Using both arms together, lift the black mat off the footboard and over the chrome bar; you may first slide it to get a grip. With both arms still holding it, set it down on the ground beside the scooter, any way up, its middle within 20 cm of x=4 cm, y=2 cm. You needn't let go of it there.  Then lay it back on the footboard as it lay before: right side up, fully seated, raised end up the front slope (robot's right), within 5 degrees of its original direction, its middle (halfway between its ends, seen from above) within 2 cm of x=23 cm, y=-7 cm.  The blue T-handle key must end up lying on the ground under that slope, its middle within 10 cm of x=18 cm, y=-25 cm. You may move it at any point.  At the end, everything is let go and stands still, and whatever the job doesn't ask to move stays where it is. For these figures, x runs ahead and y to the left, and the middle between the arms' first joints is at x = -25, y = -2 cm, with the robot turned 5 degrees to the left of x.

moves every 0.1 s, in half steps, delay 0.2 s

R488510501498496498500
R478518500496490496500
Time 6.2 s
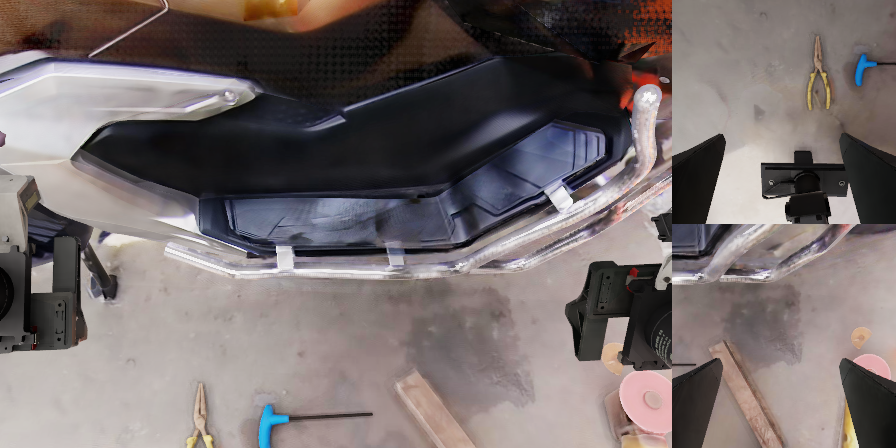C555 R573624312499554584600498503087 L425626307496588547600503504087

R458536499493480492500
R444544498493474490500
R448538500495476488500
R448536500497474486494
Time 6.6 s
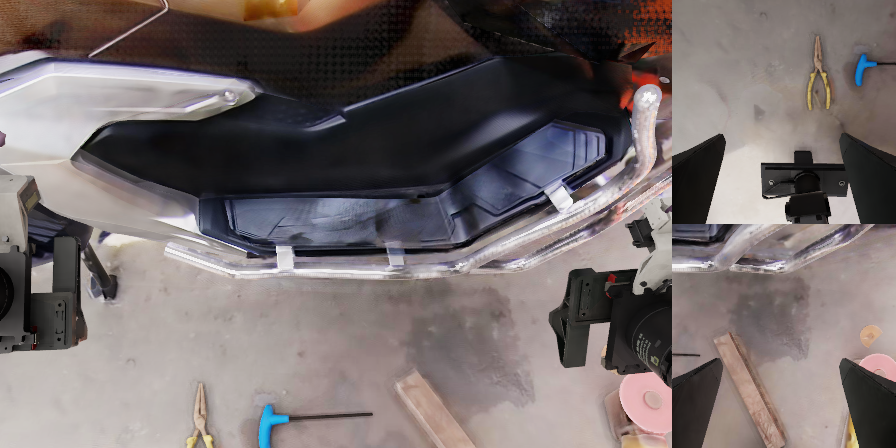C555 R567630312491558581599497513087 L425626307496588547600503504087

R444538500497474486494
R444542498495472486500
R442544498495472486500
R440546500495472484500
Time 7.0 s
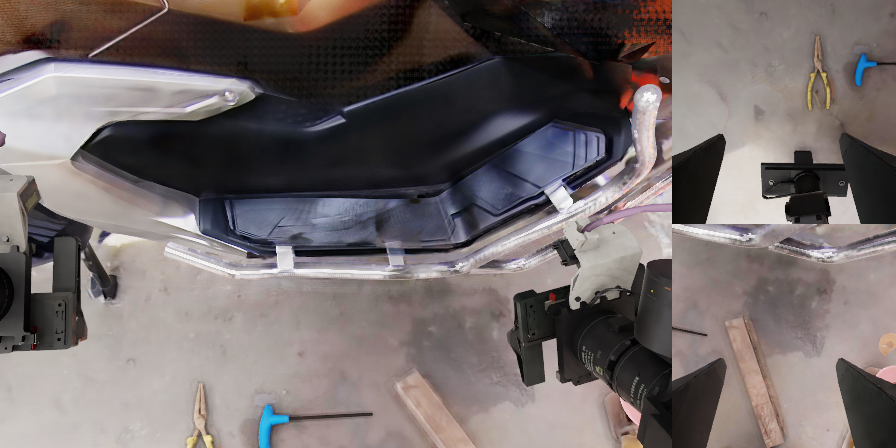C555 R556638311482563575596494528082 L425626307496588547600503504087

R442548502495472486500
R444550504493472486493
R442552502493472486493
R442550502493472486500
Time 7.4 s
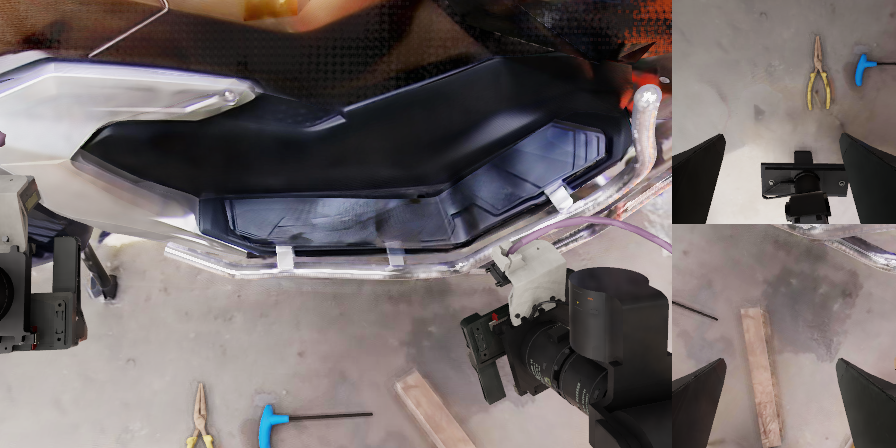C555 R545648311473568568588490546077 L425626307496588547600503504087

R440552500493470486500
R438550502493470486500
R440550500493470486500
R440552500493470486494
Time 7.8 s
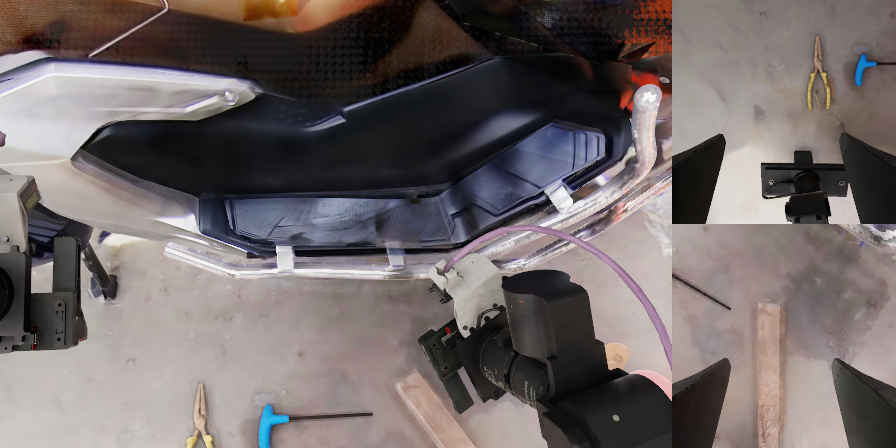C555 R536656310467573560580488558075 L425626307496588547600503504087

R438552500495468486494
R440552500495470486500
R438554498493468486500
R436554499493468486500
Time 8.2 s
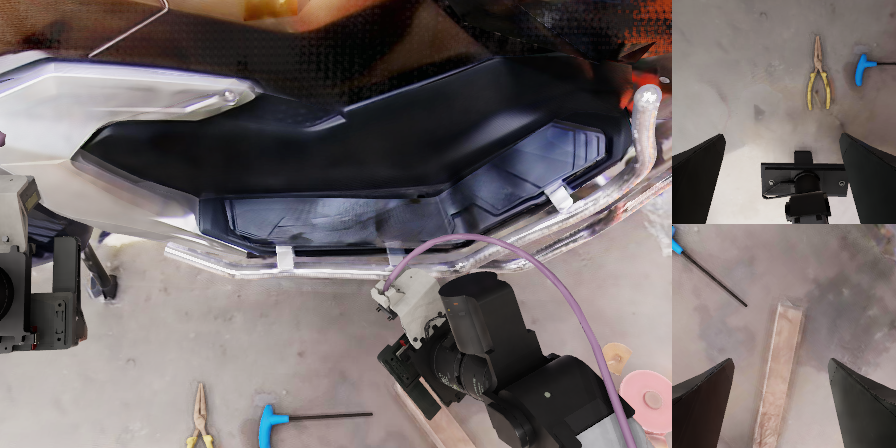C555 R524666310463579549567487573070 L425626307496588547600503504087

R438550500493468488500
R434546503495468490493
R430540505495466492493
R426532507496466494500
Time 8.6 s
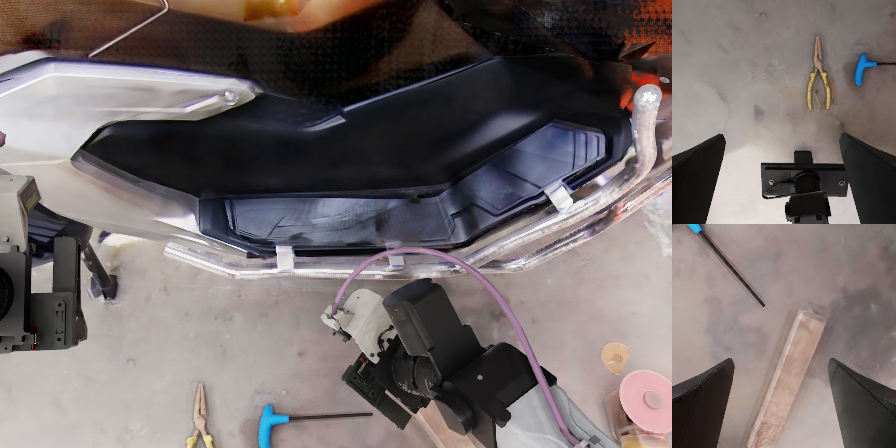C555 R517676309463584539556487582067 L425626307496588547600503504087

R421528512498464496500
R413528512498464498500
R415528510498464498500
R416532508496464498494
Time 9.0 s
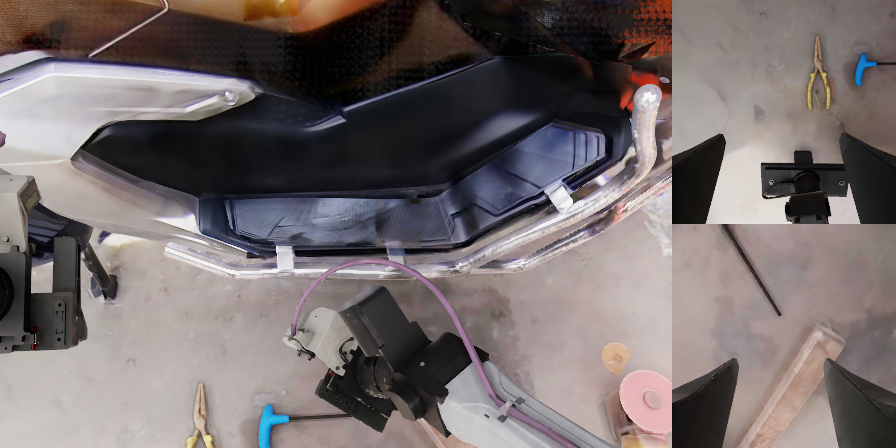C555 R507687308464590526540490591063 L425626307496588547600503504087

R415532510496464498494
R417532510496464498500
R422540506494464498500
R430548503494464498500
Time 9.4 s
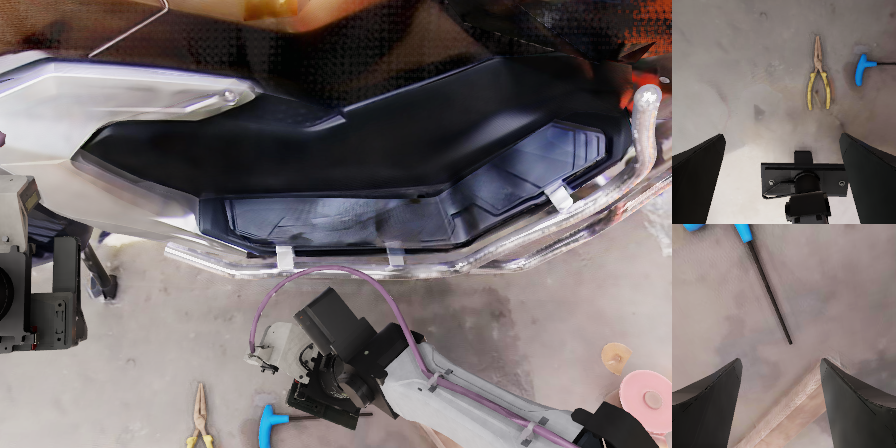C555 R496695309465592516524493597058 L425626307496588547600503504087

R438548500494466498500
R450546500494470498500
R458536503496474500500
R464530503496478502500
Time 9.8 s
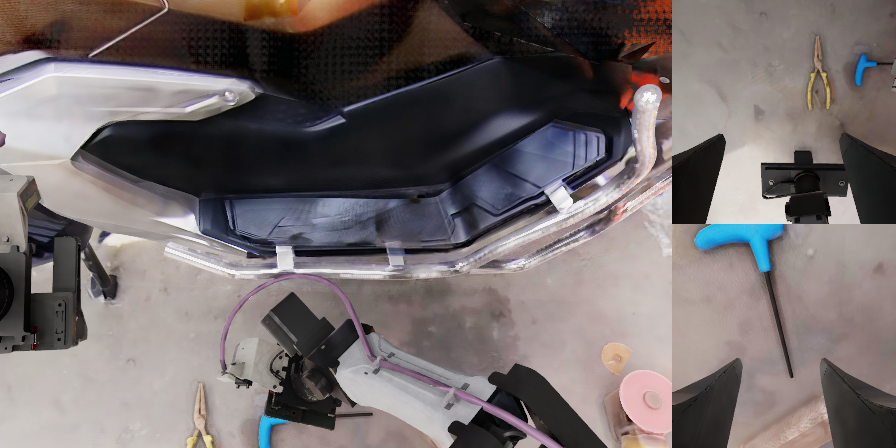C555 R490705308467594506510497599058 L425626307496588547600503504087

R468526502498482502500
R468520500498484504500
R468514502498486504500
R468508506500486506500
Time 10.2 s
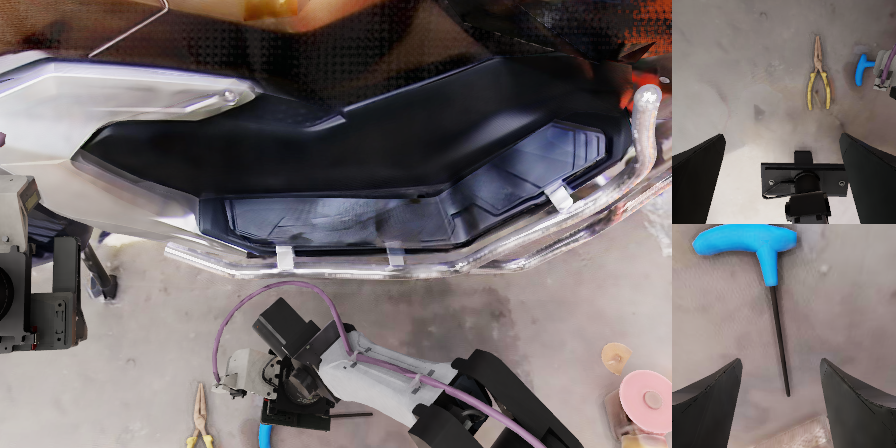C555 R490710308469595502505499600058 L425626307496588547600503504087

R468508506500488506500
R470510504498488506500
R468512504498488506500
R470510502500488506500
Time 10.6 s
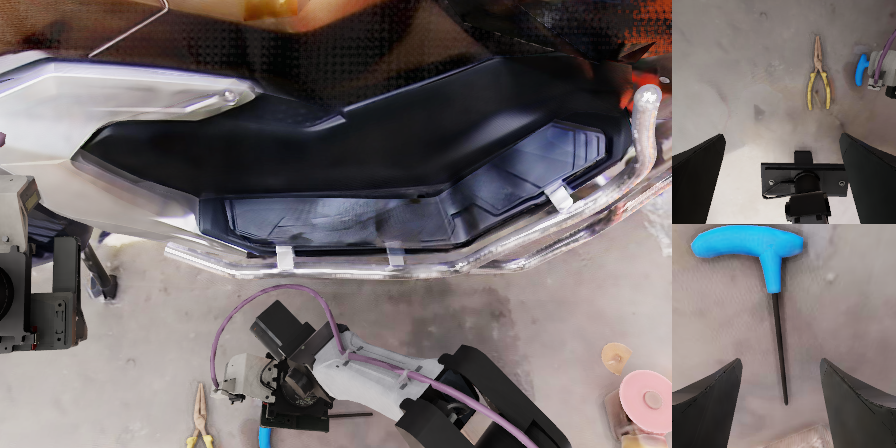C555 R489713308470595500502500600058 L425626307496588547600503504087

R472502504500490506500
R472498504500492506500
R472496504500494506500
R474496502500494506500
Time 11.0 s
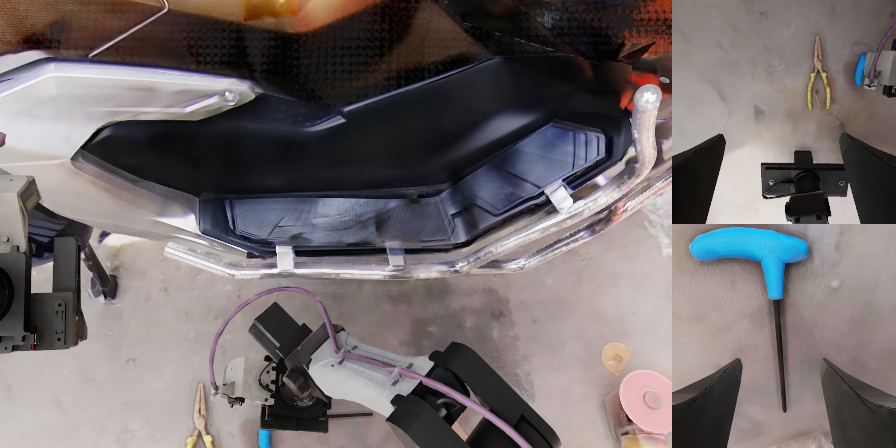C555 R488715308470595499499501600058 L425626307496588547600503504087

R476496502500494506500
R476496502500494506500
R476496502500494506500
R476496502500494506500
R476496502500494506500
R480498501500496506500
R486498501
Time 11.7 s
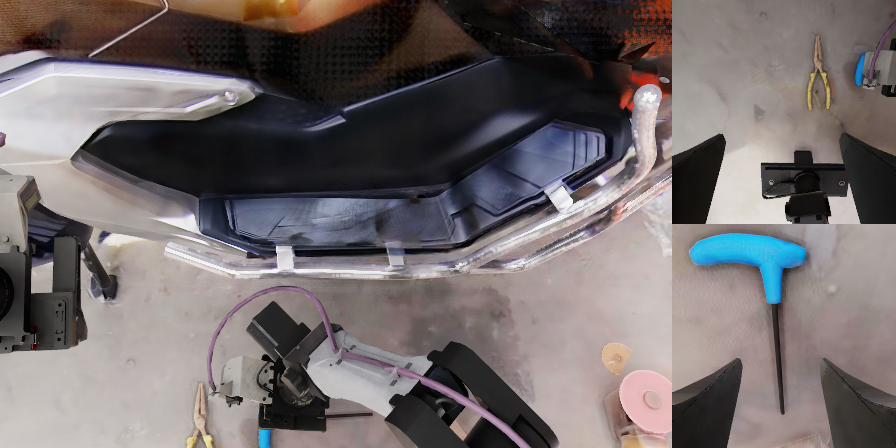C555 R486714308469595499498500600058 L425626307496588547600503504087

R494500500
R494500502
R496500502
R496500502
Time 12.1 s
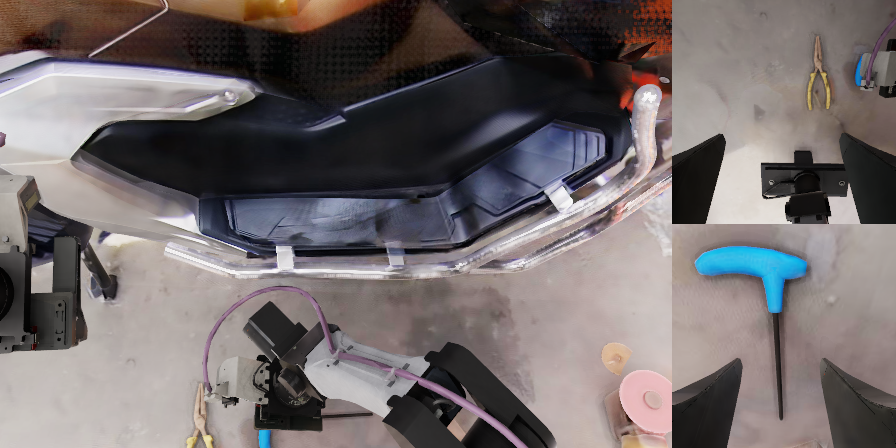C555 R486714308468595499497501600058 L425626307496588547600503504087

R496500502
R496500502
R496500502
R496500502
R496500502
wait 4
R498508498500498500500
R496518496
R494532494500496498494
R497542492498496498494
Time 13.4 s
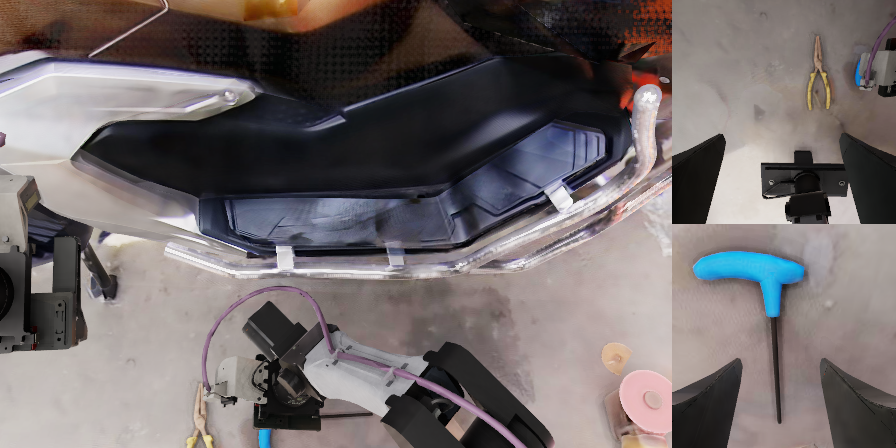C555 R484716309467594499496500600057 L425626307496588547600503504087

R501544492498498498495
R504540494
R507538491
R513540489
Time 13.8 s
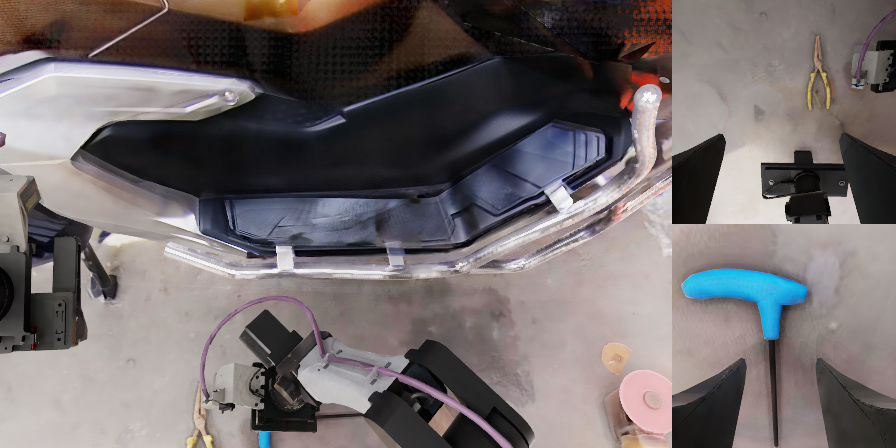C555 R482722309466594499495499600051 L425626307496588547600503504087

R515536487496500494500
R517532485496500494500
R517520485496500494500
R519512485496500494500
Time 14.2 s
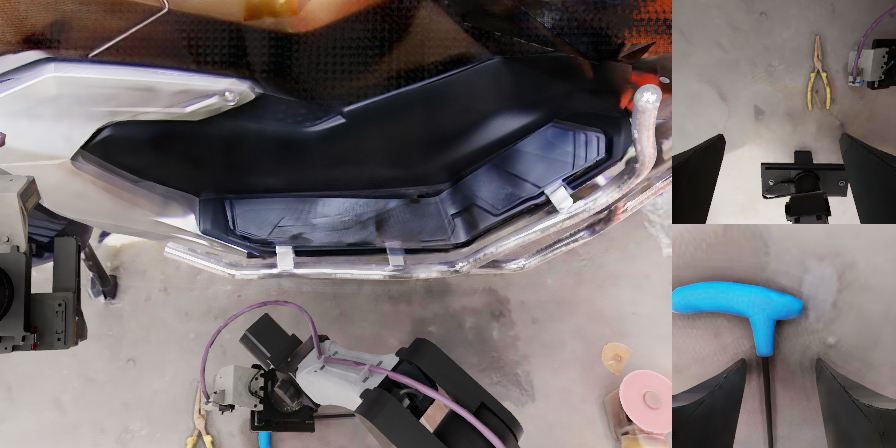C555 R482724309465594500495498600051 L425626307496588547600503504087

R519512485496500494460
R517512485496500494460
R517512485496500494468
R519512487496500494489
R519512487496500494495
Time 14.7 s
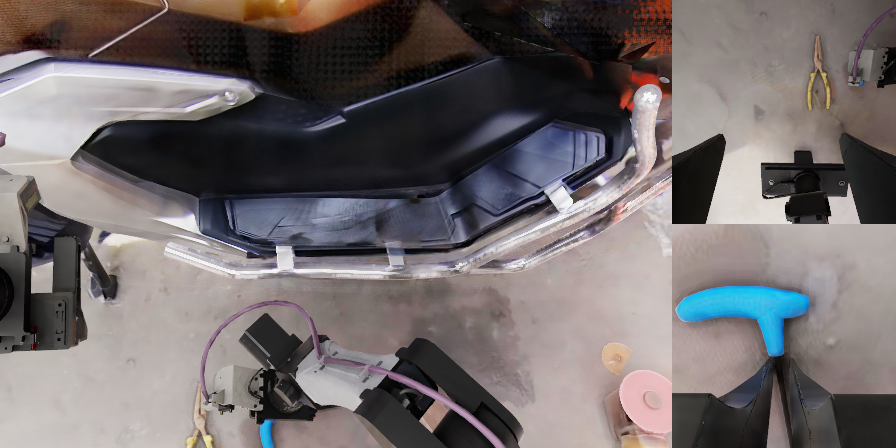C555 R482724309465594499494499600006 L425626307496588547600503504087

R519512487496502494500
R519512487496502494500
R519512487496502494500
R519502487496502494497
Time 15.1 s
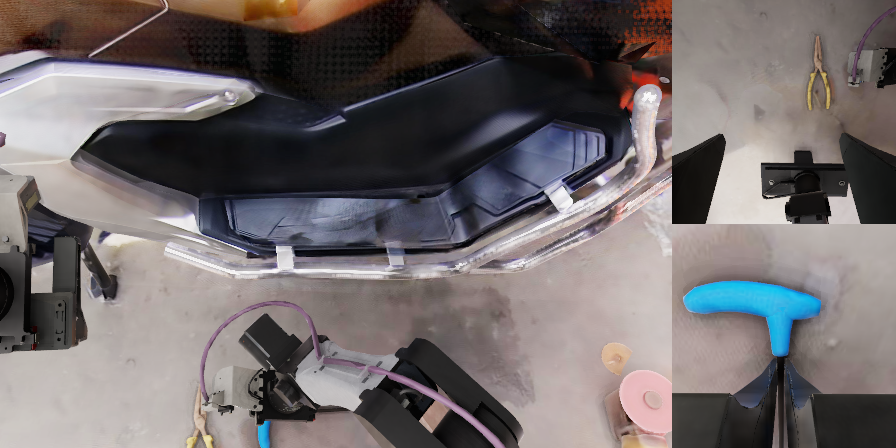C555 R482724309465594499494499600005 L425626307496588547600503504087

R519494487496502494497
R521468488496502494497
R519442489
R520408497
R513378509506502506497
R517372519511502509497
R528382522511500511497
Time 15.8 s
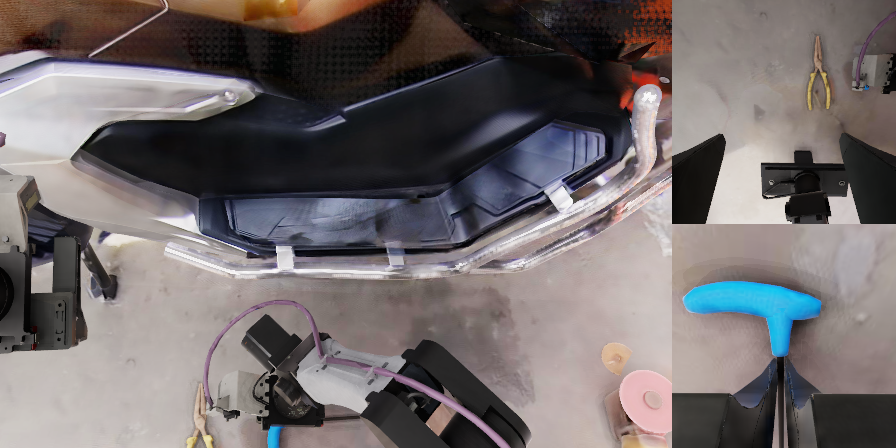C555 R487718304472596493494505600005 L425626307496588547600503504087

R537416519509502507497
R541446515506502506497
R540468503
R538476497
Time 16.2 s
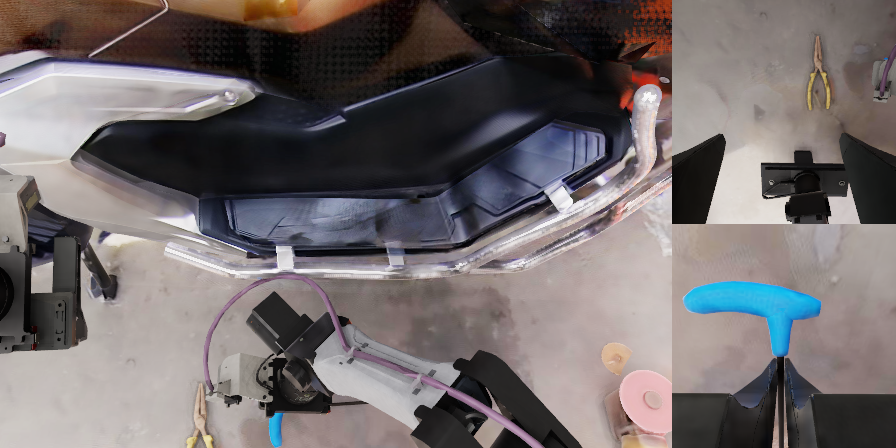C555 R489704307467595498494500600005 L425626307496588547600503504087

R534474498
R526472502
R526470502
R528472500
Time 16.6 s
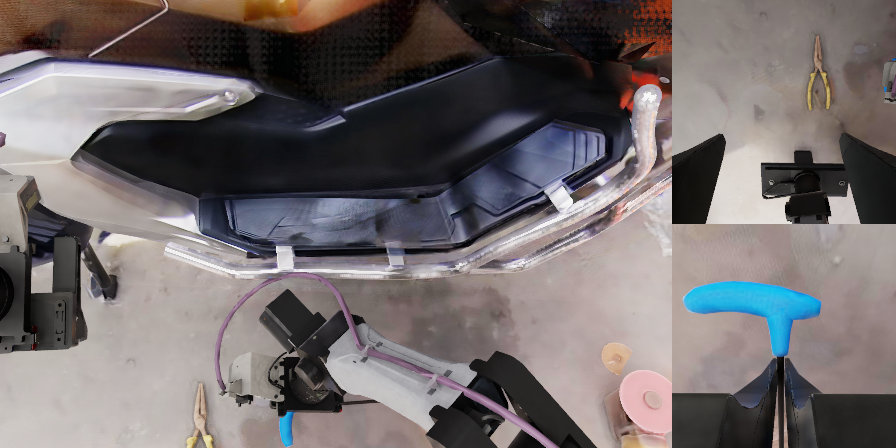C555 R493704307468595497493501600005 L425626307496588547600503504087

R530472500
R526474500
R520476501
R516478499
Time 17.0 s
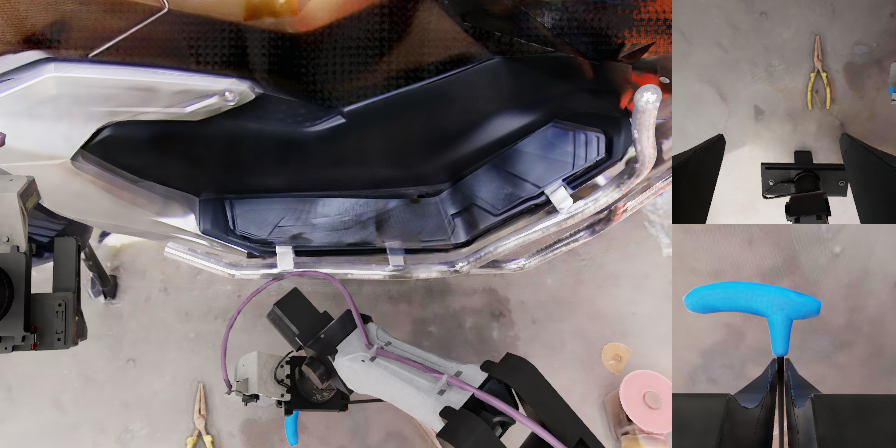C555 R495704307468595497493501600005 L425626307496588547600503504087

R516478499
R516476499
R514476499
R514476501
R514476501
R514476499
R514476501
R514476501
R514476501
R514476501
R530476498502508502497
R542478497502512502497
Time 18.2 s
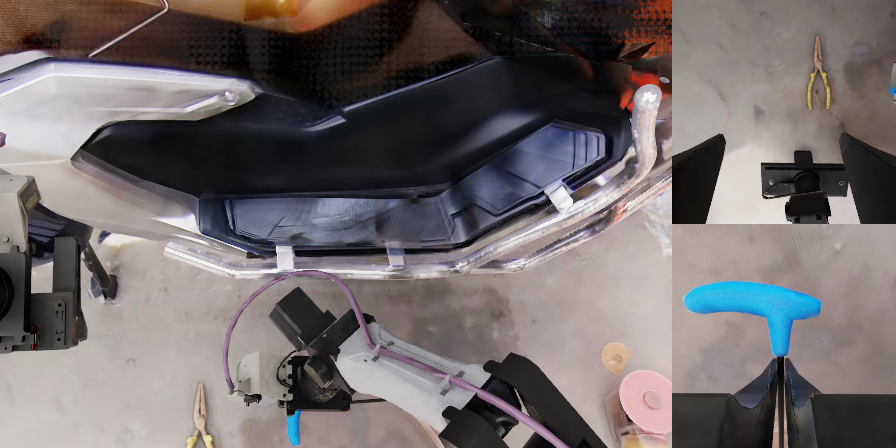C555 R496703307468595497493501600005 L425626307496588547600503504087

R564486495500522502497
R578494492500528500497
R580494492500530500497
R580496494500532500497
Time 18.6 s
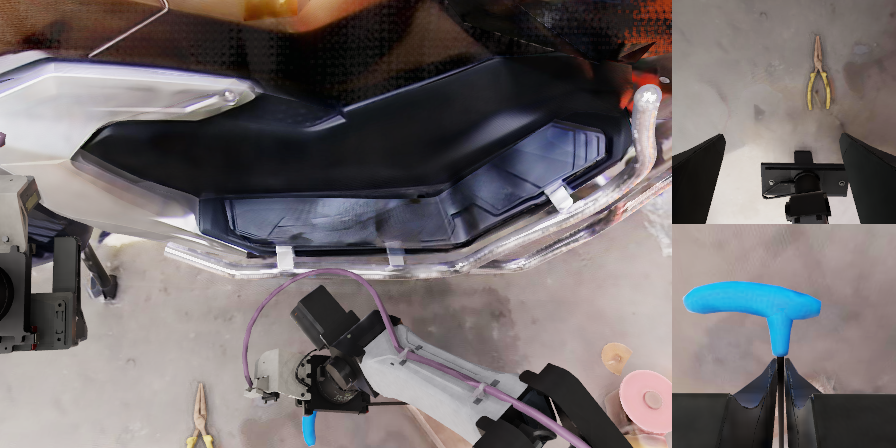C555 R507701305468595500503501600005 L425626307496588547600503504087

R582498498502534500497
R588502500502536500497
R562502500502528500497
R560510504502526498497
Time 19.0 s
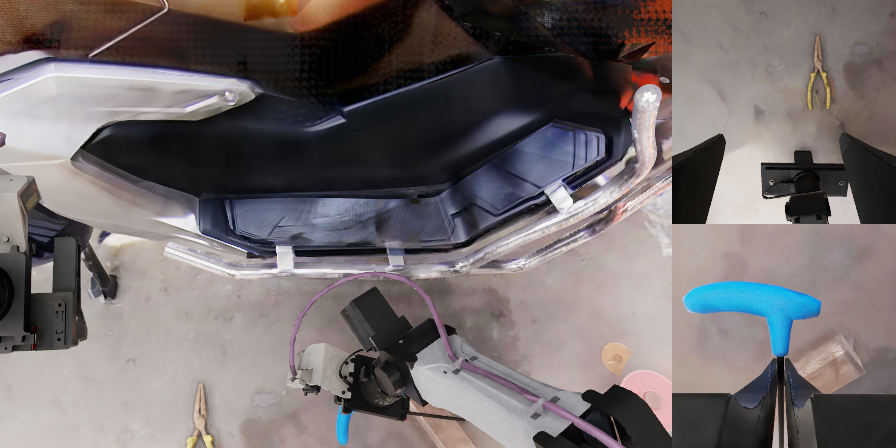C555 R520700304467594505519501598005 L425626307496588547600503504087

R567518507502528498497
R585522506500534498497
R565516505500526498497
R561516506500524498497 L502500502502498498500
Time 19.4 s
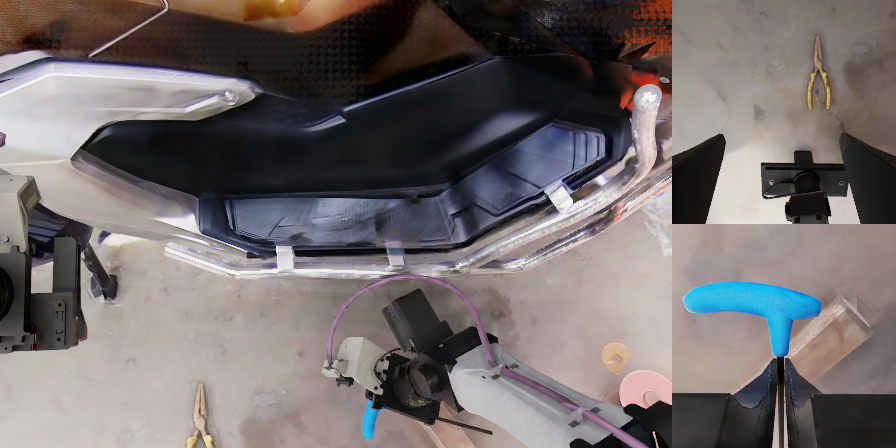C555 R529703305468594509531501595005 L425626307496588547600503504087

R567520509502526498497 L506500504502496496500
R583526508502530498497 L508500505504492496500
R560518504502522498497 L508500505504492496500
R557520514502522498497 L517498511505486492491
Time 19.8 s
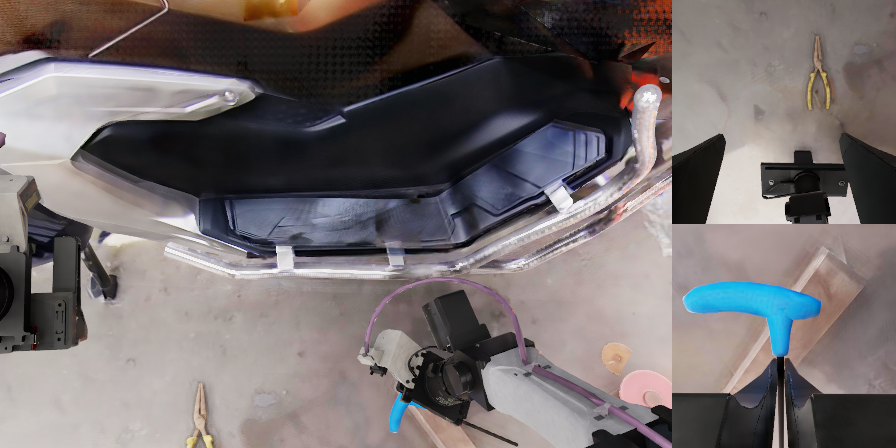C555 R542706306470594514546501589005 L426626308496588547600502505087

R562524526502526498497 L523496514509480487491
R566530529500528498497 L525496514511478485494
R553542536494526498497 L529496512513474483491
R536544554494526498497 L533492512515472481491
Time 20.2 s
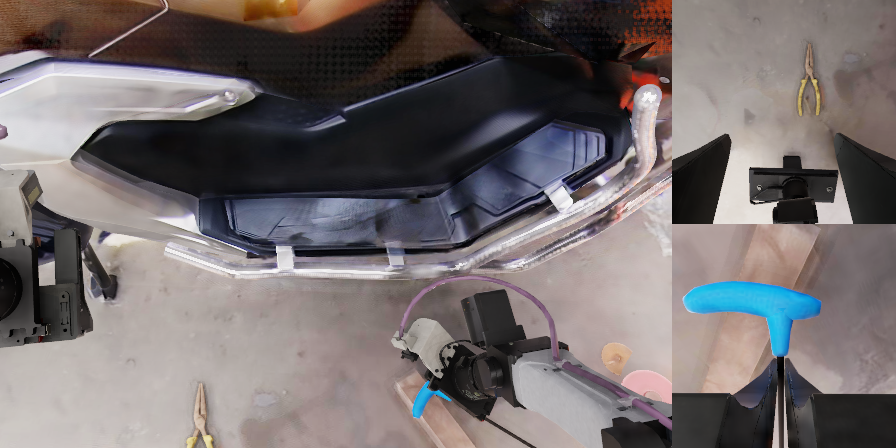C555 R550708310472594521557499582005 L428627310497587548599498511078

R525538574498526498497 L533488512515470481495
R520530589502528498497 L533490512515468479492
R519530591502530498497 L533492516515466479492
R516528579500528498497 L531492512513468481495
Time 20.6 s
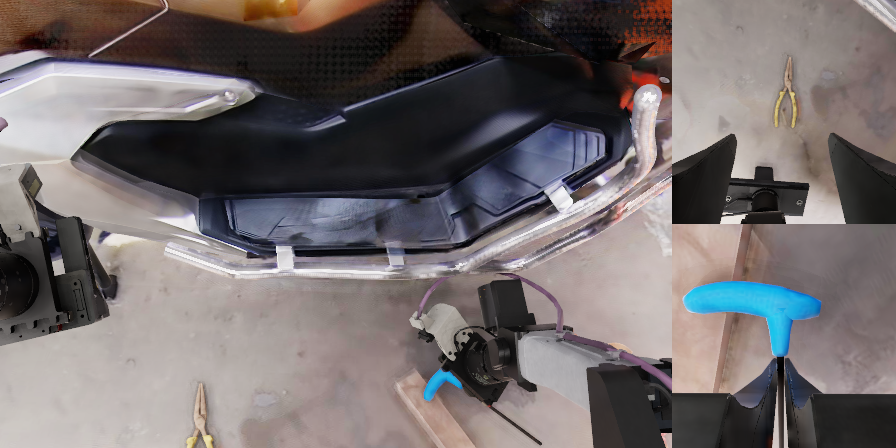C555 R554714319474594521565501576005 L433626313498584554597489522066

R516528579498526496497 L533490514515464479491
R514528585498526496497 L535490518516460475492
R514524561498520496497 L525490510513468481495
R513526547498520496497 L525492512513466479491
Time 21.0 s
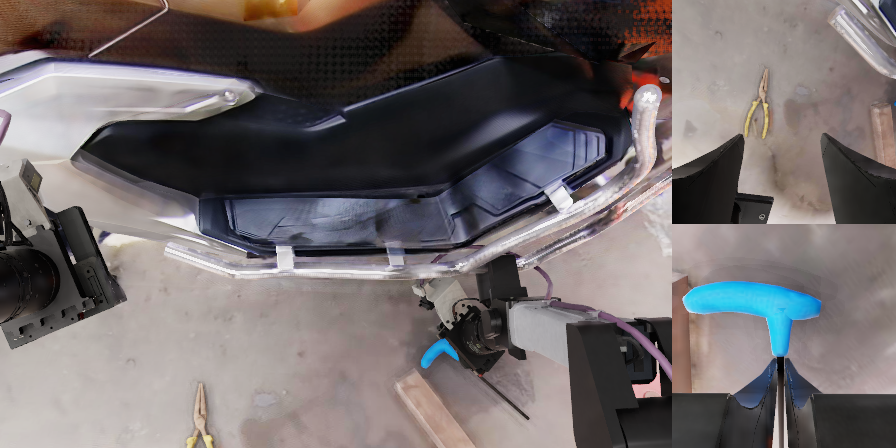C555 R555718333476594525573500569005 L439626317497581559591478535054

R513528547496518496497 L529490518516462477492
R513532545496516496497 L538490521518458475487
R512534533496514496497 L539490519518454473491
R513534519496510496497 L536488521518452471487
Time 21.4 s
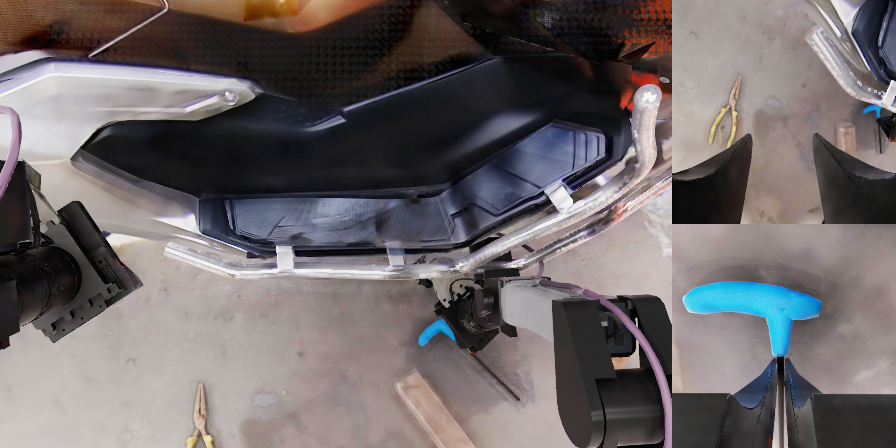C555 R555721341478594526577500564005 L446626321496576565581465547039

R511536517498508496497 L534488522518450471492
R511530515498508498497 L532488524520450470487
R511524515500508498497 L532490524520450470491
R511520513500508498497 L528488522520448470487
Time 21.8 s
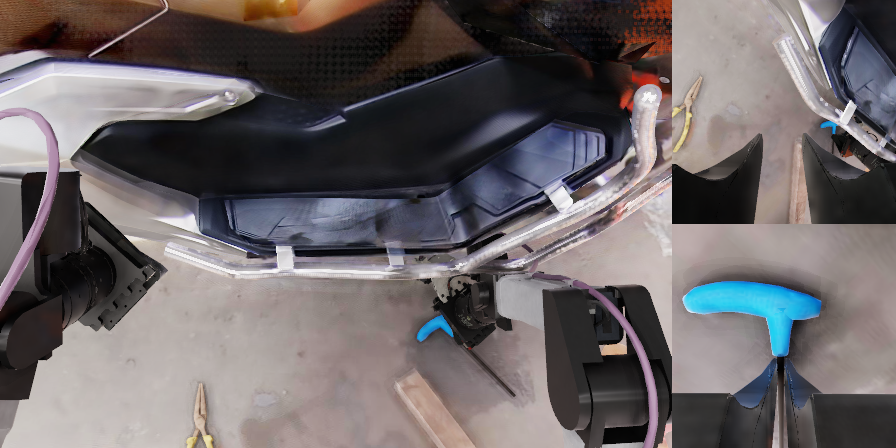C555 R555724342478594525577501563005 L452626325493572569567452557026

R511520509500506496497 L528488524520448470492
R509518509498506496537 L526486526522448470490
R509520507498506496537 L524488528520448470495
R511520507498506496525 L515498537518450473491
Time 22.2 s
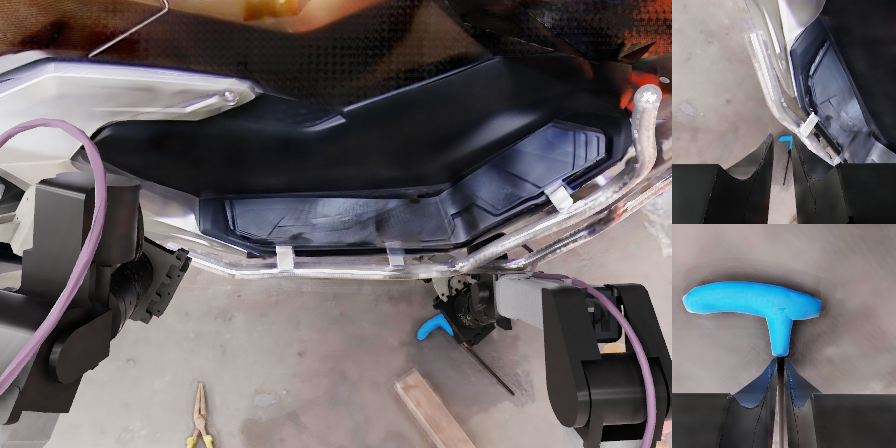C555 R556724343478594526578501563015 L460625329487567573547439564009

R510520503498506496500 L510510551518452475495
R514500499498506496500 L501524564514456477500
R516480493498506496500 L493534571513460479500
R516480495498506496500 L489526549509472485500
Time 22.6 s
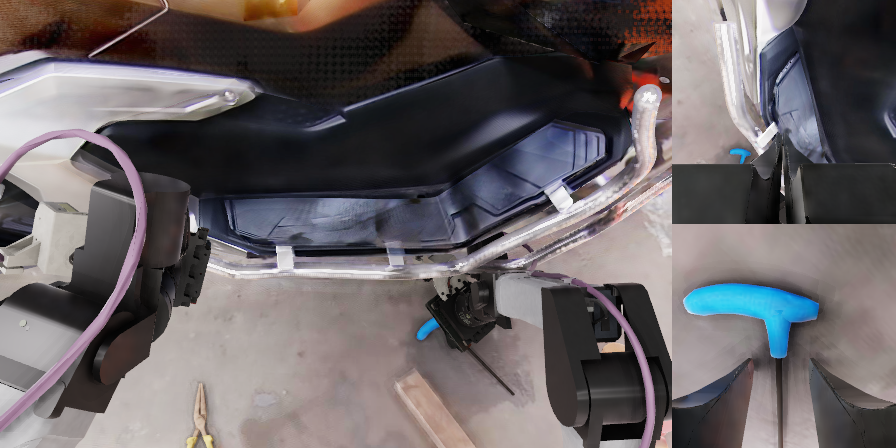C555 R556724343478594526578501563041 L463625337479561576523427565000

R517462491502506496500 L489524537505478490500
R517452487504506498500 L490516531505480492500
R517448483502506498500 L488516533505482492500
R517458481 L488516531506484494500
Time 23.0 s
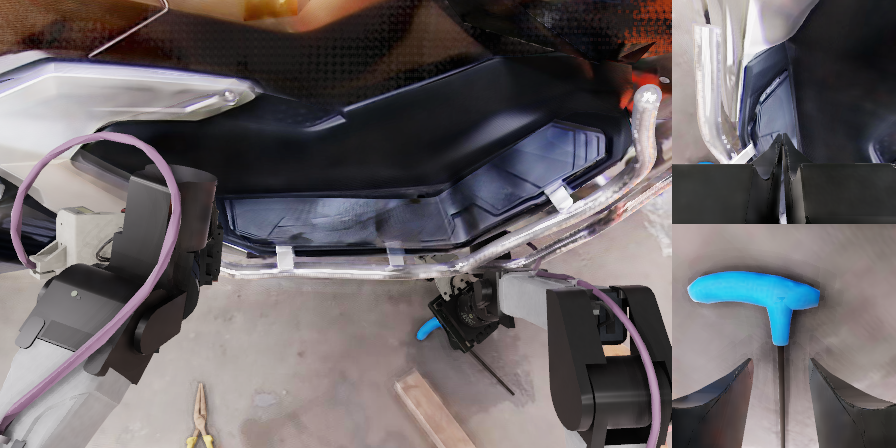C555 R557720341479594525578501562041 L464628343476560576513424564000

R513470481 L488512527506486494500
R511484485 L485512517502488496500
R511492483 L485514515500488498500
R511496481 L487512513502490498500
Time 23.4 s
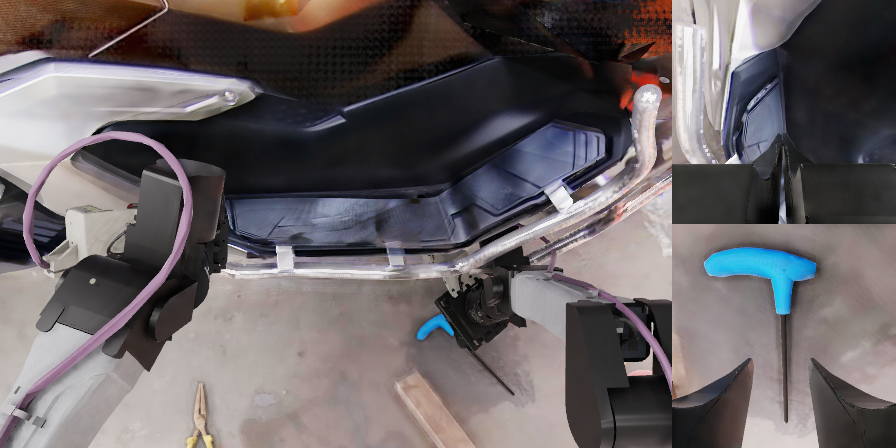C555 R558714339479594526579501561041 L464629347475559577508422563000

R510494477 L487510515502490498500
R509492481 L487508515502490498500
R509490483 L487510515502490498500
R509492485 L487508515502490498500
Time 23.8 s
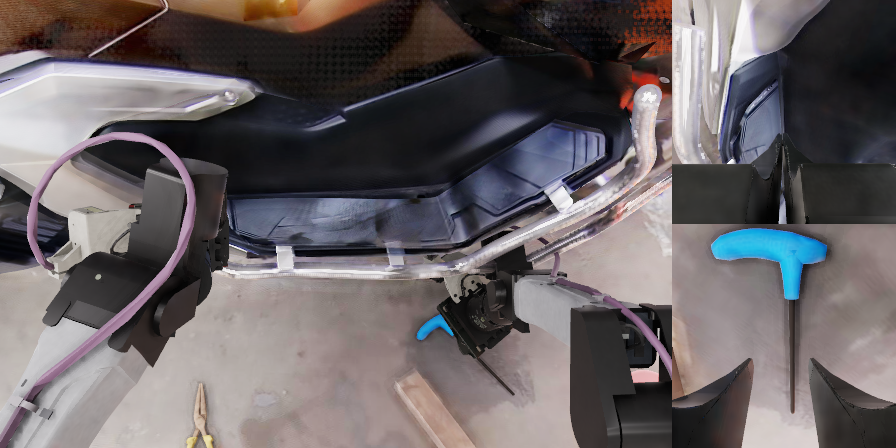C555 R558713335479595524579502561041 L464631348474560576506422563000

R509494491 L487504513502492500500
R508496497 L487504511502492500500
R508496499 L487502509502492500500
R508496501 L487500509502492500500
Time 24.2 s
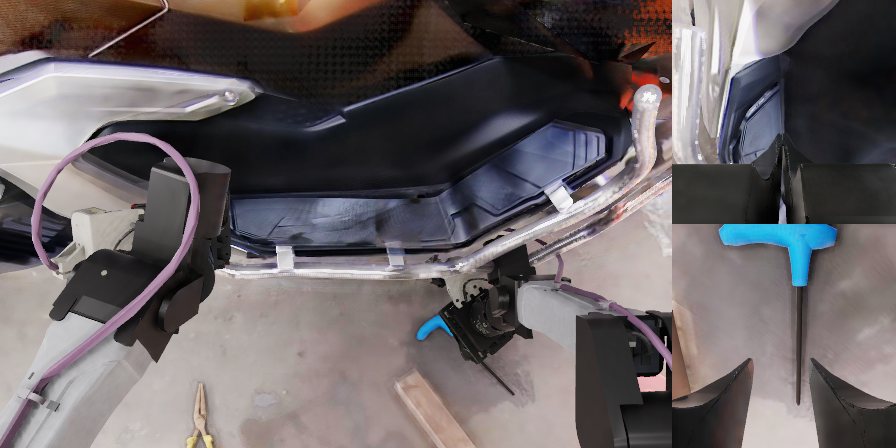C555 R558713334479595524579502561041 L464631348474560576505422563000

R508496501 L486500507502494500500
R508496501 L487500509502494500500
R508496501 L488500507502494500500
R508496501 L488500507502494500500
R508496501 L488500507502494500500
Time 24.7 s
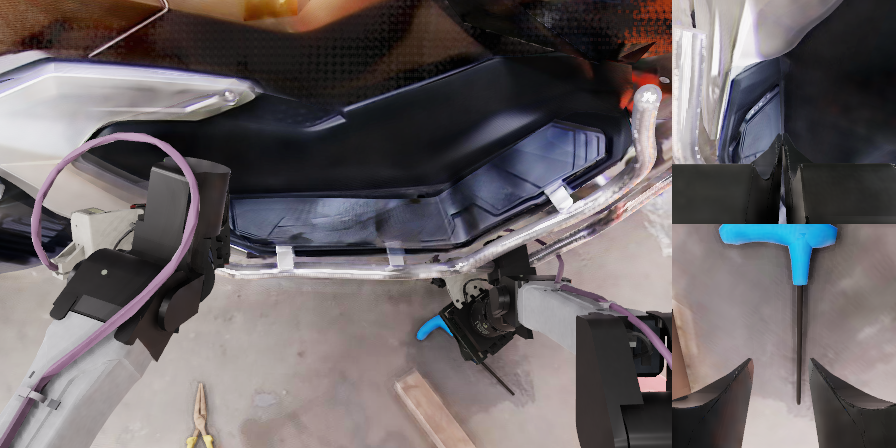C555 R558713334479595524579502561041 L463631349474560576504422563000

R508496501 L488500507502494500500
R506498502 L488500507502494500500
R504500502 L490500507502494500500
L490500507
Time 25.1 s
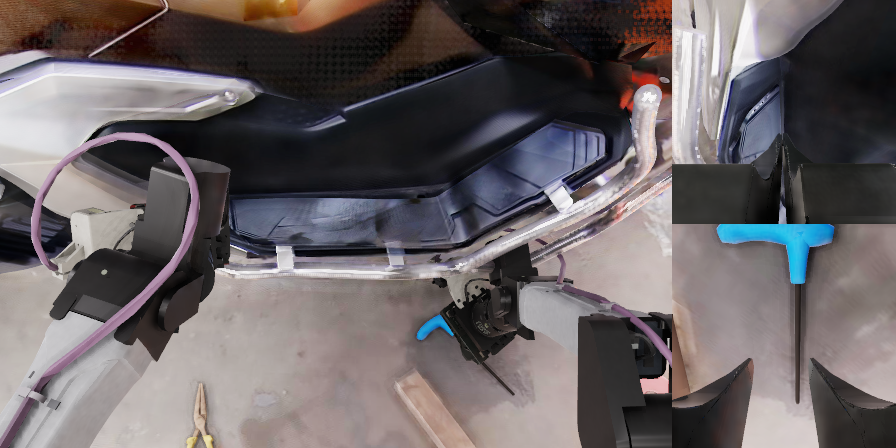C555 R559712334479595525580502560041 L463631349473560576504422563000

L494502504
L494500504
L496502504
L496502504
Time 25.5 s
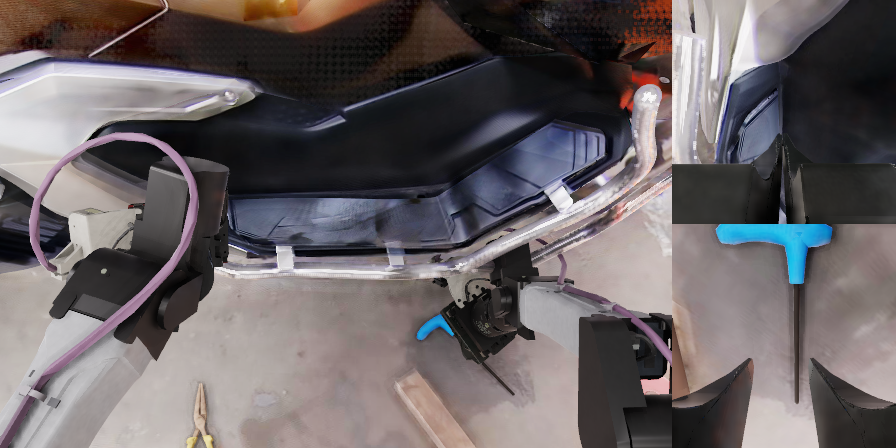C555 R559712334479595525580501560041 L463631349472559576503422562000

L496502504
L496500504
L496500502
L496500502
hold
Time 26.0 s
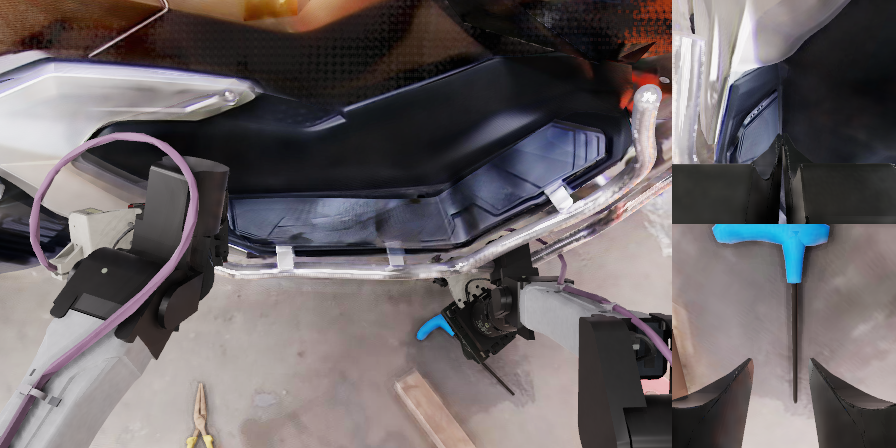C555 R559713334480595525580501560041 L462631350472559576503422562000

hold
R499500492500498500500 L493508517
R499500484500494500500 L490518531
R500498468500488500500 L487534547
R501494458502484500500 L488544553
R500492440502478500500 L491554537494506500500
R499494428502472502500 L495562516492508501500
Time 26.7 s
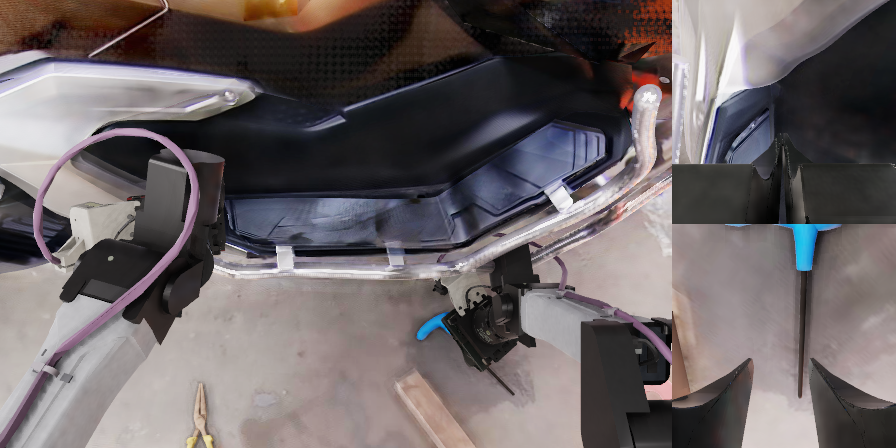C555 R560713329480595524578500563041 L459635357469558576500420561000

R496496448502478504500 L502548500492508501500
R494494448502474504500 L507552489490508501500
R492490438502472504500 L509556487492506501500
R492490446502474504500 L509550485492506501500
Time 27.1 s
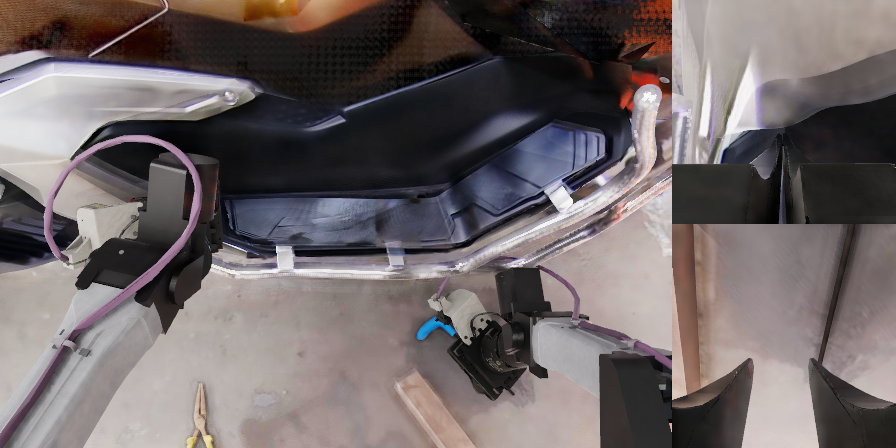C555 R561712318479595522571499571041 L457642359470559575500421562000

R490478447500472506500 L533552480488506501500
R488470441498470504500 L556558476484506503500
R482454441500468504500 L568560469484506503500
R477442454504468506500 L572560467484506503500
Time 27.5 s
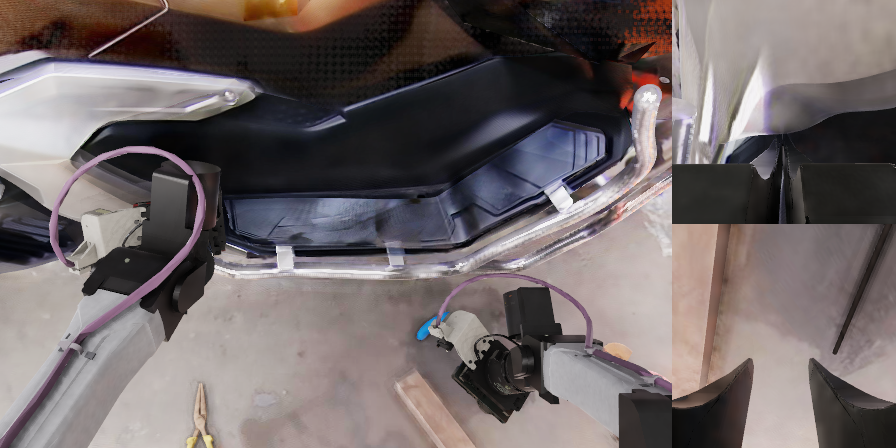C555 R561708307476595519560499580041 L460643359469556577499419559000

R472438472510470505500 L557556454484508501500
R469440482514470505500 L560554442484512499500
R465450490518472505500 L561552429482518497500
R466458494520476505500 L563550425480522497500
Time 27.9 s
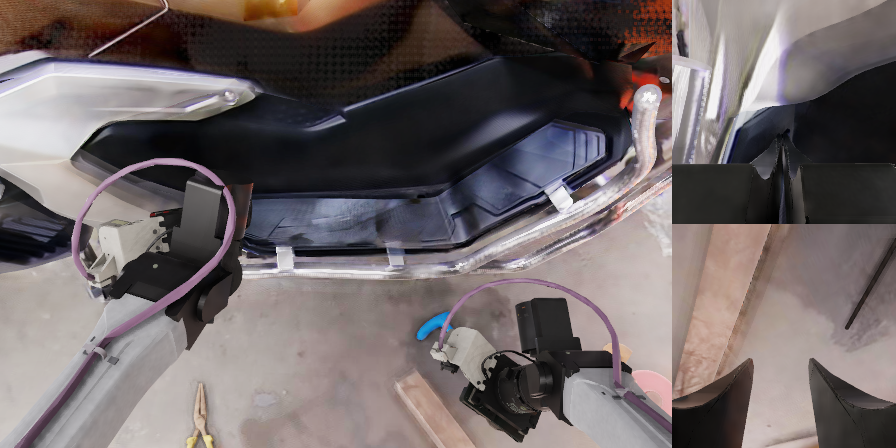C555 R559698303473594522550494586041 L461643357463554576496418556000

R466468496522478504500 L544526447482526497500
R468474498522480502500 L528502468484530497500
R468476502524482502500 L522482496486534497500
R470476506524484502500 L517458517490534499500
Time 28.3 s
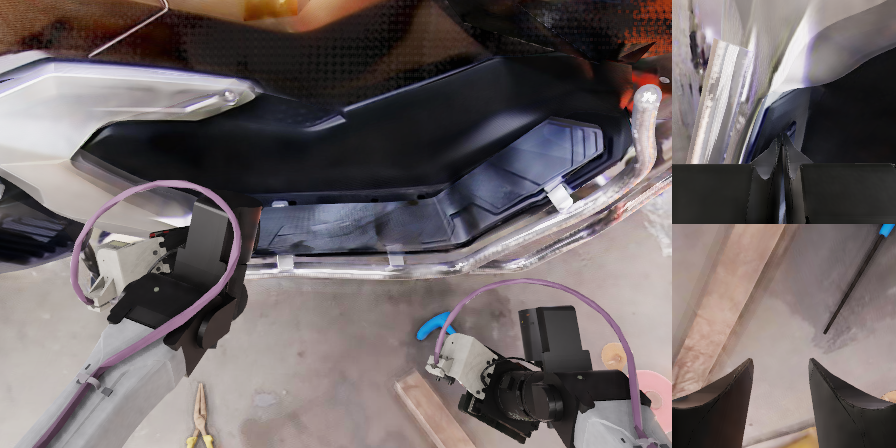C555 R556691303471590534542480589041 L462643351463555575497419558000

R476486502516486503500 L518454521496528498500
R476486502518486503500 L525468538500524500500
R474482502520486503500 L530492548500522502500
R470476504526484502505 L528510558496520502500
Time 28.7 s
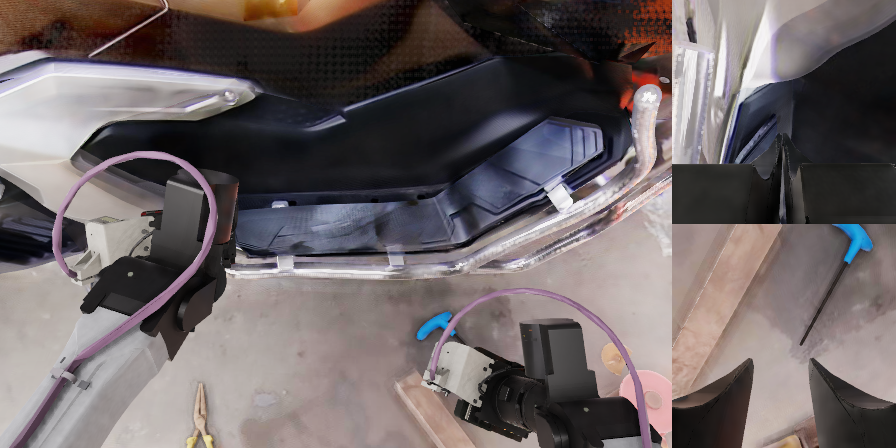C555 R554686305468583547536465586041 L463638356472557577503420560000

R470474506528484502505 L526514560496518500500
R472478504526484500500 L517520543494514498500
R474478504526484498500 L512528525492512497500
R474478506526484498500 L506544504486508495500
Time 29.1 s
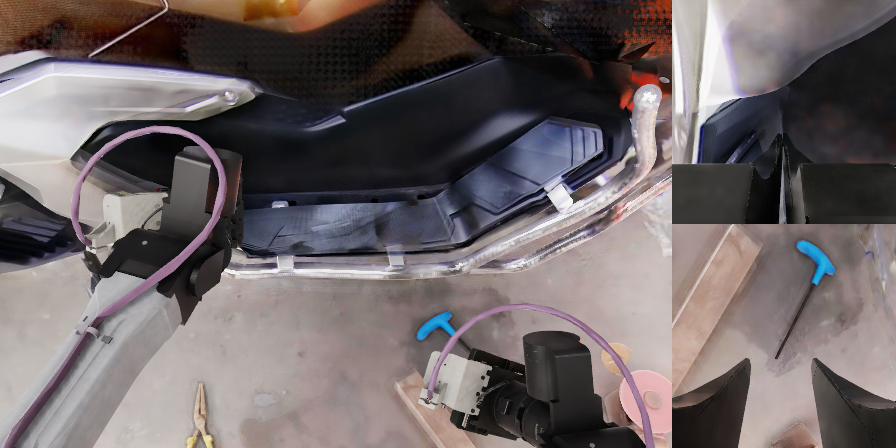C555 R551681308465573558532451581045 L465643363476560576507423563000

R476478506526484498500 L503562490480506495500
R476480506526484498500 L504566472473502494500
R474480506526484498500 L505570454466500494500
R474480506526484498500 L509564435462500497500
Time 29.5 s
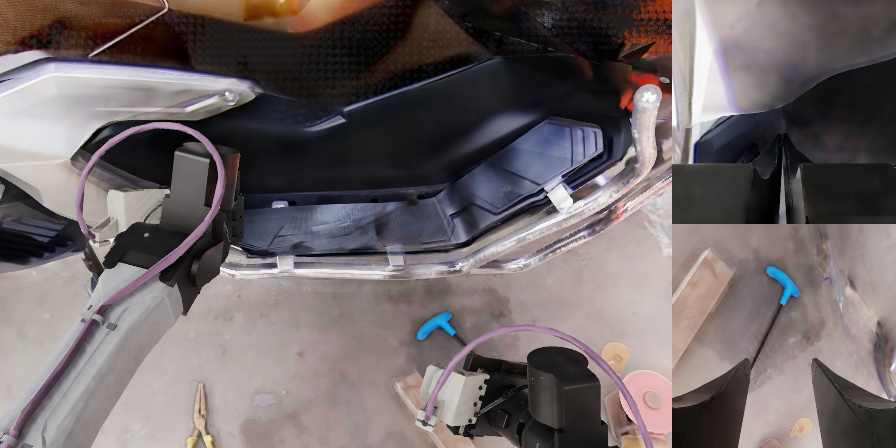C555 R548675310461561569527436572045 L465644364478562576505423564000

R474480506526484498500 L510562419460502499500
R472482504526484496505 L514558411464506503500
R470482504526484496505 L517556407470508506500
R472482504526484496500 L521554402474510506500
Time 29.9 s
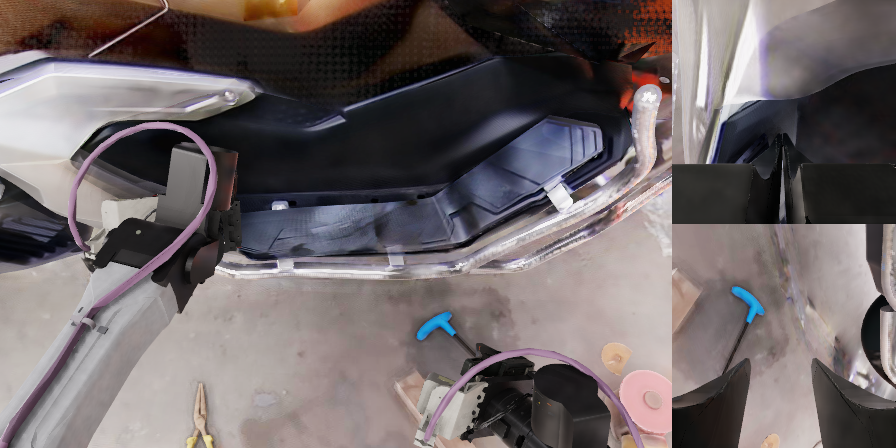C555 R545669313456545578522422558048 L465644357478568569498429570000

R476482506526484496500 L525552402476510508500
R474484506526484496500 L530536410482514507500
R470484504526482498500 L532518417489516509500
R468488502522482496500 L537490435499520508500
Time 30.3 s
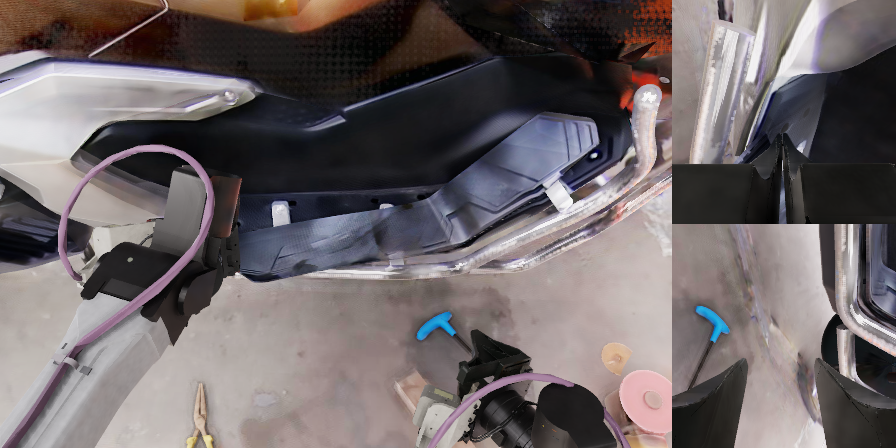C555 R543663315452529583519411542050 L465643347475568569498429570000

R470490500520482497500 L542464449511522507500
R472496500514484497500 L537458463515522507500
R472498502514484497500 L533460452527518506500
R470496504518484497500 L533472431537518507500
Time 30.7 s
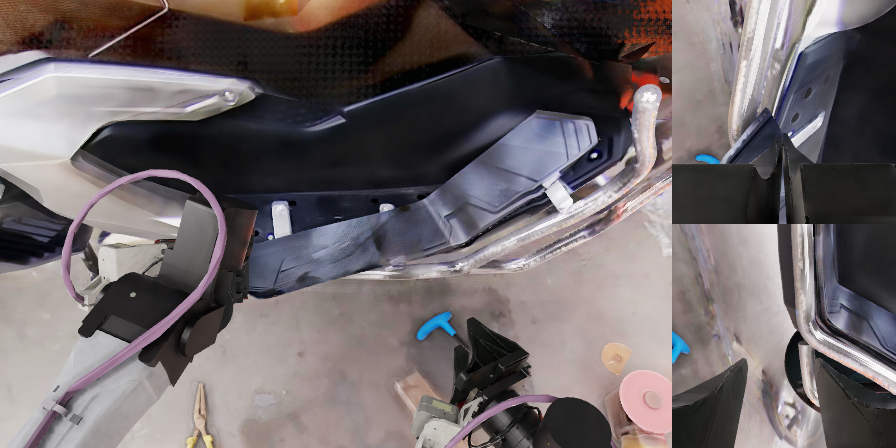C555 R540658316448516584517406529050 L471640341479566573505427568000

R474506502510486497500 L525488434525514508500
R474510500508486495505 L519492432527512510500
R474502500512486497505 L521494436531510510500
R476504502510486497500 L519500436525510510500
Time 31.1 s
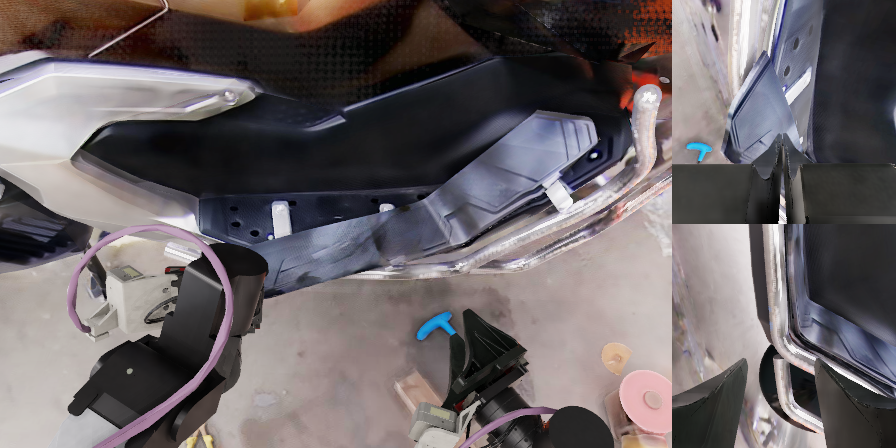C555 R539654318445506583515403517051 L476637333485551585510415552000

R476512500504488496500 L512504447523508508520
R480514499502488496500 L509512457523510508520
R482512501502490498500 L509520459519512509515
R482510501500490498500 L507520463515510511500
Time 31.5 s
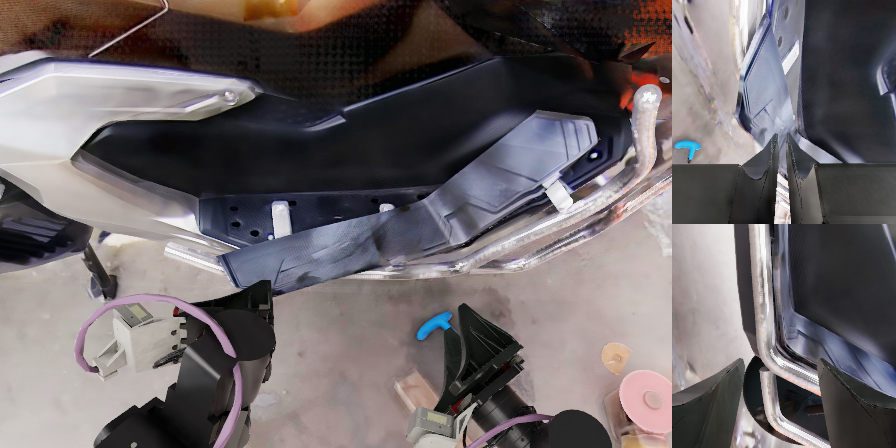C555 R537652319441500581514401510054 L480637325490536593513408537020

R486516499496494498500 L506512473511508509500
R488514499498494498500 L505512480509508509525
R490512501 L505512484507508508525
R490516501496494498500 L507516483506510506514
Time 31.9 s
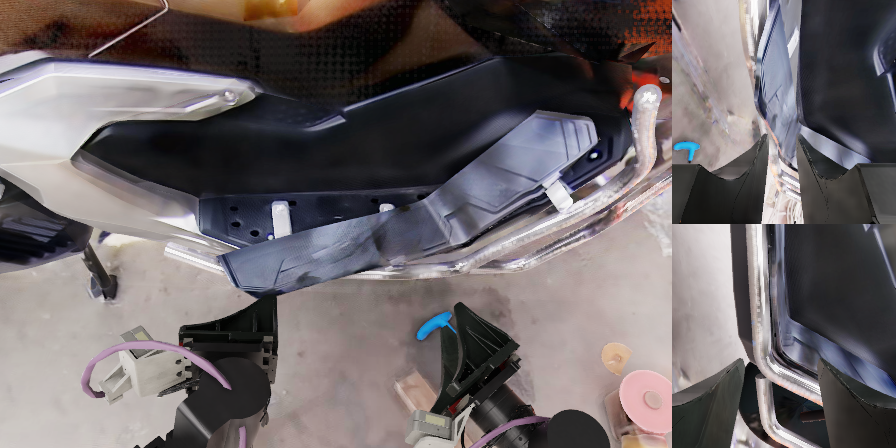C555 R536651319440497580514401507054 L481639321492528596515406529031

R490516501496496498500 L509516483506512506500
R488516501496494498500 L509518481506512506500
R490516501496496498500 L511516483506512506500
R492516501494496498500 L513510485504512506500
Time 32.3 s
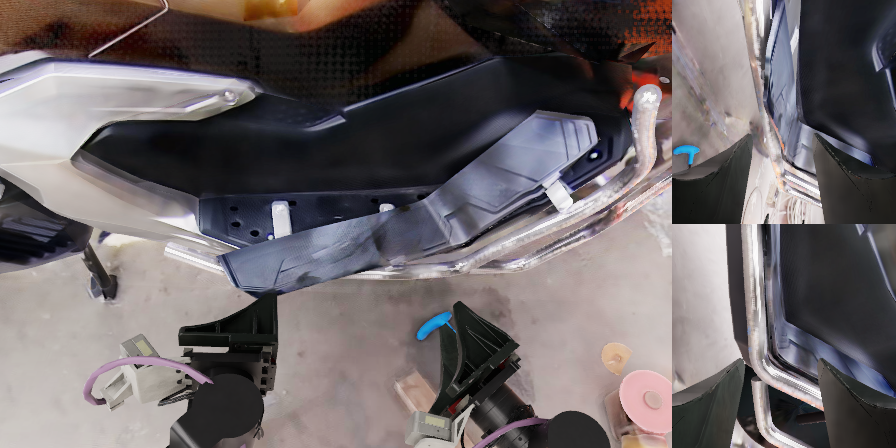C555 R535651319439496579513401506054 L480642320494523597517404524045

R492516501494496498500 L513506487500512506500
R492516499494496498500 L513502487500510504500
R492516499494496498500 L513500487500510502500
R492516499494496498500 L513500487500510502500
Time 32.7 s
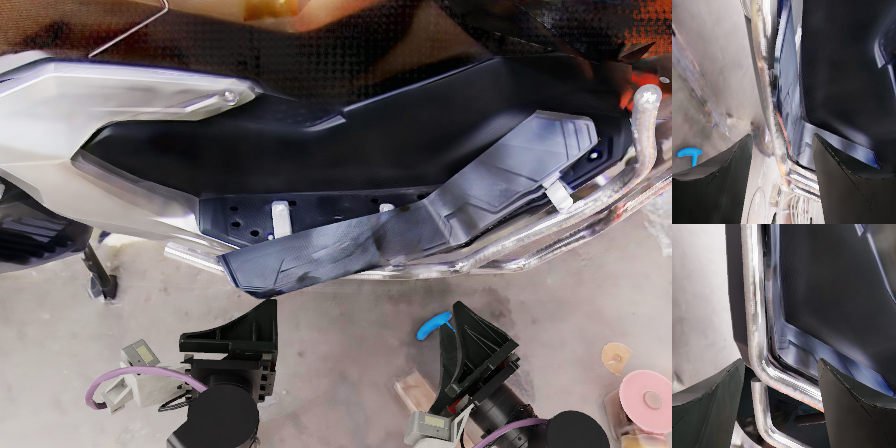C555 R535651319439496579513401506054 L480643320494522597518404523045

R492516501494496498500 L513500487500510502500
R492516499494496498500 L513500489500510502500
R492516499494496498500 L513502489500510502500
R492516499494496498500 L513502489500510502500
R492516501494496498500 L513502489500508502500
R492516499494496498500 L513500489500508502500
R492516501494498498500 L513500489500508502500
R494516500494498498500 L511500489500508502500
R494514500 L511500489500508502500
R494514500494498498500 L511500489500508502500
R494514500 L511500489500508502500
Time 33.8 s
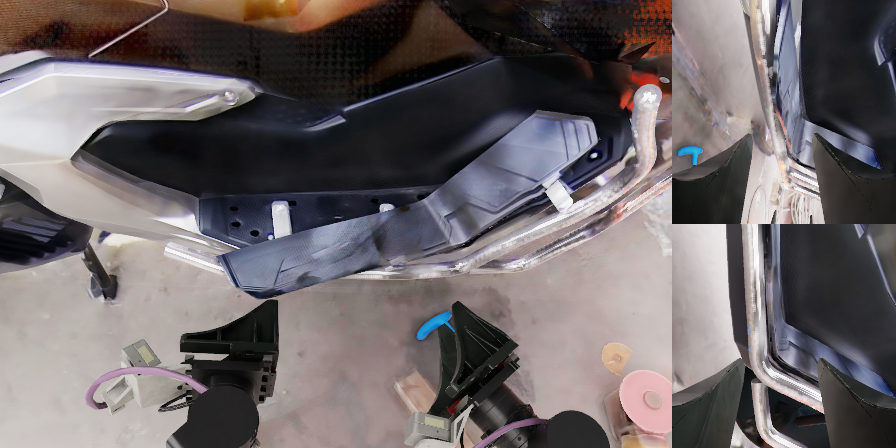C555 R535651319439497579513401506054 L481643320495522597518404523045

R494510500 L511500489500508502500
R494512500 L509502491500508502500
R494510500 L506502494
R494510500 L504502498
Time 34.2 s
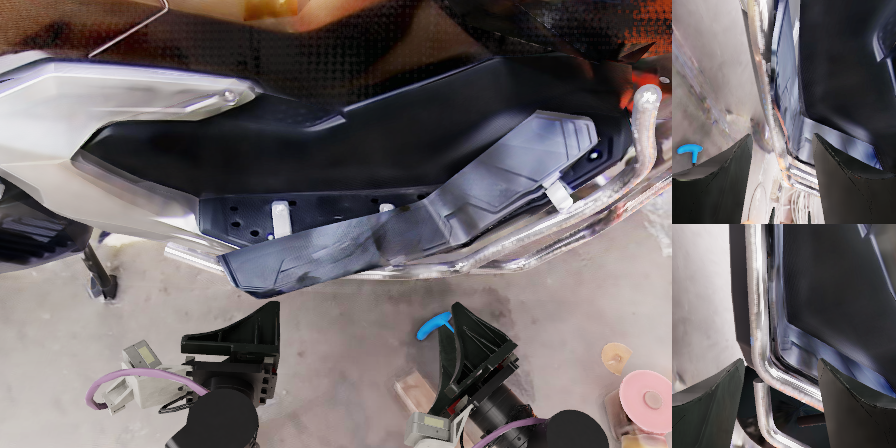C555 R535652319439497579513401507054 L482643319497522597519404522045

R494510500 L504500498
R494510500
R494510500
R494510500
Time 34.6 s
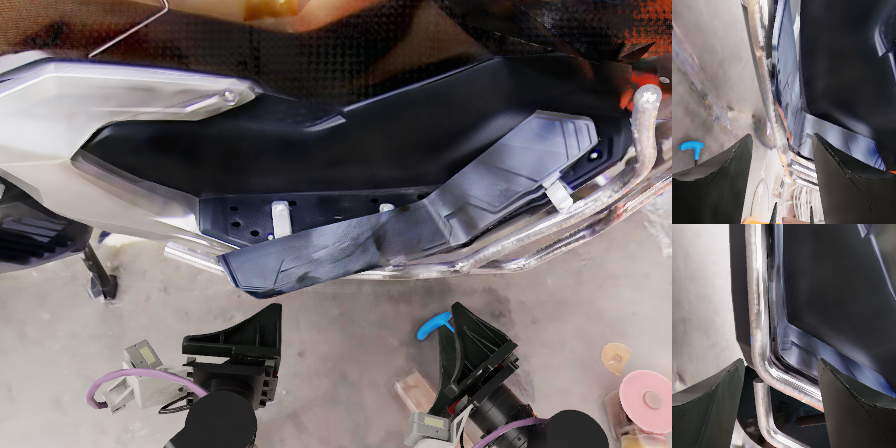C555 R535652319439497579513401507054 L482643319498522598520404521046

R494510500
R494510500 L500504506504502500505
R494510500 L499506514510502499505
R494510500 L496514528518506501513
R494508500 L491528541522506504510
R494508500 L493540547513506511508
R496504500 L501542548503508514500
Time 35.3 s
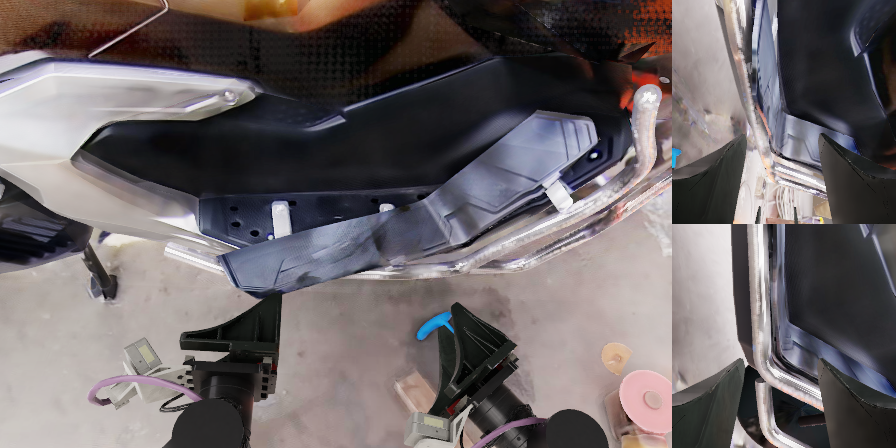C555 R535653319438498579513401508054 L481640322500507600513401507060

R496502500 L503526548499506510500
L506516550498506506500
L505502544
L507484540
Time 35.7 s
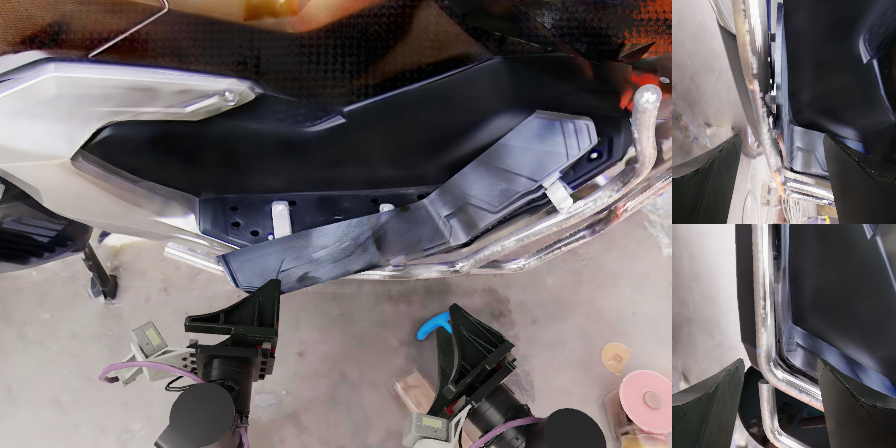C555 R534653319438499578512401508054 L481648330502508600520402507062

L506476528
L505478520
L501480516504500498460
L501480516504498498460
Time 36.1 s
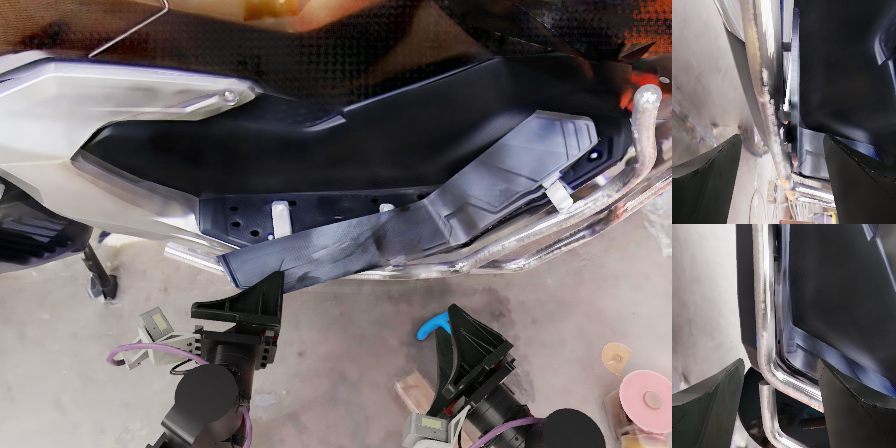C555 R534653319438499578512401509054 L482648332504508600520402507062

L499480516504498498460
L499482514504498498477
L497488514502498500488
L497500512
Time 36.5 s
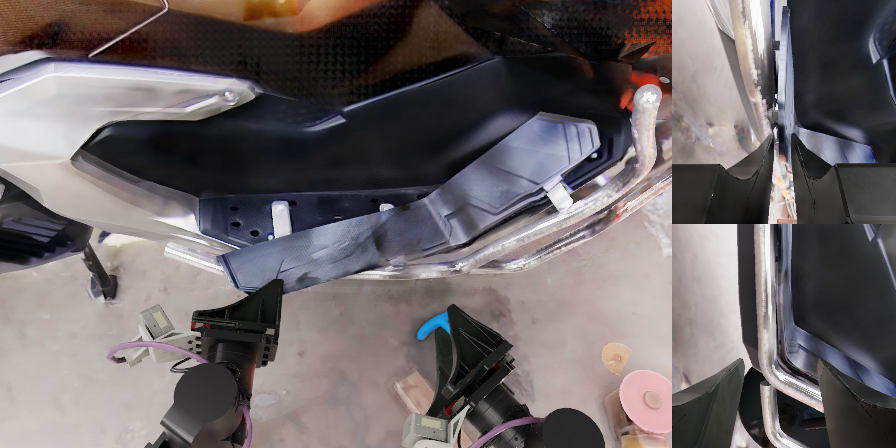C555 R534653319438499578512401509054 L482646333504505600519402505005

L497500512
L497500512
L498500504498494502496
L500498498500492502496
L503496480500486502496
L505496462500480502496
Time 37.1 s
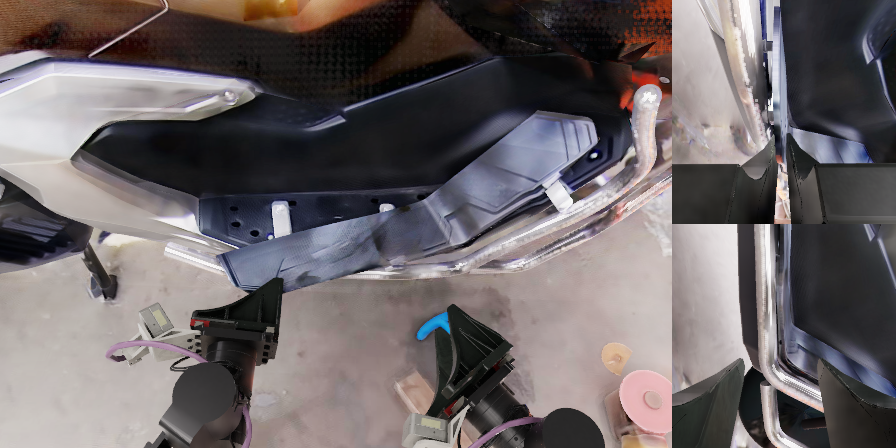C555 R534653319438499578512401509054 L482646332504505600519402505005

L508496447502476500496
L510498441502474500496
L510500443502474500497
L510498449502476500497
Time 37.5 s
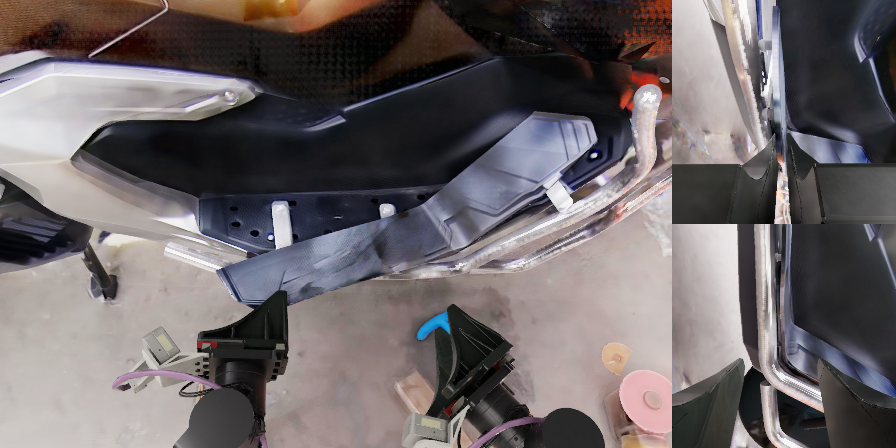C555 R534653319438499578512401509054 L484645325493504600520402505005

L505500460502480500497
L504500468502482500496
L500502474500482500496
L500502478500484498497
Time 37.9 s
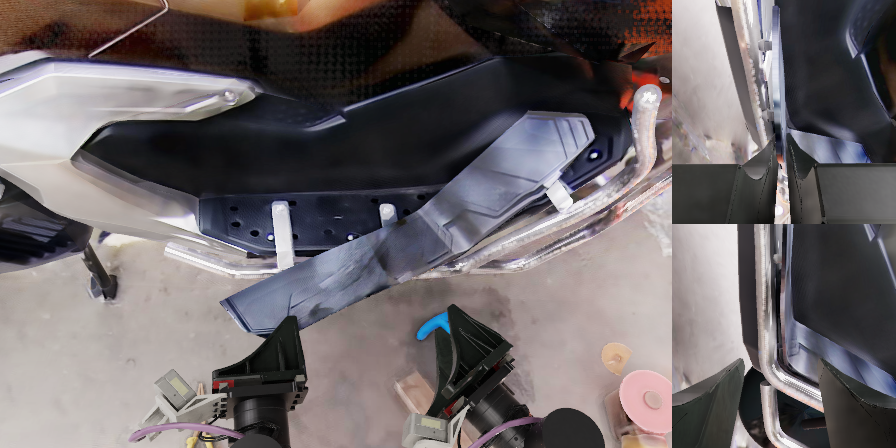C555 R534653319438499578512401509054 L487644316484501599520402505005

L501502482502486498496
L501502486502486500496
L497502490500488500497
L497500490500488500497
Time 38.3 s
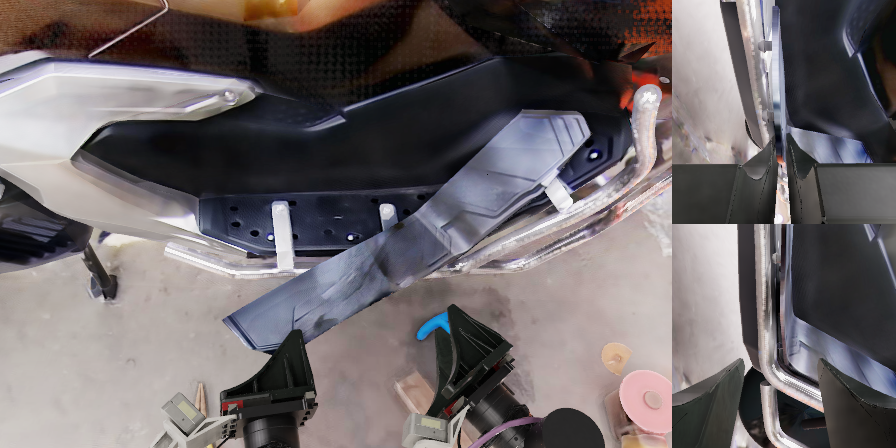C555 R534653319438499578512401509054 L489644313480500598520402504005

L497500488500488498497
L499500490500488498497
L498498494500490500497
L496498498500492500497
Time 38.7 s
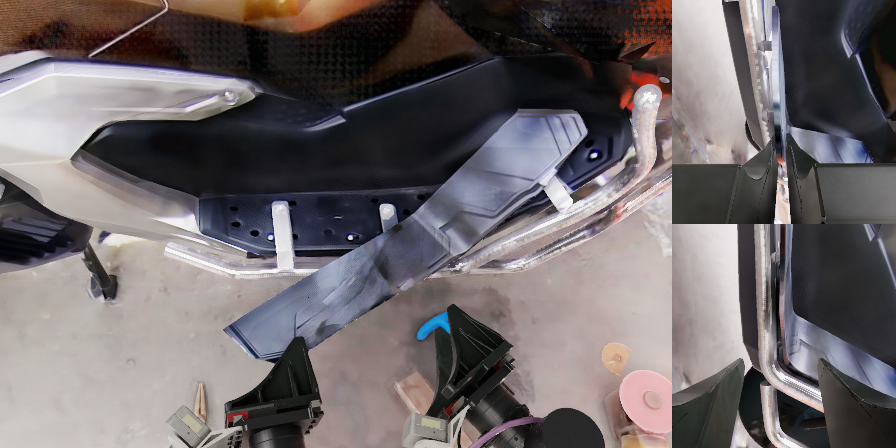C555 R534653319438499578512401509054 L489644311478500598520402505005

L496498502500492500497
L496498502500492500497
L496498502500492500497
L494498502500494500497
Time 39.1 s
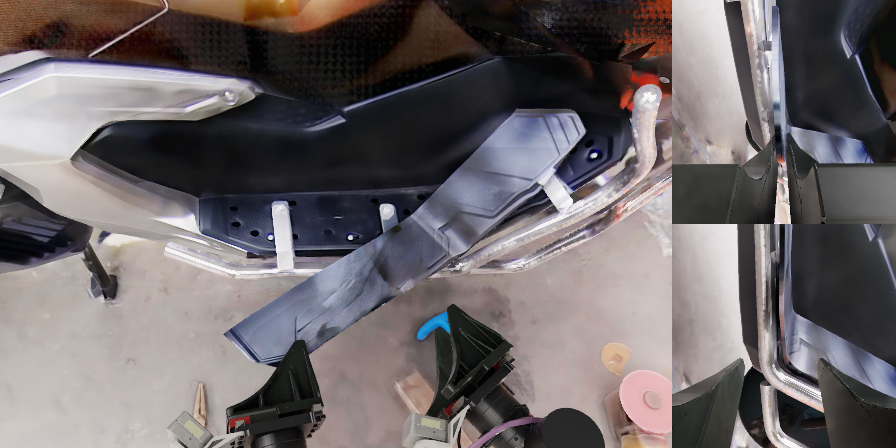C555 R534653319438499578512401509054 L489644311477500597520402505005

L494498504500494500497
L494498504500494500497
L494498504500494500497
L496498502500494500497
L496498502500494498497
L496498502500494498497
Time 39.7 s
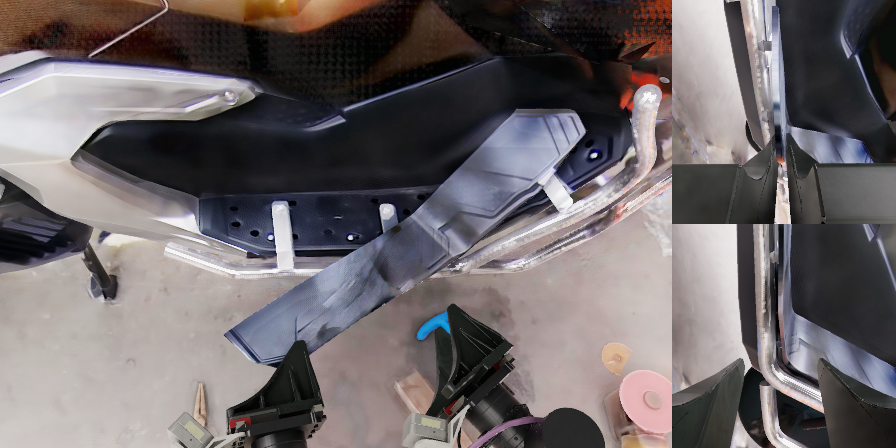C555 R534653319438499578512401509054 L489644310477500597520402505005

L494498504500494498497
R492502507502498502500 L494498504500494498497
R485502513504496504500 L494498504500494498497
R470502524506494506505 L496498502
R458508533507492508505 L496498502
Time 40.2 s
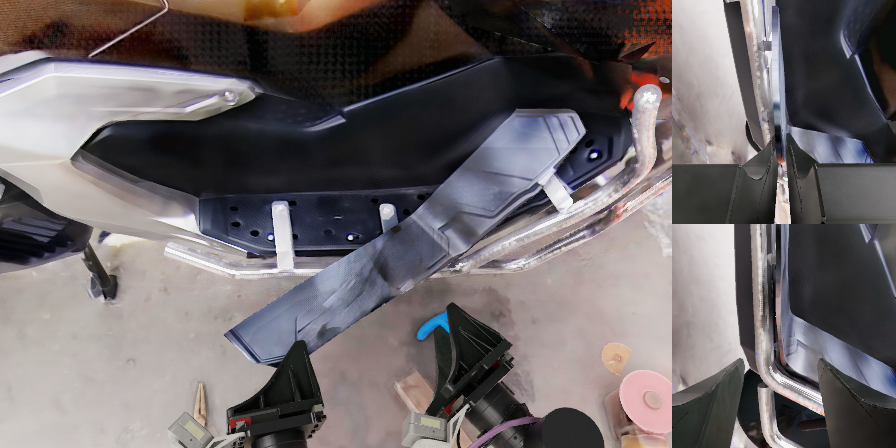C555 R533653320437497577513401507054 L489644310477500597520402505005

R461506537505494508500 L496498502
R469510536500498506500 L496498502
R484504523 L496498502
R487498521 L496498502
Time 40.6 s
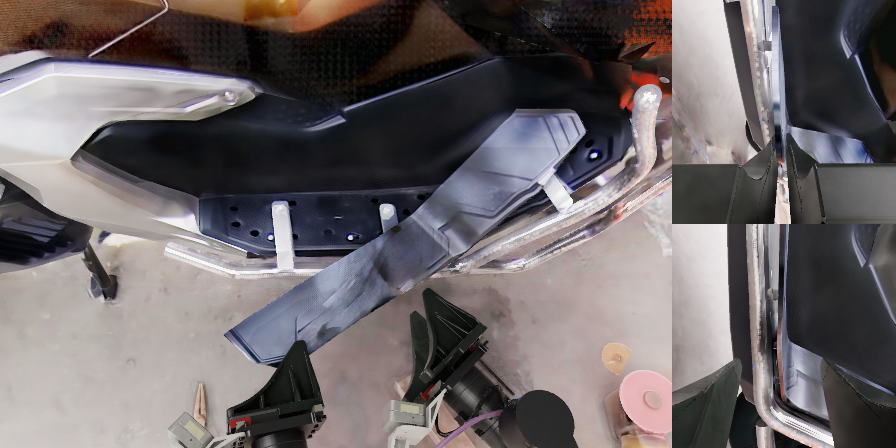C555 R525654326432492573515401503059 L489644310477500597520402505005

R489496521 L496498502
R491494519 L496498502
R495496518 L498498502
R497498516 L498498502
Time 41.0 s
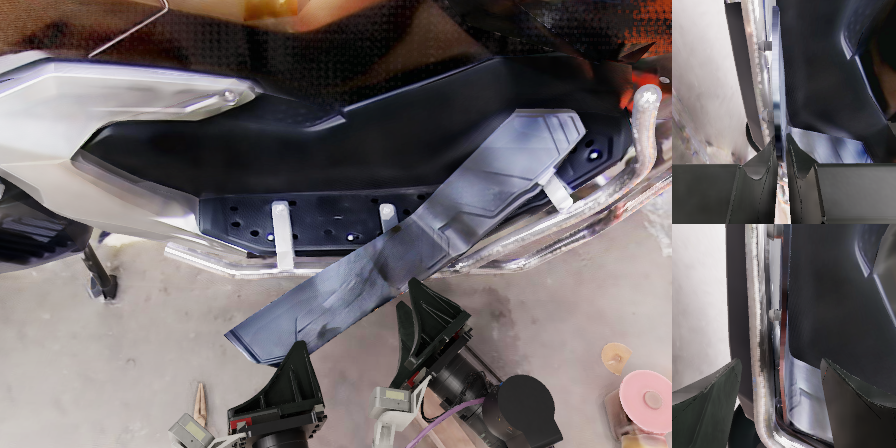C555 R522653329432491573515401502059 L489644310476500597520402505005

R495500516 L498498502
R495502514 L498498502
R499504510 L498496502
R499506510
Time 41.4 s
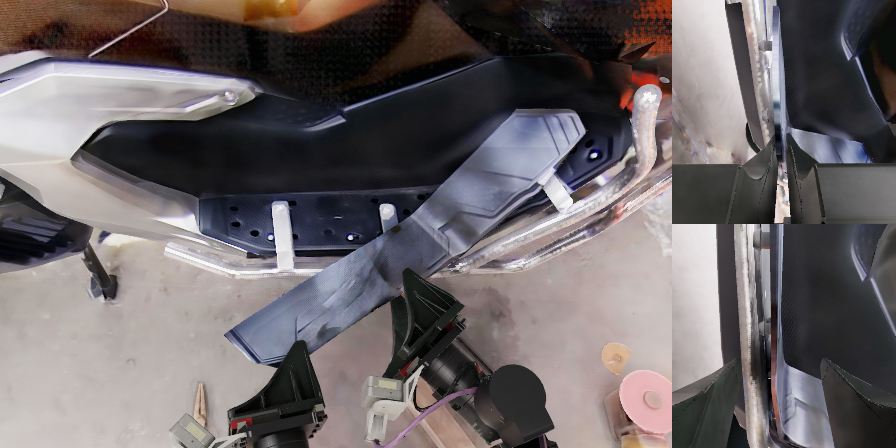C555 R520651331432490573516401501059 L489644310476500597520402505005

R497504510 L498496502
R499506510
R504506506 L498496502
R506508504496504500460 L498496502
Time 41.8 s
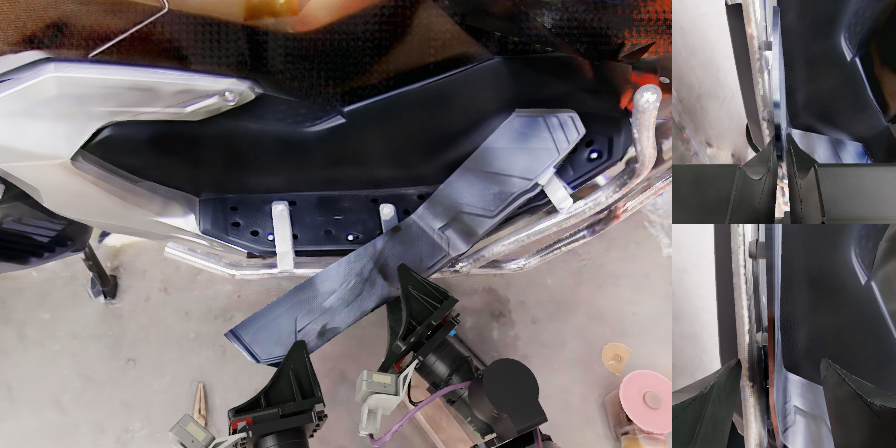C555 R519651333432490573516401501059 L489644310475500597520402505005

R506508504496504500460
R506506502498504502460
R506504502498502502481
R506500502500502502493
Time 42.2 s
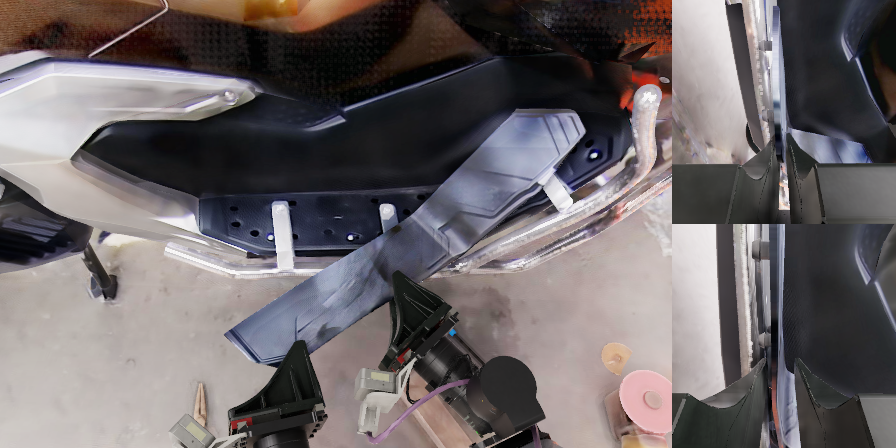C555 R519652333432492573516401503007 L489644311475500597520402505005

R506498502500504502495
R506498502500502502495
R506498502500502502495
R506498502
R506498502
R506498502
R506498502
R506498502
R504498500
R504498500
R504498500
R504498500
R504498500
R506498500
R504498500
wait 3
R498496500498504502495 L494496500
R494492500 L490492503500502500497
R486482501498508500495 L474484506498506498497
R476474500498510498495 L463478509498510496497
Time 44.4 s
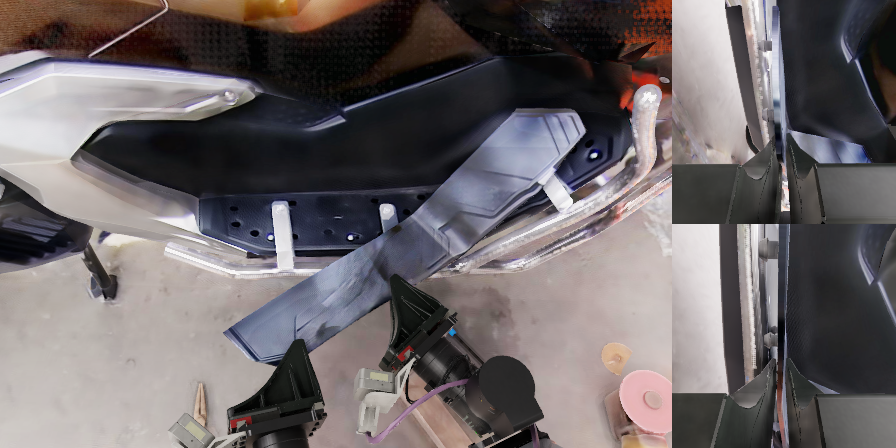C555 R518652333433491574516401503006 L488644311475500597520402505005

R468466494498516496495 L450472508498516494497
R465460490498522496495 L446470508497520492497
R472460478500532496495 L446472506497530490496
R480464469500540494495 L450478506495536488496
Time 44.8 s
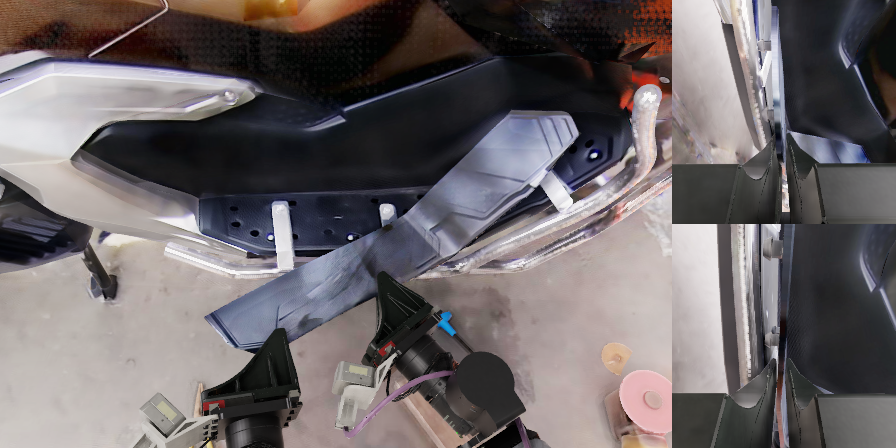C555 R512649332437496578515401507006 L481639313482504598522403508005

R489472455498548494495 L458486503493544488496
R496476448498554496496 L468492498493548488496
R504484438498556496496 L481500489493552490496
R509494429496558496496 L493506482493554492496
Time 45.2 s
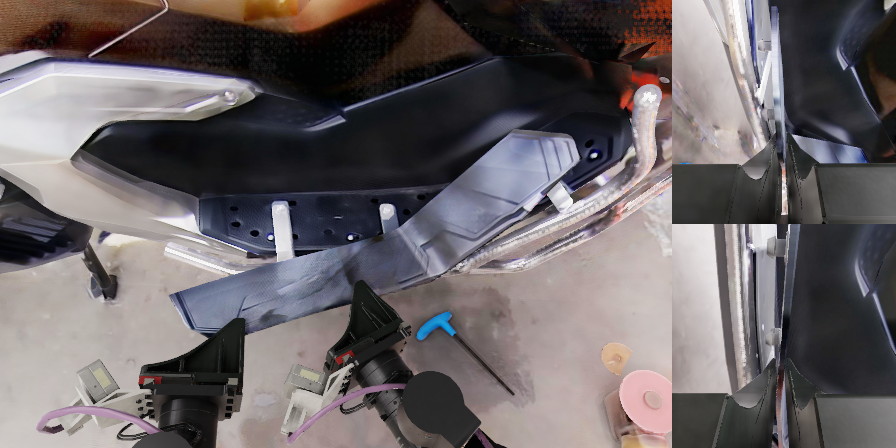C555 R505646325455500590513401507006 L469636315503511599520403510005

R511518433490554501496 L500522478490550499497
R510544437486548505496 L502538476484544503497
R513540459488536507496 L511530481488532503497
R512552473485528511496 L513536485486524507497
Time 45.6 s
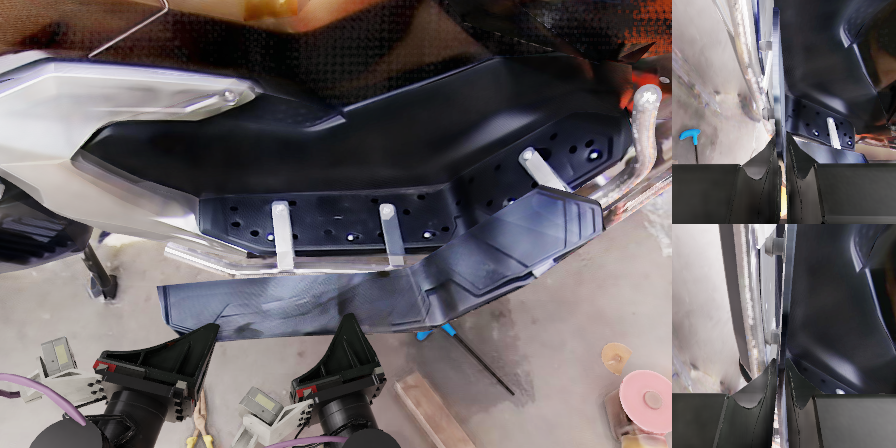C555 R502648315473504596515401508006 L465638313522516596521403511005

R509564481481522513496 L511542487483518511497
R505566486481520517496 L509544489481516513497
R501570488479518520496 L507542491481514515497
R499572490479518520496 L506542496481514517497
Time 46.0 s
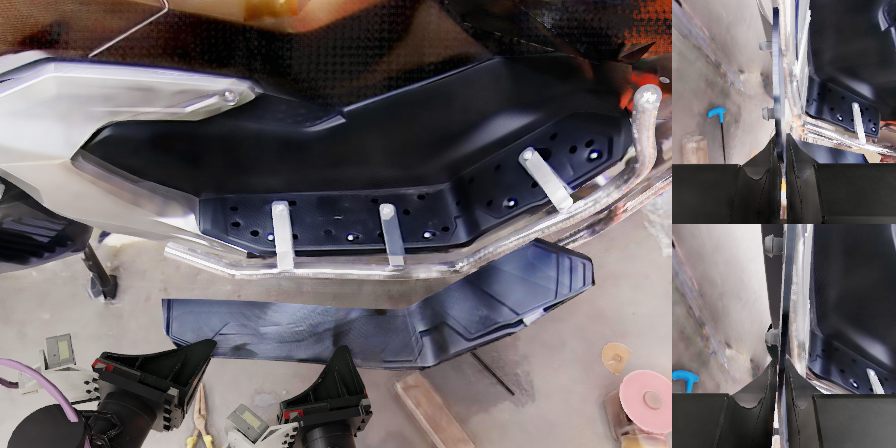C555 R500659310478514597522404519005 L464647311526529592529407522005

R499570490479516520496 L506540496481512517497
R493572490477512518496 L502544496477510516497
R489574491473510518496 L496550494473506516497
R492564495477508514496 L496544494477506512497
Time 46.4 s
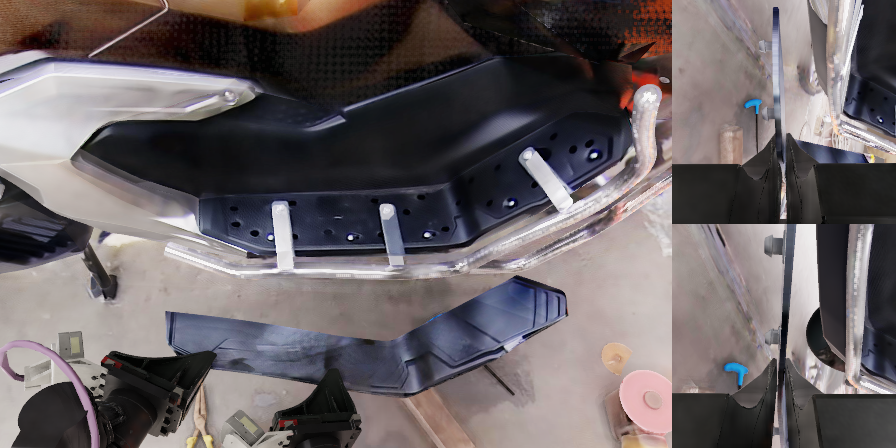C555 R497670307479524595531410530005 L462655311525543587537413532005

R487566493473506512496 L492550495473504510497
R483570493469504510496 L485556493469500510497
R490556497474504508496 L492542495474502506497
R488556505472502504496 L488546501472498504497
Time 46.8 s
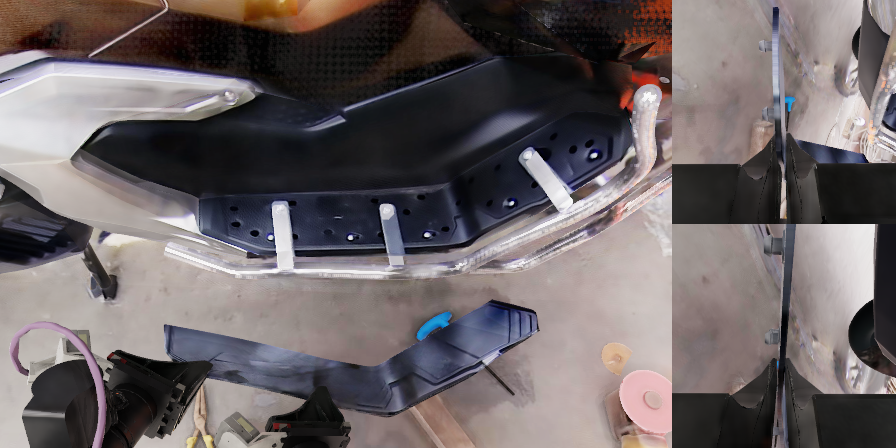C555 R492682304475541588537420548005 L458665311519561577543424549005

R487556511468500502496 L482552507468496500497
R484558527464494495496 L477560520464492495497
R485556539461490489496 L476564528461488489497
R488546555463488483496 L477560538463486483497
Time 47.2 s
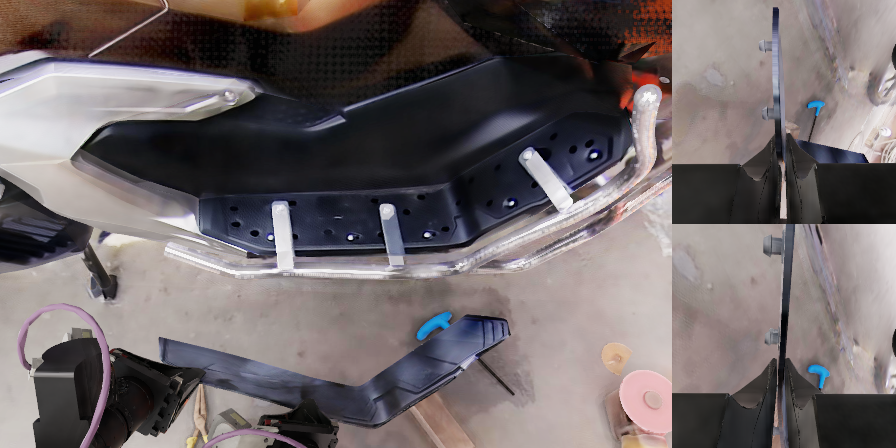C555 R487689304471554579537430561005 L454673312515573567542434562005

R492540563464484479496 L477560542464482479497
R498538562468486472496 L483566539468484472497
R504542558470486470496 L488572535470484468497
R509534541480492475496 L499554520478490474497
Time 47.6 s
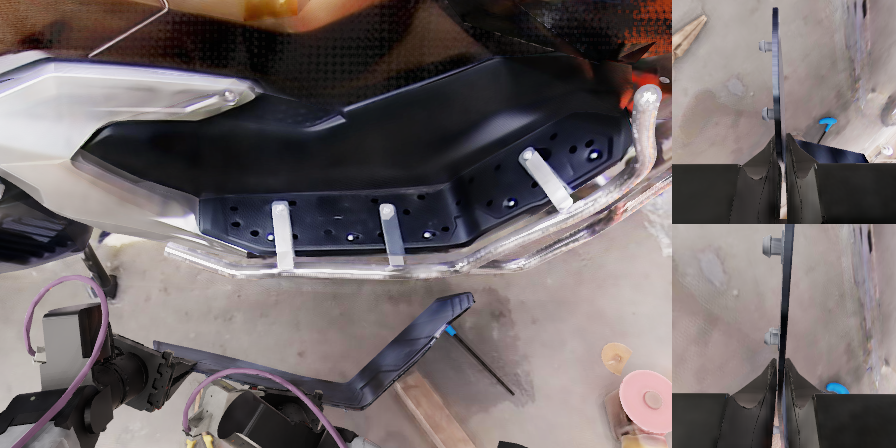C555 R484695312471572563525442578006 L448684319516584552530446578005

R517534537486494475496 L507554518484494471497
R521534537488496469496 L511562519486494467497
R523534536488498469496 L513562519486496467497
R523540534488496469496 L515568515486496467497
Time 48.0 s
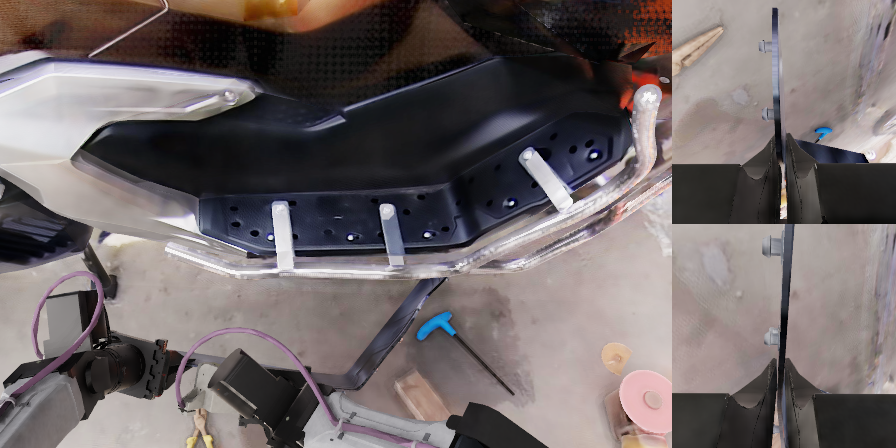C555 R483700317478582553514449585005 L446694323524587544519452585005

R523540534490498469496 L517566517488496467497
R522532530492498474496 L517554511490496471497
R520532525494500478496 L519548507490496475497
R520530523497500482496 L518542505492498478497
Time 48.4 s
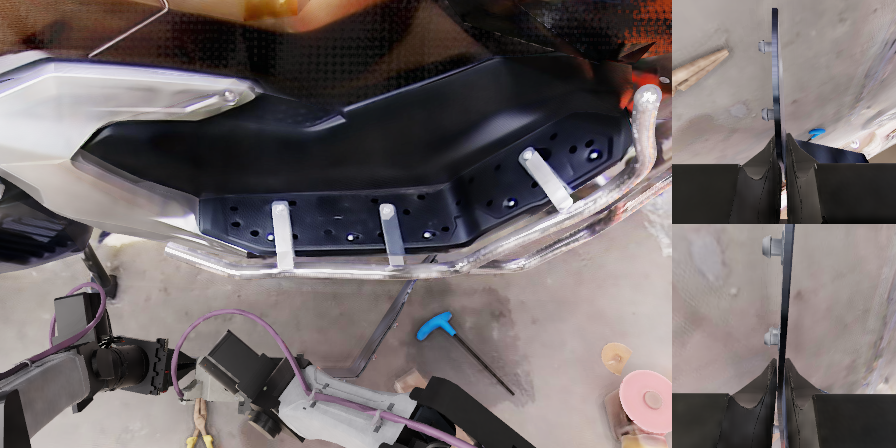C555 R483707320488588546505454589005 L445706326534586538511456589005

R522526521497500484496 L518532505495498480497
R521528515499502488496 L520530499495498484497
R521528513499502490496 L520526497495498486497
R523526510499502490496 L520522497495498488497
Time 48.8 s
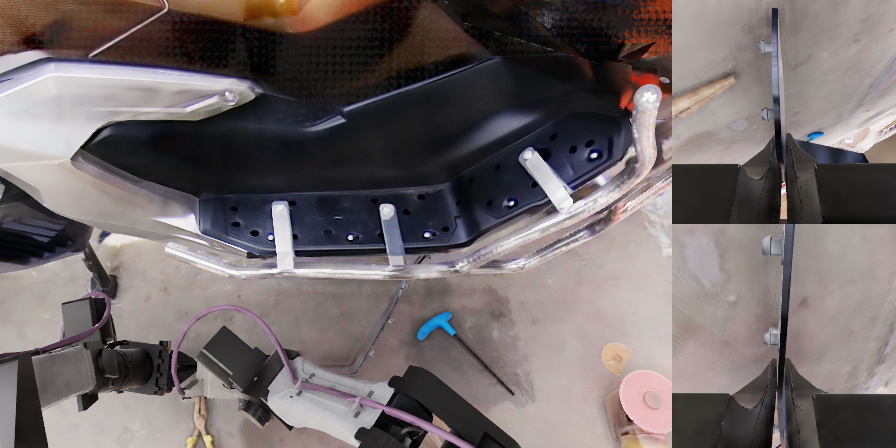C555 R483711322491589544502456590005 L446712327538585536509458590005

R521526509499502492496 L518522495495498488497
R521532509499502492496 L518528495495498490496
R523536508499502490496 L518532495495498490496
R523536508499502490496 L518532495495498492496
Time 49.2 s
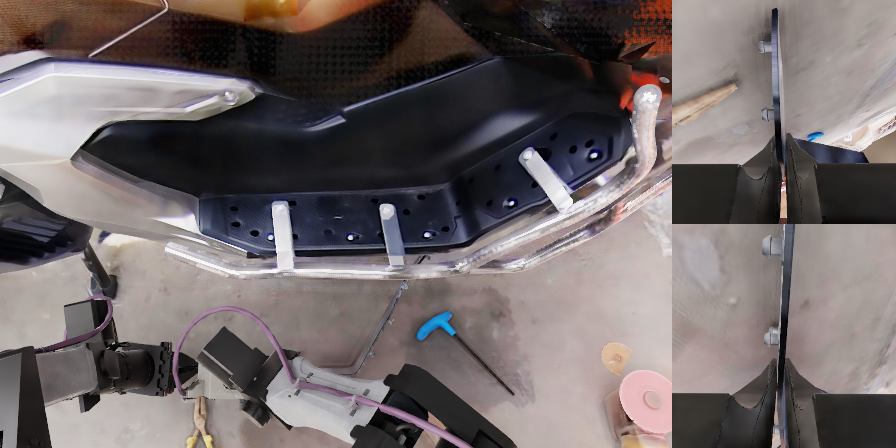C555 R483712322492589544502456590005 L446713328540584537508457590005

R523538506499502492496 L520532493493498492496
R523532506499500492496 L519526491492496495496
R522526504497500490496 L517520491492496497496
R522524502497500490496 L517516489492496497496
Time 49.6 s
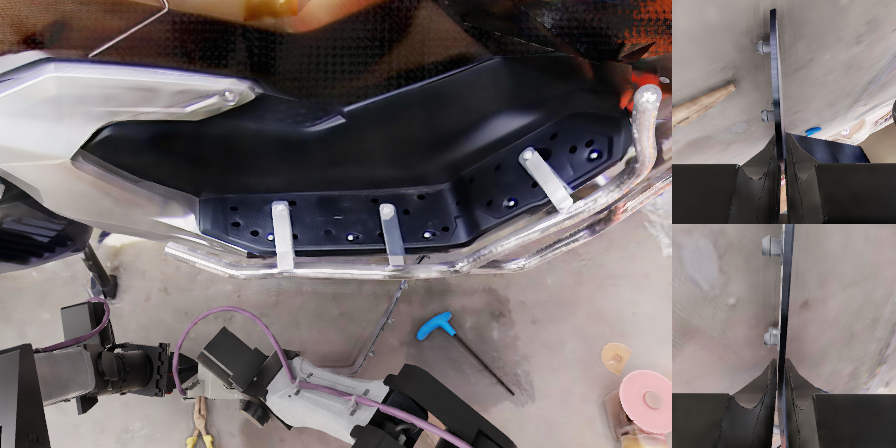C555 R483712322492589544502456590005 L446713328542583538507456589005

R522520502499500492496 L517512489492496497496
R522520502499500492496 L517514489492496497496
R522520502497500490496 L517514489492496497496
R522520502497500490496 L517514489494496496496
R522520502499500492496 L517514489492496497496
R520520503499500492496 L519514489492496497496
R522520502497500490496 L517514489492496497496
R522520502497500492496 L517514489492496497496
R520520503499500492496 L517514489492496497496
R522520502499500492496 L517514489492496497496
R522520502497500492496 L517514489492496497496
R522520502497500490496 L517514489492496497496
R522520502499500492496 L517514489492496497496
R520520503499500492496 L517514489492496497496
R522512502497500490496 L517506489492496497496
R522504502497500492496 L517498489492496497496
R520484503499500492496 L517478491494496496496
R520464503499500492496 L517456491494498498496
R518440499504502500496 L517426487498498504496
R518420499510504505496 L517402491507500508497
R521420490515508513496 L519392487515504513497
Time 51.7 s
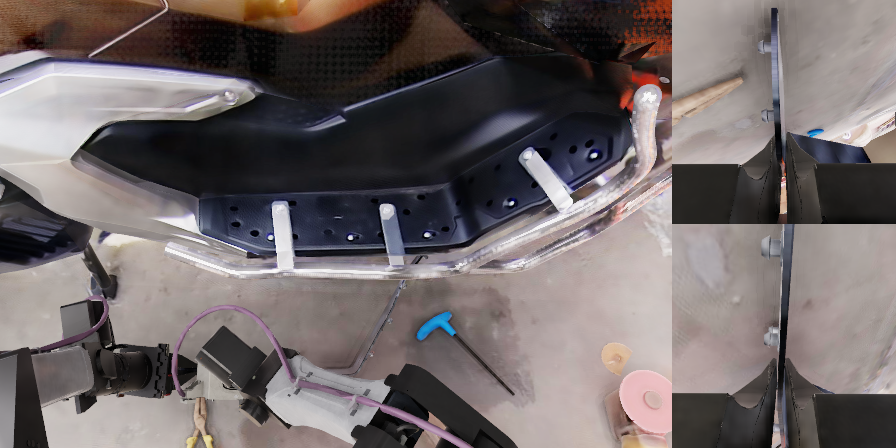C555 R483708321490590543502457590006 L445708326537586535508460591005

R524434476517510517496 L522400478515506517497
R526456472513510513496 L524428474511506513497
R527466464513512515496 L523436464511506515497
R525472458513512519496 L525438456513508519497
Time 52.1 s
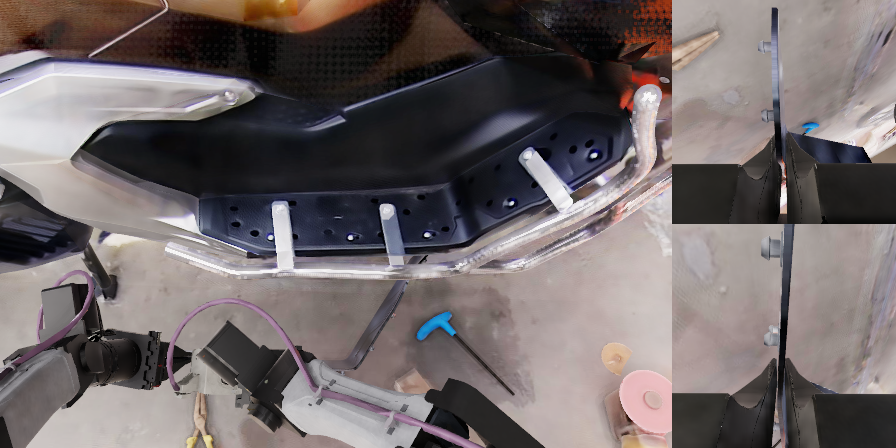C555 R482698320481584550509450586006 L445692325528586542514453587005

R525478460511512515496 L525446458511506517497
R531476458517514515496 L531446456517510517497
R537482451521518517496 L537450451521514519497
R544484439527522516496 L546452441525518518497
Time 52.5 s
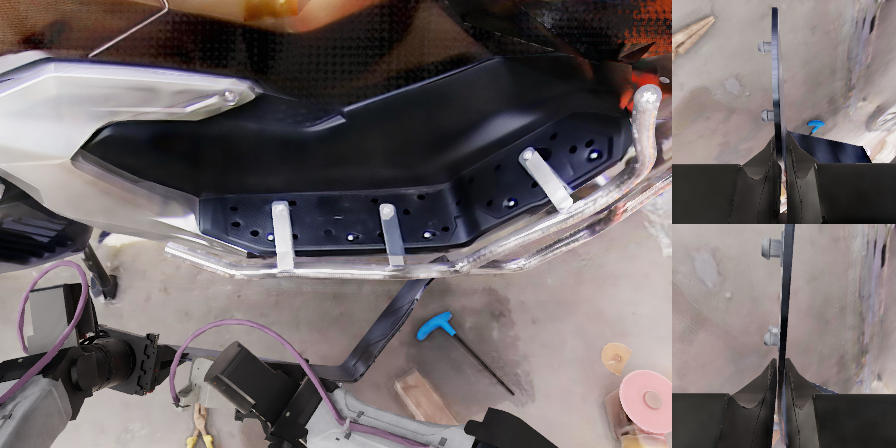C555 R482693316471576558519445581006 L446682321518585549524448582005

R548484438531526516496 L550454442529520516497
R554480448533528510496 L554458448533522512497
R559474456534526506496 L555458454535522508497
R565456477540524499496 L556450468538520499497
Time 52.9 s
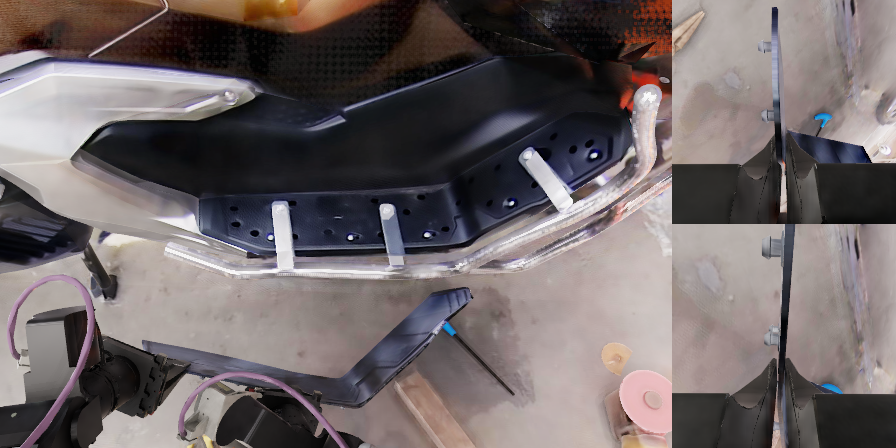C555 R484689307468561573533435569006 L450672313513578561538439569005

R568442491544524493496 L555442480540518493497
R571426505545522487496 L553438488541516487496
R573416511547520481496 L554436492541514483496
R571402511546516475496 L551430490538512477496
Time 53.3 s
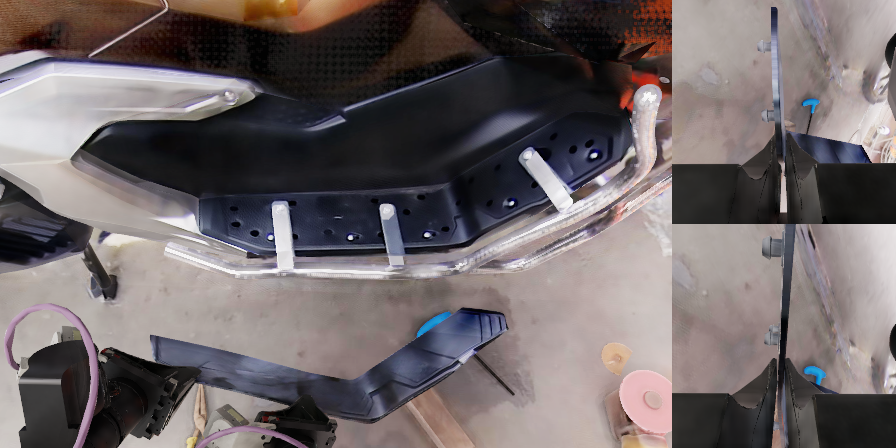C555 R490681304474542587541423550006 L457662310518562577545426549005

R571392511546514471496 L547428489536510471496
R567374507544510465496 L541422485534506465496
R564364503541508459496 L539418483529504462496
R558364502537506457496 L535422485525502460496
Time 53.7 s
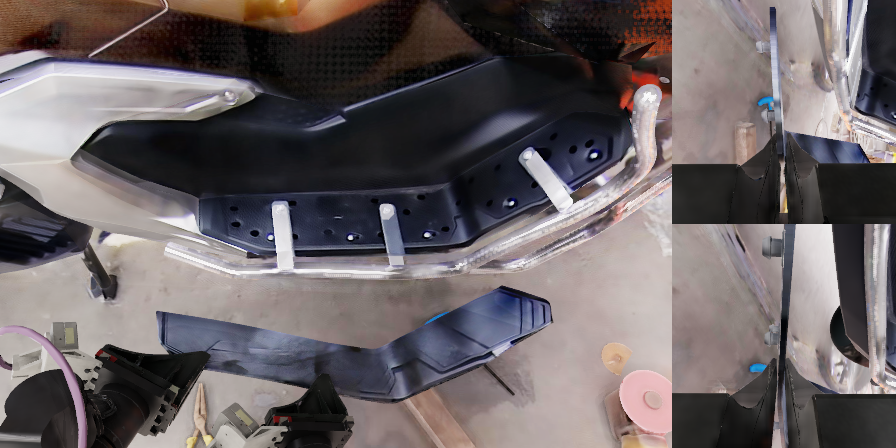C555 R496664307480522596536411528006 L462647310526538589541412526005

R552370504533504458496 L531428488521502462496
R543404509525502464496 L526456496512500467496
R531436512518500471496 L522478502506498473496
R523464514510498477496 L519494507501498480496
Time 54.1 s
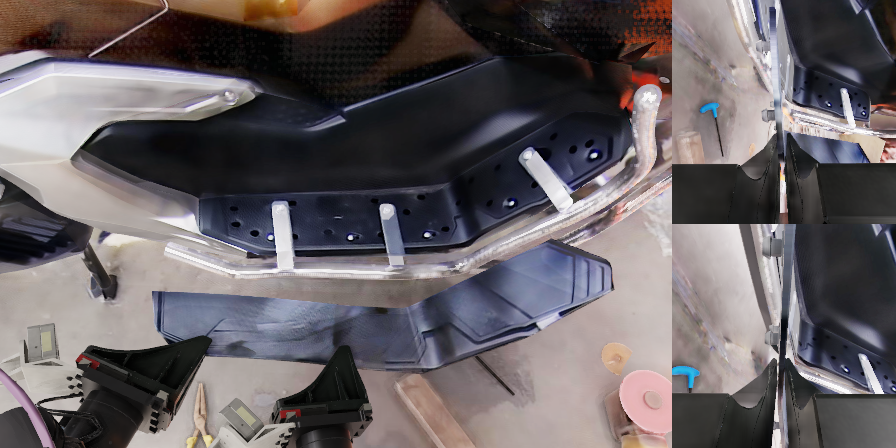C555 R502643308483506598523403510006 L466631308531517594527404508005

R519480511507500481496 L515506507497498482496
R517494513505500484496 L513516509495498486496
R517502515503498486496 L513520509495498486496
R517508517501498488496 L515526511495498488496
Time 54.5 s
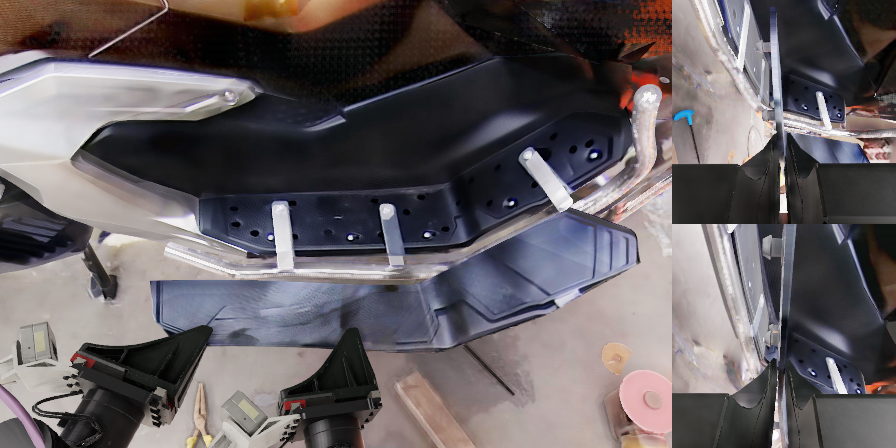C555 R503638310482502598518402505005 L467627309530511595523403505005

R517512513501498488496 L515528509493500490496
R515512511501500490496 L513524507493500490496
R515512509501500490496 L513524507493500490496
R513512507499500490496 L512524505493502490496
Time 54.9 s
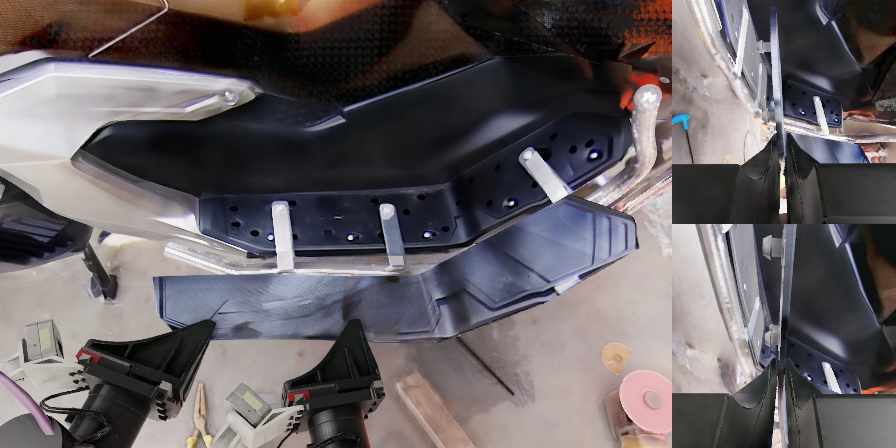C555 R504638313481501598517401504005 L467628311528510595521402504005

R512514505499500490496 L512526503493502490496
R510514503499500490496 L512526499491502493496
R510514501499500492496 L512526499491502493496
R510514501499500492496 L512524499493502492496
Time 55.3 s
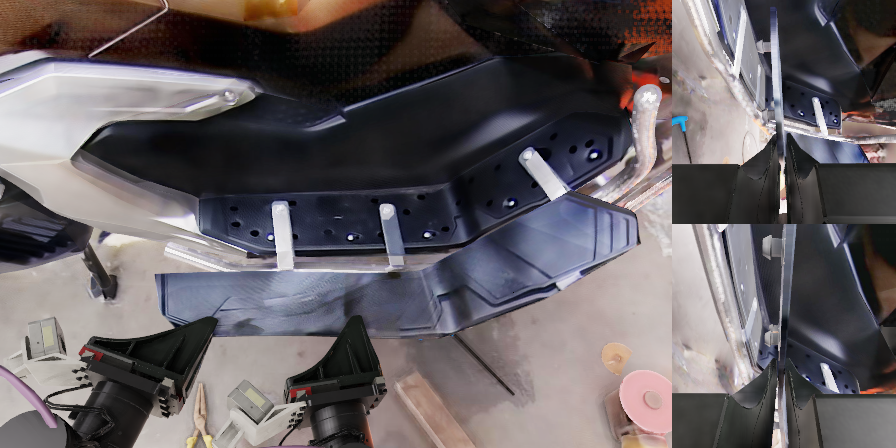C555 R504638313481501598516401504005 L468628312528510595521402504005

R510514501499500492496 L510524499493502492496
R510514501499500490496 L510524499491502493496
R510514501499500490496 L510524499491502493496
R510514501499500492496 L510524499493502492496
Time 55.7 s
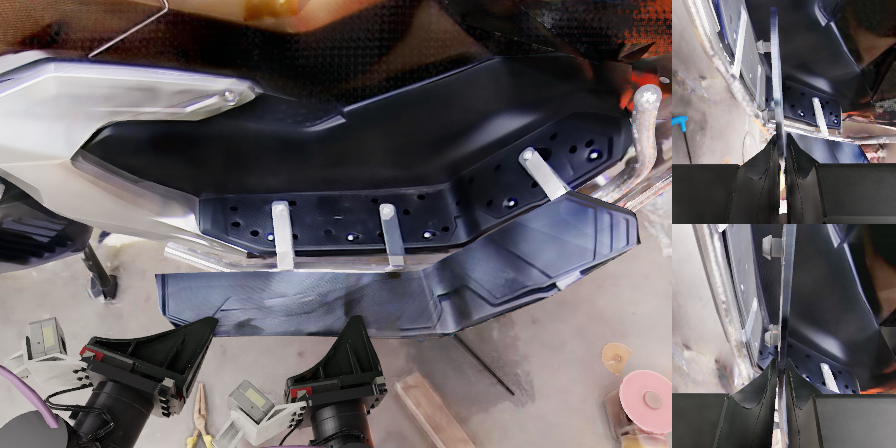C555 R505638314481501598516401504005 L468628312528510595521402504005

R510514501499500492496 L510524499493502492496
R510514501499500490496 L510524499491502493496
R510514501499500490496 L510524499491502493496
R510512501499500492496 L510524499493502492496
R510512501499500490496 L510524499493502492496
R511512513499498492496 L511522507493500492496
R512512525500496494496 L511520515496496494496
R516516551502490494496 L517524535500490494496
R517518571504486496496 L520526549502486496496
R512522559502486494496 L513530541498486496496
R510526559500484494496 L511536541498482496496
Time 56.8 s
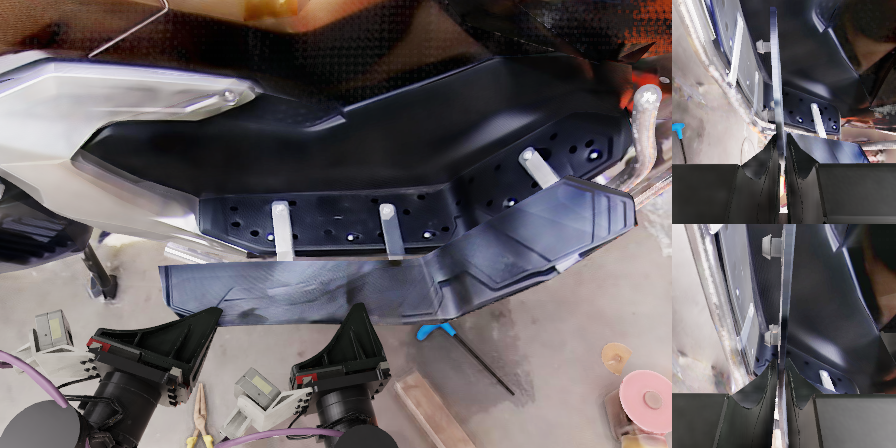C555 R506638321477499597516401503005 L470628317525507597521402502005

R511522567502482496496 L513534545500480496496
R509522564502482496496 L511534543500482498496
R510528561500480496496 L513542541498480498496
R519528563502480496496 L523542540498482496496
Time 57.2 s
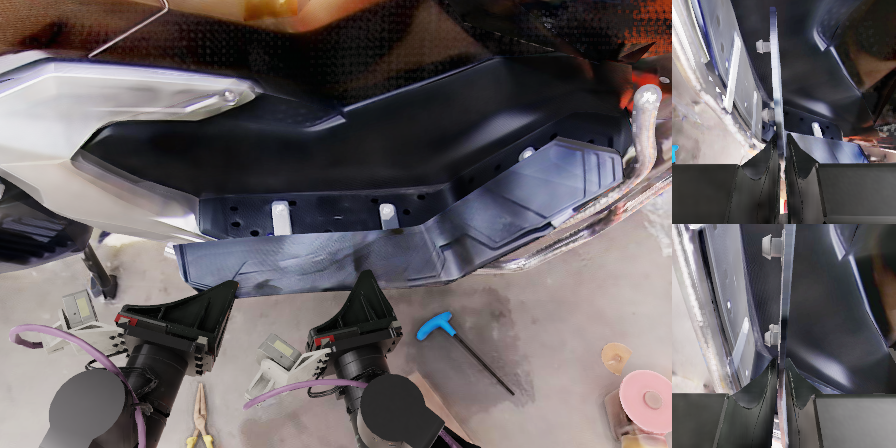C555 R509640331471498596515401502006 L472630325518506598521402502005

R524530558502482496496 L529546538498482496496
R526534548500482498496 L532546530496484498496
R526534532500486498496 L532544520496488498496
R528536522500490498496 L527544514496490498496
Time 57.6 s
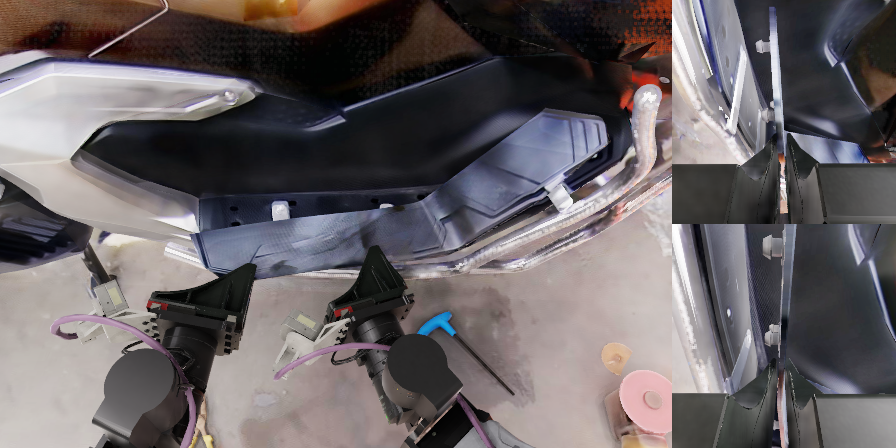C555 R513645342463497593514401503006 L477635333510504599520402502005

R523536514498494500496 L525544508496494498496
R521538509 L522546504
R514534503 L516542499
R510530499 L512540495
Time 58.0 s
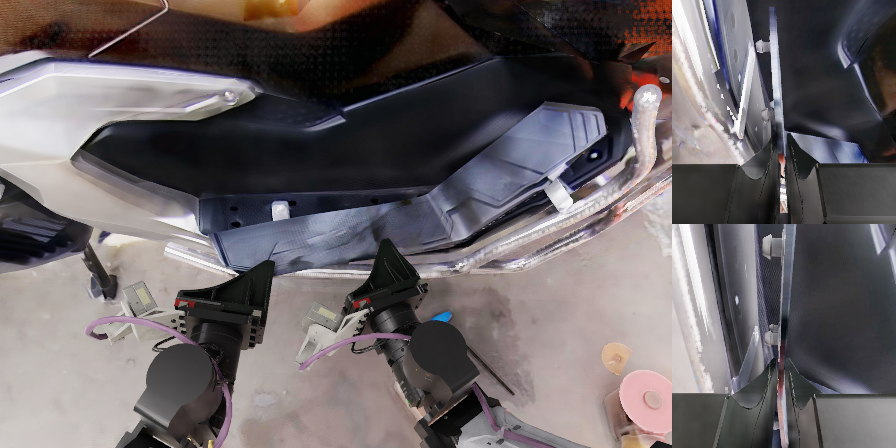C555 R517648345461496592515401502006 L481639335508503600520402502005

R506524496 L506534494
R504520496 L503530492
R502518494496496498514 L501528492
R502518494496498498510 L501528492
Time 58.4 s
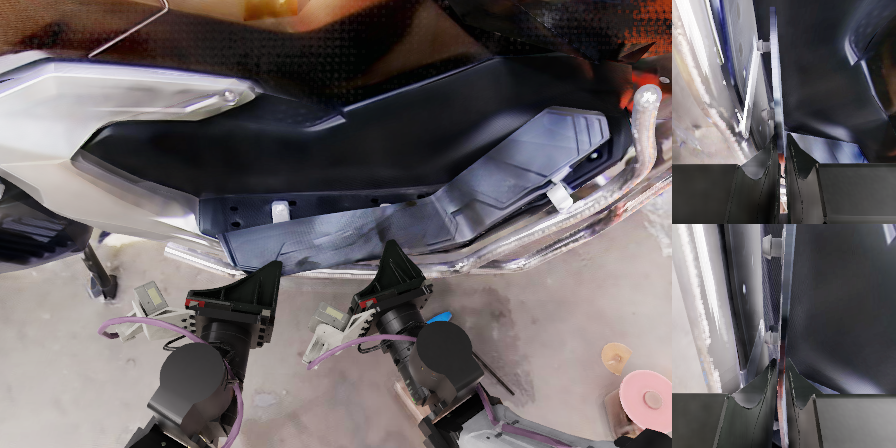C555 R518650346461496592515401502005 L482640336508503600520402502005

R504518494496498498507 L501528490
R504520496496498496500 L505520490
R504518496496498494500 L507520487
R504518496498498494500 L507520487
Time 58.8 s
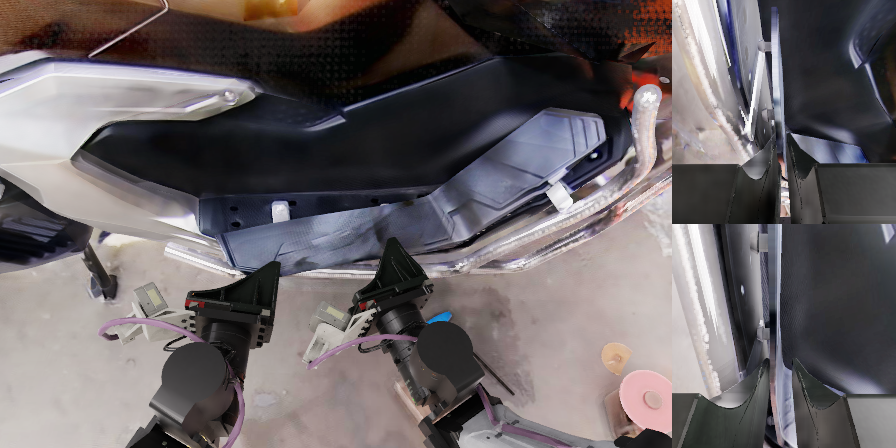C555 R518649346461495592517401502015 L482641336506504600521402503005

R507516487498498494500 L507520487
R511516481498498494500 L507520487
R518510467498498494500 L508522493
R523498454 L506516502498506496496
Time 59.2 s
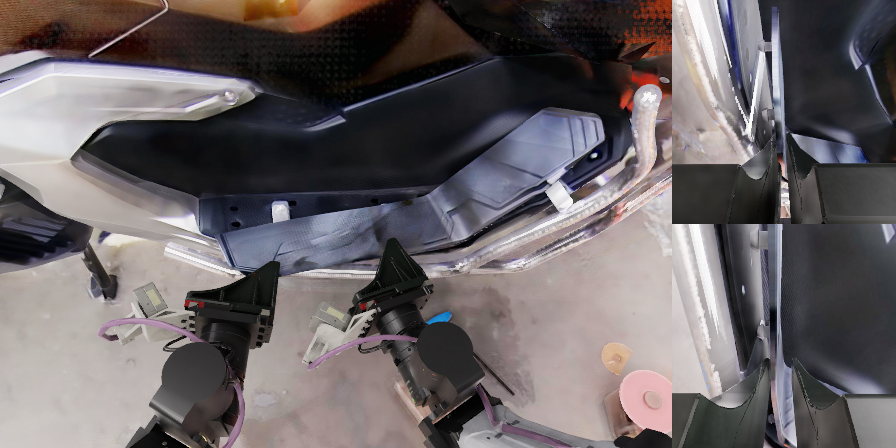C555 R518651345461496592516401503015 L481642336505505600521402504005

R531482456496502496500 L507514514498510496497
R535476461492506495500 L506518524496514496497
R546464477486516495494 L506520530496514496497
R553464488479522493494 L514510527500514498496
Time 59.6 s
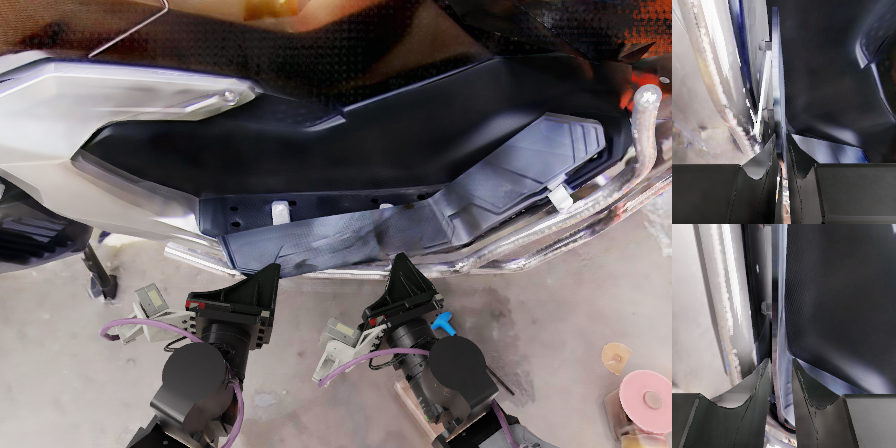C555 R522650339461501592514401507015 L481645338508506600520402505005

R540470501488520497500 L515504519500512500496
R539468513496518500500 L517506513498510500497
R537494519492516499500 L517506511498510500497
R531504516492512497500 L517506507498510500497
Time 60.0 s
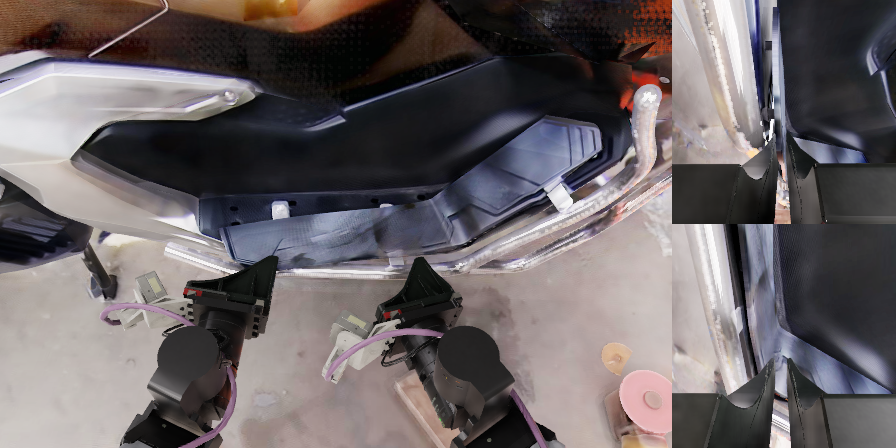C555 R527646338469512594512402516008 L480645341511506599519402504005

R519504513496508498493 L516506505498510500497
R511514509496504498493 L516506503498508500497
R509522509496504496500 L516506501498508500497
R507524510496504496500 L516506501498506500497
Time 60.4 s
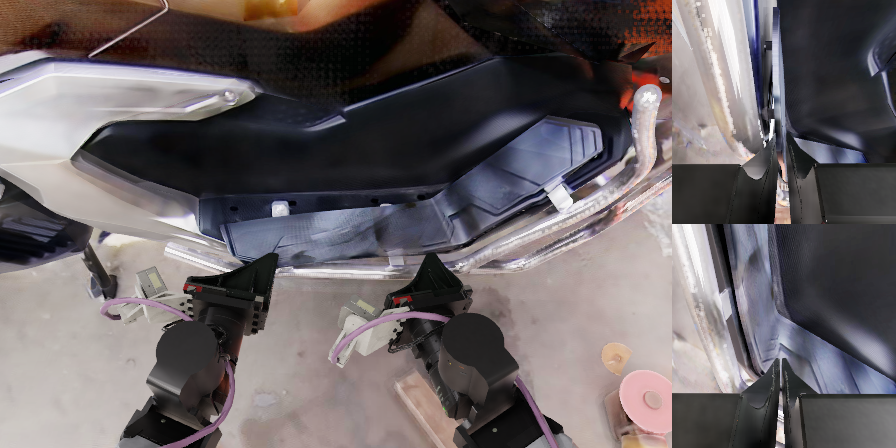C555 R531647340473515595513403519000 L480645342512506599519402504005

R507522508 L516506501498506502497
R506524506 L516506501498506502497
R506526504 L516506501498508500497
R506532502496502496500 L516506501498508500497
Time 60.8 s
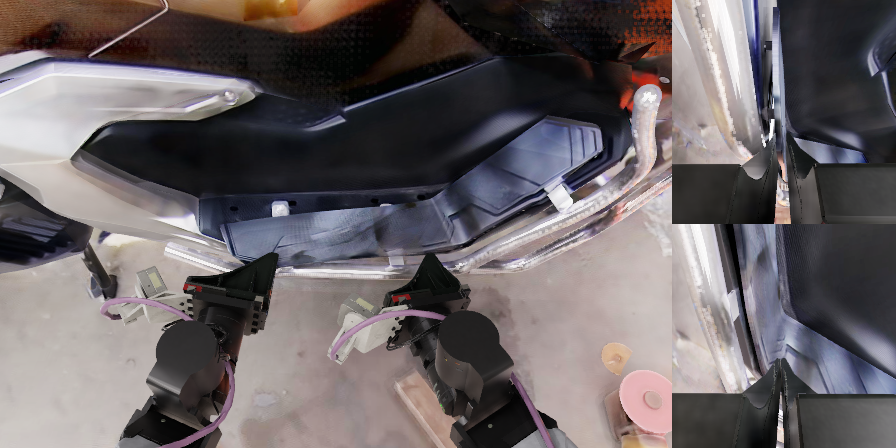C555 R531649341474515596513403518000 L480645342512506599519402504005

R508532499494502494500 L516506501498508500497
R510532497494502494500 L516506501498506500497
R510530495494502494500 L514506501498506500497
R510530495494502494500 L514506501498506500497
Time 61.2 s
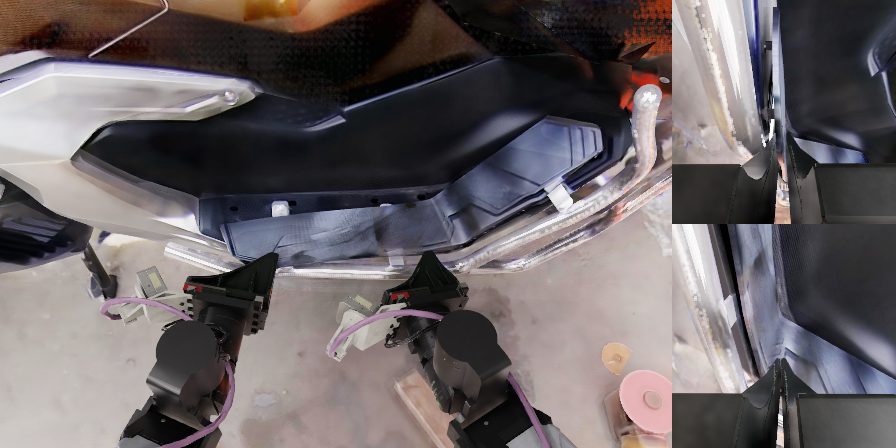C555 R530649341474513596514403517000 L480645342512506599519402504005

R510532495492502495500 L514506501498506500497
R510532495492502495500 L514506501498506500497
R510532495493500492500 L514506501498506500497
R510530495493500492500 L514506501498506500497
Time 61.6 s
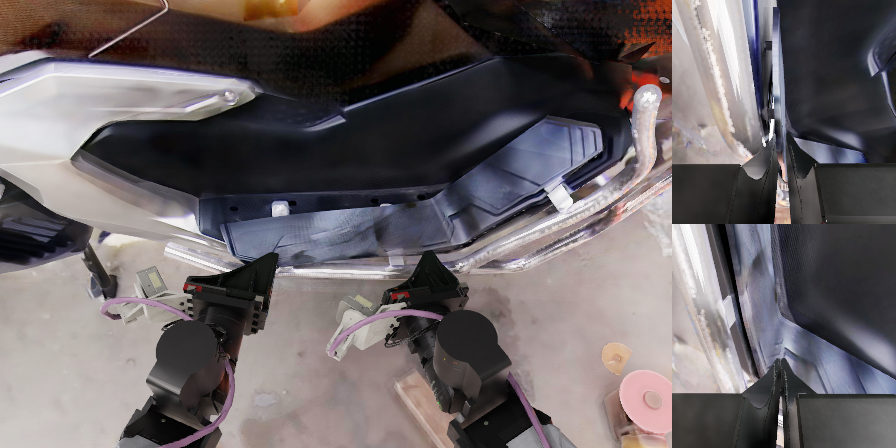C555 R530649342474513596515403517000 L480645342512506599519402504005

R510532495493500492500 L514506499498506500496
R508530495493500492500 L514506497498506500496
R508532495493500492500 L514506497498506500497
R508530495493500492500 L514506495498506500497
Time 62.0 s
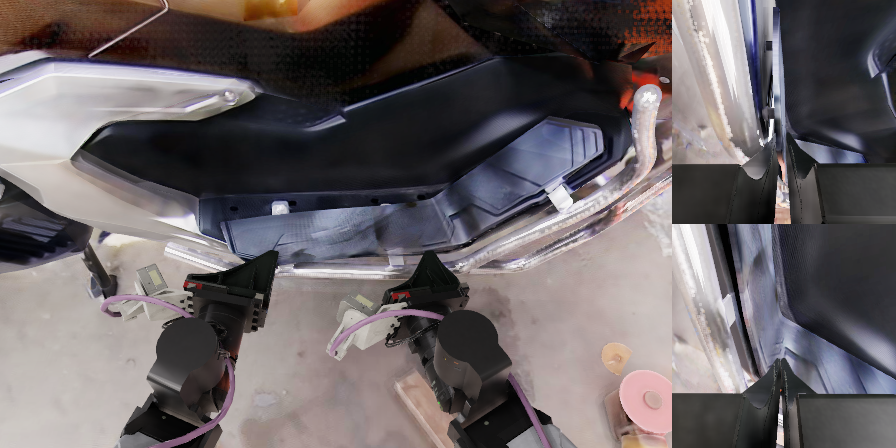C555 R531649342475513596515403517000 L480645343512506599519402504005

R508532495493500492500 L514506495498506500497
R504546494491500493500 L514506495498506500497
R502560494489500493500 L514506495498506500497
R499584492487500491500 L512498495498506500515
R497596492485500491500 L506490498498506500515
R500582494485500491500 L504492498498504500511
R500560494487498491500 L501504492
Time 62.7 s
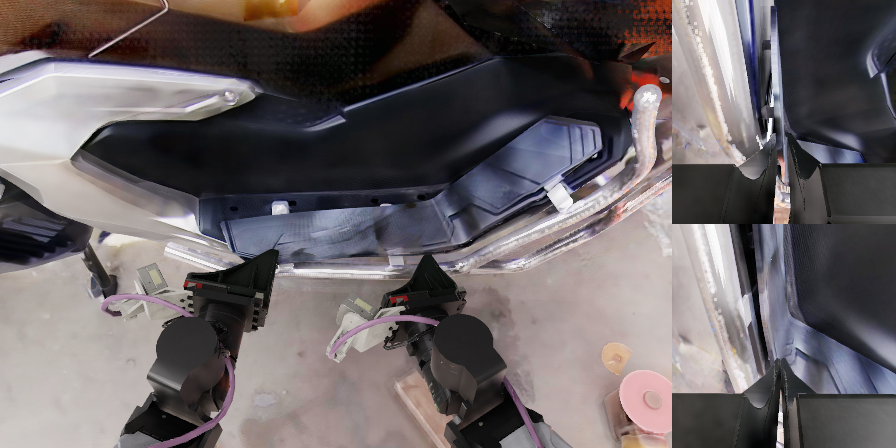C555 R530655342475514596515403518000 L481644343514506599518402503018

R502554502485498491500 L499506492
R505550512485498491500 L499504492
R504546522487498491500 L499506492
R508542527487498491500 L499504490
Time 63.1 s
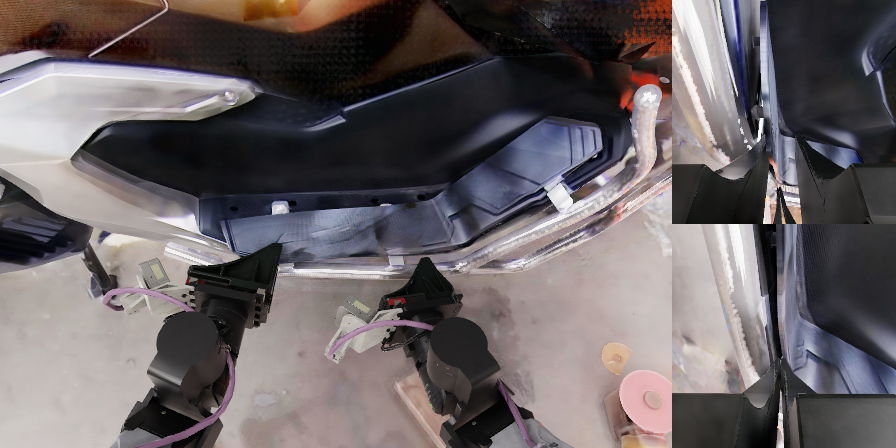C555 R530655343476513596515403517000 L482644343514506599518402503018

R510538529487498491500 L499504486
R512536531487498493500 L499504482
R512534527489500493500 L500504468
R511532519489500493500 L497502456
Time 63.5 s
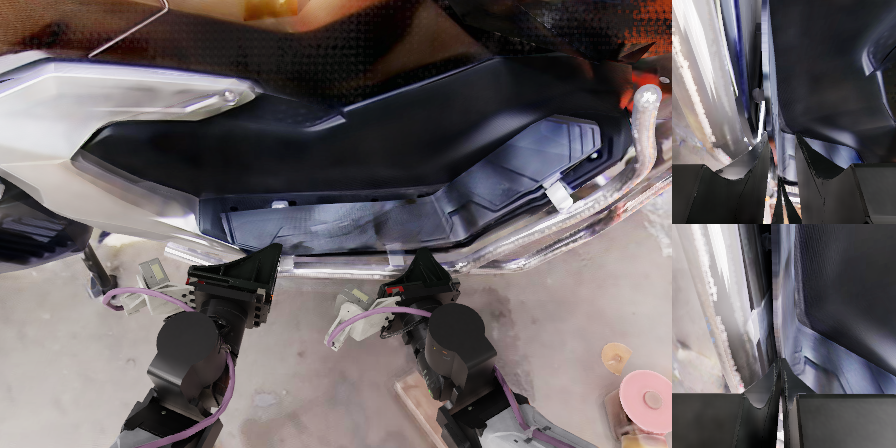C555 R530655348475513596514402517000 L482644343514506599518402504018

R515528507491500493500 L496504444
R516520499491500493500 L494508438
R523500480491502493500 L490512439498496504506
R527480462491502493500 L484510441498496504506
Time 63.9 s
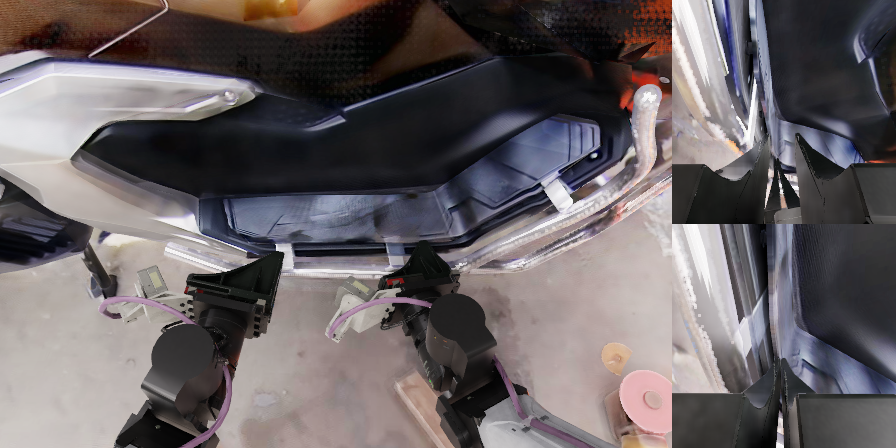C555 R530655349474513596515402517000 L483642337517506598517402503018

R528468442494500494514 L480510445498494504511
R529462428496500496508 L478510449496494504508
R525478434494500496505 L481514457496494504505
R522492438492500497512 L481516465498494504507
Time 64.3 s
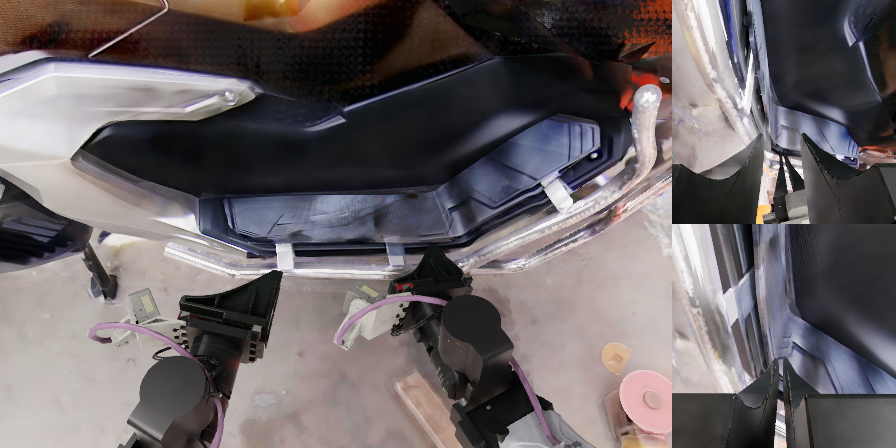C555 R535648341475517595513403521009 L482639328517505598517402502031

R514506445492498495516 L484520471496494504507
R510512447492498495510 L484524475494494506500
R509512455492498495500 L484522477496496504500
R507514461492498495500 L484520479496496504500
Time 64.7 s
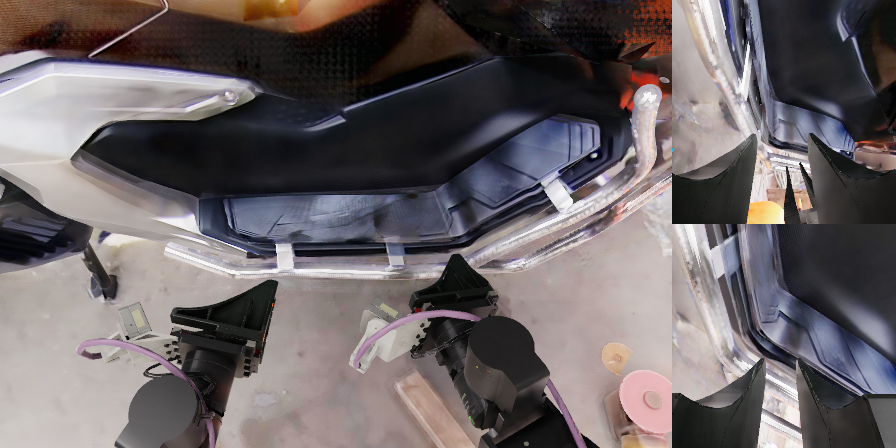C555 R538645334475519595512403523022 L481639325517505598517402502038

R506516468492498495500 L486524479496496504500
R502520474494498494500 L487524483496496504500
R502522476494498494518 L489526483496496504500
R502526476492498495518 L489526483494496506500
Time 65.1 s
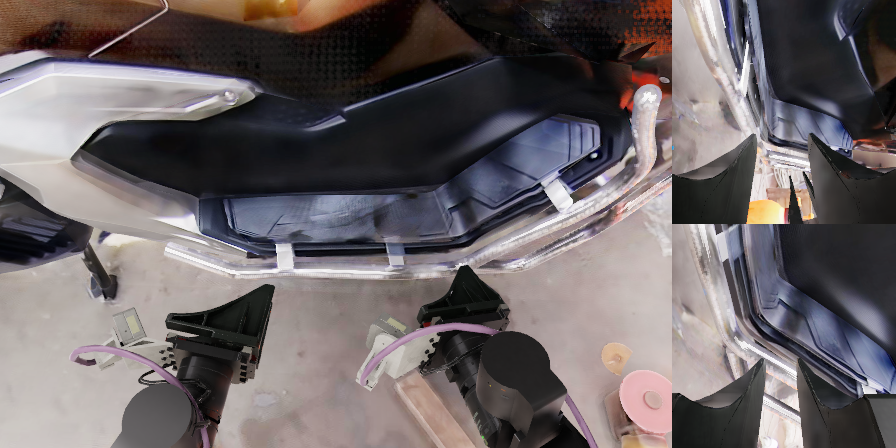C555 R539643329475520595512404524022 L481638324516504599517401501038

R504526474492498495510 L489526483494496506500
R504524474492498495500 L487522483496496504500
R503524480492498495500 L489522485498496504500
R499524486494498494500 L489526487496496504500
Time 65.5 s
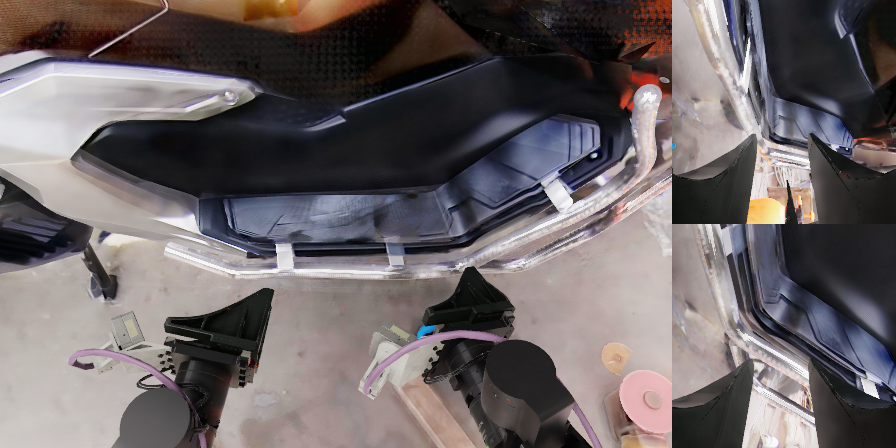C555 R540643326475522594512404526040 L480637323517504599517401502038

R497524490494498494500 L491528489496496504500
R497526490494498494500 L489526491496496504500
R499524490494498494500 L489526491496496504500
R499524490494498494500 L489526491496496504500
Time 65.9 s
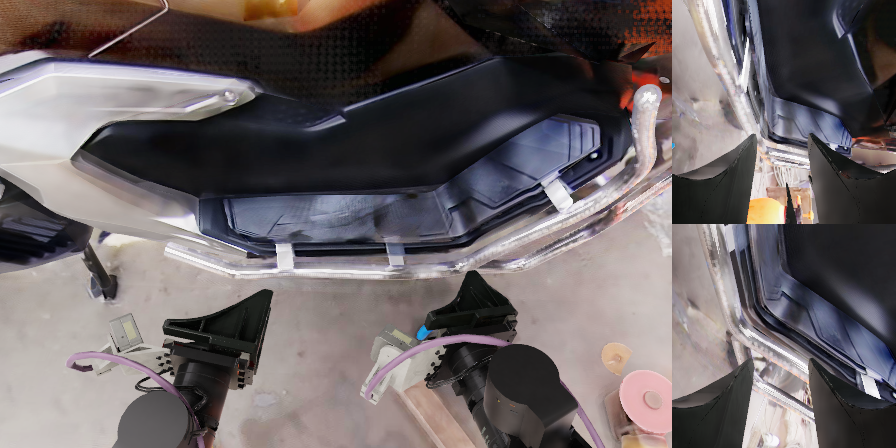C555 R540643326475522594512404526040 L480638322517505599517401502038

R499524490494498494500 L489524491496496504500
R499524492496498494500 L489526491496496504500
R499522492496498494500 L491518493498496504500
R499520492496498496500 L493514492
R498516494 L493512492
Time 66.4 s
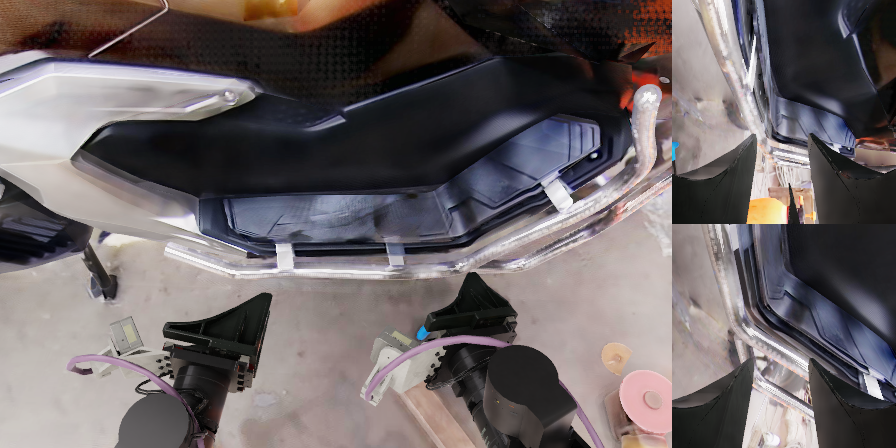C555 R540644326475523594512404527040 L480639322516506599518402503038

R498516494496498496500 L493512492
R498518494496498496500 L494512494
R498518494496498496500 L494514494
R498516494 L494514494
R498516494496498496500 L494514494
R500516494 L494514494
R500516494 L494514494
R498516494 L496508494
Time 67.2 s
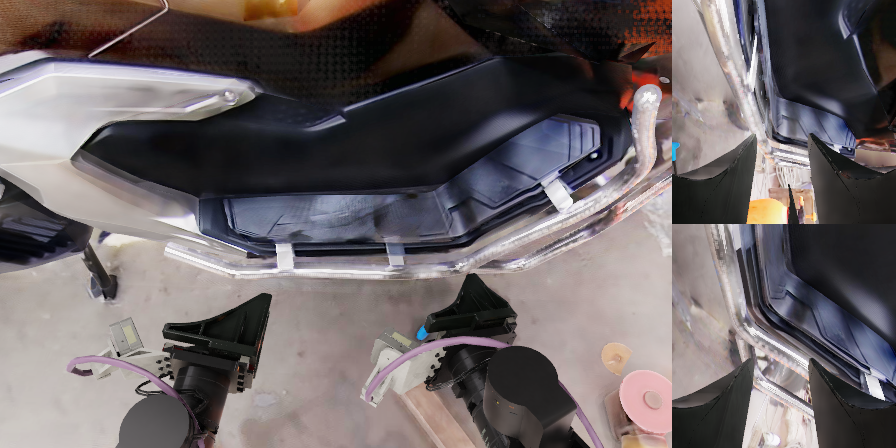C555 R540644326475523594511404527040 L480640322516506599518402503038

R498516494 L498500496
R498516494
R500516494
R500516494
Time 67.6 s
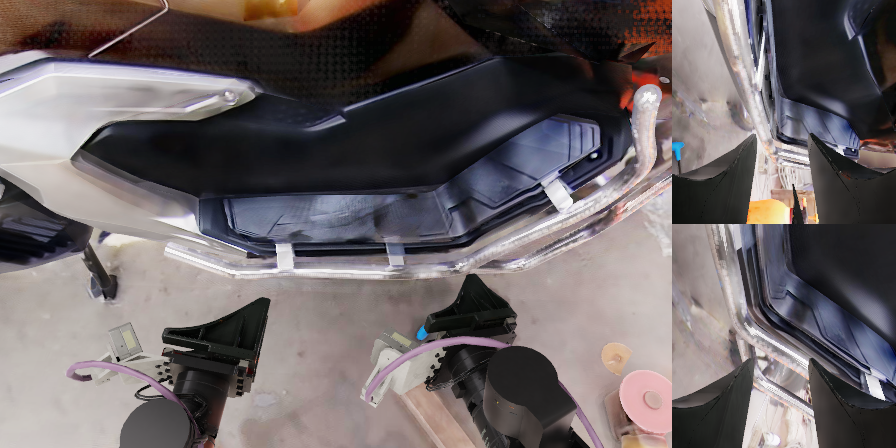C555 R540644326475523594511404527040 L479641321515506599518402504038

R500514496
R500512496
R500512496
R498512496
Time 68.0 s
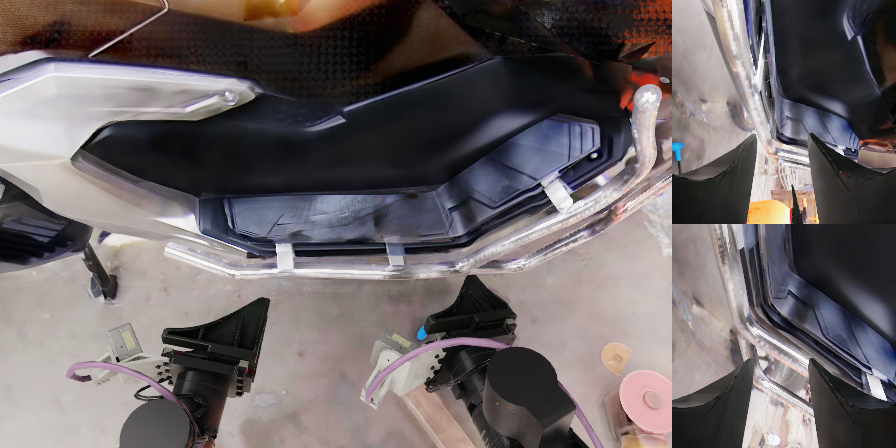C555 R540644325475524594511404527040 L479641321515506599519402503038

R498512496
R500512496
R500512496
R500512496
R500512496
R500512496
R500512496
R500510498
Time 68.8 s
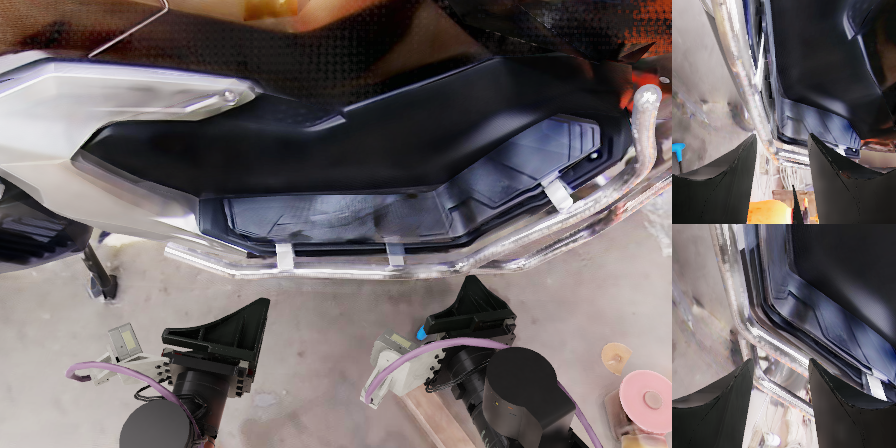C555 R540644325475524594511405528040 L479641321515506599519402503038

R500506498
hold
hold
hold
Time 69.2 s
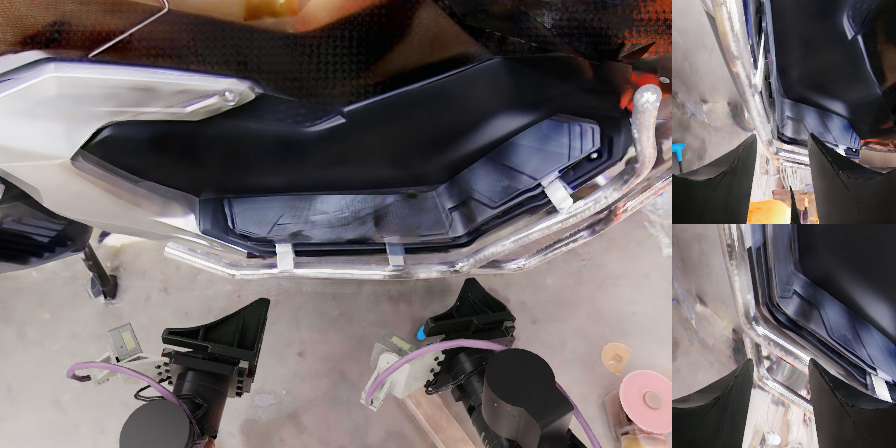C555 R540645325475525594511405528040 L479641321515506599519402503038

hold
hold
hold
hold
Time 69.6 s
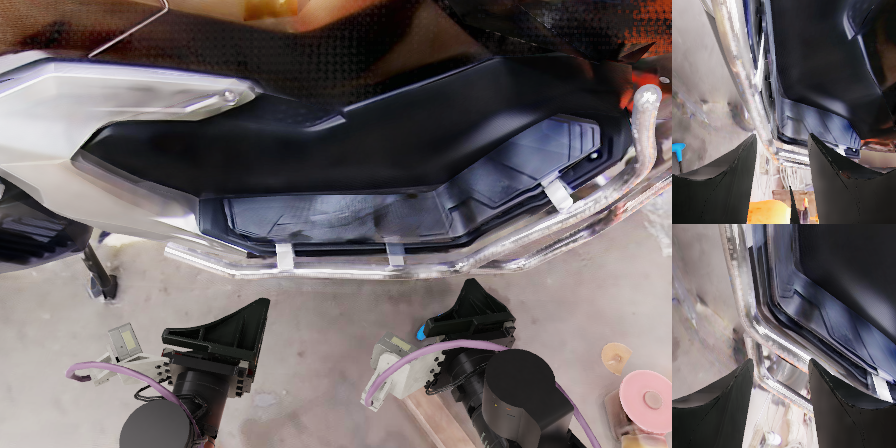C555 R540646325475525593510405529040 L479641321515506599519402503038

hold
hold
hold
hold
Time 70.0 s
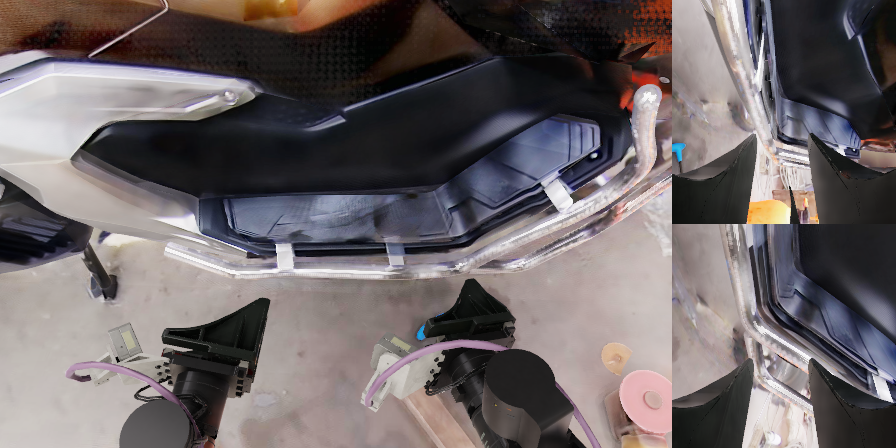C555 R540646325475525593510405529040 L479641321515506599519402503038

hold
hold
hold
hold
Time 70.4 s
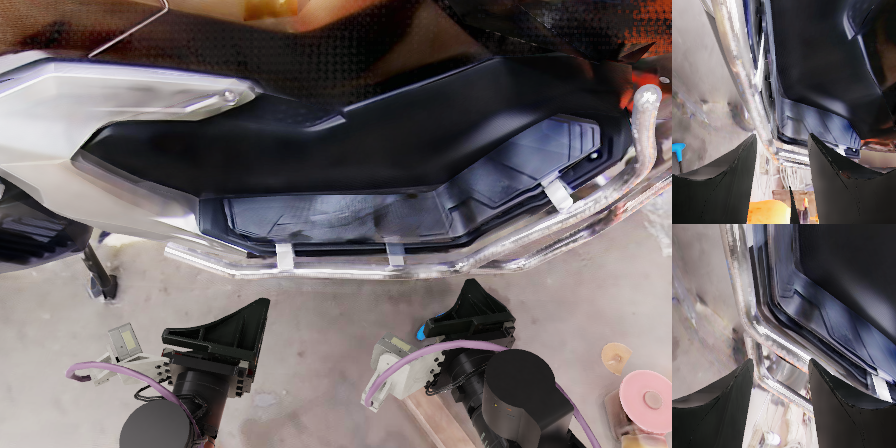C555 R540646325475525593510405529040 L479641321515506599519402503038

done
